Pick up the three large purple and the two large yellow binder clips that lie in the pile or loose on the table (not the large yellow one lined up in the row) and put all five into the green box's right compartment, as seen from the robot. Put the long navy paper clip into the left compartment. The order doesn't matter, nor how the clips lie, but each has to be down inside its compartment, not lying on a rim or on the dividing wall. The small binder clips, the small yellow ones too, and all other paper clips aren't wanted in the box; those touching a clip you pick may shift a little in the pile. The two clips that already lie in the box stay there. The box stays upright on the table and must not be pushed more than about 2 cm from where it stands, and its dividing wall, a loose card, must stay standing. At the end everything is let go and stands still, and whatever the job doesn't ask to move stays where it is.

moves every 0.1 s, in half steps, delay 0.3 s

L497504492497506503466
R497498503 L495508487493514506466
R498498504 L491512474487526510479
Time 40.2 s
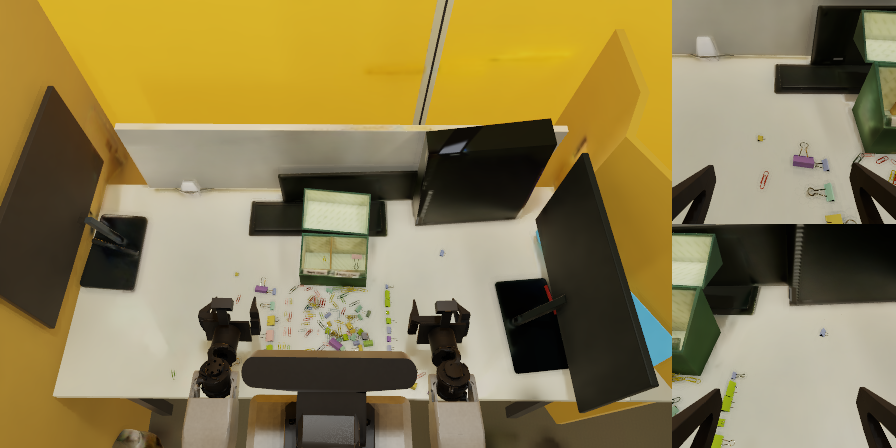C563 R560794350498539592600501502089e556783192 L442796353504538592600499497090e441783193

R498498504 L484516467484532513500
L481518463483536514500
L482518462483536514500
L484518461483538514500
L483518460483538514500
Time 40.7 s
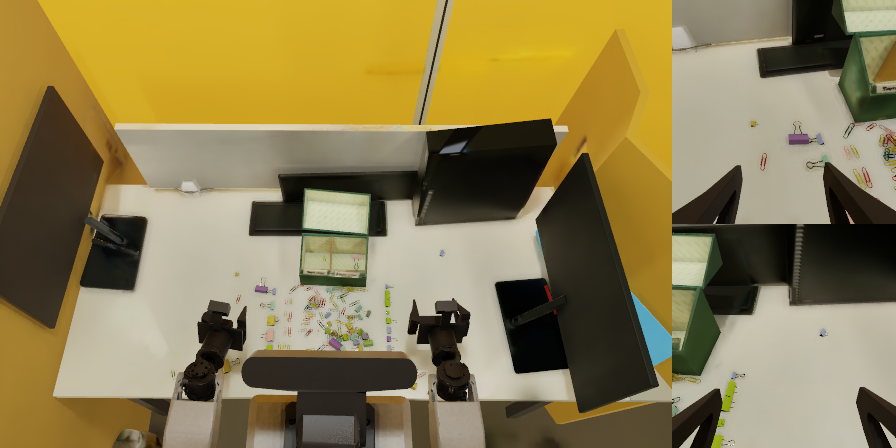C563 R560794350498539592600501502089e556783192 L441798348518546587598503478054e428780192

L483520460483538514500
L481522459482538516500
L481522459482538516500
L481522459480538515500e385438529
L476522459480540515500e389434535
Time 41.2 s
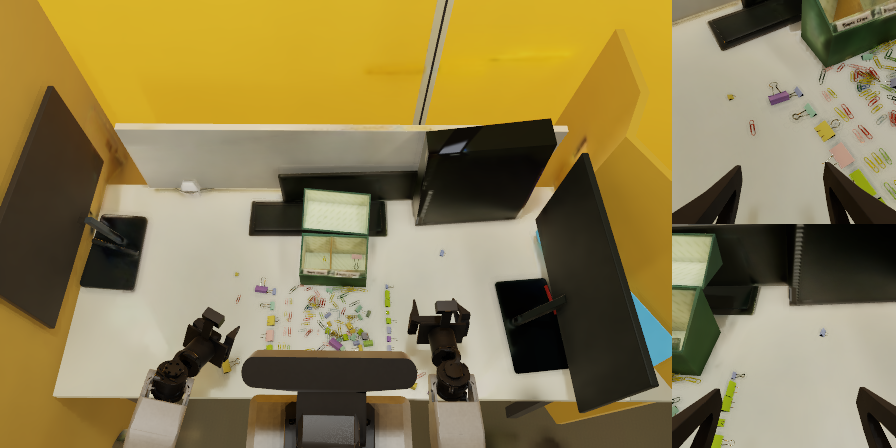C563 R560794350498539592600501502089e556783192 L438802338538559571586507449054e401772192

L476522459480540515500e396432540
L476522459482540516500e400430544
L476522459482540516500e408430547
L478520464482540516500
L482520471482540516500
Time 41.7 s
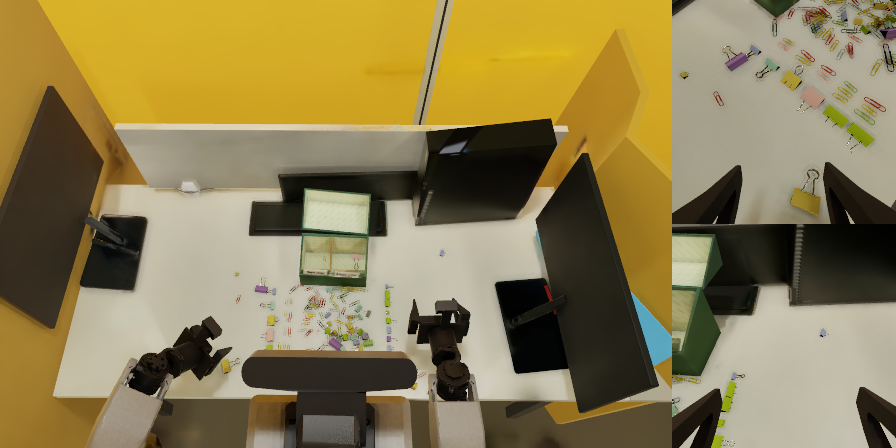C563 R560794350498539592600501502089e556783192 L435806329550572548565506424054e378759199

L489528484491524511500
L490528502499510508500
L497530501
L503528493
L498520499
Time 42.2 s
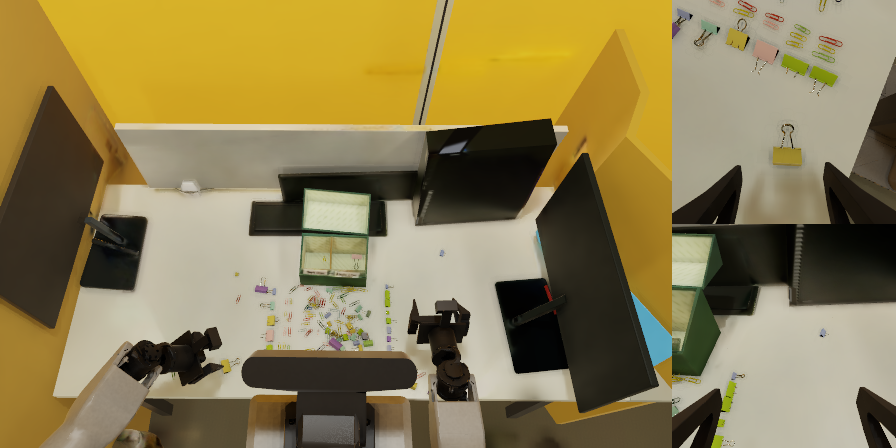C563 R560794350498539592600501502089e556783192 L431811322551582525540503409054e362747210

L498518499
L498516499
L498516499500502500500
L498518499
L497512501
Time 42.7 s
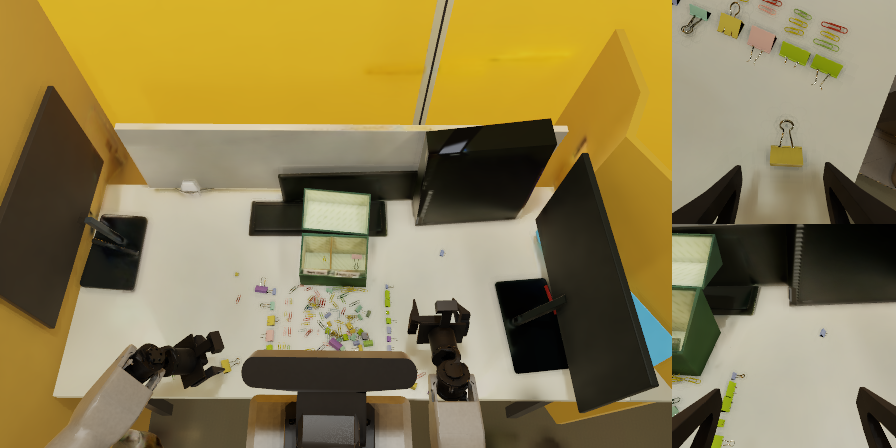C563 R560794350498539592600501502089e556783192 L432816320551583523540501408054e363748210

L499506502
hold
hold
hold
hold
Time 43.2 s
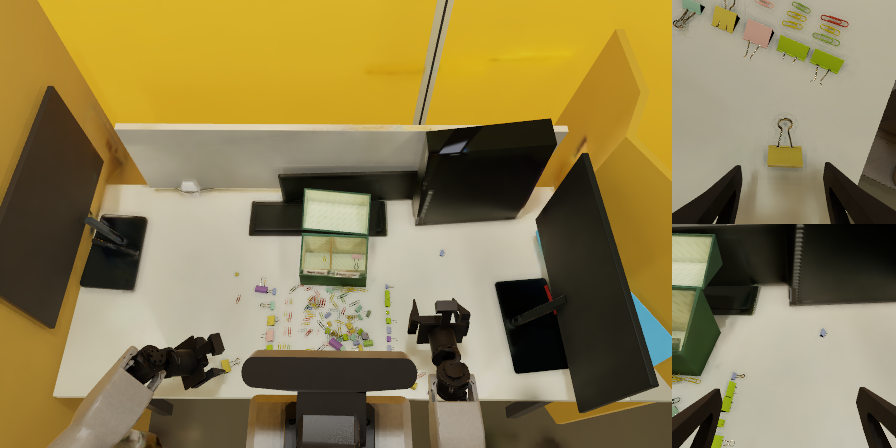C563 R560794350498539592600501502089e556783192 L432819320552582522539501408054e363748211

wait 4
L504518500499502502500
L508534501499504502500
L510540502500504500500
L506536507500504500500
L504532506
L502528505
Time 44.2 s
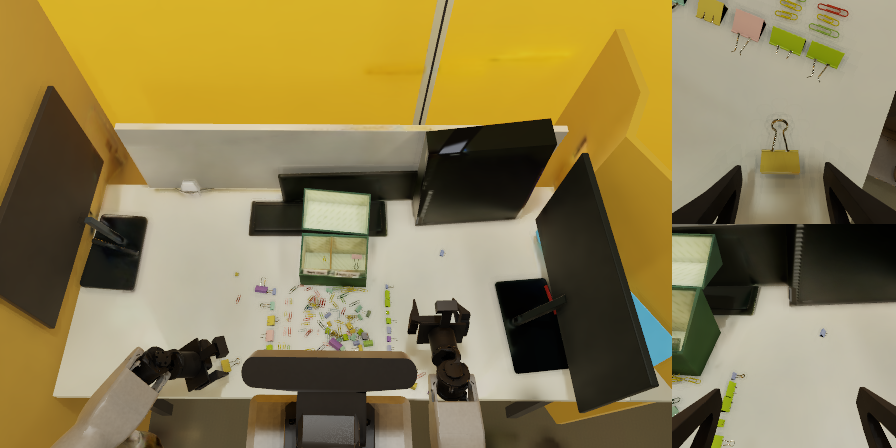C563 R560794350498539592600501502089e556783192 L433825320552583521537500407054e364750212

L501518503
L500512500
L500506500
L500506500
L502504501500500500469
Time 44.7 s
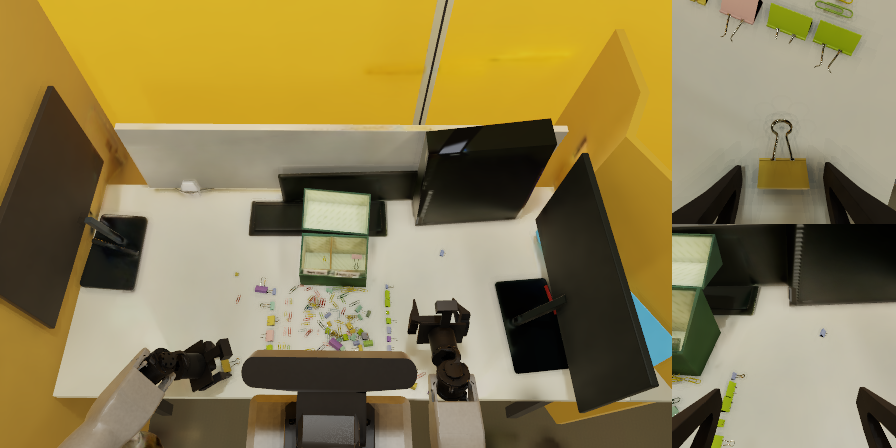C563 R560794350498539592600501502089e556783192 L433831320552583520536500407054e366753214

L502502501500500500469
L503502497498500499482
L502502494498500499492
L502502496498500499492
L502502496498500499492
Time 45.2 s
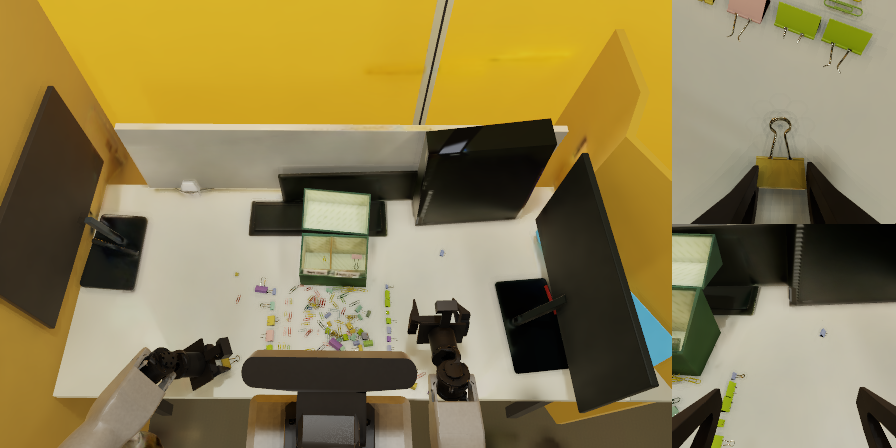C563 R560794350498539592600501502089e556783192 L433831322551583521536502407031e366753214

L501498498
L501494498
L500476500
L499460497
L501430498
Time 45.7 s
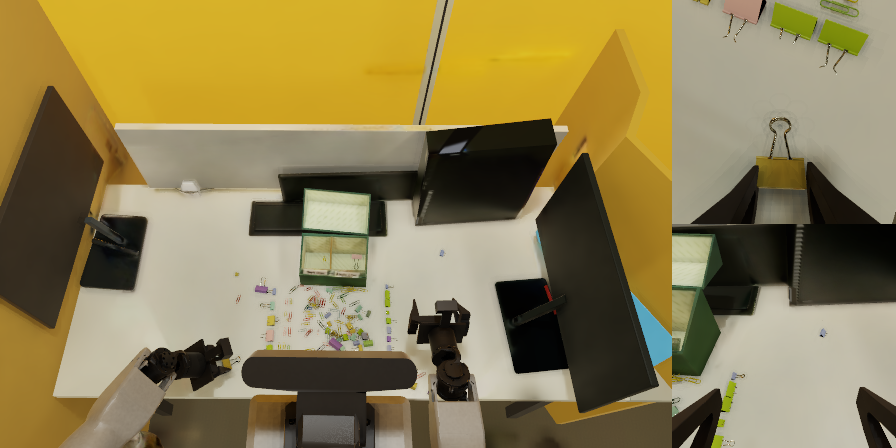C563 R560794350498539592600501502089e556783192 L434831321552583521536501407031e366753214

L500410500
L502438501
L503478497
L501502494
L502504496
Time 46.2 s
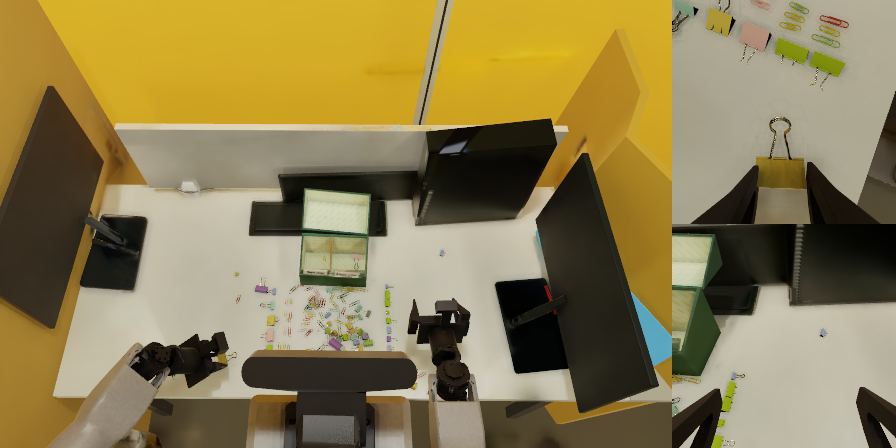C563 R560794350498539592600501502089e556783192 L433816322551583521536502407031e363749213

hold
hold
hold
hold
L519490517504502506490
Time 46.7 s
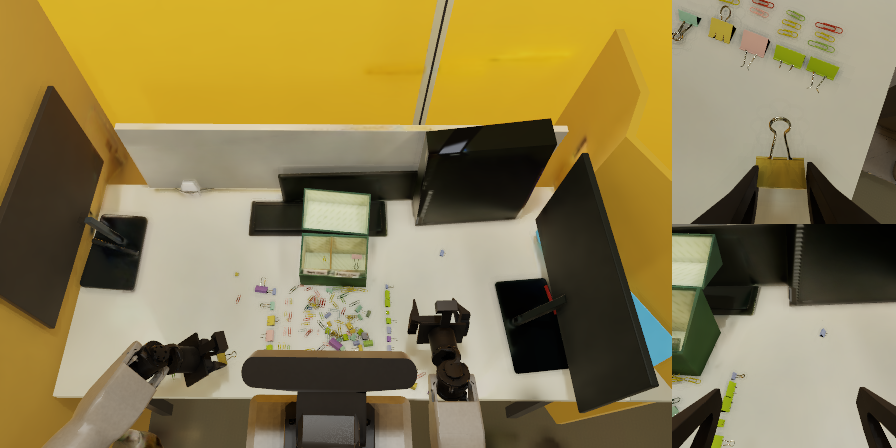C563 R560794350498539592600501502089e556783192 L433817321551583520536501407031e362749215

L538482534506506511490
L549470552509510515490
L552458566513510516490
L551458568514508519490
L538468549510506513490e508522562
L543466551509508515490e514524569
L547466557510508517490
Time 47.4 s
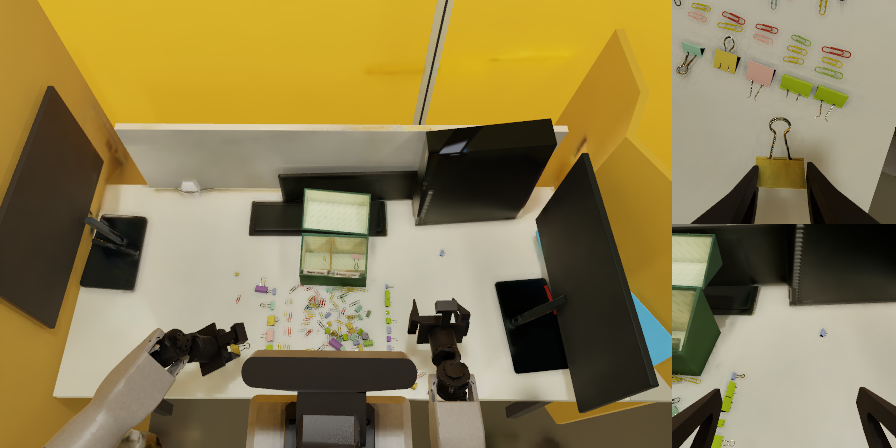C563 R560794350498539592600501502089e556783192 L442815327544587520532506405031e363753224

L557462564512508518490
L544468550510506511490e521524568
L548464556511508514490e526524577
L551462559511508516490
L557462564510510517490e536524598
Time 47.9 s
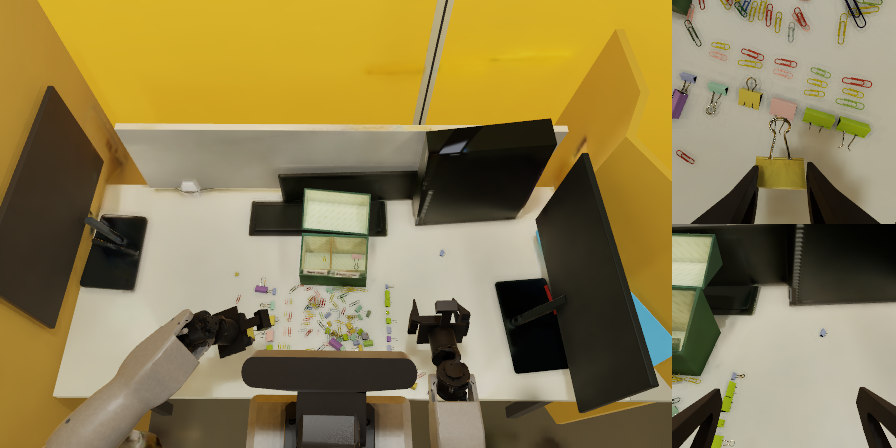C563 R560794350498539592600501502089e556783192 L452810336534592522524514404031e366758240

L540468552510506513490e532520571
L545468557511506516490e537518579
L551470557510508517490
L556468561510510517490
L538470553510506513490e555530554
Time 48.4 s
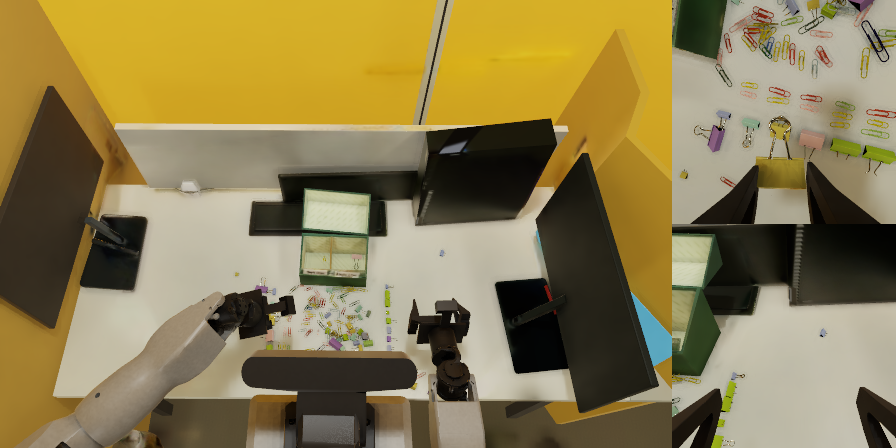C563 R560794350498539592600501502089e556783192 L462804345524594525516521404031e373763256

L545470557512506512490e563532556
L554480547509508515490
L563484547507512518490
L538474547508506512490e548510551
L536470553508502506490e554516541
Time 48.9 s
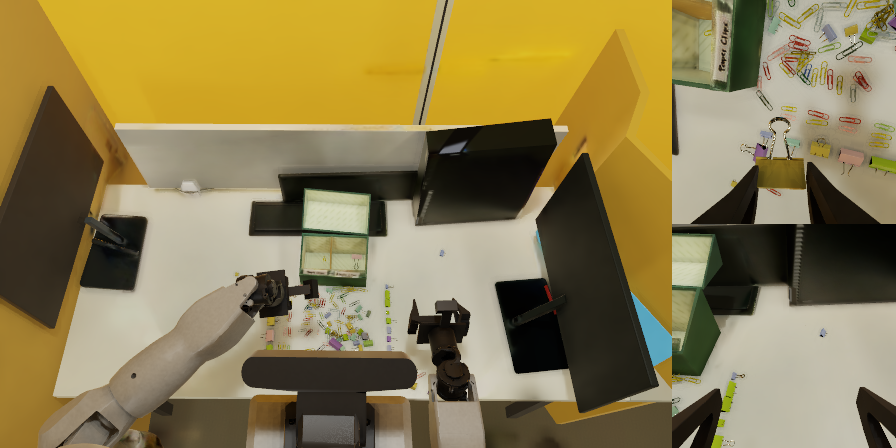C563 R560794350498539592600501502089e556783192 L471801355514595528508528404031e384768269

L547486547
L560496543500504504490
L539490535
L540482544506502502490e558516527
L545488548e571520527
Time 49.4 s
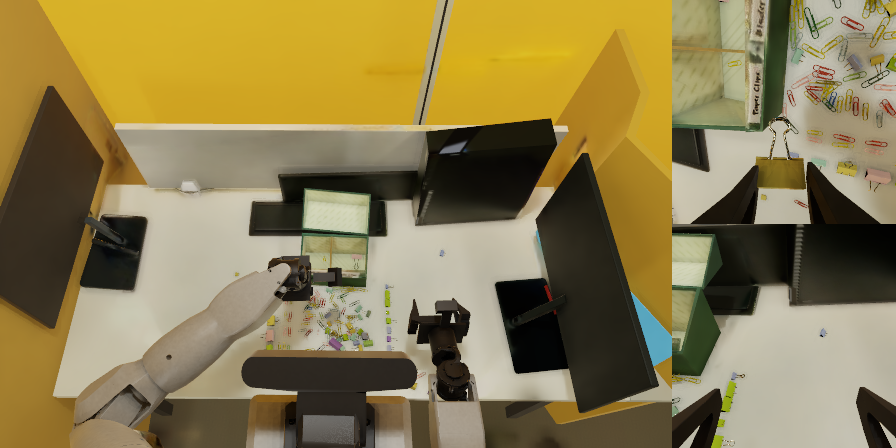C563 R560794350498539592600501502089e556783192 L484799365507595530501530404031e397770283

L556500553502502505490
L550500526
L543492536504504502490e557510520
L542492549505502504490e569510521
L550504555504500506490
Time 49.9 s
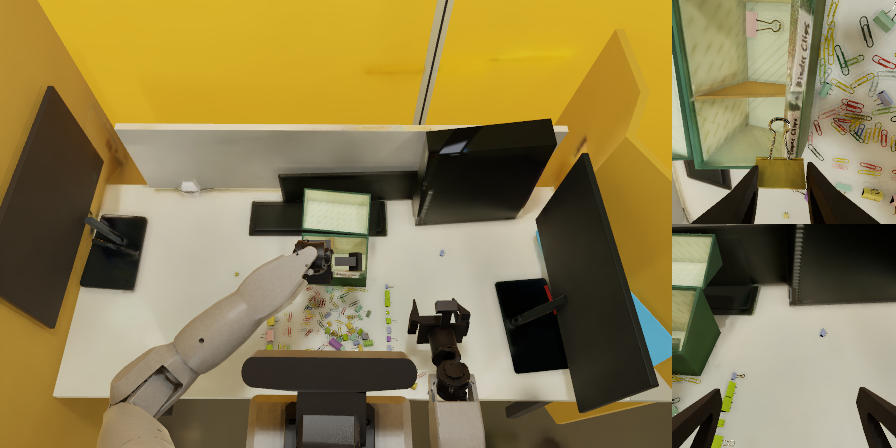C563 R560794350498539592600501502089e556783192 L496797374505595531498531405032e412773291

L548504525
L544508530499504502490
L542520540498504504490e571506511
L529524543e567508505
L522540520496500500490
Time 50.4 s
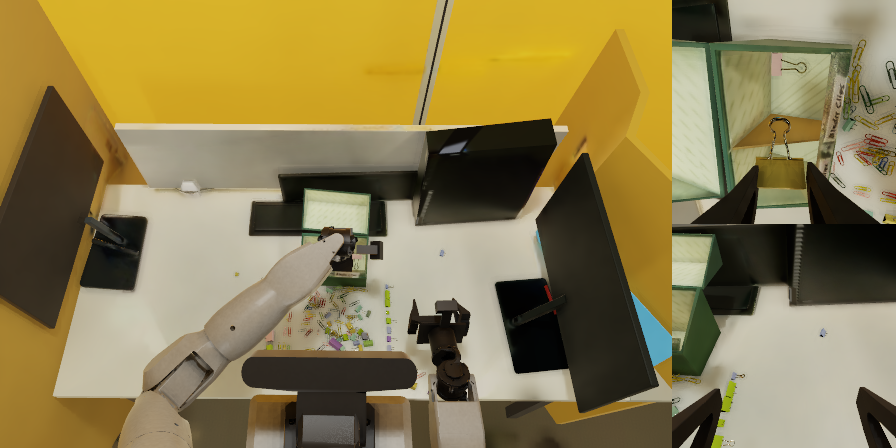C563 R560794350498539592600501502089e556783192 L506797382504595532496532405031e426774297

L517564501487502499490
L501558503488500502490
L498552506490500502490
L496544509e528512486
L497540512496500500490e531512485
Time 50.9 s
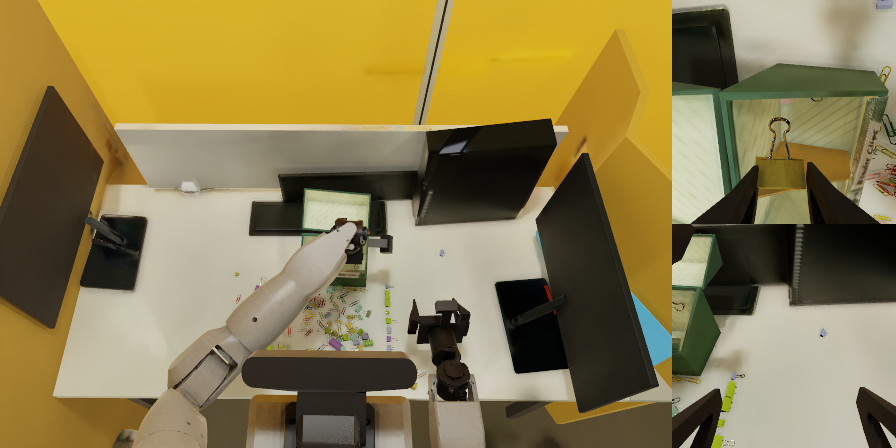C563 R560794350498539592600501502089e556783192 L510807388502596527495527404031e436775297

L504534502
L509530495
L504524502
L500520504
L499518502
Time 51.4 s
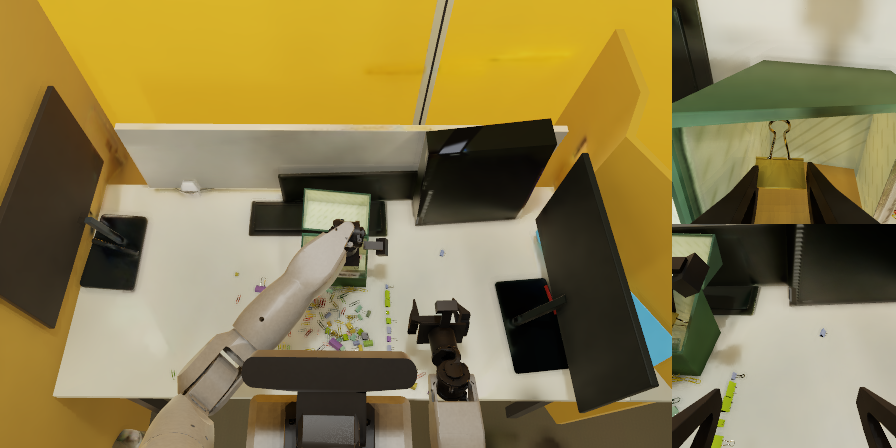C563 R560794350498539592600501502089e556783192 L509817390501597523496523403031e440777295

L500518500
L499518502e516508489
L498516504e518508488
L502514501
L503508499500502500514
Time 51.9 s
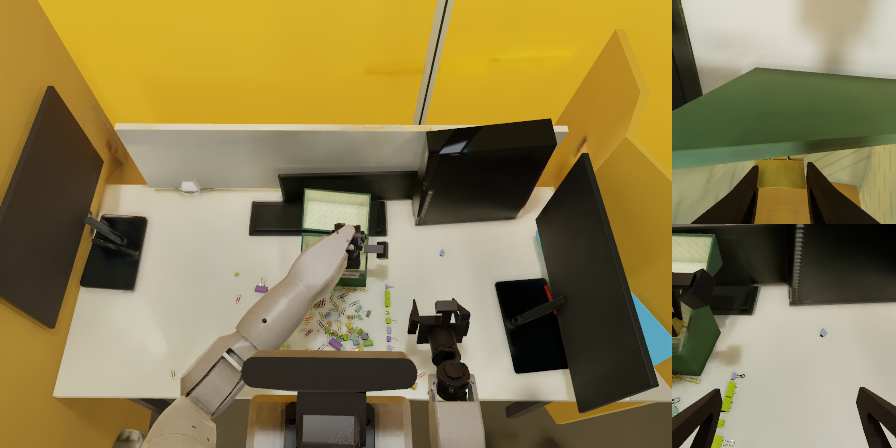C563 R560794350498539592600501502089e556783192 L509821390501597522495523403031e442777294

L499502502500502500508
L498500504500500500505
L498500504
hold
hold
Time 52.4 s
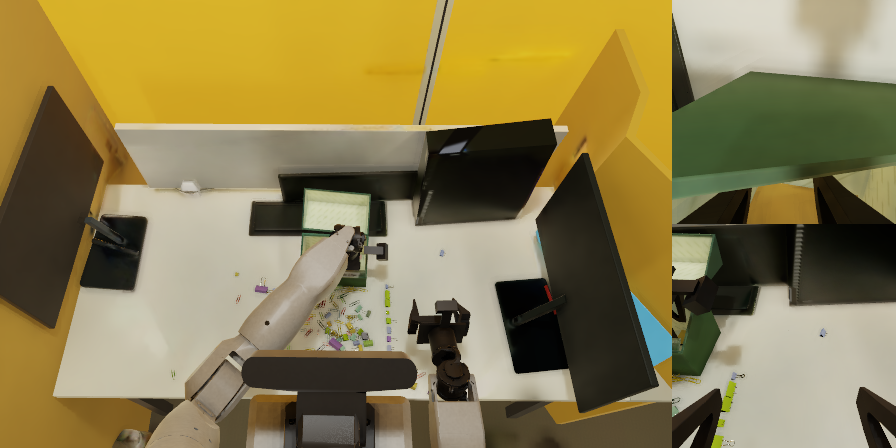C563 R560794350498539592600501502089e556783192 L509823390501598522495522403039e444778292

hold
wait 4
R498500488495492496466 L499470497506500501500
R499498478490484493466 L499440493511500500500
R502496481494486493480 L501448494509500500500
R507494479494486493500 L500450496506502501500
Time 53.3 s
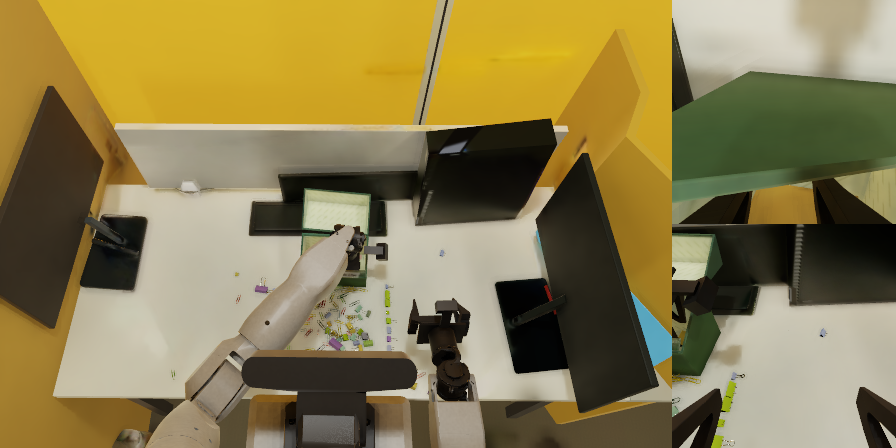C563 R559794350496539592600501504075e558783191 L509823391501597523495523403039e443778293

R500500474490482493500 L495442491508500501500
R500496470489480491500 L496426489511500500500e488502497
R503494477492486492500 L498442495509500500500e500504496
R504496476491484492500 L476464481
R500500470489478491500 L458476460502502501500
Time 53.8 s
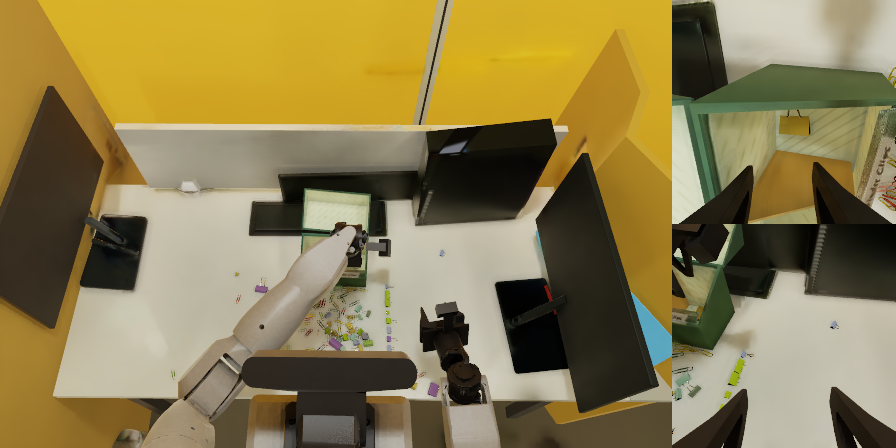C563 R559794345486547587598495519054e570780189 L509807389501595531494531405039e439778292

R501498468487476490500 L448482454
R506502466488480488500 L431496459
R502504466489480491500 L431500457e450518450
R501508463489478491500 L430502454e450518444
R501508472492484492500 L453506462
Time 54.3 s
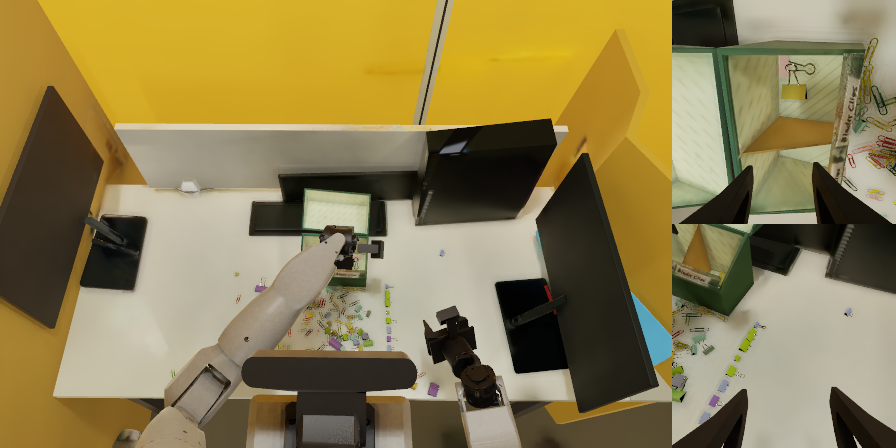C563 R561793339476556579593490535054e585775188 L501798383502594534494534406039e432780288

R503506477492486492500 L457506459500502500500
R500506476490482493500 L447502457
R500508474489478491500e575464513 L437498453
R504506482491484492500 L447506466
R502506481491484492500 L450506465497502501500
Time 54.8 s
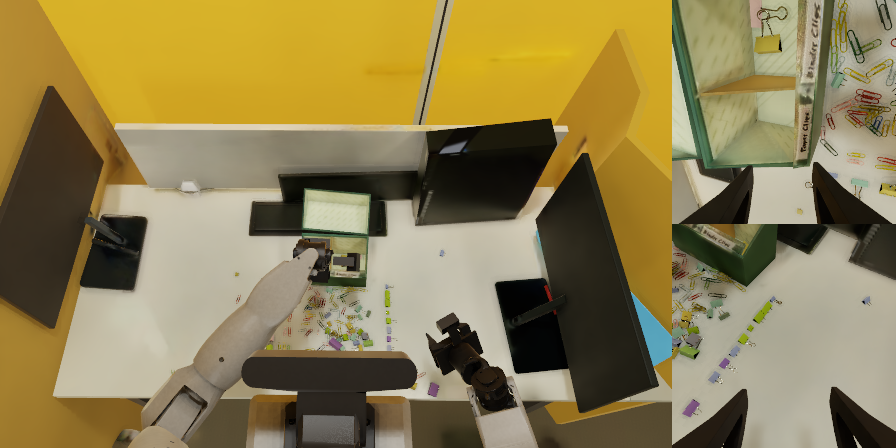C563 R560796332468564570586489550054e599769188 L488797374503594535494535407039e421782278

R498508475490482493500 L446500459
R499510473489480491500 L439496454
R502508479492486492500 L451504463
R502510479492484492500 L450506465
R499514473490480493500 L445502461500502500500e434480461
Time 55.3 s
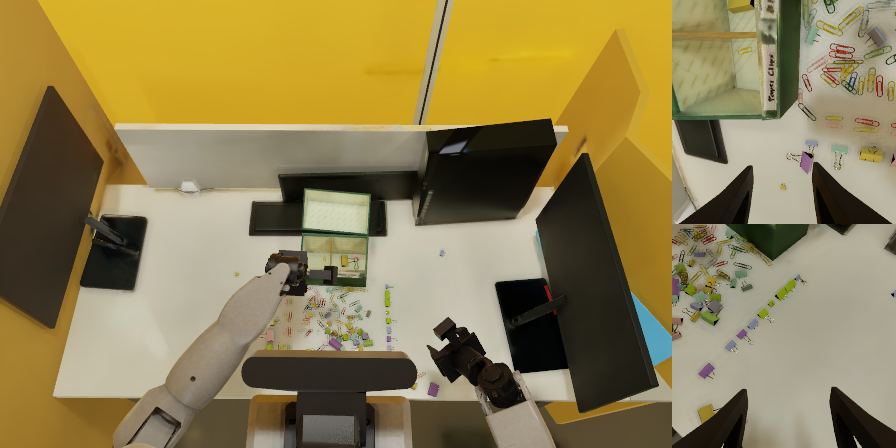C563 R561798327463572558576488563054e613762191 L474797366503594535494535406039e409782269

R502518470487478490500 L437496455e424474454
R506512481493486491500 L444502463
R506512481493486491500 L445504465
R501518472488482493500e548462525 L450500461500502500500
R501522468487478490500e556454533 L442500449e432466446
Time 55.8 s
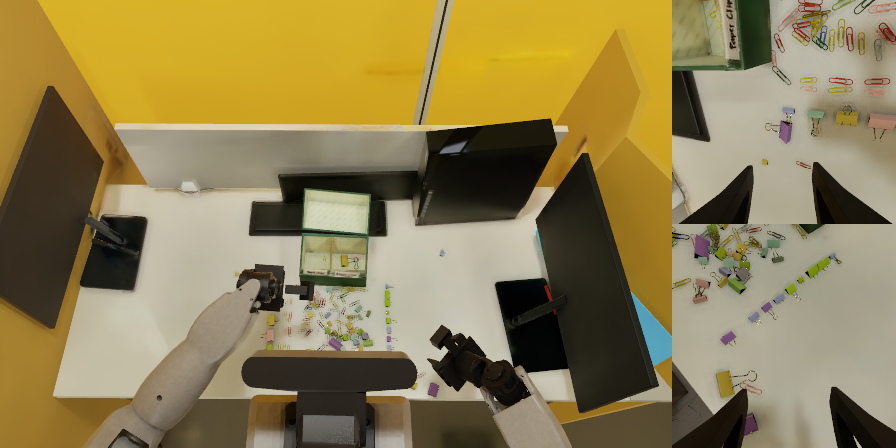C563 R560800322460578547566489574054e623755195 L462797358503594535492535407039e396779260

R508514482492484492500 L450506459e440466463
R506512481492484492500 L446504463
R502516475490482493500 L443498465499502502500
R503518468489478491500 L440498452
R507512483493486491500 L454508456
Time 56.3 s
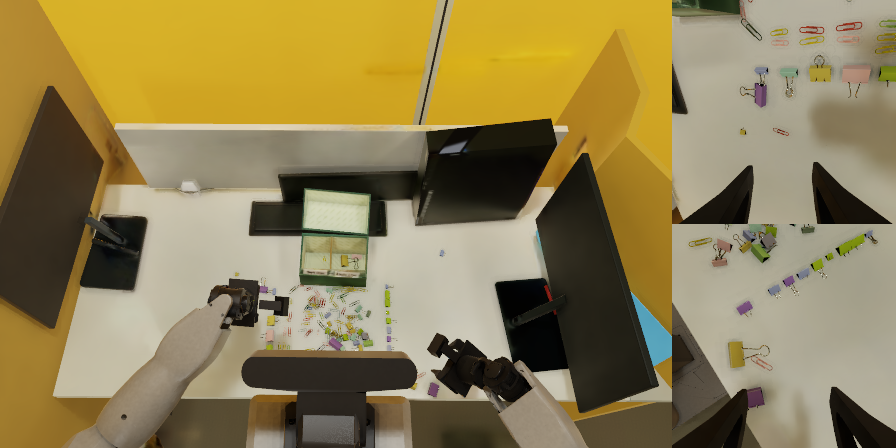C563 R561804316459584535555491583054e633747201 L449797350502594535492535407039e383772249

R506510487493486491500 L455506459e452458455
R502512486491482492500 L448500458e446450448
R503514484489480491500 L444500454
R511506496495484491500 L450508459
R507514503500492496500 L467510461
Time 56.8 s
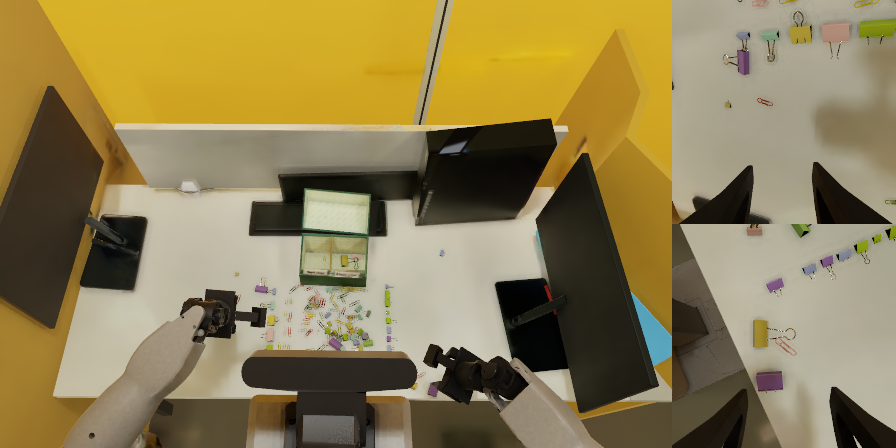C563 R560808310460589521541497591054e640741207 L437796343504594535492535407039e373765238

R501528498 L477504468
R497532492 L477502473
R496526494 L482504477498504499500
R498520499e498504506 L486502481
R500516500498500499500e501502507 L488502482
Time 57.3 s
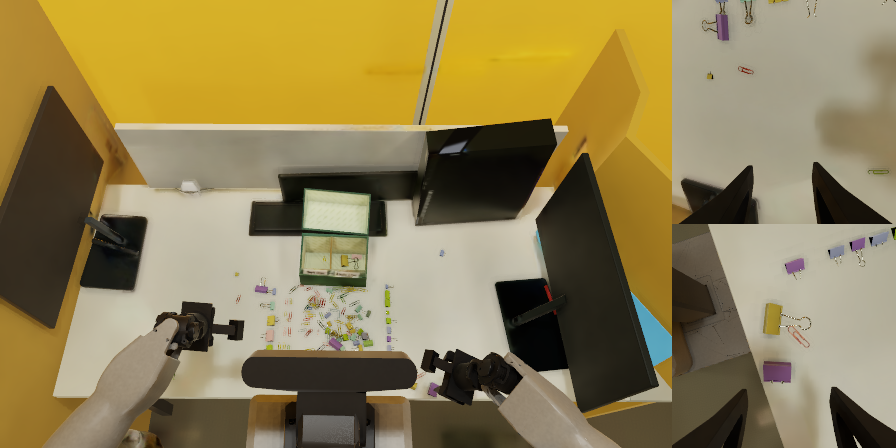C563 R561813307462592514533499595054e643738214 L425796336503594535492535407039e366757227

R500512500 L491502485
R499510502 L490502487
R500514500 L490500487
R499512497 L492500488
R498506499 L500502489
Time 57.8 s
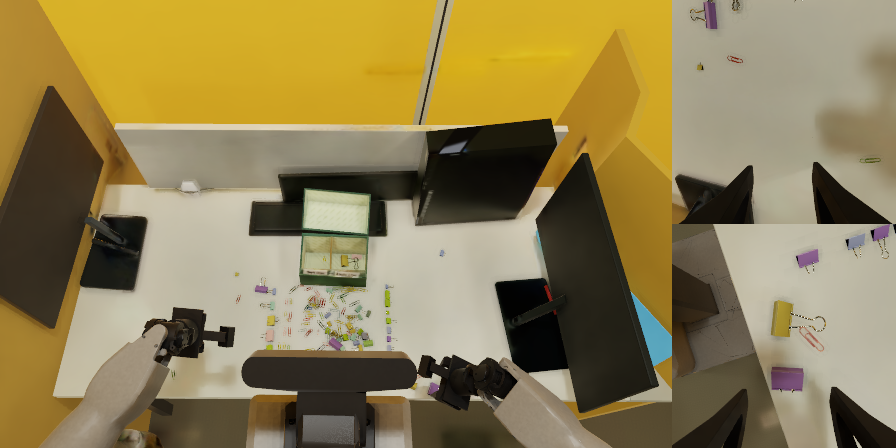C563 R561818307462592513533500594054e642740214 L422796333503594535491535407039e364754222

L503502493
L503500497
L503498497
L503498497
L503500497
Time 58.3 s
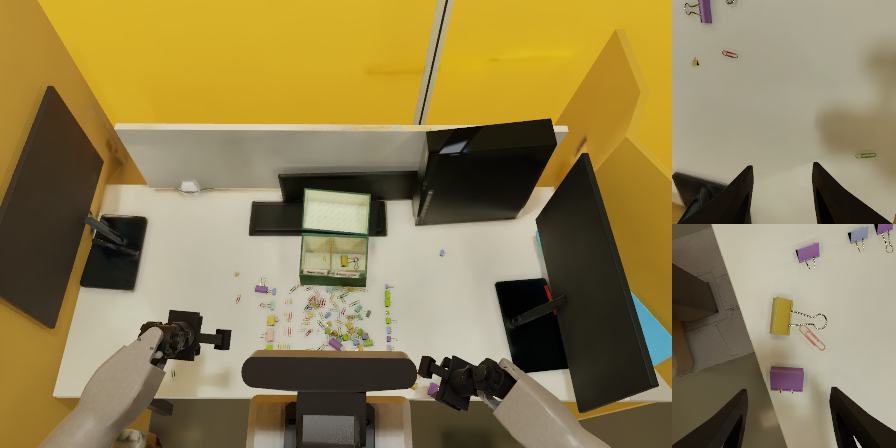C563 R561819306462592513533500594054e641742213 L420796332503594535490535407039e364753220

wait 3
R496526500500502500494
R489550500500506500494
R491556500
R495544502
R500526504
R506514507
R502506505
R501506503
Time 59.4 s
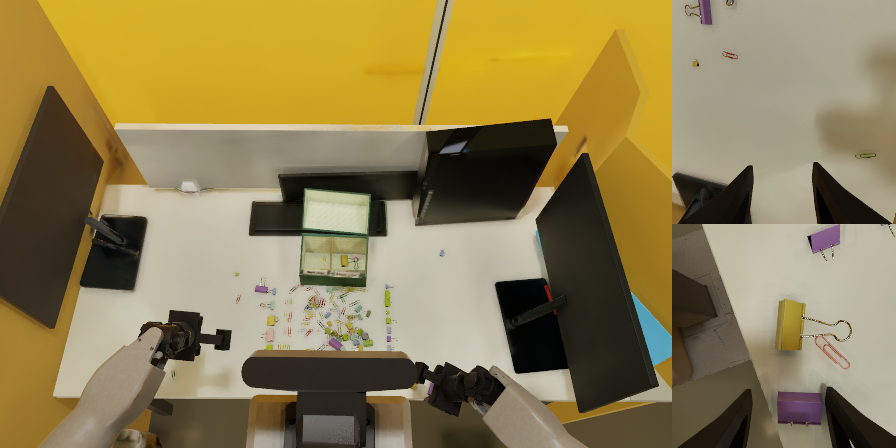C563 R558830305462592513535501594048e637747212 L420796332503594535490535407039e364752220

R500504500501500498474
R501502498500500500474
R504500506503502499486
R506502511505502498495
R506502511505502498495
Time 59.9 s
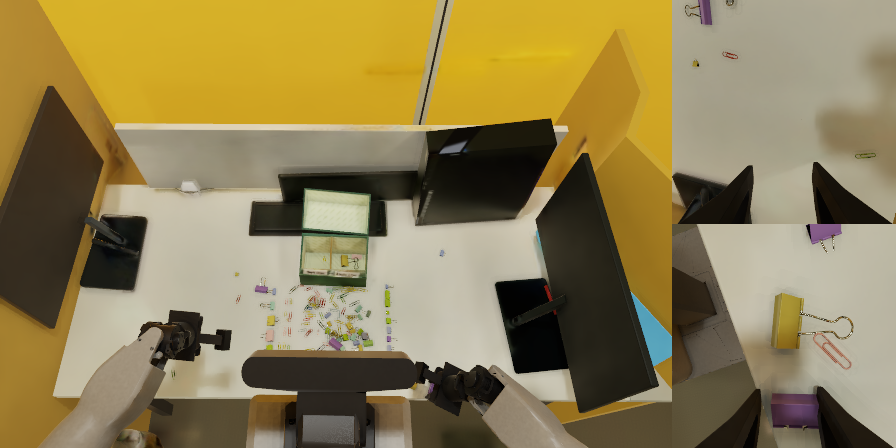C563 R559831305462592512534502594032e637748212 L421796332503594535490535407039e364752220

R506502511505502498495
R506498511505502498505
R506496511
R504478511
R506458511
R503428508
R502412496
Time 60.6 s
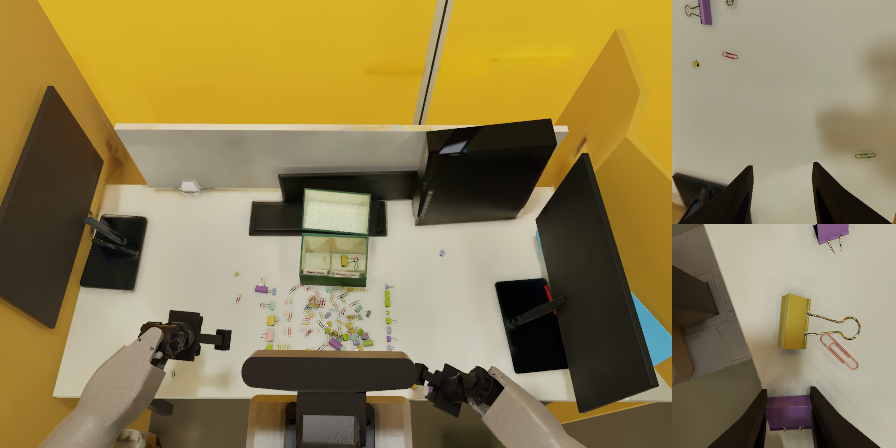C563 R558831305462592512535502594028e637747212 L421796332503594535490535407039e364752220

R498444488
R497484486
R498506488
R500504491
R500502496
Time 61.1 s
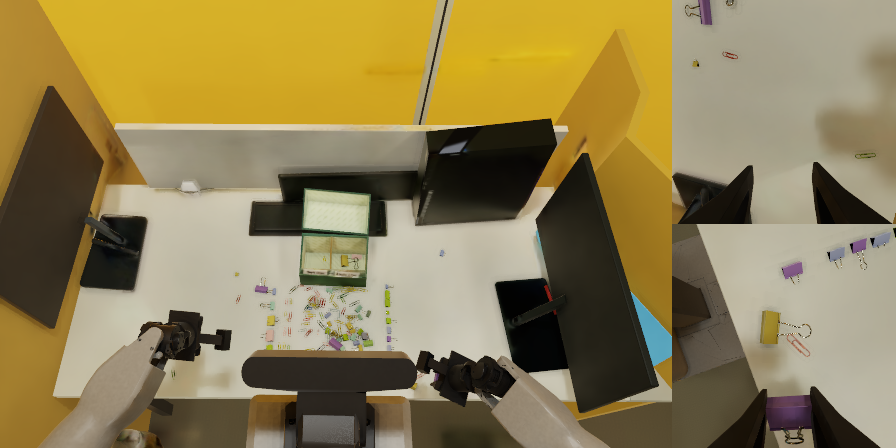C563 R560815309463592517535497594028e642741213 L421796332503594535490535407039e364752220

hold
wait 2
R487494520501498498500
R473486543503496497500
R461474570507494494500
R461464590512494492500e479552578
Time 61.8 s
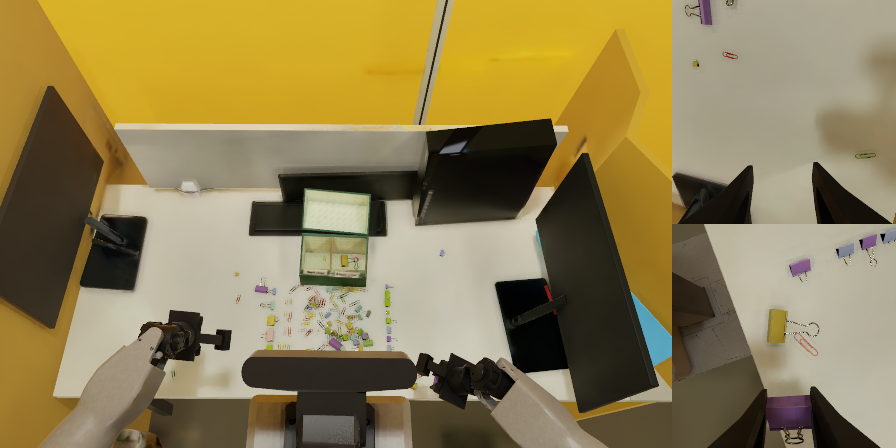C563 R559816307463592515535499594028e641742214 L421796332503594535490535407039e364752220

R456466590510494491500e476554585
R464474567509496495500e478542565
R459472574509494495500e475544572
R458468582509494493500e471544581
R455466587509494493500e468542589
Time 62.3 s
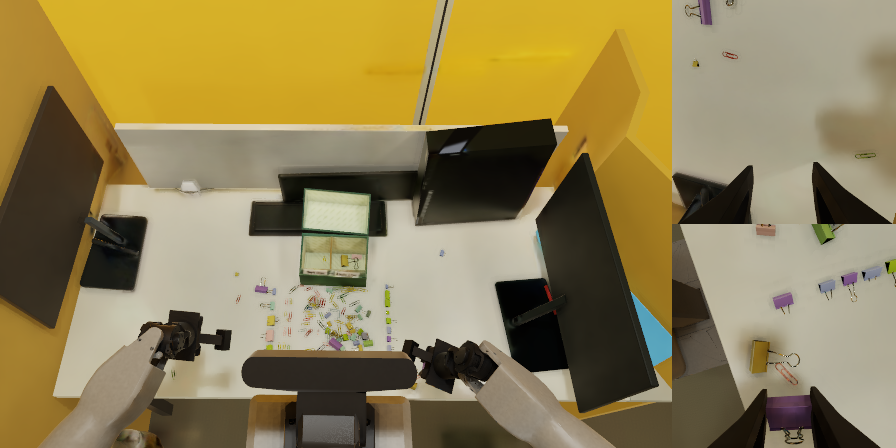C563 R552813316466593514531497595028e639749224 L421796332503594535490535407039e364752220

R467472566509496495500e474532565
R463472571509496495500e472530571
R459472574509494495500
R458470576509494495500
R475476559509496495500
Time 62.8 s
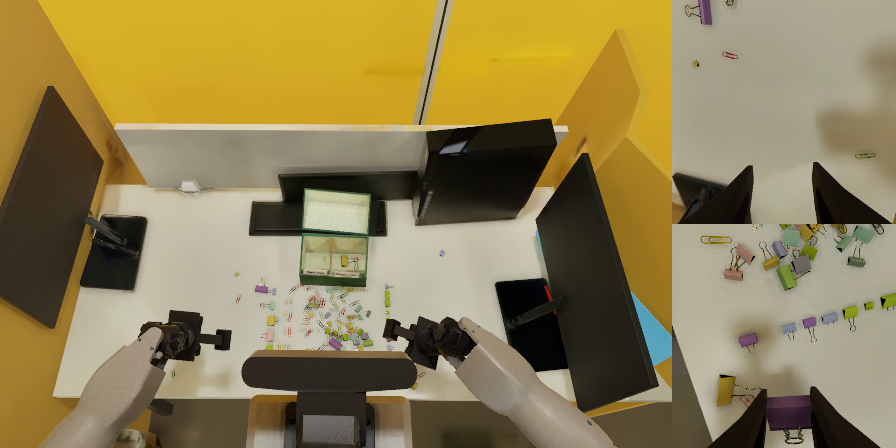C563 R544809328470594516527492596028e633757238 L421796332503594535490535407039e364752220

R472476560509496495500e461530549
R466478564507496494500e445542550
R453480569506496496500
R462482542504496500500
R471478551508496497500
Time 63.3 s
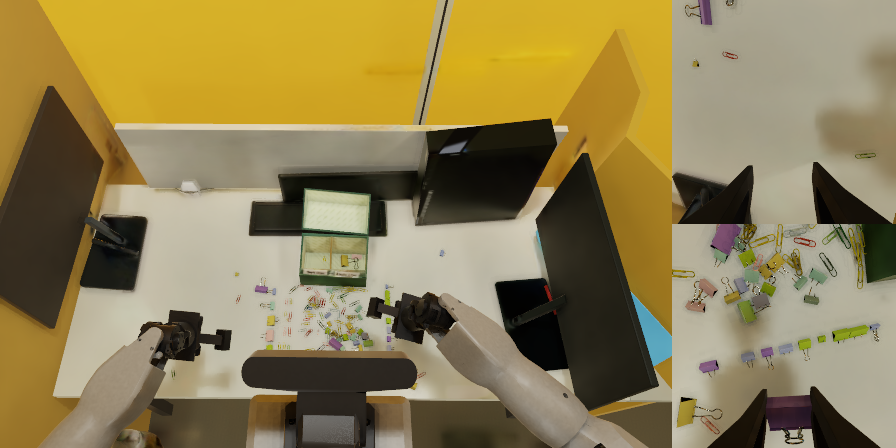C563 R537805342474595519522486597028e627762253 L421796332503594535490535407039e364752220

R476484561508496492500e458518552
R462488567506494492500e443522560
R461482549507496499500
R465484546504496500500
R468492554504496495500
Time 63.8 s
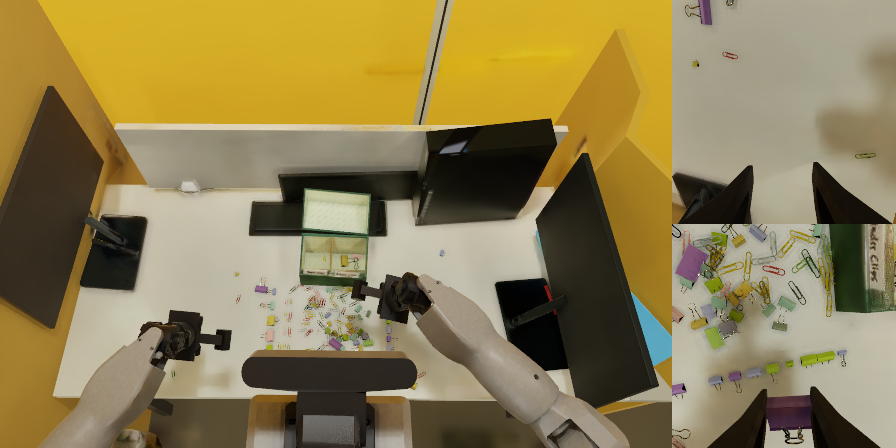C563 R529804353478595520518484597028e616768264 L421796332503594535490535407039e364752220

R461496566505496493500e435520550
R467480551507496499500e441526526
R460486546506496501500
R460504546503494497500
R460506563505494493500
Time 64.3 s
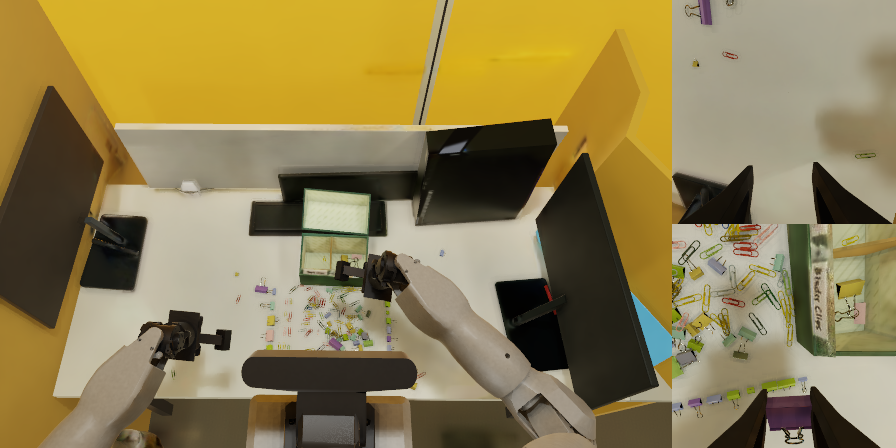C563 R521801366480595524514479597028e605771276 L421796332503594535490535407039e364752220

R470490548506496496500e448510530
R470484550506496496500e444510528
R462498553506494496500
R455514554503492493500
R465528550497496497500
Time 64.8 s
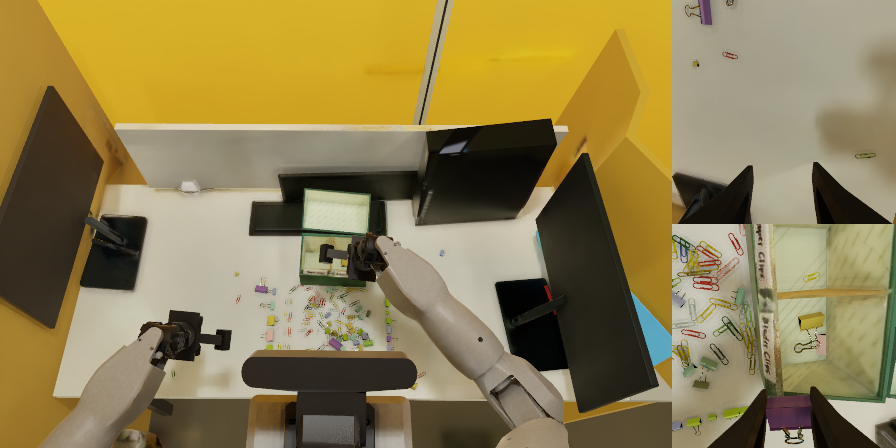C563 R513800378482595526510475596028e593773284 L421796332503594535490535407039e364752220

R481544544492498499500e441508520
R494534530e456510505
R495538511494500499500
R494548499489498500500
R503550503489500500500
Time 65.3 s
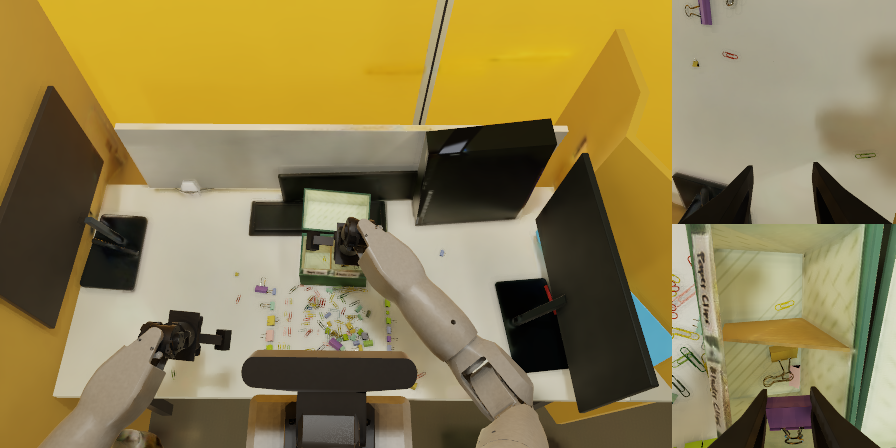C563 R507808390484596524506477597028e580774291 L421796332503594535490535407039e364752220

R498532504494500499500
R496522505
R498518506
R498520504e481510489
R499518502e481510489
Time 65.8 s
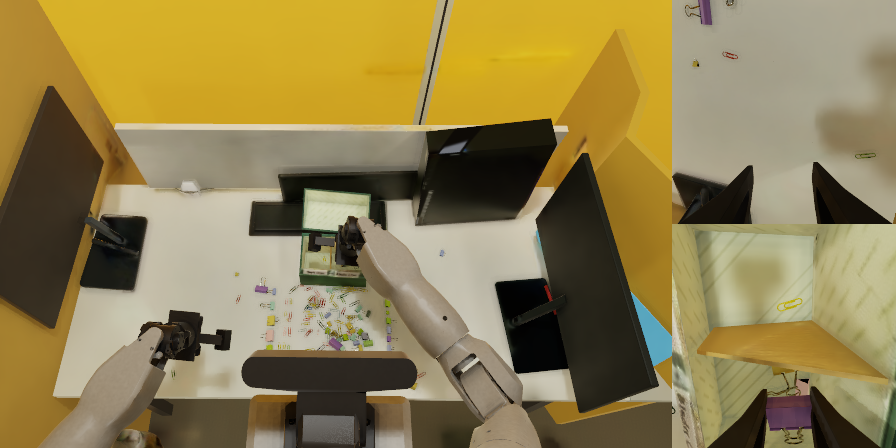C563 R507817390485597517506484599028e575776291 L421796332503594535490535407039e364752220

R496518500
R496516500
R498514504
R501512503
R499506502500500500514
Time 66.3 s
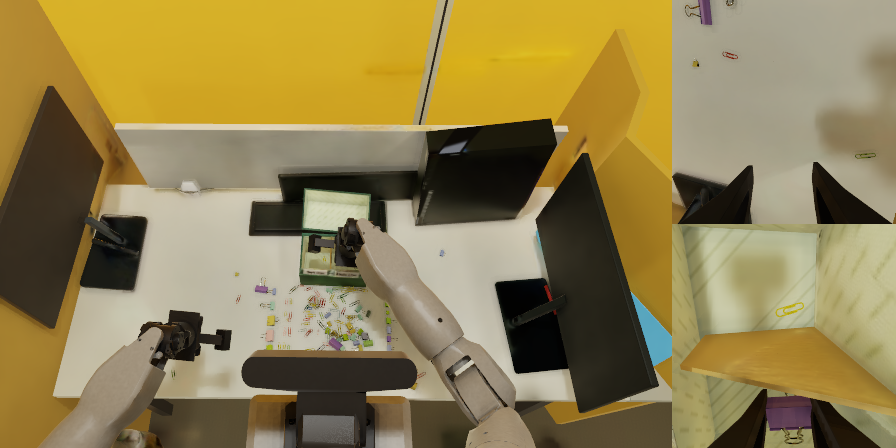C563 R506821391485597516506484599028e572777290 L421796332503594535490535407039e364752220

R499502502500500500508
hold
hold
hold
hold
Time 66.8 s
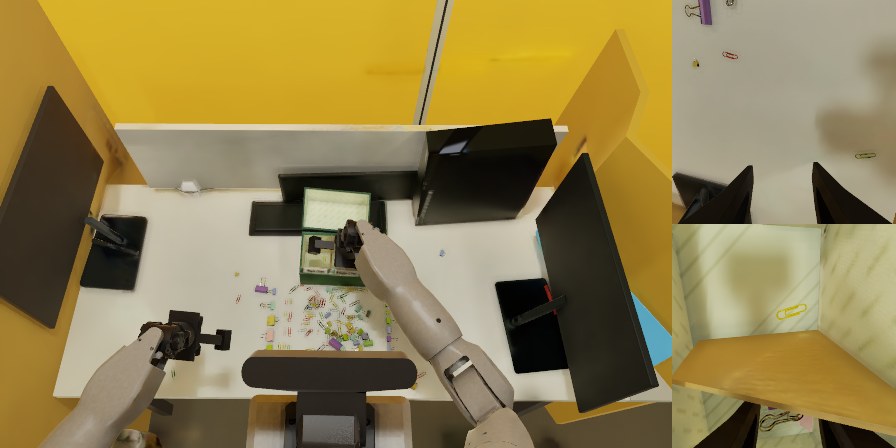C563 R506823391485598516506484599037e572777290 L421796332503594535490535407039e364752220

hold
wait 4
R500470496506500501500
R500442491511500500500
R499408487515500500500
R508396486519500497500
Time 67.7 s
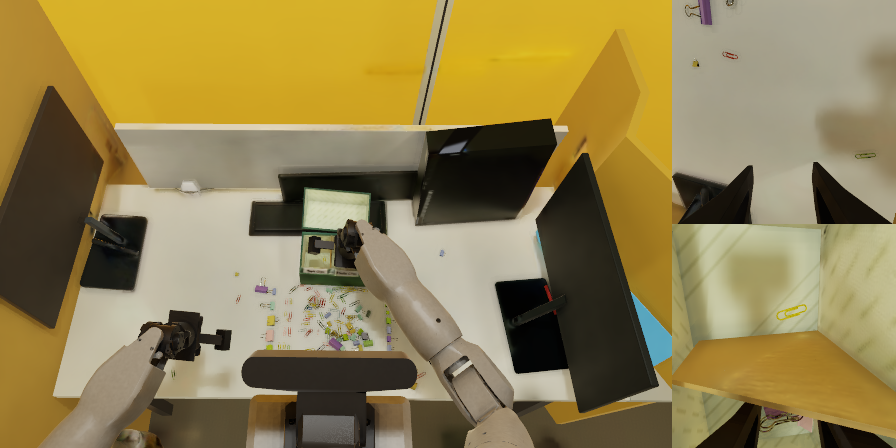C563 R506822391484597517505484599036e573777289 L421796332503594535490535407039e364752220

R524430465512488497500
R537466446505478493500e558498471
R538498453499482493500e546500474
R539514445495482491519
R538512438495478491519
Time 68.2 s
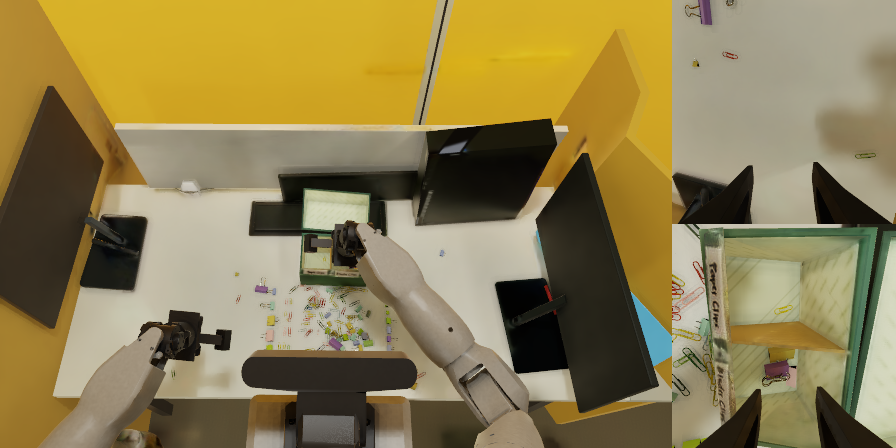C563 R505803386483595527500472596036e580776288 L421796332503594535490535407039e364752220

R533504438496476494511
R542508440497478492500
R545510437495476491500e579472480
R538508438497476492500e578466486
R546508439498476490500
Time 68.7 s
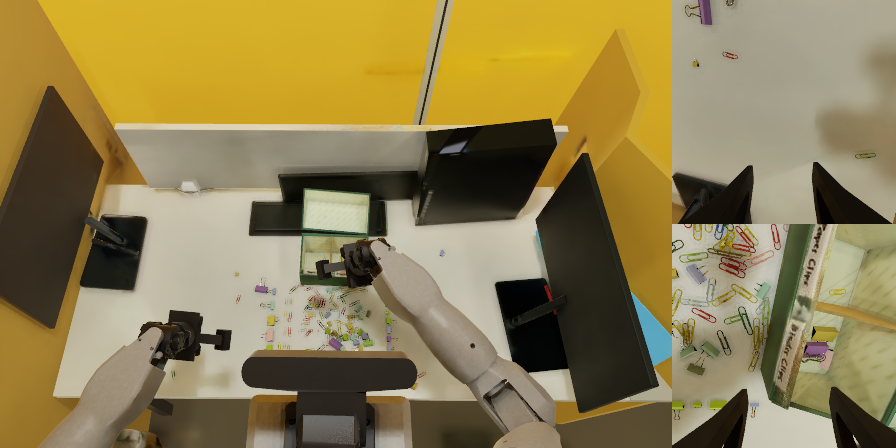C563 R513804372484596522480475595054e592775281 L421796332503594535490535407039e364752220

R551500448500476491500
R541502446497478492500
R540508437495478491500e564462482
R540512428495474491500e569456482
R544504438497476492500
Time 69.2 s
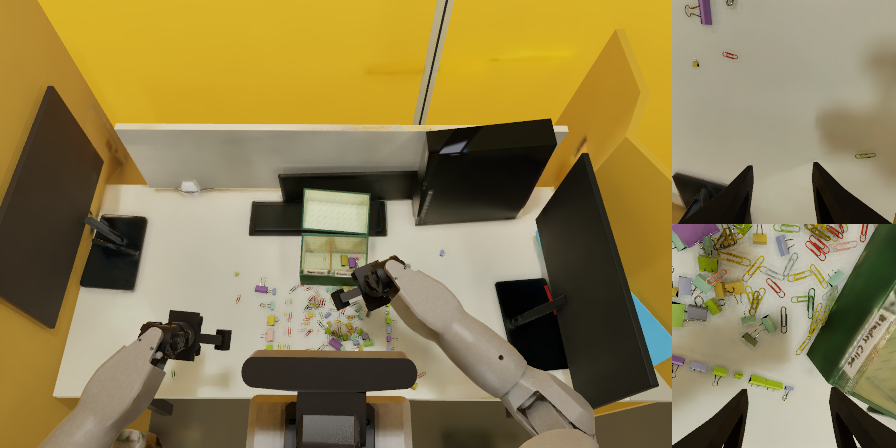C563 R522805357486598516457479588054e609769275 L421796332503594535490535407039e364752220

R549498453500478491500
R543502442498476490500
R537504440497478492500
R537508435495476491500e552456481
R542508433495474491500e556448481
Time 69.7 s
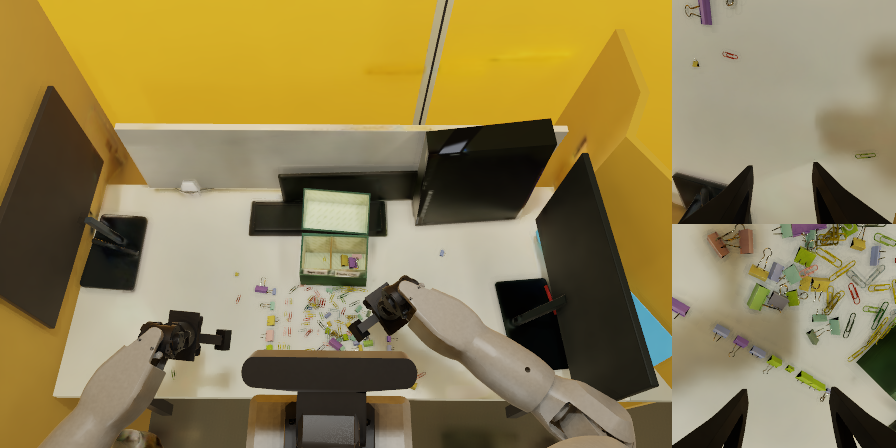C563 R530807342489599511437485576054e622761270 L421796332503594535490535407039e364752220

R544502445497478492500
R544496454501478492500
R542504440498476490500
R536504437497476492500
R539508441495474491500
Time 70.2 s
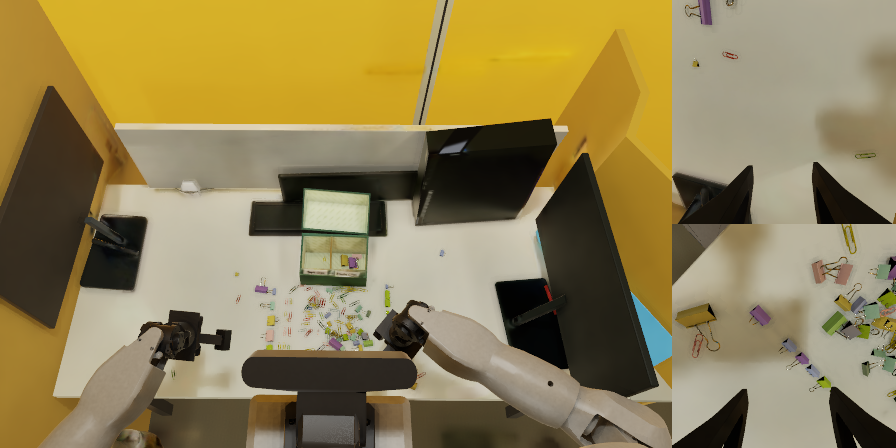C563 R537809328493600505423491563054e632753265 L421796332503594535490535407039e364752220

R538506447498472490500
R530504461497480492500
R517516475498492495500e515480496
R510526487e508490497
R509526493
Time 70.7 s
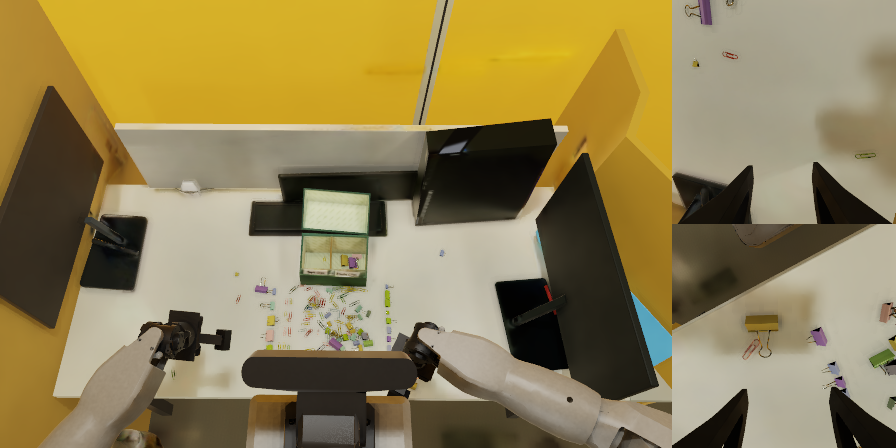C563 R545811313499600501409498542054e639746260 L421796332503594535490535407039e364752220

R511518505
R508518497
R507516494
R507516494
R507516494
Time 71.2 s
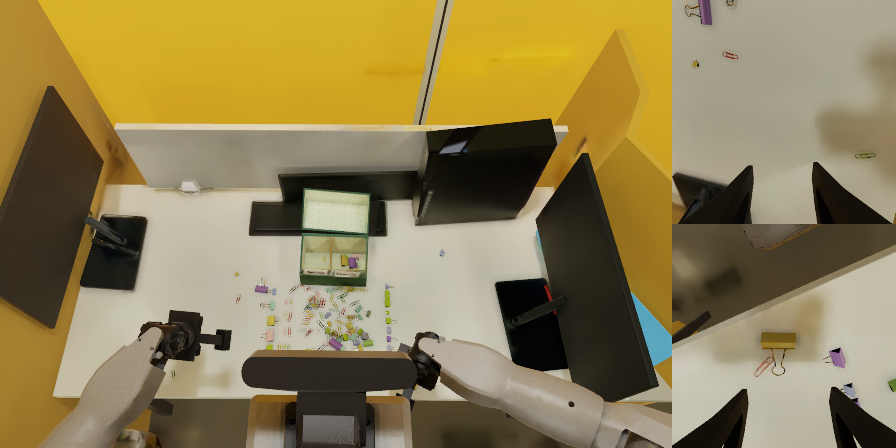C563 R546816311499600501409499541054e640744258 L421796332503594535490535407039e364752220

R507516494
R506512496
R505506498
R504502500
hold
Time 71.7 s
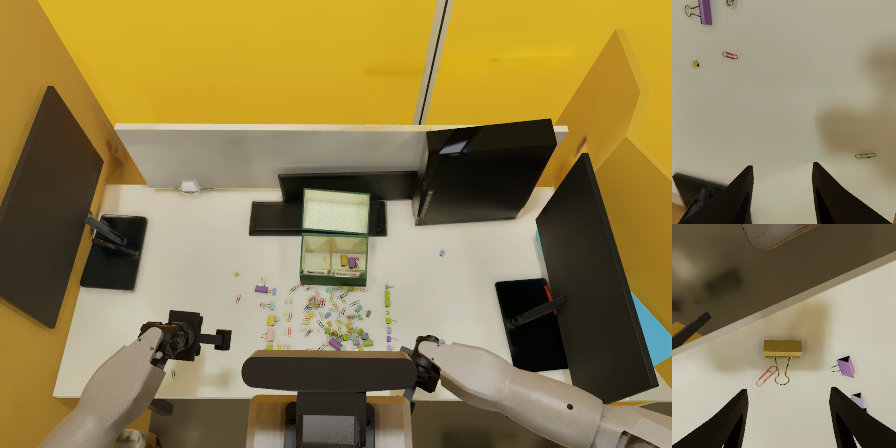C563 R547819310500600501409499541054e640745257 L421796332503594535490535407039e364752220

hold
R502526494
R500552489
R502560486
R497552488
R497530497
R499516502
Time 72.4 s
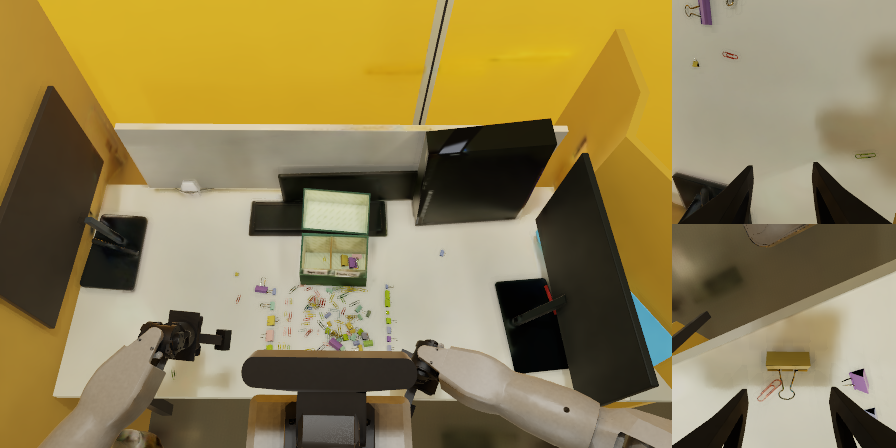C563 R548826310500600502409499542054e640746256 L421796332503594535490535407039e364752220

R499508502
R498506504
R498504504502498501468
R498504506502500501468
R494504508503500503481
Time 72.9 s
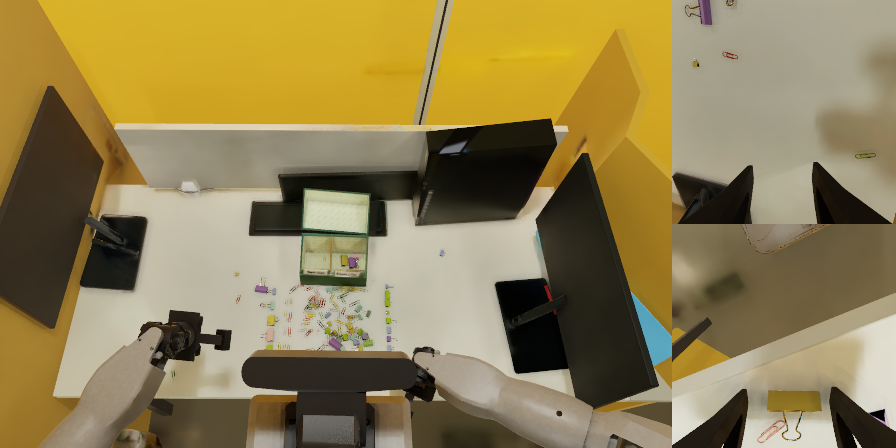C563 R547831308501600500409500542054e638748255 L421796332503594535490535407039e364752220

R493504506503500503492
R493504506503500503491
R494502508503500503491
R494500508
R492496508
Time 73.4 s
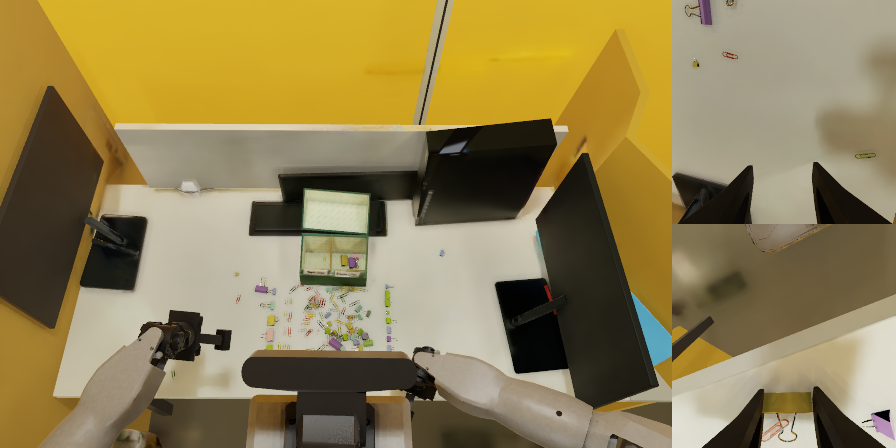C563 R548831308502600500409501541032e638748255 L421796332503594535490535407039e364752220

R493478506
R493460506
R497430501
R505410504
R506438507
R503478503
R503500499
R500502496
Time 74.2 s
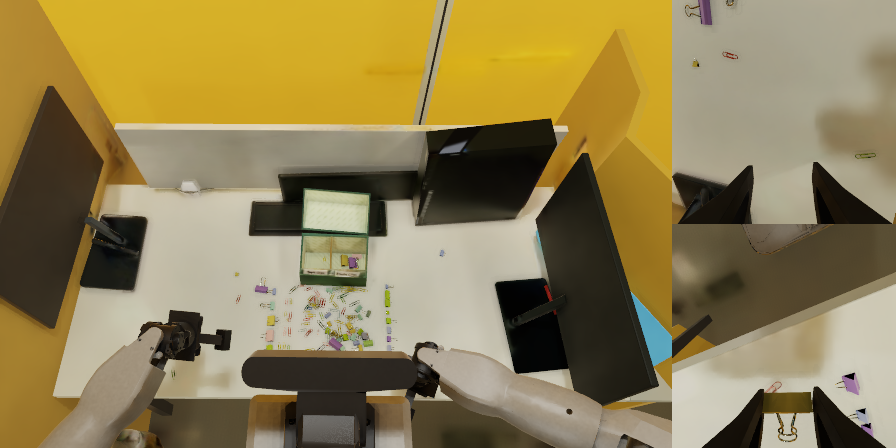C563 R546819308500600501409499541032e640745256 L421796332503594535490535407039e364752220

hold
hold
R489492519503510503490
R477484538507518505490
R465476555509524508490
R460474561511526509490
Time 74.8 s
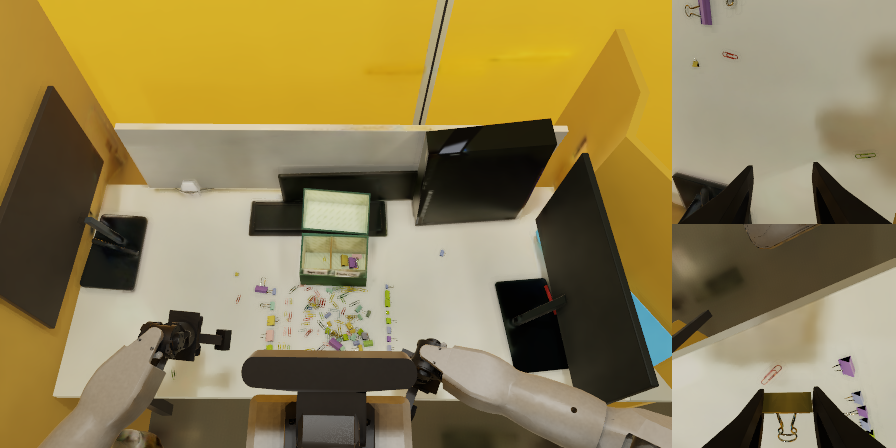C563 R547817309500600502409499542032e641744257 L421796332503594535490535407039e364752220

R465476555509522508490
R465476555509522508490
R465476557509524508490
R466476553509522508490
R463476554509522508490
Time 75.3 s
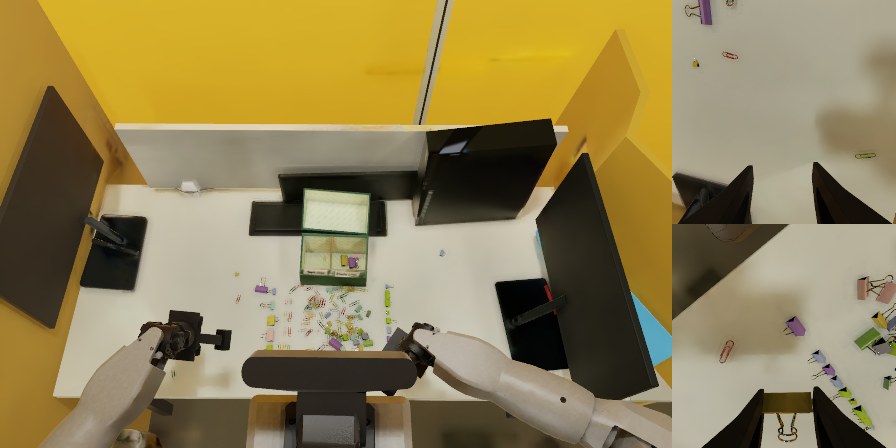C563 R539812322494599511421489561032e635750262 L421796332503594535490535407039e364752220

R464476558509524508490
R467478556509522508490
R466478557509524508490
R465480561511526509490
R471484553510522507490
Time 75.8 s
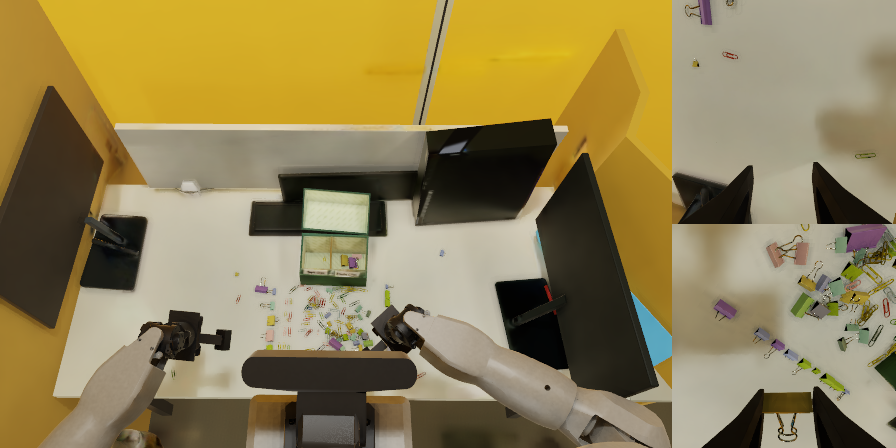C563 R531806336490598520437479575032e628756267 L421796332503594535490535407039e364752220

R467484551508520508490
R467484560506524507490
R472486560507522505490
R466484564504520506490
R466490564499522506490
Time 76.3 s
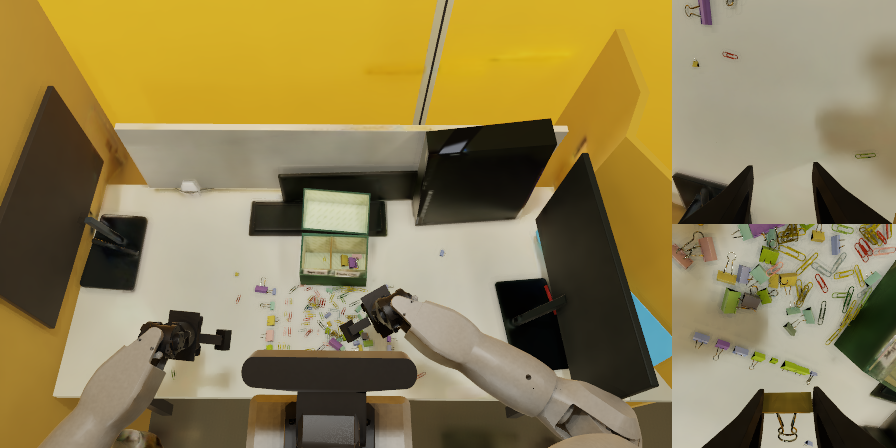C563 R525803349491596528456471585032e619762273 L421796332503594535490535407039e364752220

R465492574498524506490
R473490552498516504490
R473492552498516504490
R475498559498522506490
R474502574498526506490
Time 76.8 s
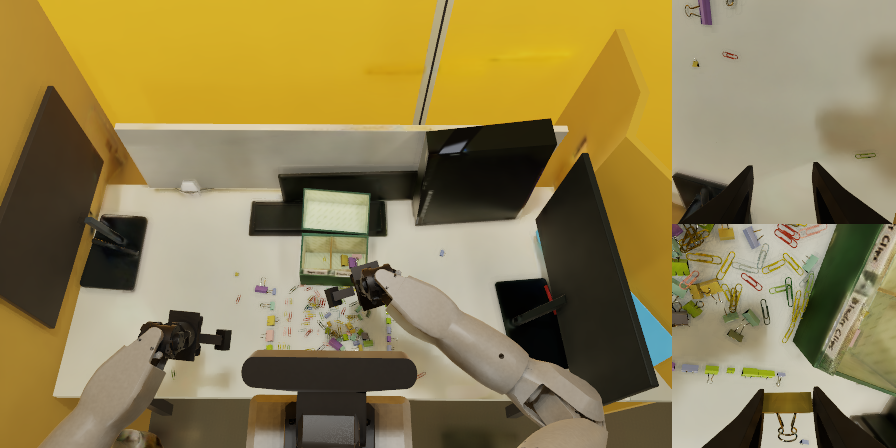C563 R518802362492595529472470591032e609766281 L421796332503594535490535407039e364752220

R474498545498514504490
R473494547498514504490
R475500559497522503490e434514526
R479506569497526503490e425518526
R469526552493516506490
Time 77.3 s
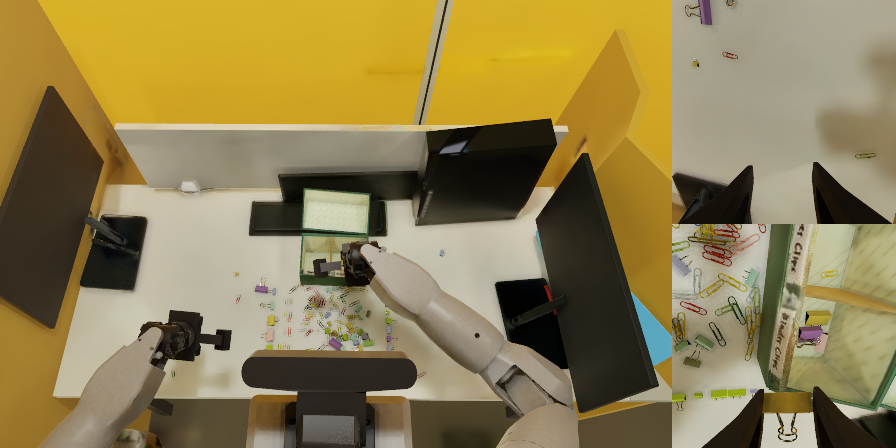C563 R512802375493596528490472595032e595769290 L421796332503594535490535407039e364752220

R472550534485508504490
R490540522491506500490
R497538512491502500490
R501540507491500500490e470514494
R502546510489500500490e466514494
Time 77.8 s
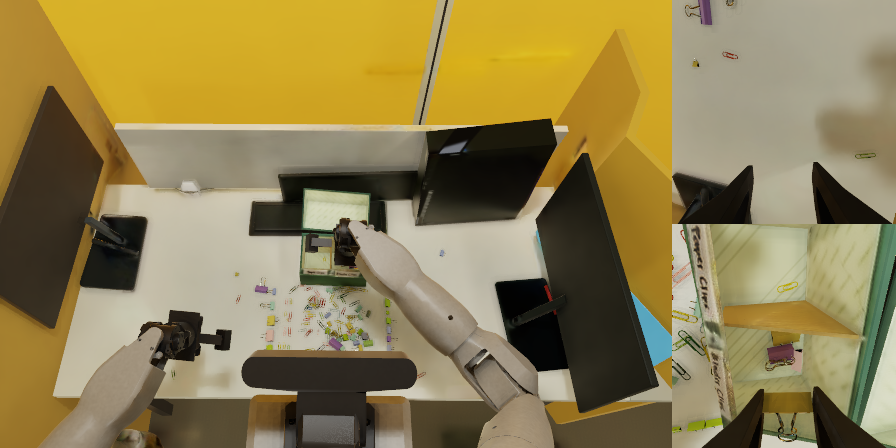C563 R508808388495597523504478597032e582771295 L421796332503594535490535407039e364752220

R493538501493500501490
R491532496
R498526499
R499522502
R499518502
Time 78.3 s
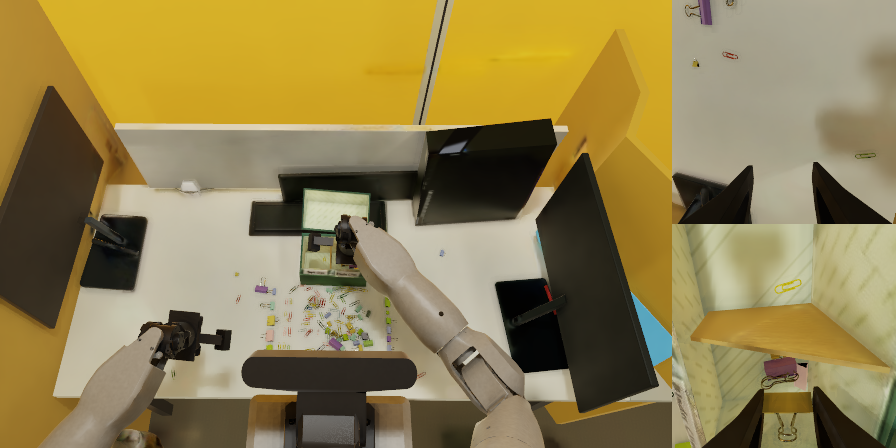C563 R509817390495599516506484599032e577773295 L421796332503594535490535407039e364752220

R497514503
R497514503
R499514502e482510492
R499512502e482510492
R496510498498498499514
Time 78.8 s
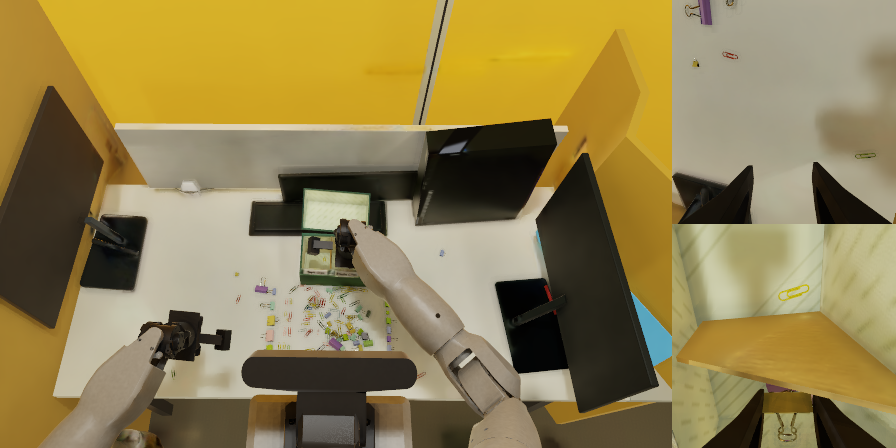C563 R509822390495599516505484599032e575774293 L421796332503594535490535407039e364752220

R497506497498498499508
R500500500500500500505
hold
hold
hold
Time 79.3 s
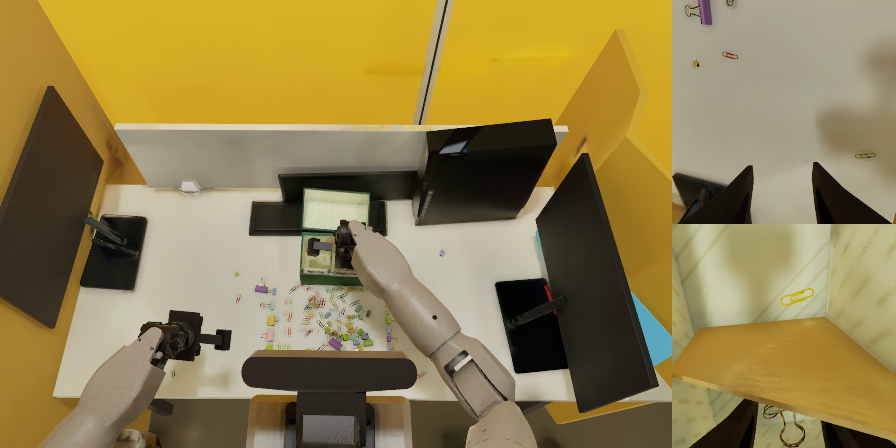C563 R509824390495599515505485599040e573776292 L421796332503594535490535407039e364752220

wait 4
R499470497504500500500
R501438494511500500500
R497404486518498499500
R504390482520498498500
R503422464508484497500
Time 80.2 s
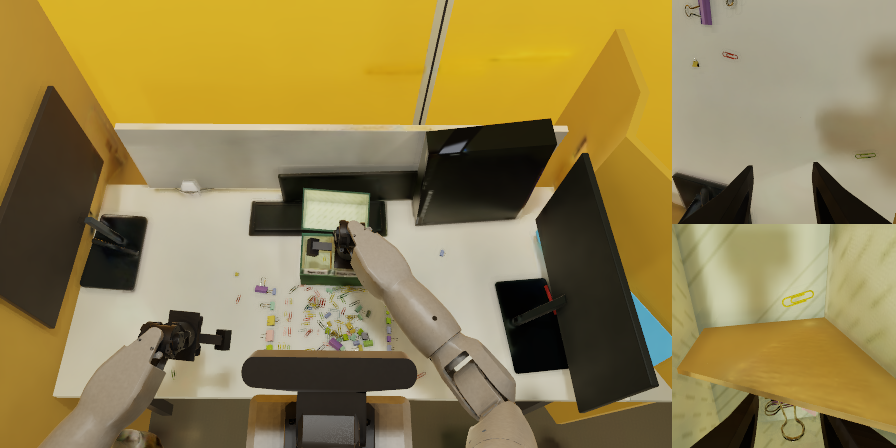C563 R508821389494598517505483599040e574775292 L421796332503594535490535407039e364752220

R498458445498470495500e534494491
R499486432492464492515e535496489
R494494423491462492515
R496498420489462491509
R498490429492462492500
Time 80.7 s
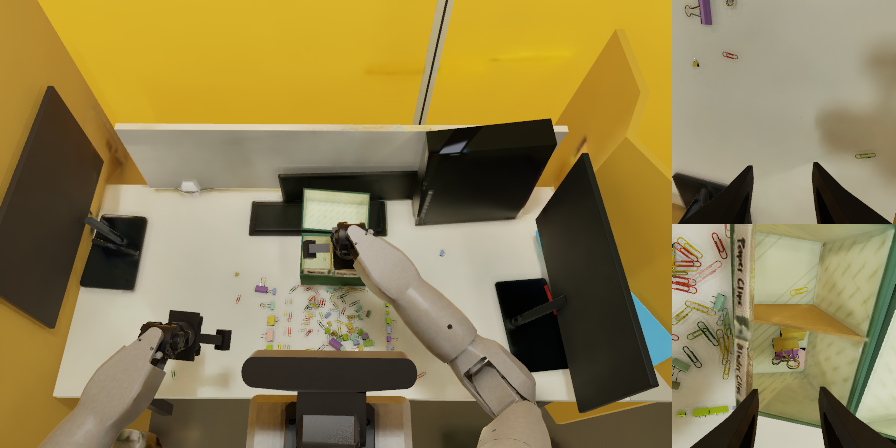C563 R506801380494597524488475596045e584773292 L421796332503594535490535407039e364752220

R496492433492462494500e552468516
R498498434491464492500e555458524
R507500440493464491500
R505498448497468492500
R498504454495478496500e530470515
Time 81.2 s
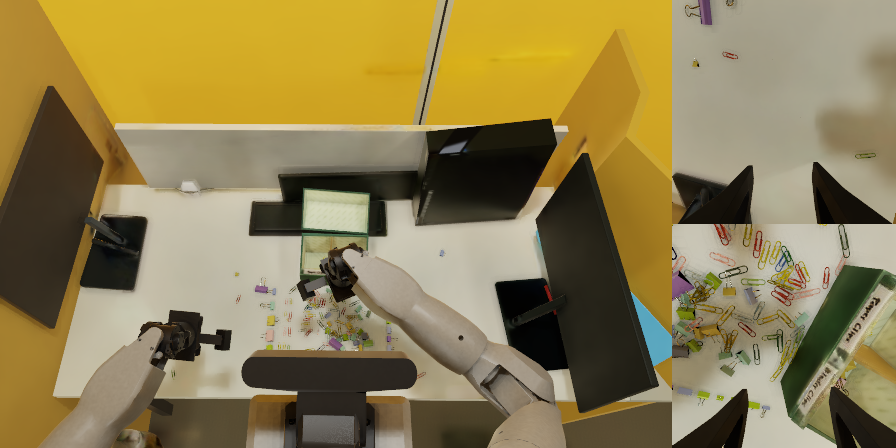C563 R503802360493599512457486589053e591770290 L421796332503594535490535407039e364752220

R495520446492476494500e532466521
R502524446492472492500
R506508472498478495500
R499520458495476496500e517476516
R496530450493472495500e518470523
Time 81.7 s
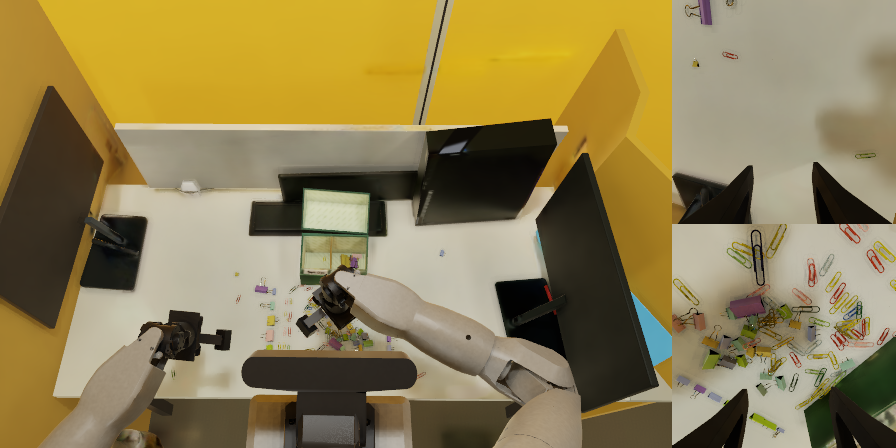C563 R502806346497600505434494575054e599764294 L421796332503594535490535407039e364752220

R503518464494478493500
R505512498501492498500
R501522503
R502530494e509482515
R505532489497498497500e509478519
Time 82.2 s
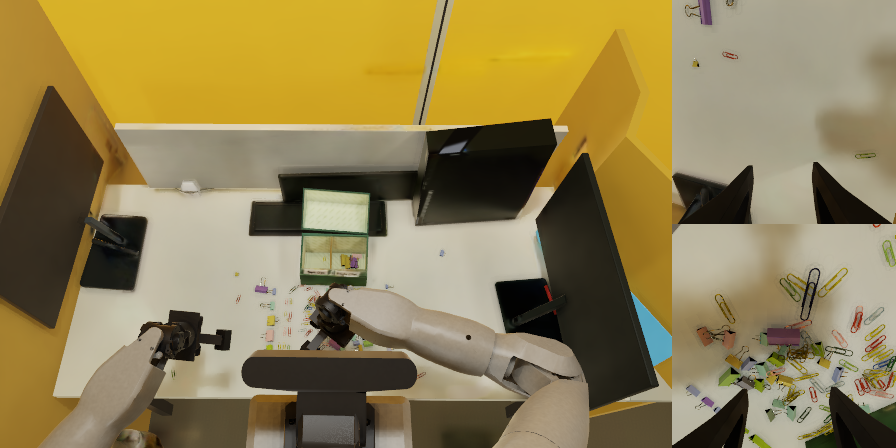C563 R501811336500600501421499561054e602760297 L421796332503594535490535407039e364752220

R509520495
R505504518
R504512506
R502518496e506486511
R502518494e504482515
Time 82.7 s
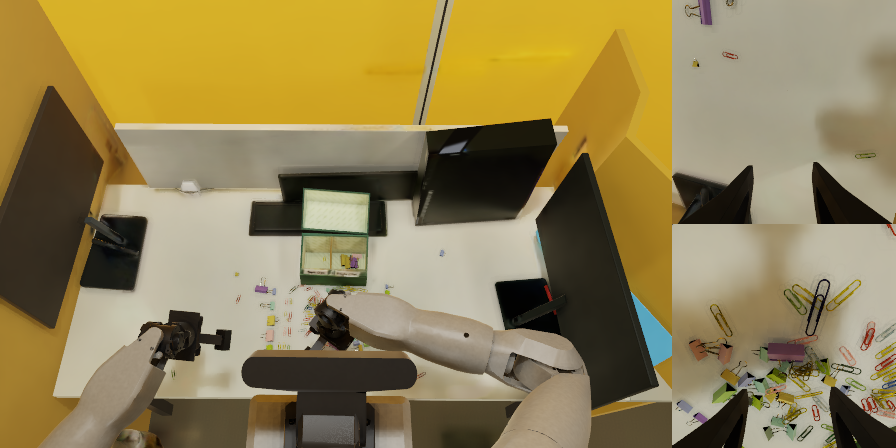C563 R500817335500600500419500559054e603758298 L421796332503594535490535407039e364752220

R506510496
R505496513
R505498509
R506502502
R504502502
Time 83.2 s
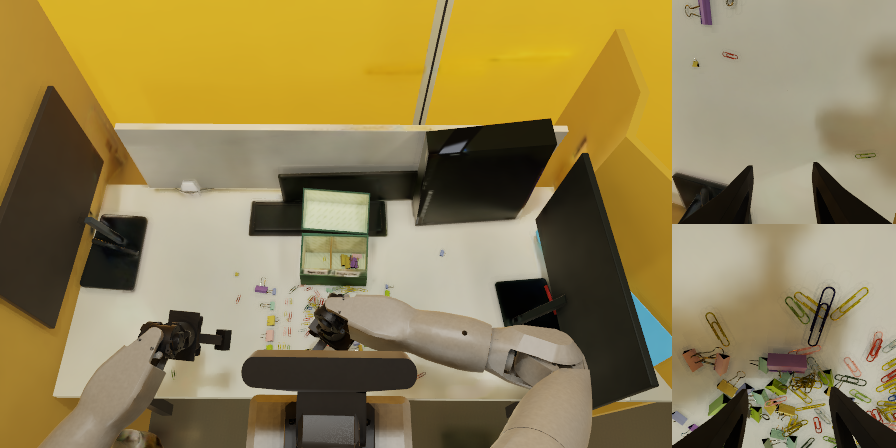C563 R500820334500600500419500559054e603756300 L421796332503594535490535407039e364752220

R504502502
hold
hold
hold
R493520491500502500489
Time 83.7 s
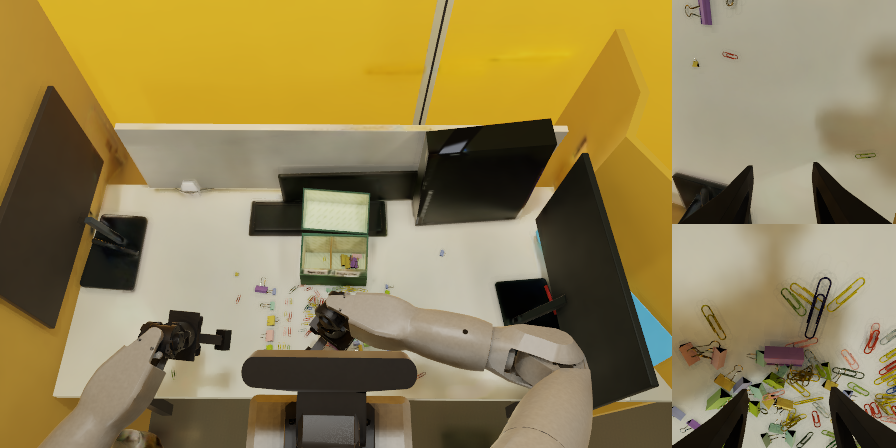C563 R501820335500600501419500559054e603756300 L421796332503594535490535407039e364752220

R485540480500506500489
R485544478499504502494
R484540476
R490534487
R494530498e492502503
R498518504e497496507
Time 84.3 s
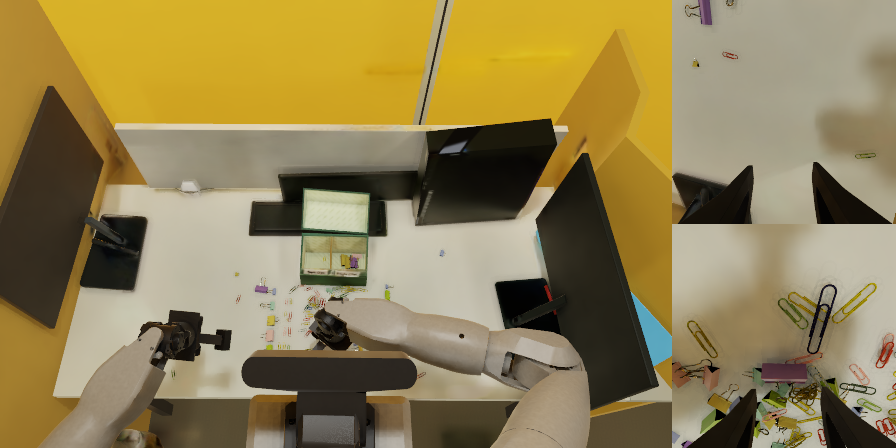C563 R500827332500600501421499562042e602758299 L421796332503594535490535407039e364752220

R502504510
R504502511
R507504509
R502504505
R501502503
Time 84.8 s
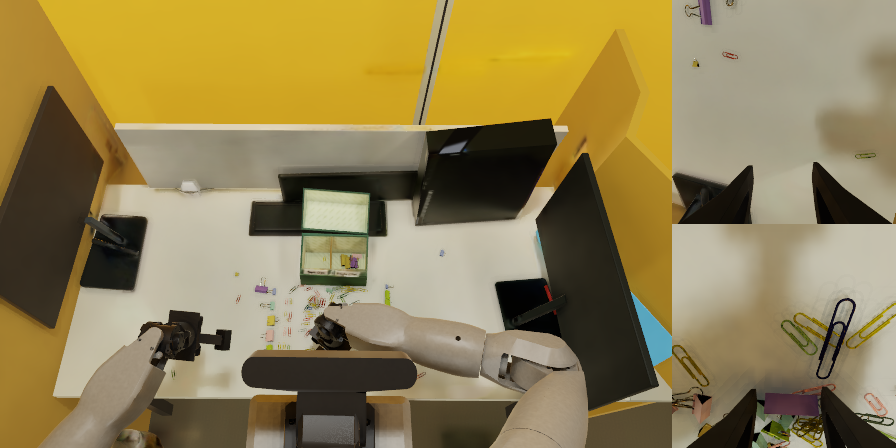C563 R500831333500600501421499562042e602759298 L421796332503594535490535407039e364752220

R502502501500502500480
R500502500500502500480
R501504498498500499485
R502506494498500499491
R500504496498500499491
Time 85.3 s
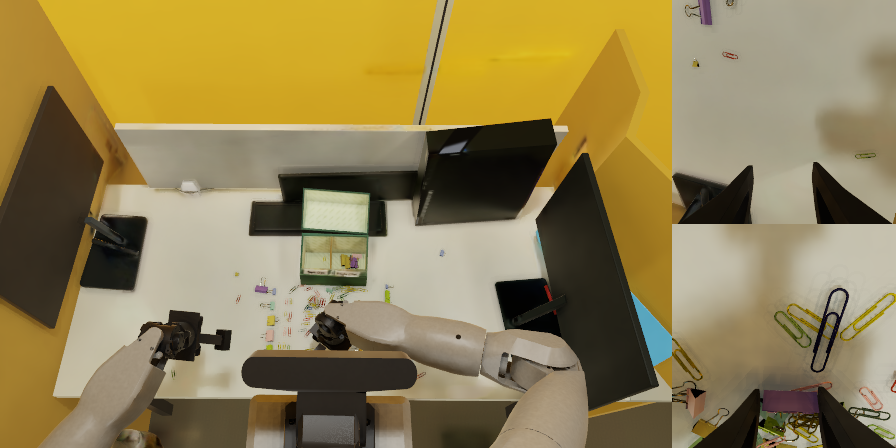C563 R500830335499600502421498562032e602759298 L421796332503594535490535407039e364752220

R500504496498500499491
R500500496
R502498496
R501478498
R501460498
R497426501
R495402507
R494426515
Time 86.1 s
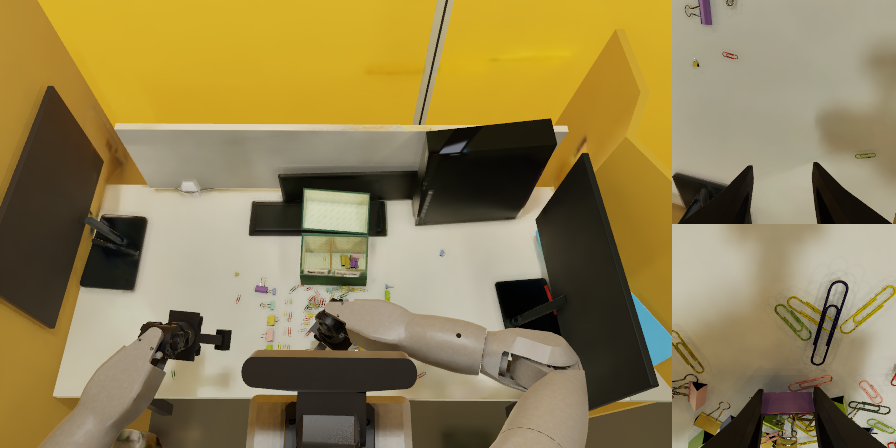C563 R501829333501600500421501562032e602757300 L421796332503594535490535407039e364752220

R495464515e505478519
R499490508e503486512
hold
R499492506
R498490506
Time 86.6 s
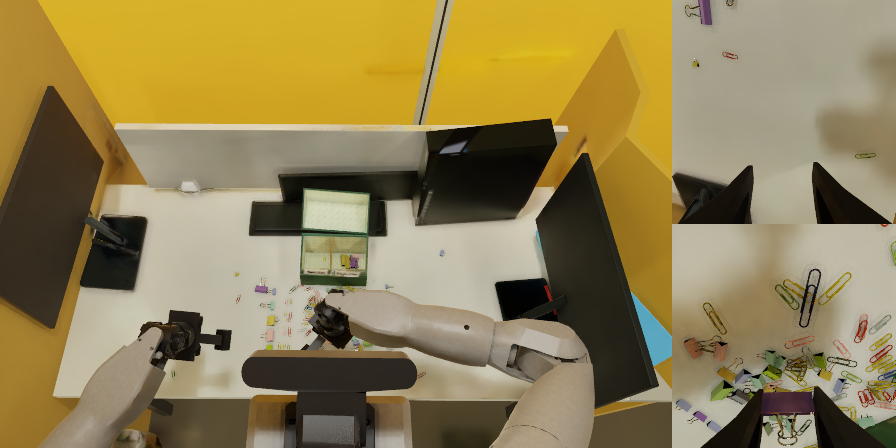C563 R500817334500600501421500561032e604753303 L421796332503594535490535407039e364752220

R498494504
hold
hold
R501480518504510502490
R505462539507520505490
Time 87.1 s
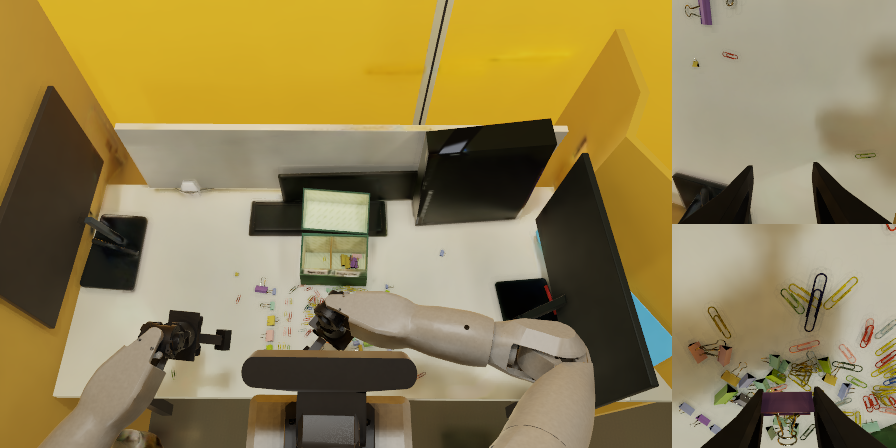C563 R500817334500600501421500562032e604753303 L421796332503594535490535407039e364752220

R507440564510528507490
R512432577510534507490
R509442574510532507490e508468521
R508456567508530506490e506472520
R509470559507524505490
R510478563508528506490
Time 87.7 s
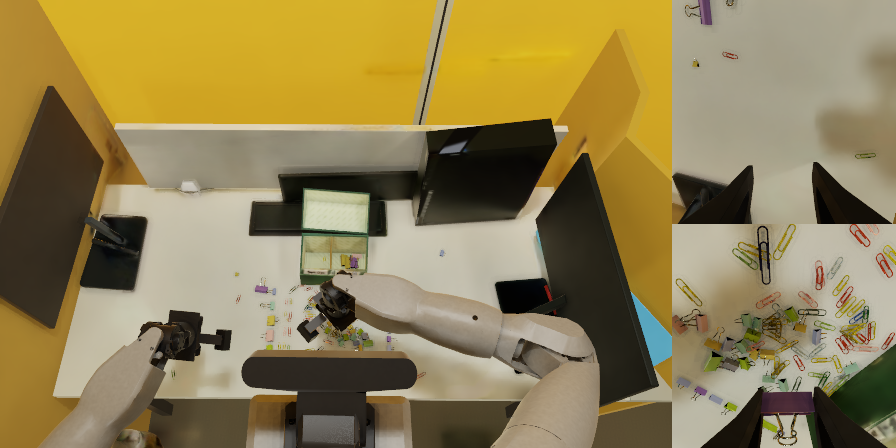C563 R502804348495600508439491579032e606750305 L421796332503594535490535407039e364752220

R510488563508534506490
R511498566508536508490
R508504567509536508490
R505510568509536508490
R504516567508536508490e463546484
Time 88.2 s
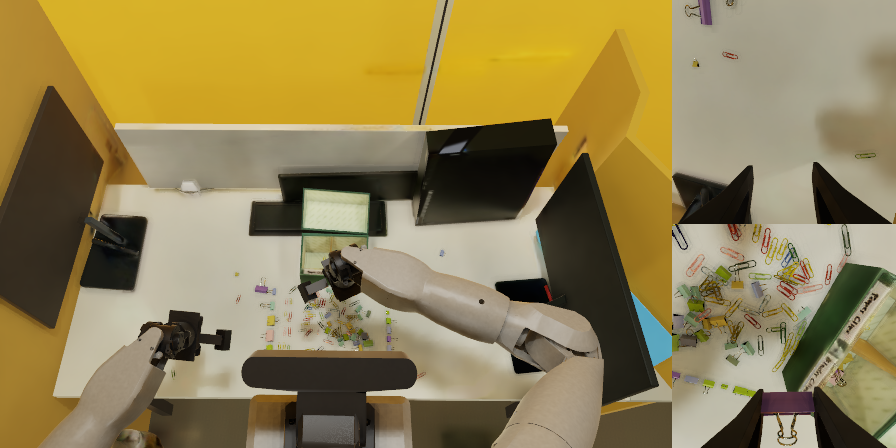C563 R505798365494598517464481591032e605748307 L421796332503594535490535407039e364752220

R498514539503522503490e466544483
R496522533505522504490
R495528537503528508490
R499536552501526507490
R500552539492516503490e447544486
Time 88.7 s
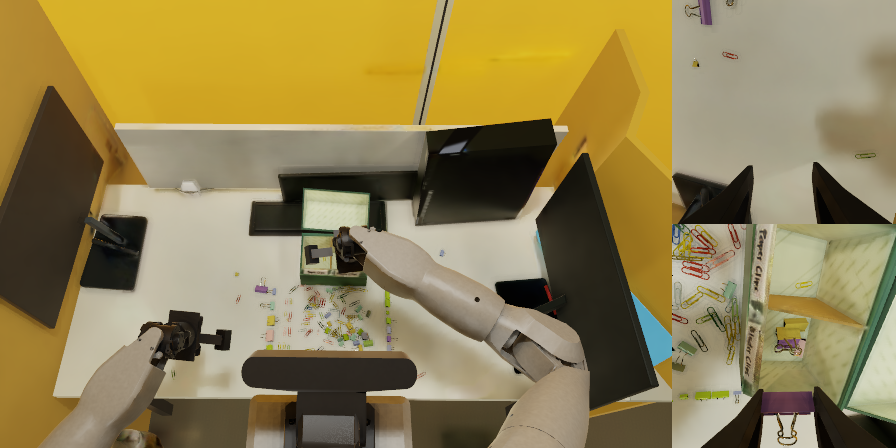C563 R508798380494596527489473596032e600754305 L421796332503594535490535407039e364752220

R496562520488506502490e446544483
R487564505488500502490
R485564489484498502490
R492540499488500502490
R496528505e469524486
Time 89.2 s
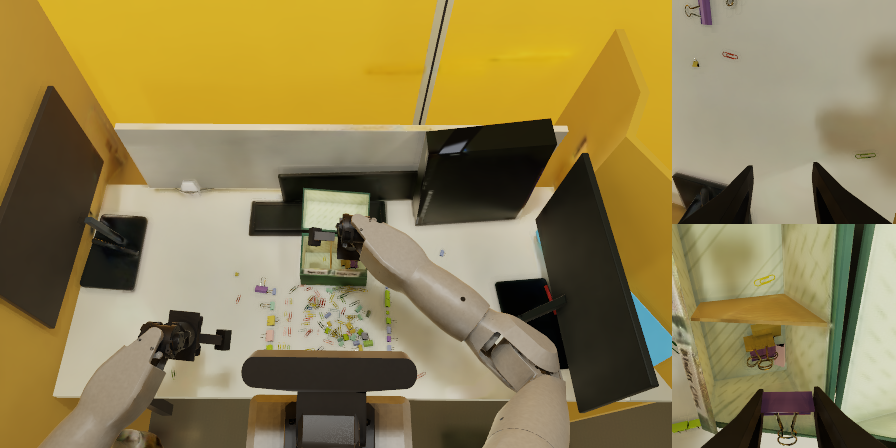C563 R509809390495597524505476597032e590762302 L421796332503594535490535407039e364752220

R497520507e469528482
R490520502
R489532486
R492524492
R496516500e476520485
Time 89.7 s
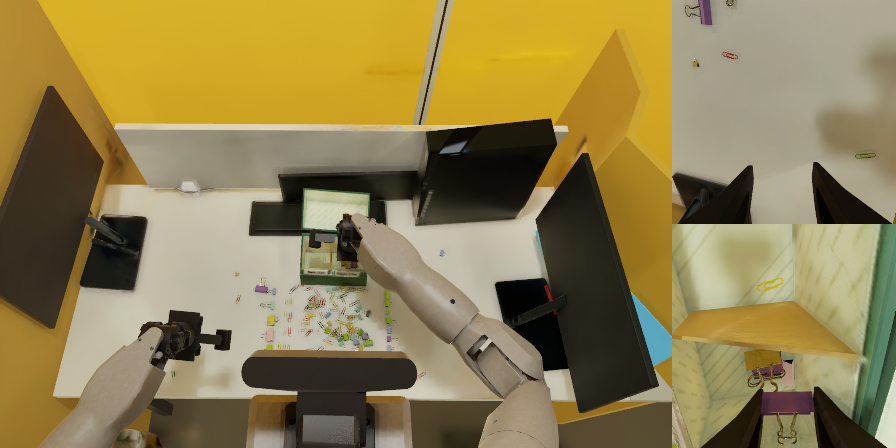C563 R509816392495598520506480598032e584767300 L421796332503594535490535407039e364752220

R497516503e472522484
R491514500
R489516491496498500514
R493508495498498499508
R498502499500500500505
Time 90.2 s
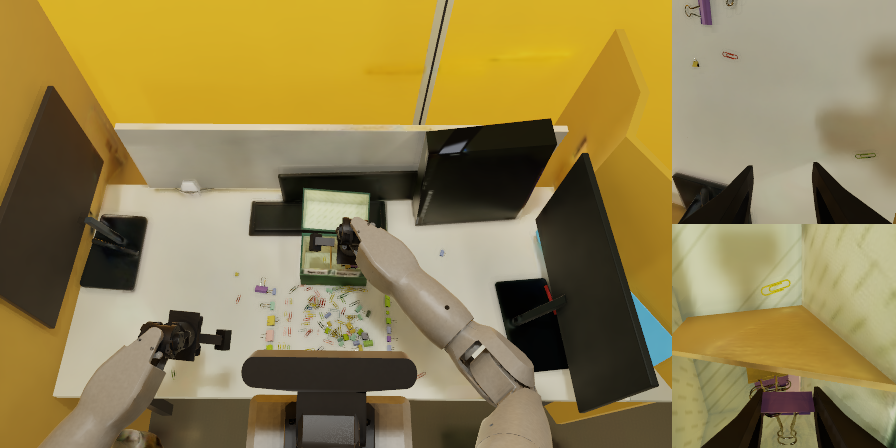C563 R509820392495598520506480598032e581770297 L421796332503594535490535407039e364752220

hold
hold
hold
hold
hold
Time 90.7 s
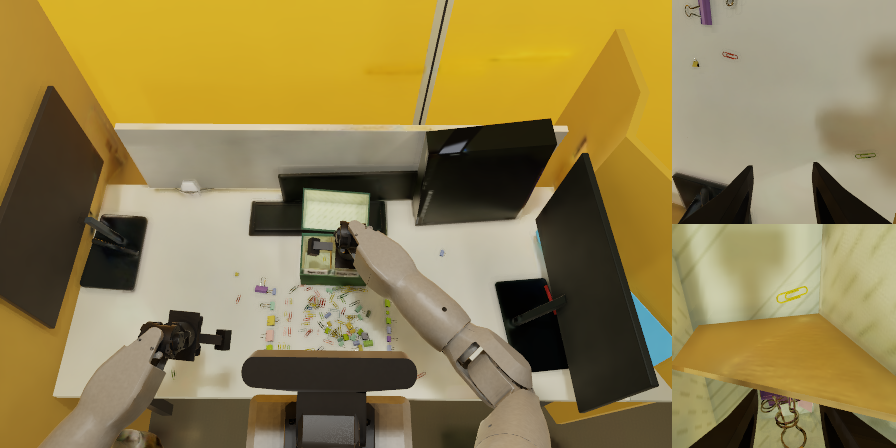C563 R509822391495598518505482598040e581770297 L421796332503594535490535407039e364752220

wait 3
R499468497506500501500
R499438493511500500500
R493408486518498499500
R499398487520498498500e526498491
R493428491511482496500e507498499
R477470492500468496500
R465500485492460492505
R460500487492460492505
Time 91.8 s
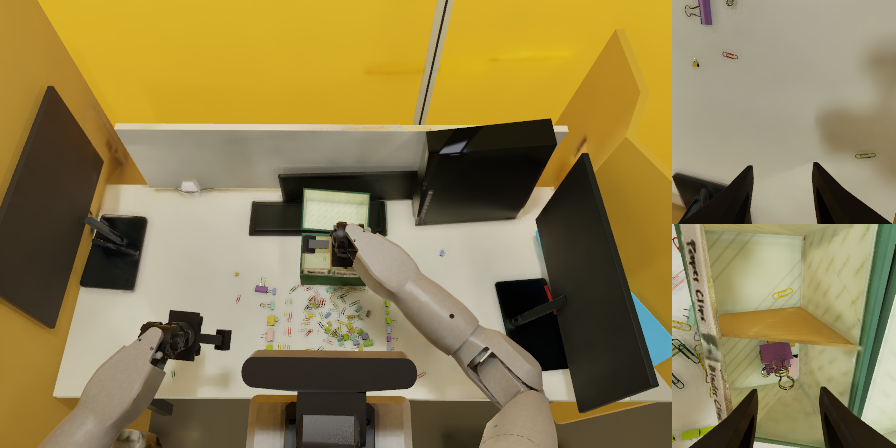C563 R507804388494595529502471596040e585769296 L421796332503594535490535407039e364752220

R464492493494462493500
R463486499496462494500
R463486499497462492500
R463490495495462491500e492466543
R462492492494462493500e492464543
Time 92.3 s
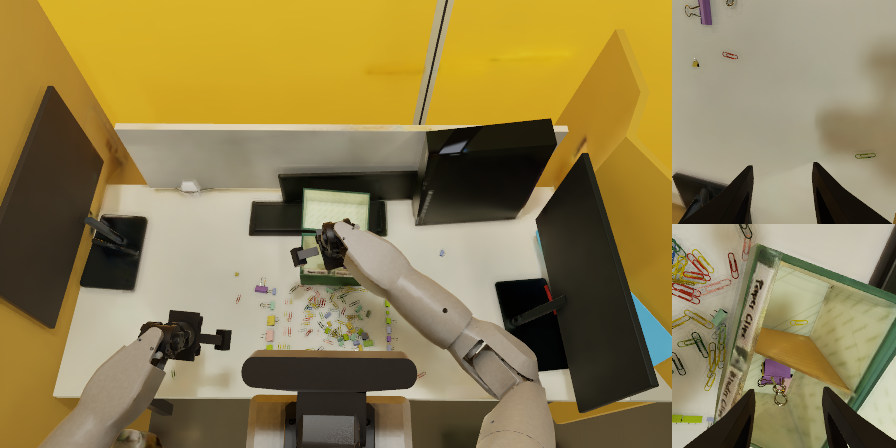C563 R497802385491597522465476591044e583766302 L421796332503594535490535407039e364752220

R467486501496462494500
R471484507499464493500
R466490498497464492500
R461496490494462493500e483464539
R462496492494462493500e484460543
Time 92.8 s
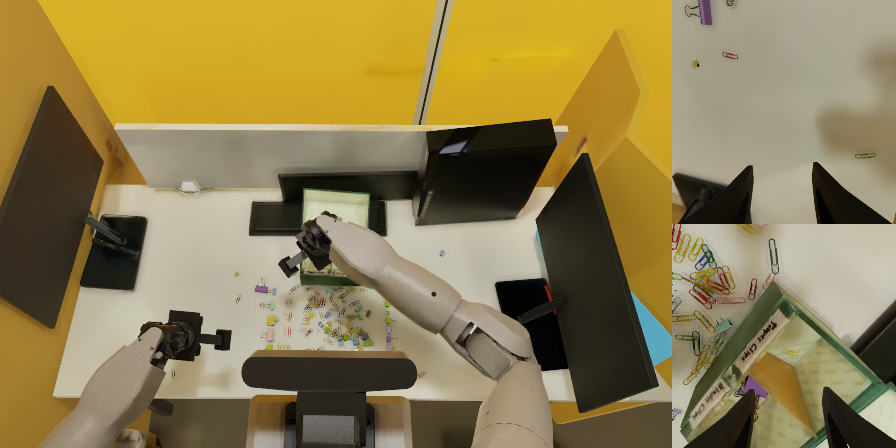C563 R489801383491598515437482576044e580760309 L421796332503594535490535407039e364752220

R470494500495462491500
R472486510499464493500
R466492498496462494500
R463500490494462493500e472462534
R448510488496470494500e461466533
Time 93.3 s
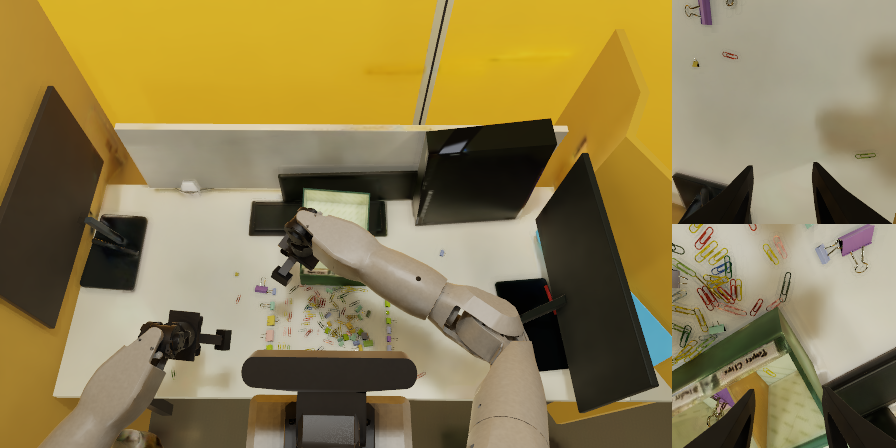C563 R479800381494599508413491548044e573753318 L421796332503594535490535407039e364752220

R439514491498480495500
R425506496501484498500
R445506491501488498500
R449518487499486497500e456482516
R448528490497484497500e452480516
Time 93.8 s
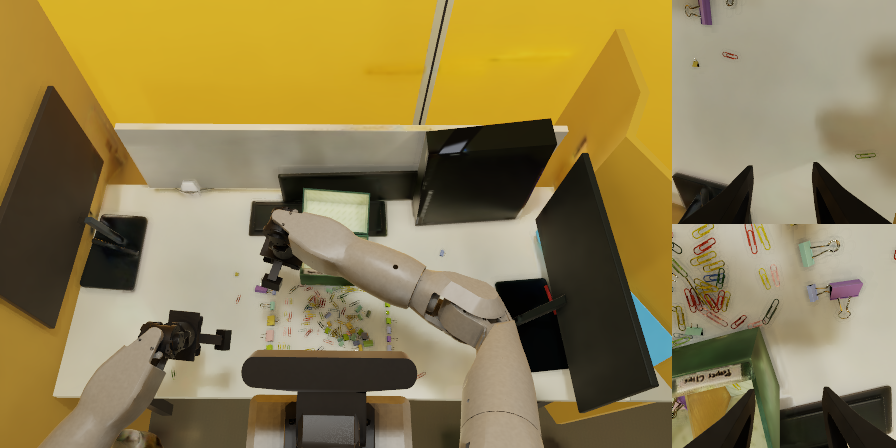C563 R467803378497600503404496526044e564748323 L421796332503594535490535407039e364752220

R450532494498484495500
R452514499501488498500
R467520495500492500500
R486530496
R499534502e491498500
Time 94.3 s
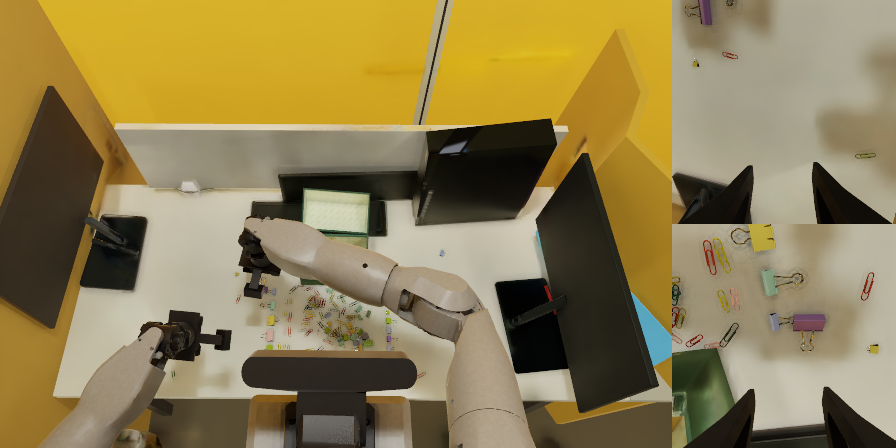C563 R454810374499600501401499514044e553746325 L421796332503594535490535407039e364752220

R507530505e497496503
R502522501
R497514501
R494512499500498500500
R496514500
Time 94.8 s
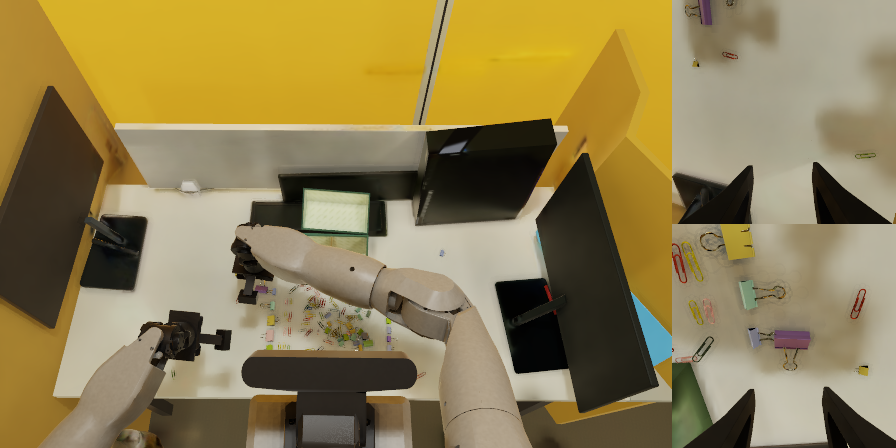C563 R452817374500600501401499512044e548746325 L421796332503594535490535407039e364752220

R497516501
R499514502
R500510500
R501506498
hold
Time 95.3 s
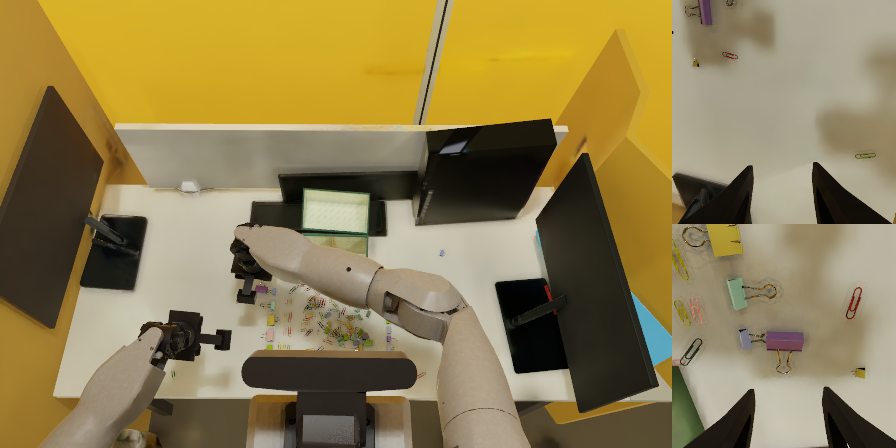C563 R451818375499600501401499512044e547746325 L421796332503594535490535407039e364752220

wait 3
R503520499501502498500
R503536497501504498500
R502546494
R499546493498504499500
R499536497
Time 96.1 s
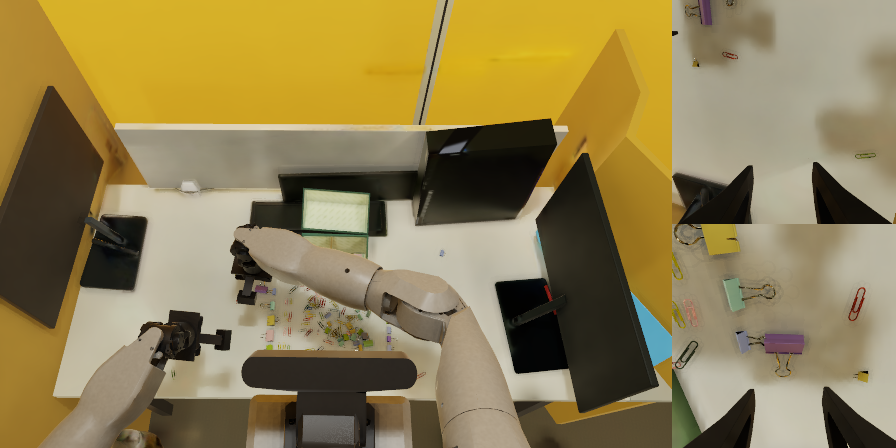C563 R451822375499600502401499512044e546747324 L421796332503594535490535407039e364752220

R499530497
R498520499
R500514500
R500508500
R500506500
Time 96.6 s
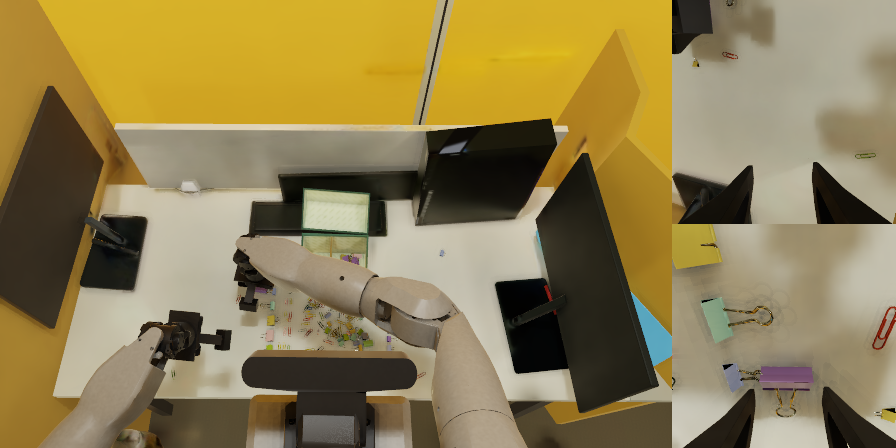C563 R451831374500600501401500514044e543750322 L421796332503594535490535407039e364752220

R500504500500500500478
R500504500500502500478
R496504500501502503488
R494502499501500503493
R496502500501500503493
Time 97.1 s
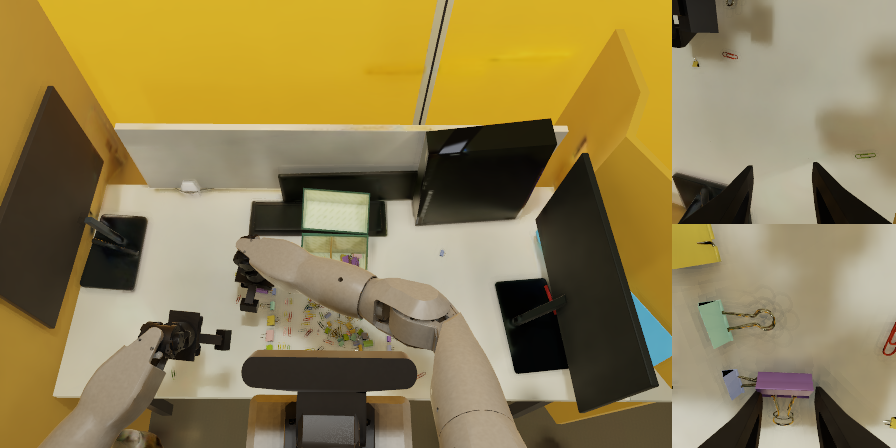C563 R452831374501600501401501514032e543750322 L421796332503594535490535407039e364752220

R496504500501500503493
R494500498
R496496498
R498480499
R503460497
R504430502
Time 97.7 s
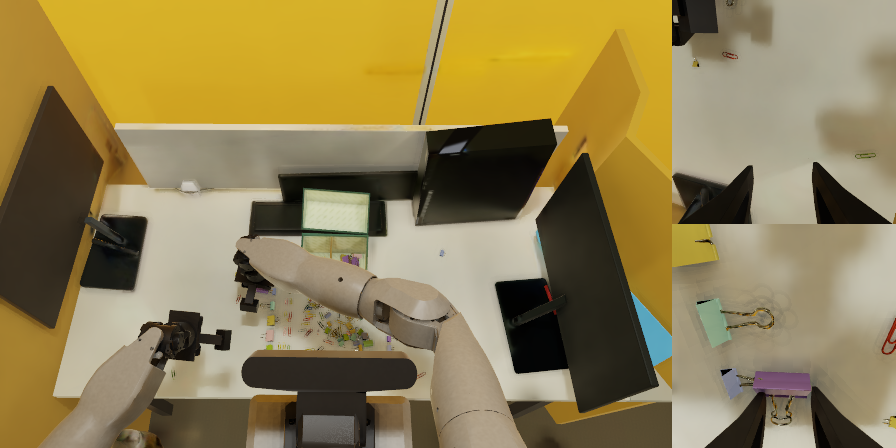C563 R451831374500600501401499514030e543750322 L421796332503594535490535407039e364752220

R507408505
R508432512
R508468512
R509496504
R509506495
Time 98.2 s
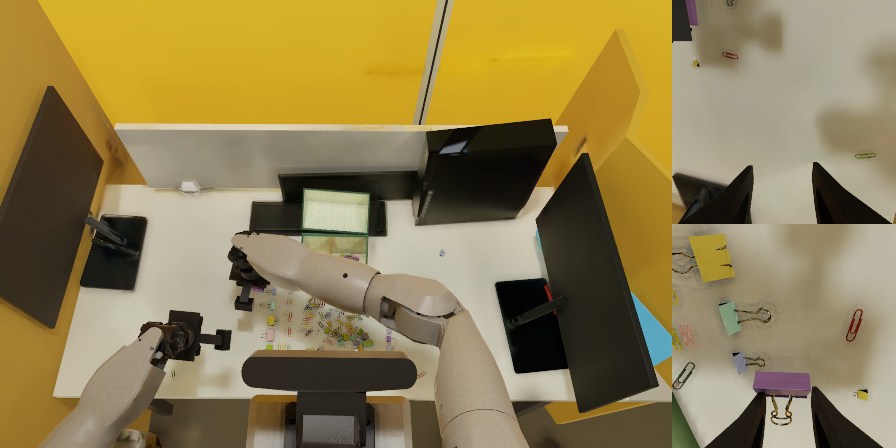C563 R449819372499600501401499513030e546748323 L421796332503594535490535407039e364752220

R508504497
R508498501
R506498502
R504498502
hold
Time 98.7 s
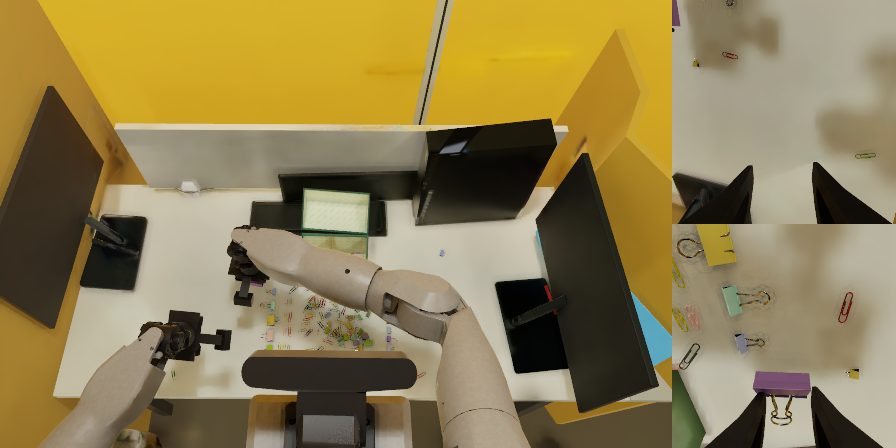C563 R450817373499600502401499513030e547747325 L421796332503594535490535407039e364752220

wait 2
R514488504502510501490
R527478507503518503490
R545464511505528504504
R563460516505536504500
R565458515507538505490
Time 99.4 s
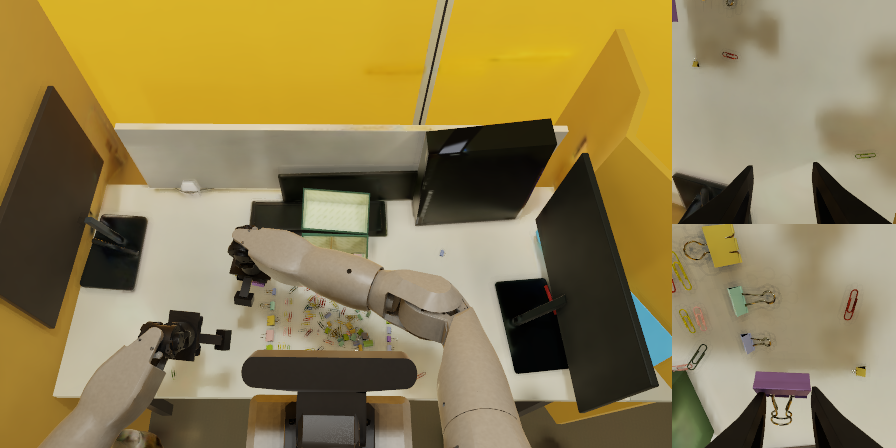C563 R451816373499600502402499518030e549747325 L421796332503594535490535407039e364752220

R563458514507538505490
R563464510507536503504e569486502
R565468511507536505500e570484500
R568474514507536505490
R567474521507536505490
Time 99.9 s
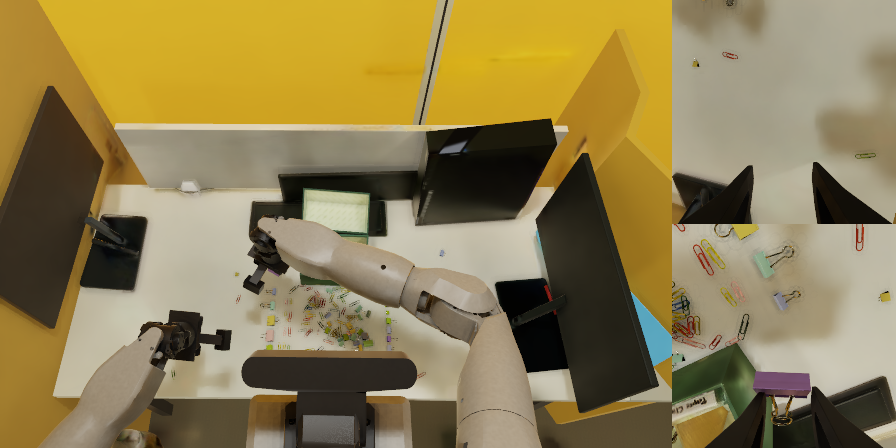C563 R465805377496600508413493548030e564746325 L421796332503594535490535407039e364752220

R563484516507536505504
R554492512507536503500
R551502507507536503490
R551504507507536505490
R555508509507536505504e546504481
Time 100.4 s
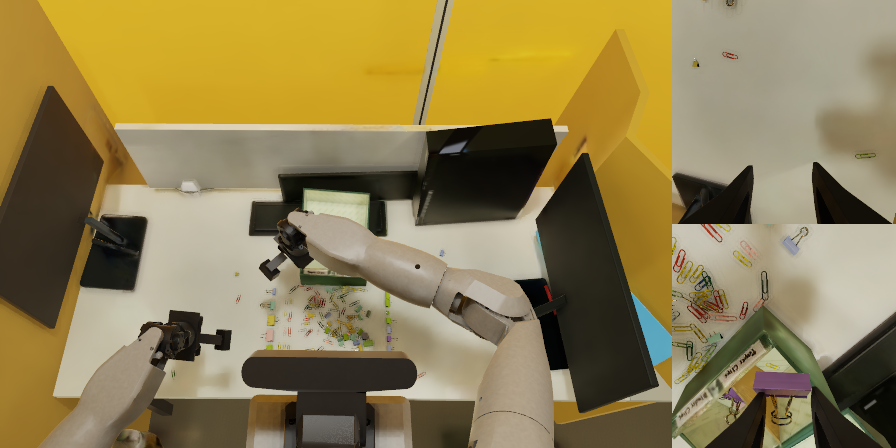C563 R480798381496599515434486574030e578744323 L421796332503594535490535407039e364752220

R560506513508538506500e544506478
R562508512507536503490
R558506512507536505490
R557512509507536505504
R558516508507536505500
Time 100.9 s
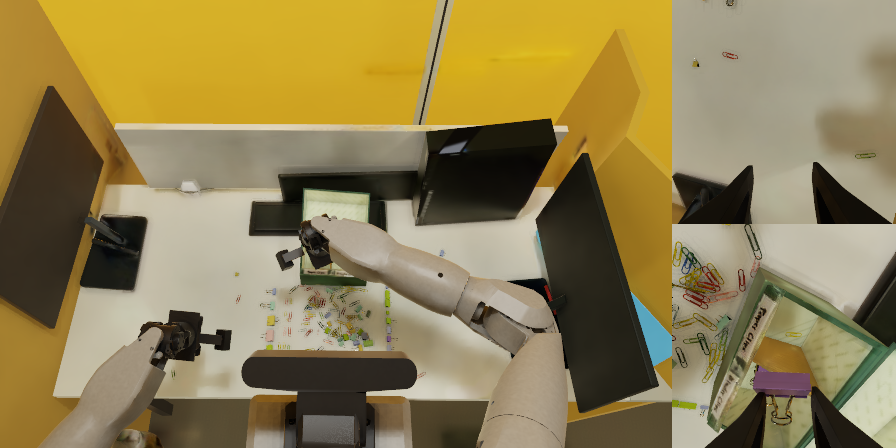C563 R493799384498598522462479590030e588747318 L421796332503594535490535407039e364752220

R556516507507536503490e515544454
R551516509507538503490e485584430
R534542502497526503504
R522570494488518503500e465566450
R509582493482508501490e458554466
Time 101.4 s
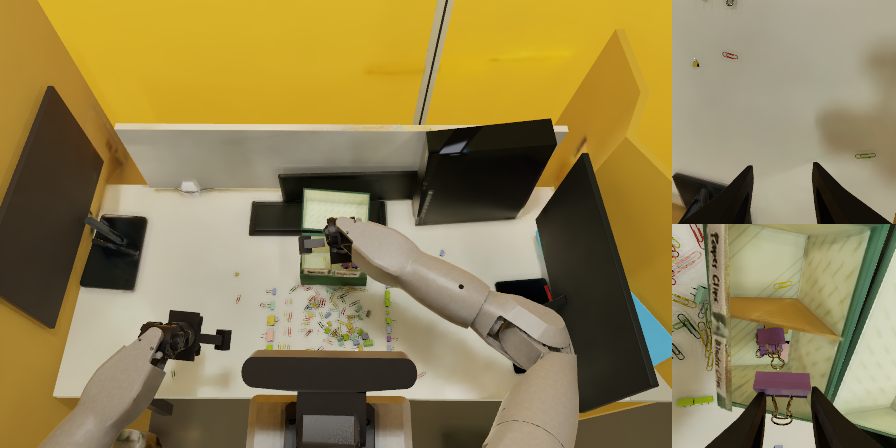C563 R509799390503595530496470595030e594753309 L421796332503594535490535407039e364752220

R499570497485500500490
R490554498487498501504
R491528505493500501500
R494520508499500502490e472520488
R496522505e473524482
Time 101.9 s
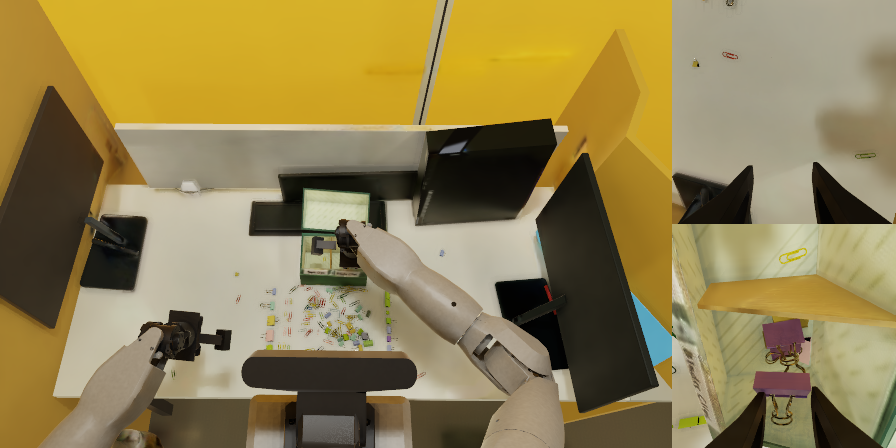C563 R513815388504598519505481598030e588764301 L421796332503594535490535407039e364752220

R496524500
R491530490496498498504
R494522498
R497516503500498500490e478518486
R496514505e475520483
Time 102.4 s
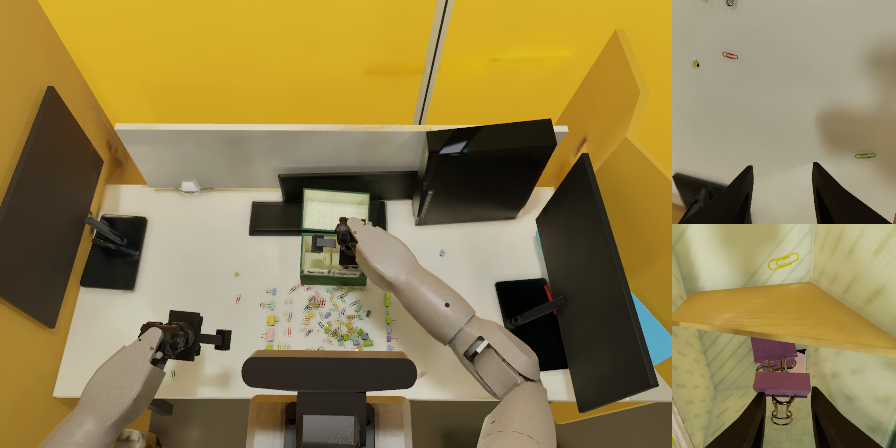C563 R513820390503598517505483598030e583768299 L421796332503594535490535407039e364752220

R493512501
R491516490497498501514
R493508495500500500508
R497502501500500500505
hold
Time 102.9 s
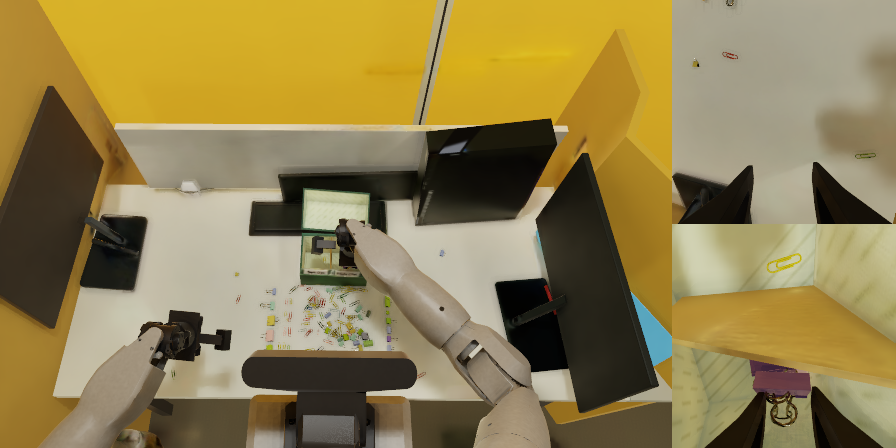C563 R513822390503598517504483598032e580770298 L421796332503594535490535407039e364752220

hold
hold
hold
hold
hold
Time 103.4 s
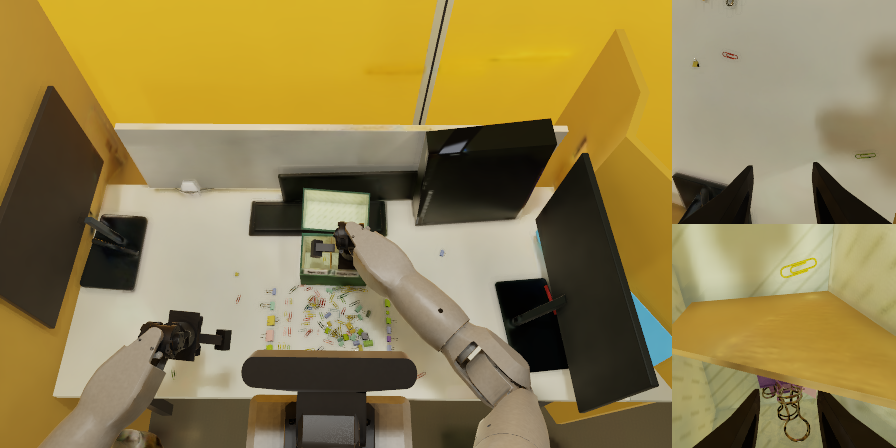C563 R512823390503599517504483598038e580771297 L421796332503594535490535407039e364752220

hold
R500470496504500500500
R498442490511500500500
R496408483517500501500
R504394482520500498500e537494490
R499424462510488498500e528498486
R482464442498478499500
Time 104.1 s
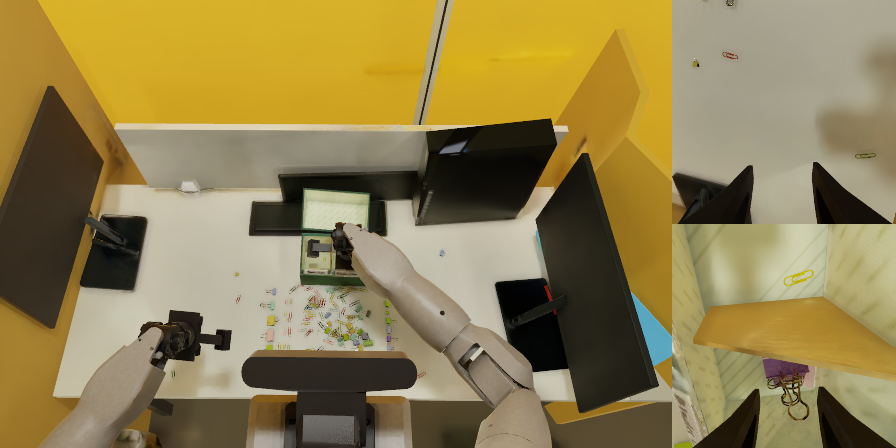C563 R510816388502598521504479598038e582770297 L421796332503594535490535407039e364752220

R479496434490476498500
R481500433489478495486
R482492436491476496486
R482488440493476497494
R481488439493476497500
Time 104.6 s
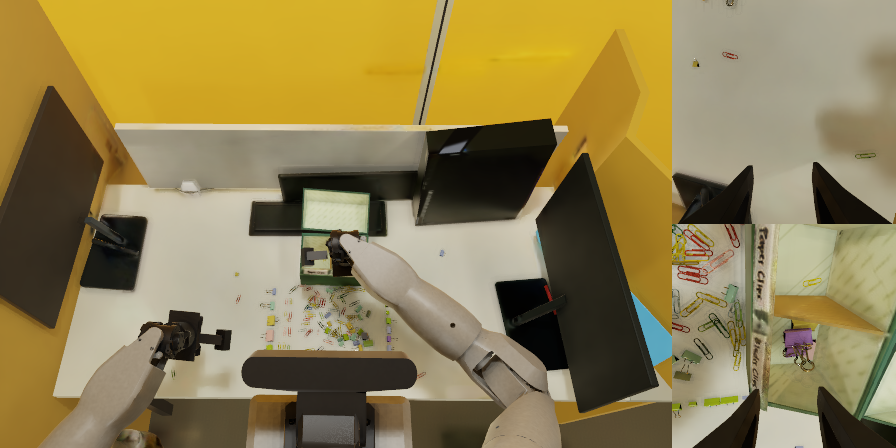C563 R507803378501597524492476597034e588769295 L421796332503594535490535407039e364752220

R479492434491474496500
R482494442490476498500
R482500442492478499500
R480504437493476497500e519482512
R482504440491478496500e522476518
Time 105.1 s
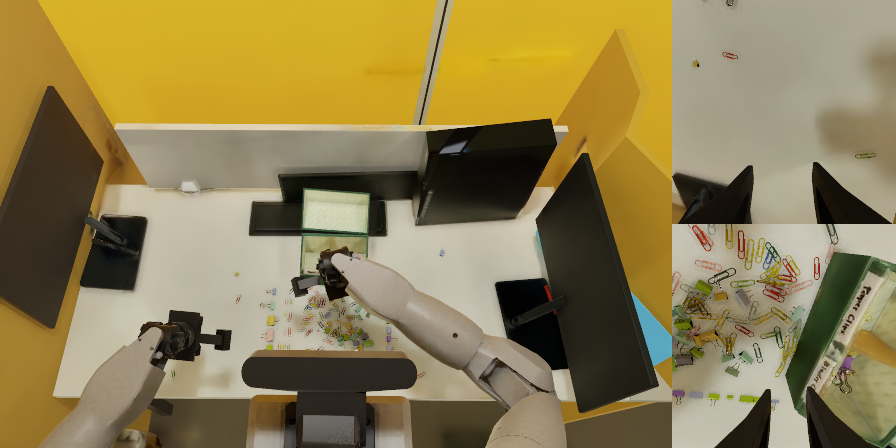C563 R501801362499599517470484594023e591768294 L421796332503594535490535407039e364752220

R485508443491478496500
R485508454496480498500
R480520437493476497500e510486511
R486518452494484498500e515478522
R492518459493484497500
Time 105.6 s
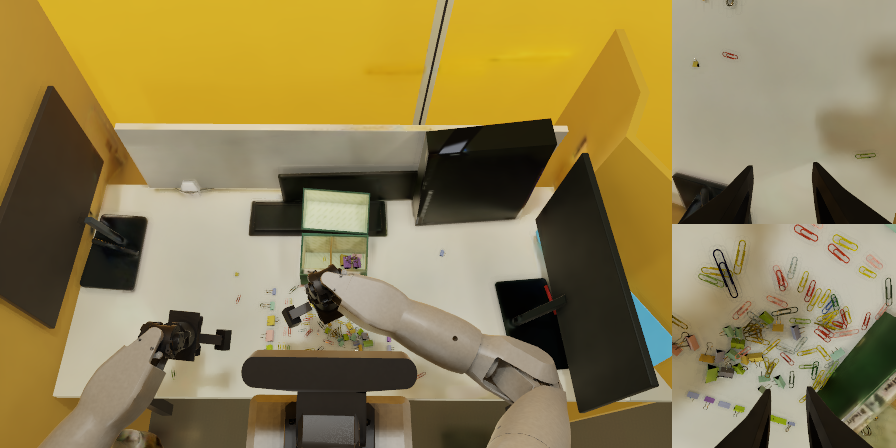C563 R496803347499600509452492587023e593766296 L421796332503594535490535407039e364752220

R491512476498482499500
R486522457494480498500e503484519
R488520462494486498500e507476525
R498520480496494498500
R498514514
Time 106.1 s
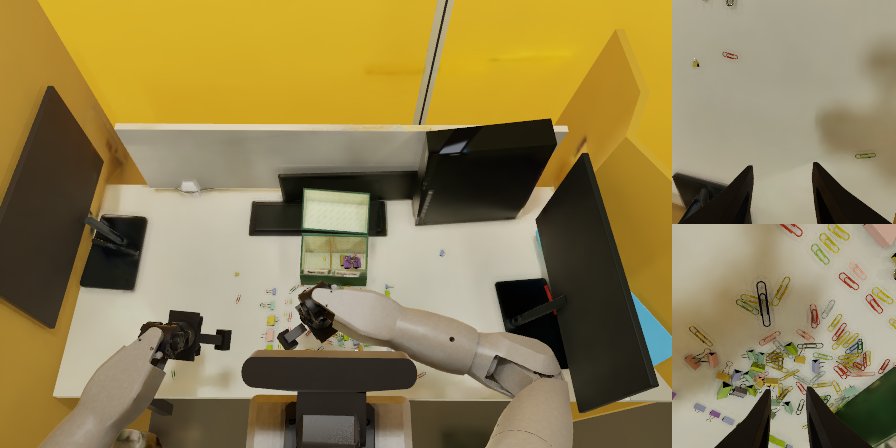C563 R491810334500600503436497577023e594764298 L421796332503594535490535407039e364752220

R501526503e504488511
R503528493e506484516
R504520491
R503508508
R504512506
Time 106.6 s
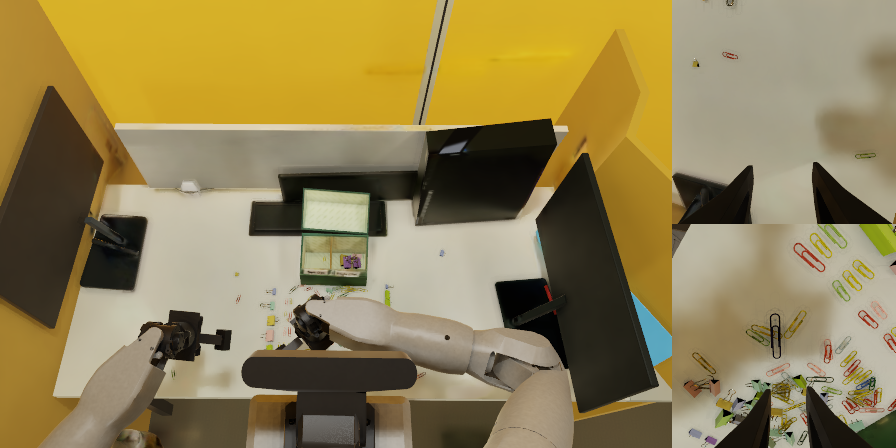C563 R489815330500600501433499575023e594762300 L421796332503594535490535407039e364752220

R504516500e504488511
R503516497e503486512
R505510498
R505500509
R504500506
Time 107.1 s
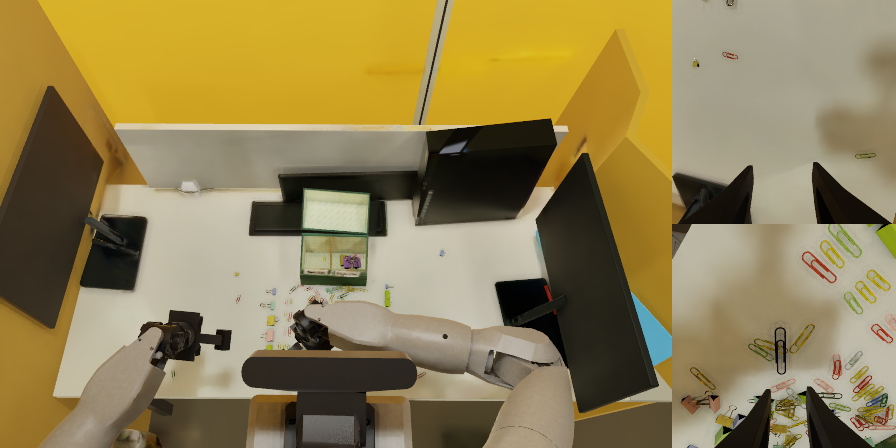C563 R489819329500600501433499575023e594761301 L421796332503594535490535407039e364752220

R504500502
R504500502
R504502502
hold
hold
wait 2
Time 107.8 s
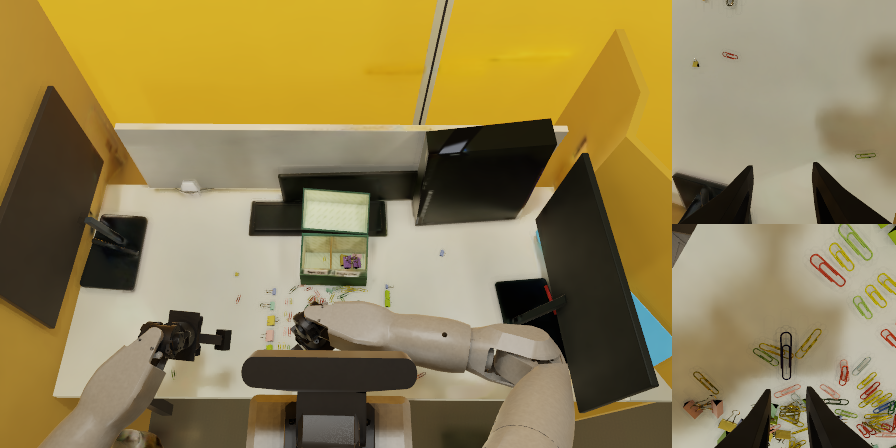C563 R489820329500600501434499575023e595760302 L421796332503594535490535407039e364752220

R508518506500498500500
R513534510
R518540510498496499500
R513528501
R505522498
R503520499e500496504
R503522499e499496506
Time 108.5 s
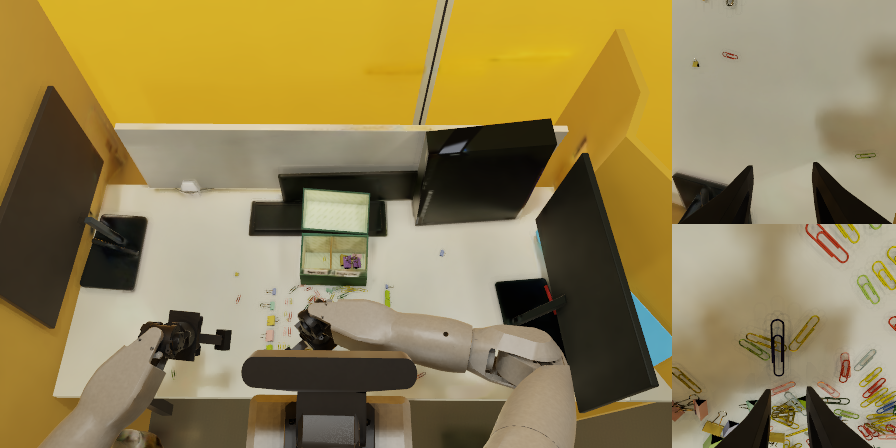C563 R492825333500600502433499574023e596760301 L421796332503594535490535407039e364752220

R503516499
R500510504
R499512502
R499516497
R497514497
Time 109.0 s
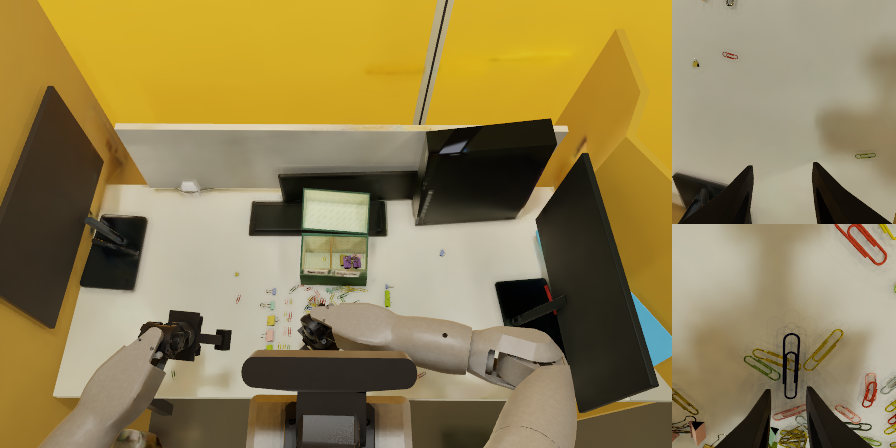C563 R493830332500600501433500574023e596760301 L421796332503594535490535407039e364752220

R497508497
R496504494
R496504494
R497504497
R498502495
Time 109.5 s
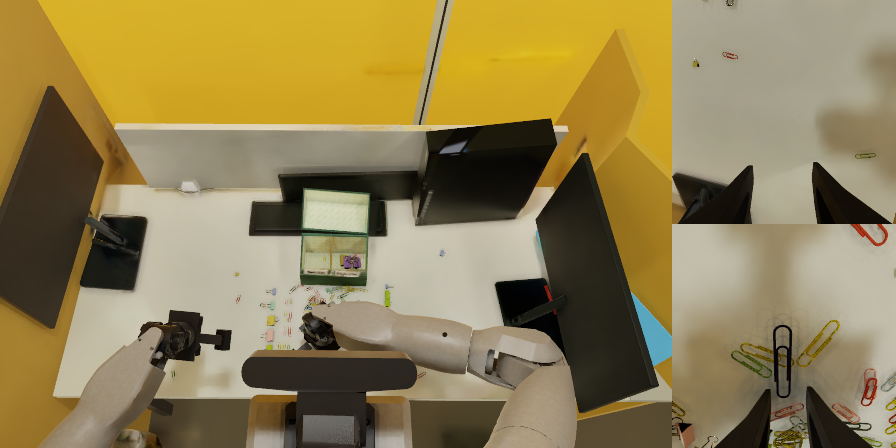C563 R493831334501600502433499574023e596761301 L421796332503594535490535407039e364752220

R498504495
R497502497
R497502497
R497502497
R497502497
R497502497
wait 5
R496498494
R495496491
R494498489
R493500486
R492502488
R494504489
R492502488
R492502488
R493502486
R493502486
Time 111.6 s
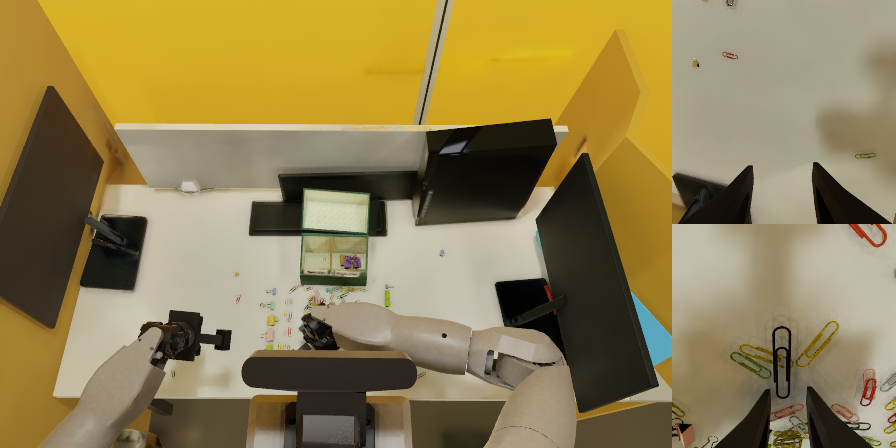C563 R493831334501600503433499574024e596761301 L421796332503594535490535407039e364752220

R492502488
R492502488
R492502488
R494502489
R492502488
R493502486
R493502486
R492502488
R494502489
R494492489
R495484491
R497486492
R498488499
R500494504
R502500505
R500504504
R500504504
R500504504
R501502503
R501502503
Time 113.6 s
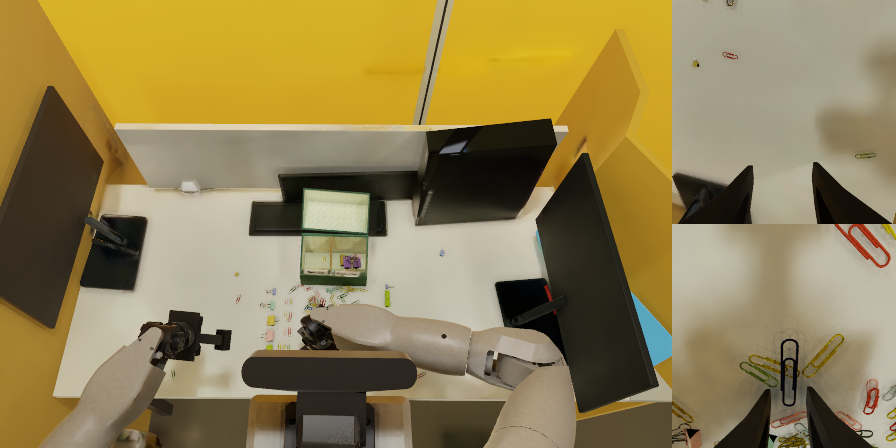C563 R493831332500600501433499574024e596761301 L421796332503594535490535407039e364752220

R501502503
R501502503
R500502504
R501502503
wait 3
R499502502500500500484
R499502502500500500484
R498502504502500501492
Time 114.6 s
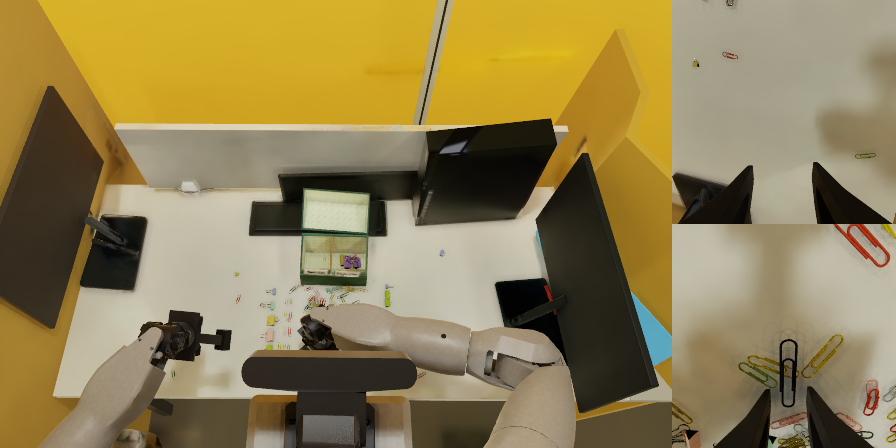C563 R492831332500600501433500574024e595761301 L421796332503594535490535407039e364752220

R494502508
R493502510506500502500
R493502510
R493490510
R494480508
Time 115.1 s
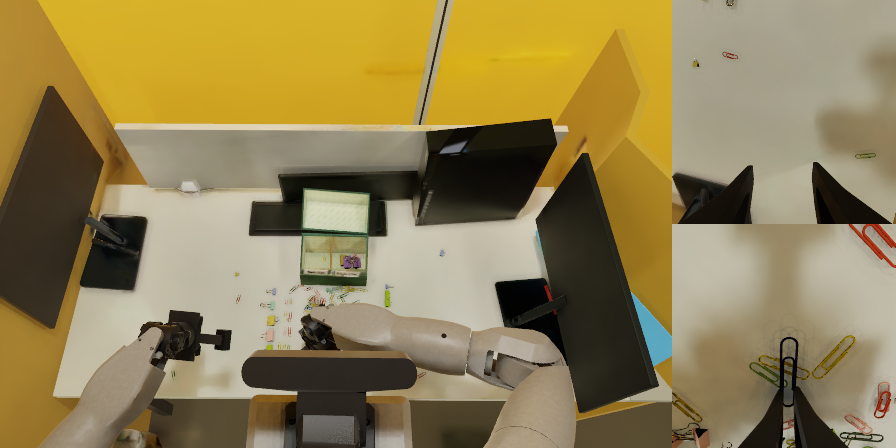C563 R494831331502600498433503574007e596761301 L421796332503594535490535407039e364752220

R494464508
R499452502
R499430502
R501414507
R502438510
R503470508
R506492502
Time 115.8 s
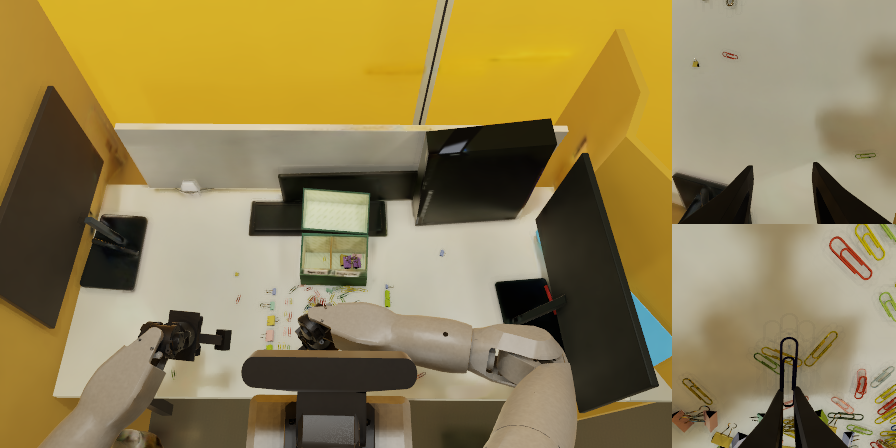C563 R492823330501600500432500573007e596759302 L421796332503594535490535407039e364752220

R506498492
R504496495
R505494498
R504494500
R503496499
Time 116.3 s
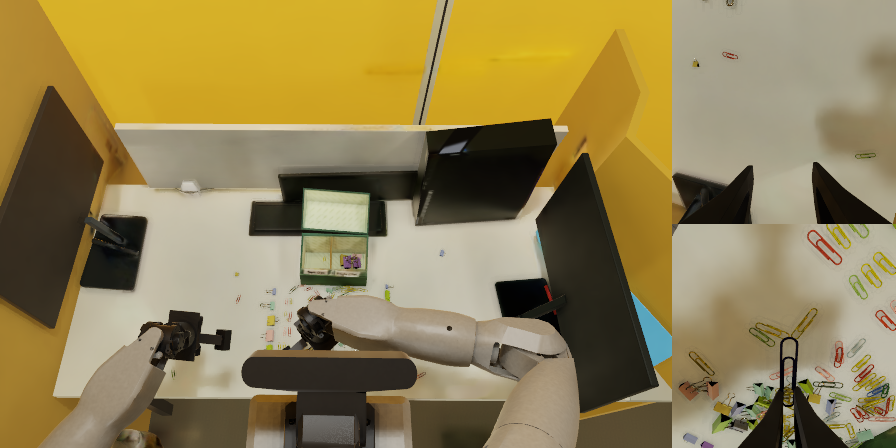C563 R491818332500600502432499573007e597756305 L421796332503594535490535407039e364752220

hold
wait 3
R497488523504508502500
R495476548509518504500
R494468565512524507500
R494466574515526506500
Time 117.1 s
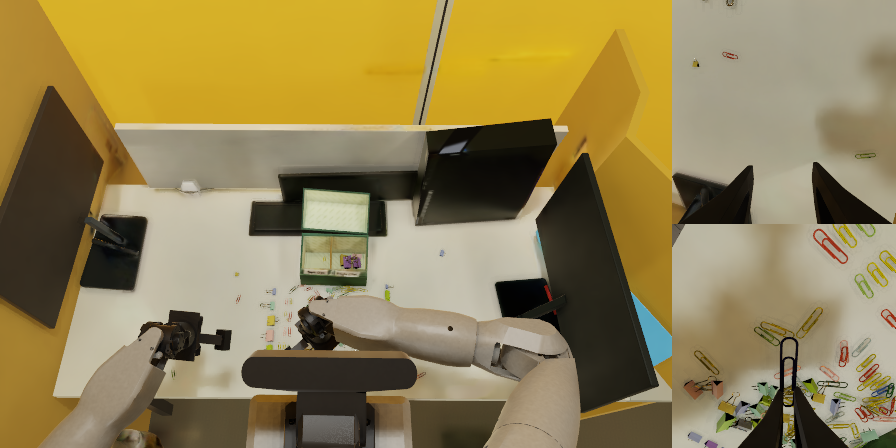C563 R492817332500600501433499574007e597756305 L421796332503594535490535407039e364752220

R495470566513522506500
R494472565513522506500
R492472569513524506500
R491474561513522506500
R489472565515524506500
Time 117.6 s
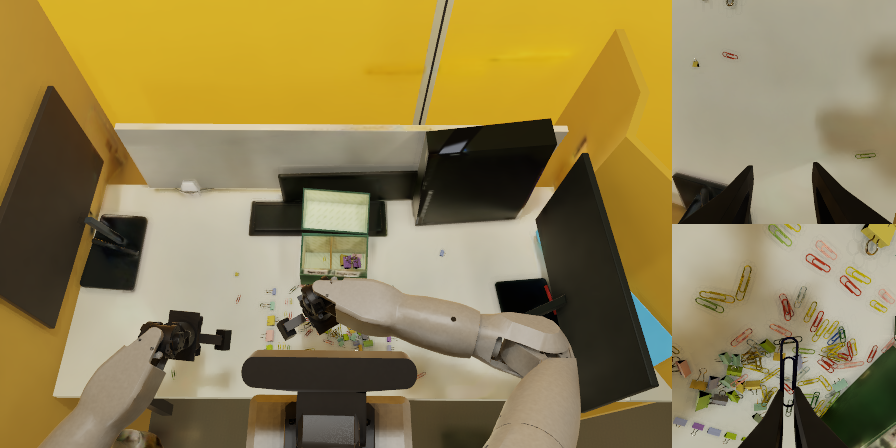C563 R492810346497599510449489586007e597755306 L421796332503594535490535407039e364752220

R490474568517528507500e475520493
R492484553513522506500e474526489
R490492548508518506500
R489504545505520504500
R489496565510524507500e453538484
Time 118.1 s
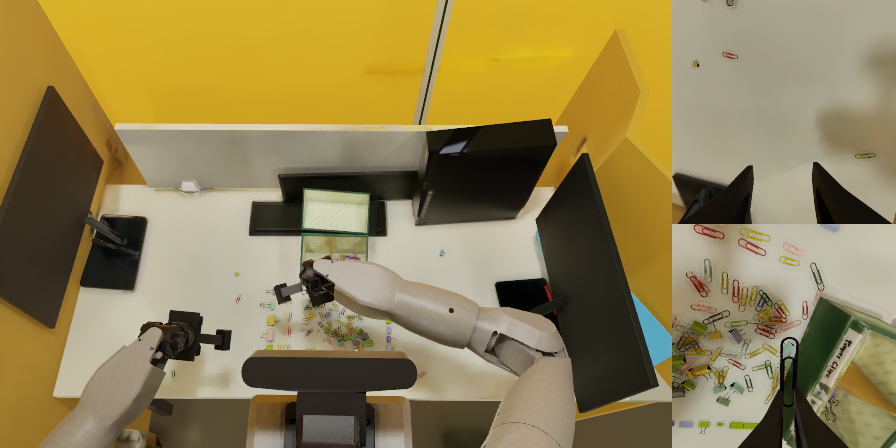C563 R491800367495596527473472592007e592757307 L421796332503594535490535407039e364752220

R487496575515524506500e434558467
R484510567512526507500
R480528535506520507500
R480548522498512506500e433548464
R487556534494512504500e428542469
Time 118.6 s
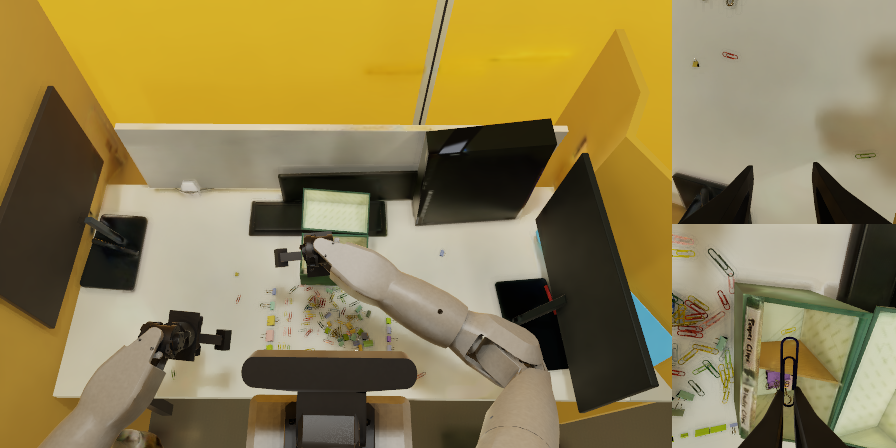C563 R491798384497592538495462592007e582764303 L421796332503594535490535407039e364752220

R493566527491508500500
R489566504487502501500
R489552500487498501500e451522477
R496538505491500500500e452524475
R493536501
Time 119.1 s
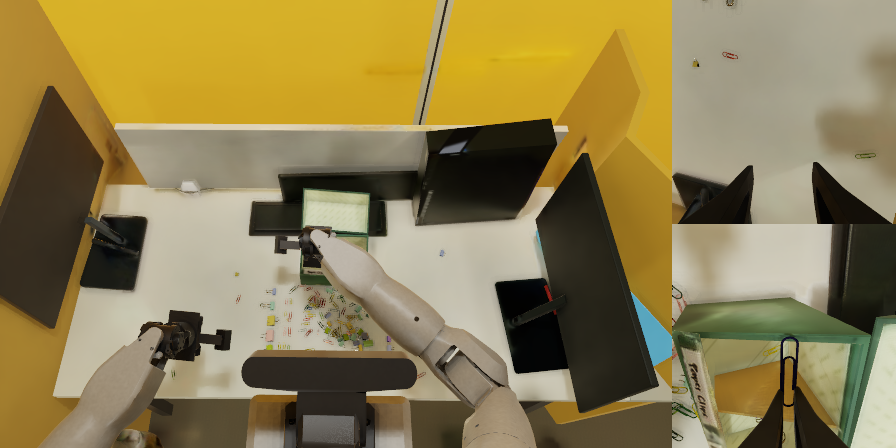C563 R490810390498594534504466594007e569773297 L421796332503594535490535407039e364752220

R488536493
R493532495
R497526497e465518474
R496520498e460520472
R489520495
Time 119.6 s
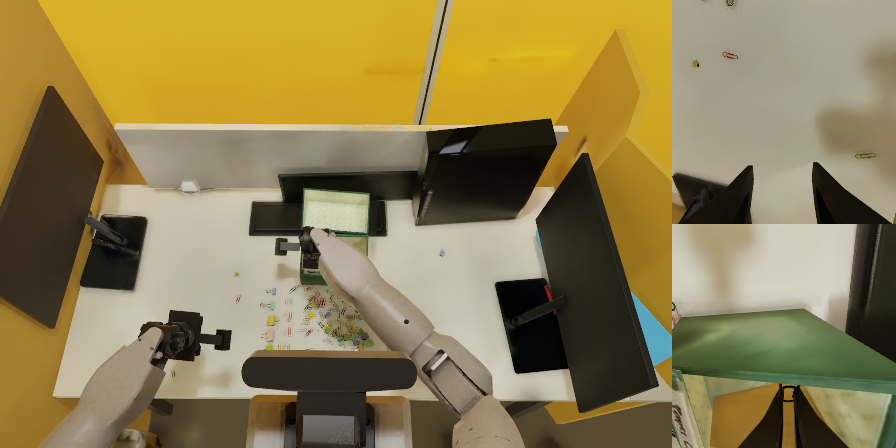C563 R489818391498596529505471596007e561777293 L421796332503594535490535407039e364752220

R485524489
R494516499
R497510501498500499509e477508488
R496504500500500500509e477508488
R491504496500498500506
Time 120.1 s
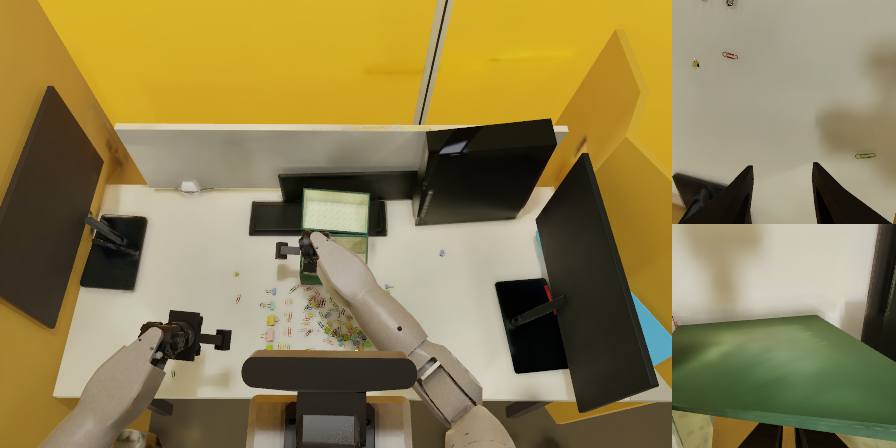C563 R489822391498596529504471596007e557779290 L421796332503594535490535407039e364752220

R490504493
R494502498
hold
hold
hold
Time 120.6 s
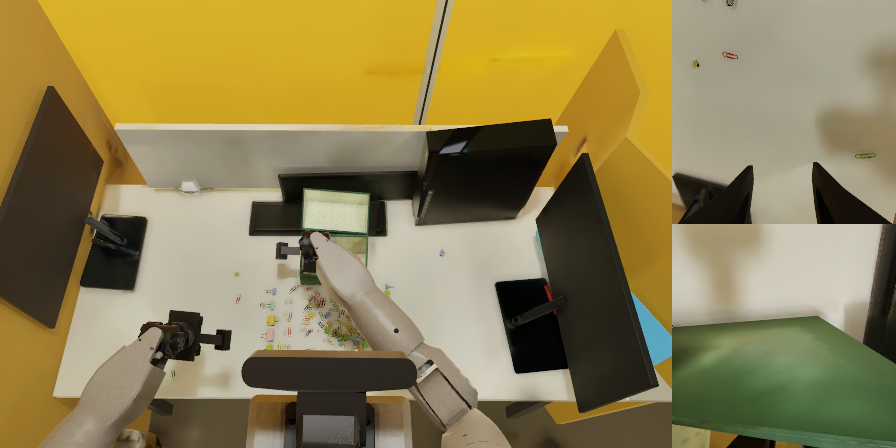C563 R489823391498596529504472596015e554780288 L421796332503594535490535407039e364752220

hold
hold
R502470496506500501500
R501440492511500500500
R504404486517500501540
R515390487522502501540e518510479
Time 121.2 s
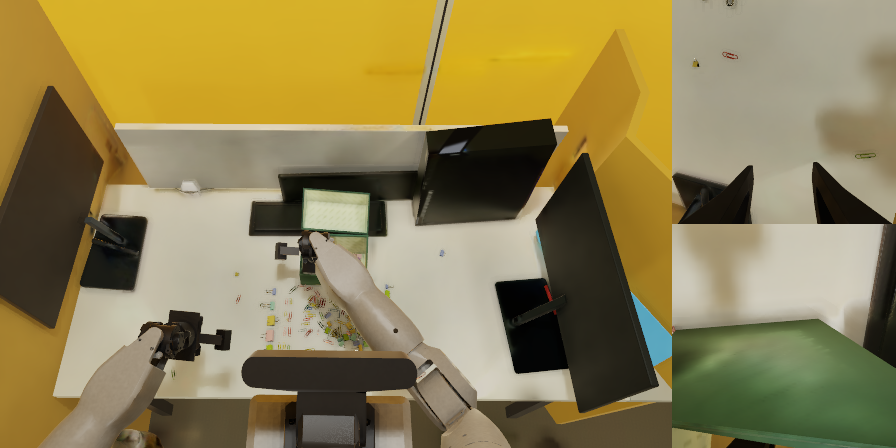C563 R488821391497596529504471596015e555780288 L421796332503594535490535407039e364752220

R542416483518502499531e520518463
R558454477511502500511
R558484462503498499500
R552496477
R557484485504502500500e518516460
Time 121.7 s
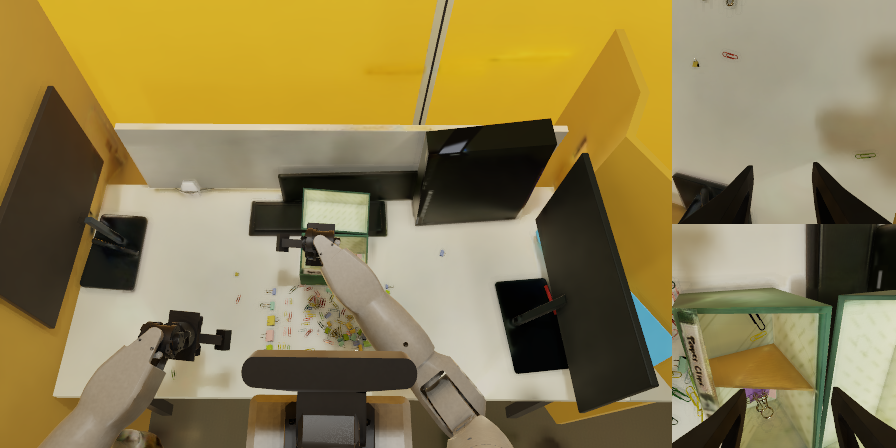C563 R492799389497590543505457590057e559782284 L421796332503594535490535407039e364752220

R558478482506500501500e514518454
R550472476508500501500
R535490469
R539492480
R537488490503500499500e510506476
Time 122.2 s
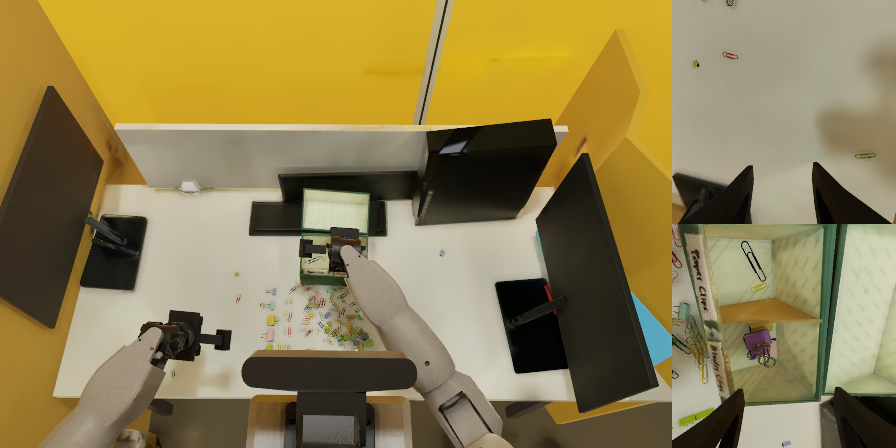C563 R506795384498589546505454589059e566785276 L421796332503594535490535407039e364752220

R530488491e502508475
R519490491
R508496486502498501500
R511496490
R514494493
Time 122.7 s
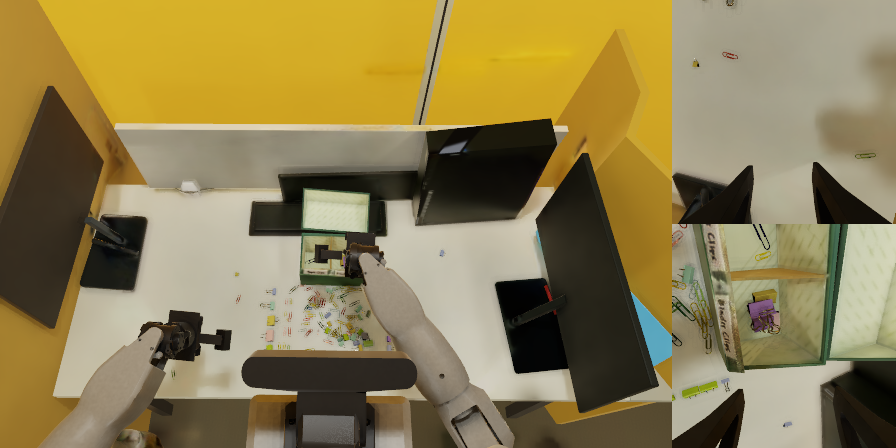C563 R515792380498588547505453588059e571786270 L421796332503594535490535407039e364752220

R518494495
R519492495e501504487
R511496494e497504488
R502502494
R495500496
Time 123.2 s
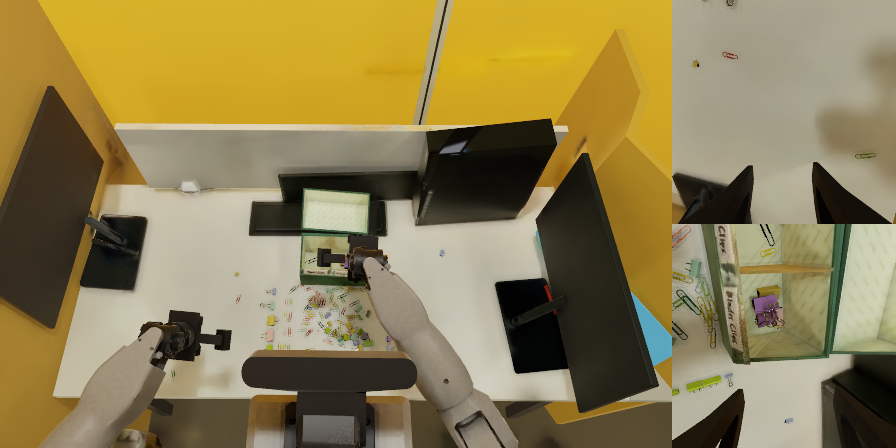C563 R518791378497588548504452588059e572787268 L421796332503594535490535407039e364752220

R496498498
hold
hold
hold
hold
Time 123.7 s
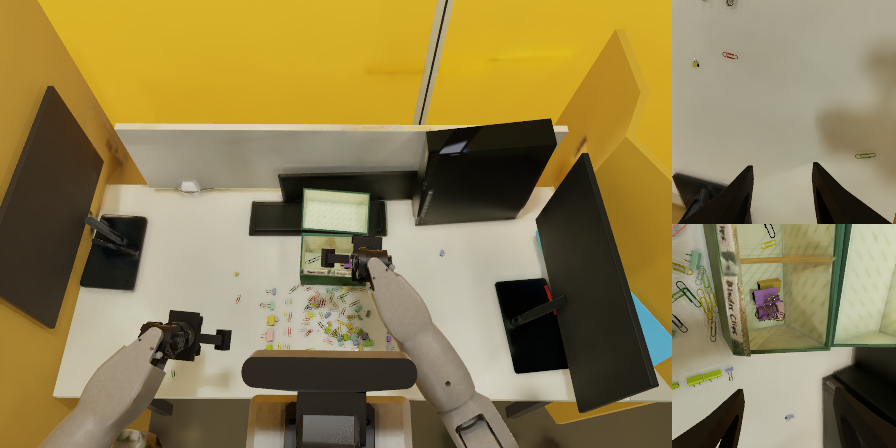C563 R519791378498588548504452588059e572787267 L421796332503594535490535407039e364752220

hold
hold
hold
hold
hold
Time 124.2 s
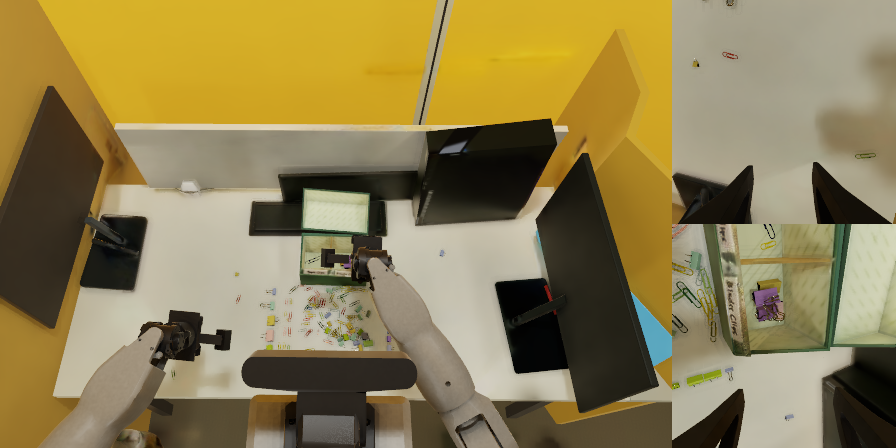C563 R519791378497588548504452588059e572787267 L421796332503594535490535407039e364752220

hold
hold
hold
hold
hold
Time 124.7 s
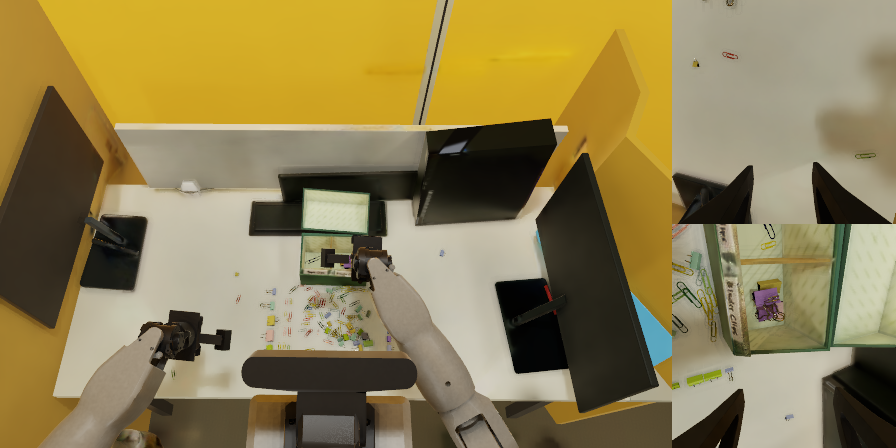C563 R519791378497588548504452588059e572787267 L421796332503594535490535407039e364752220

done
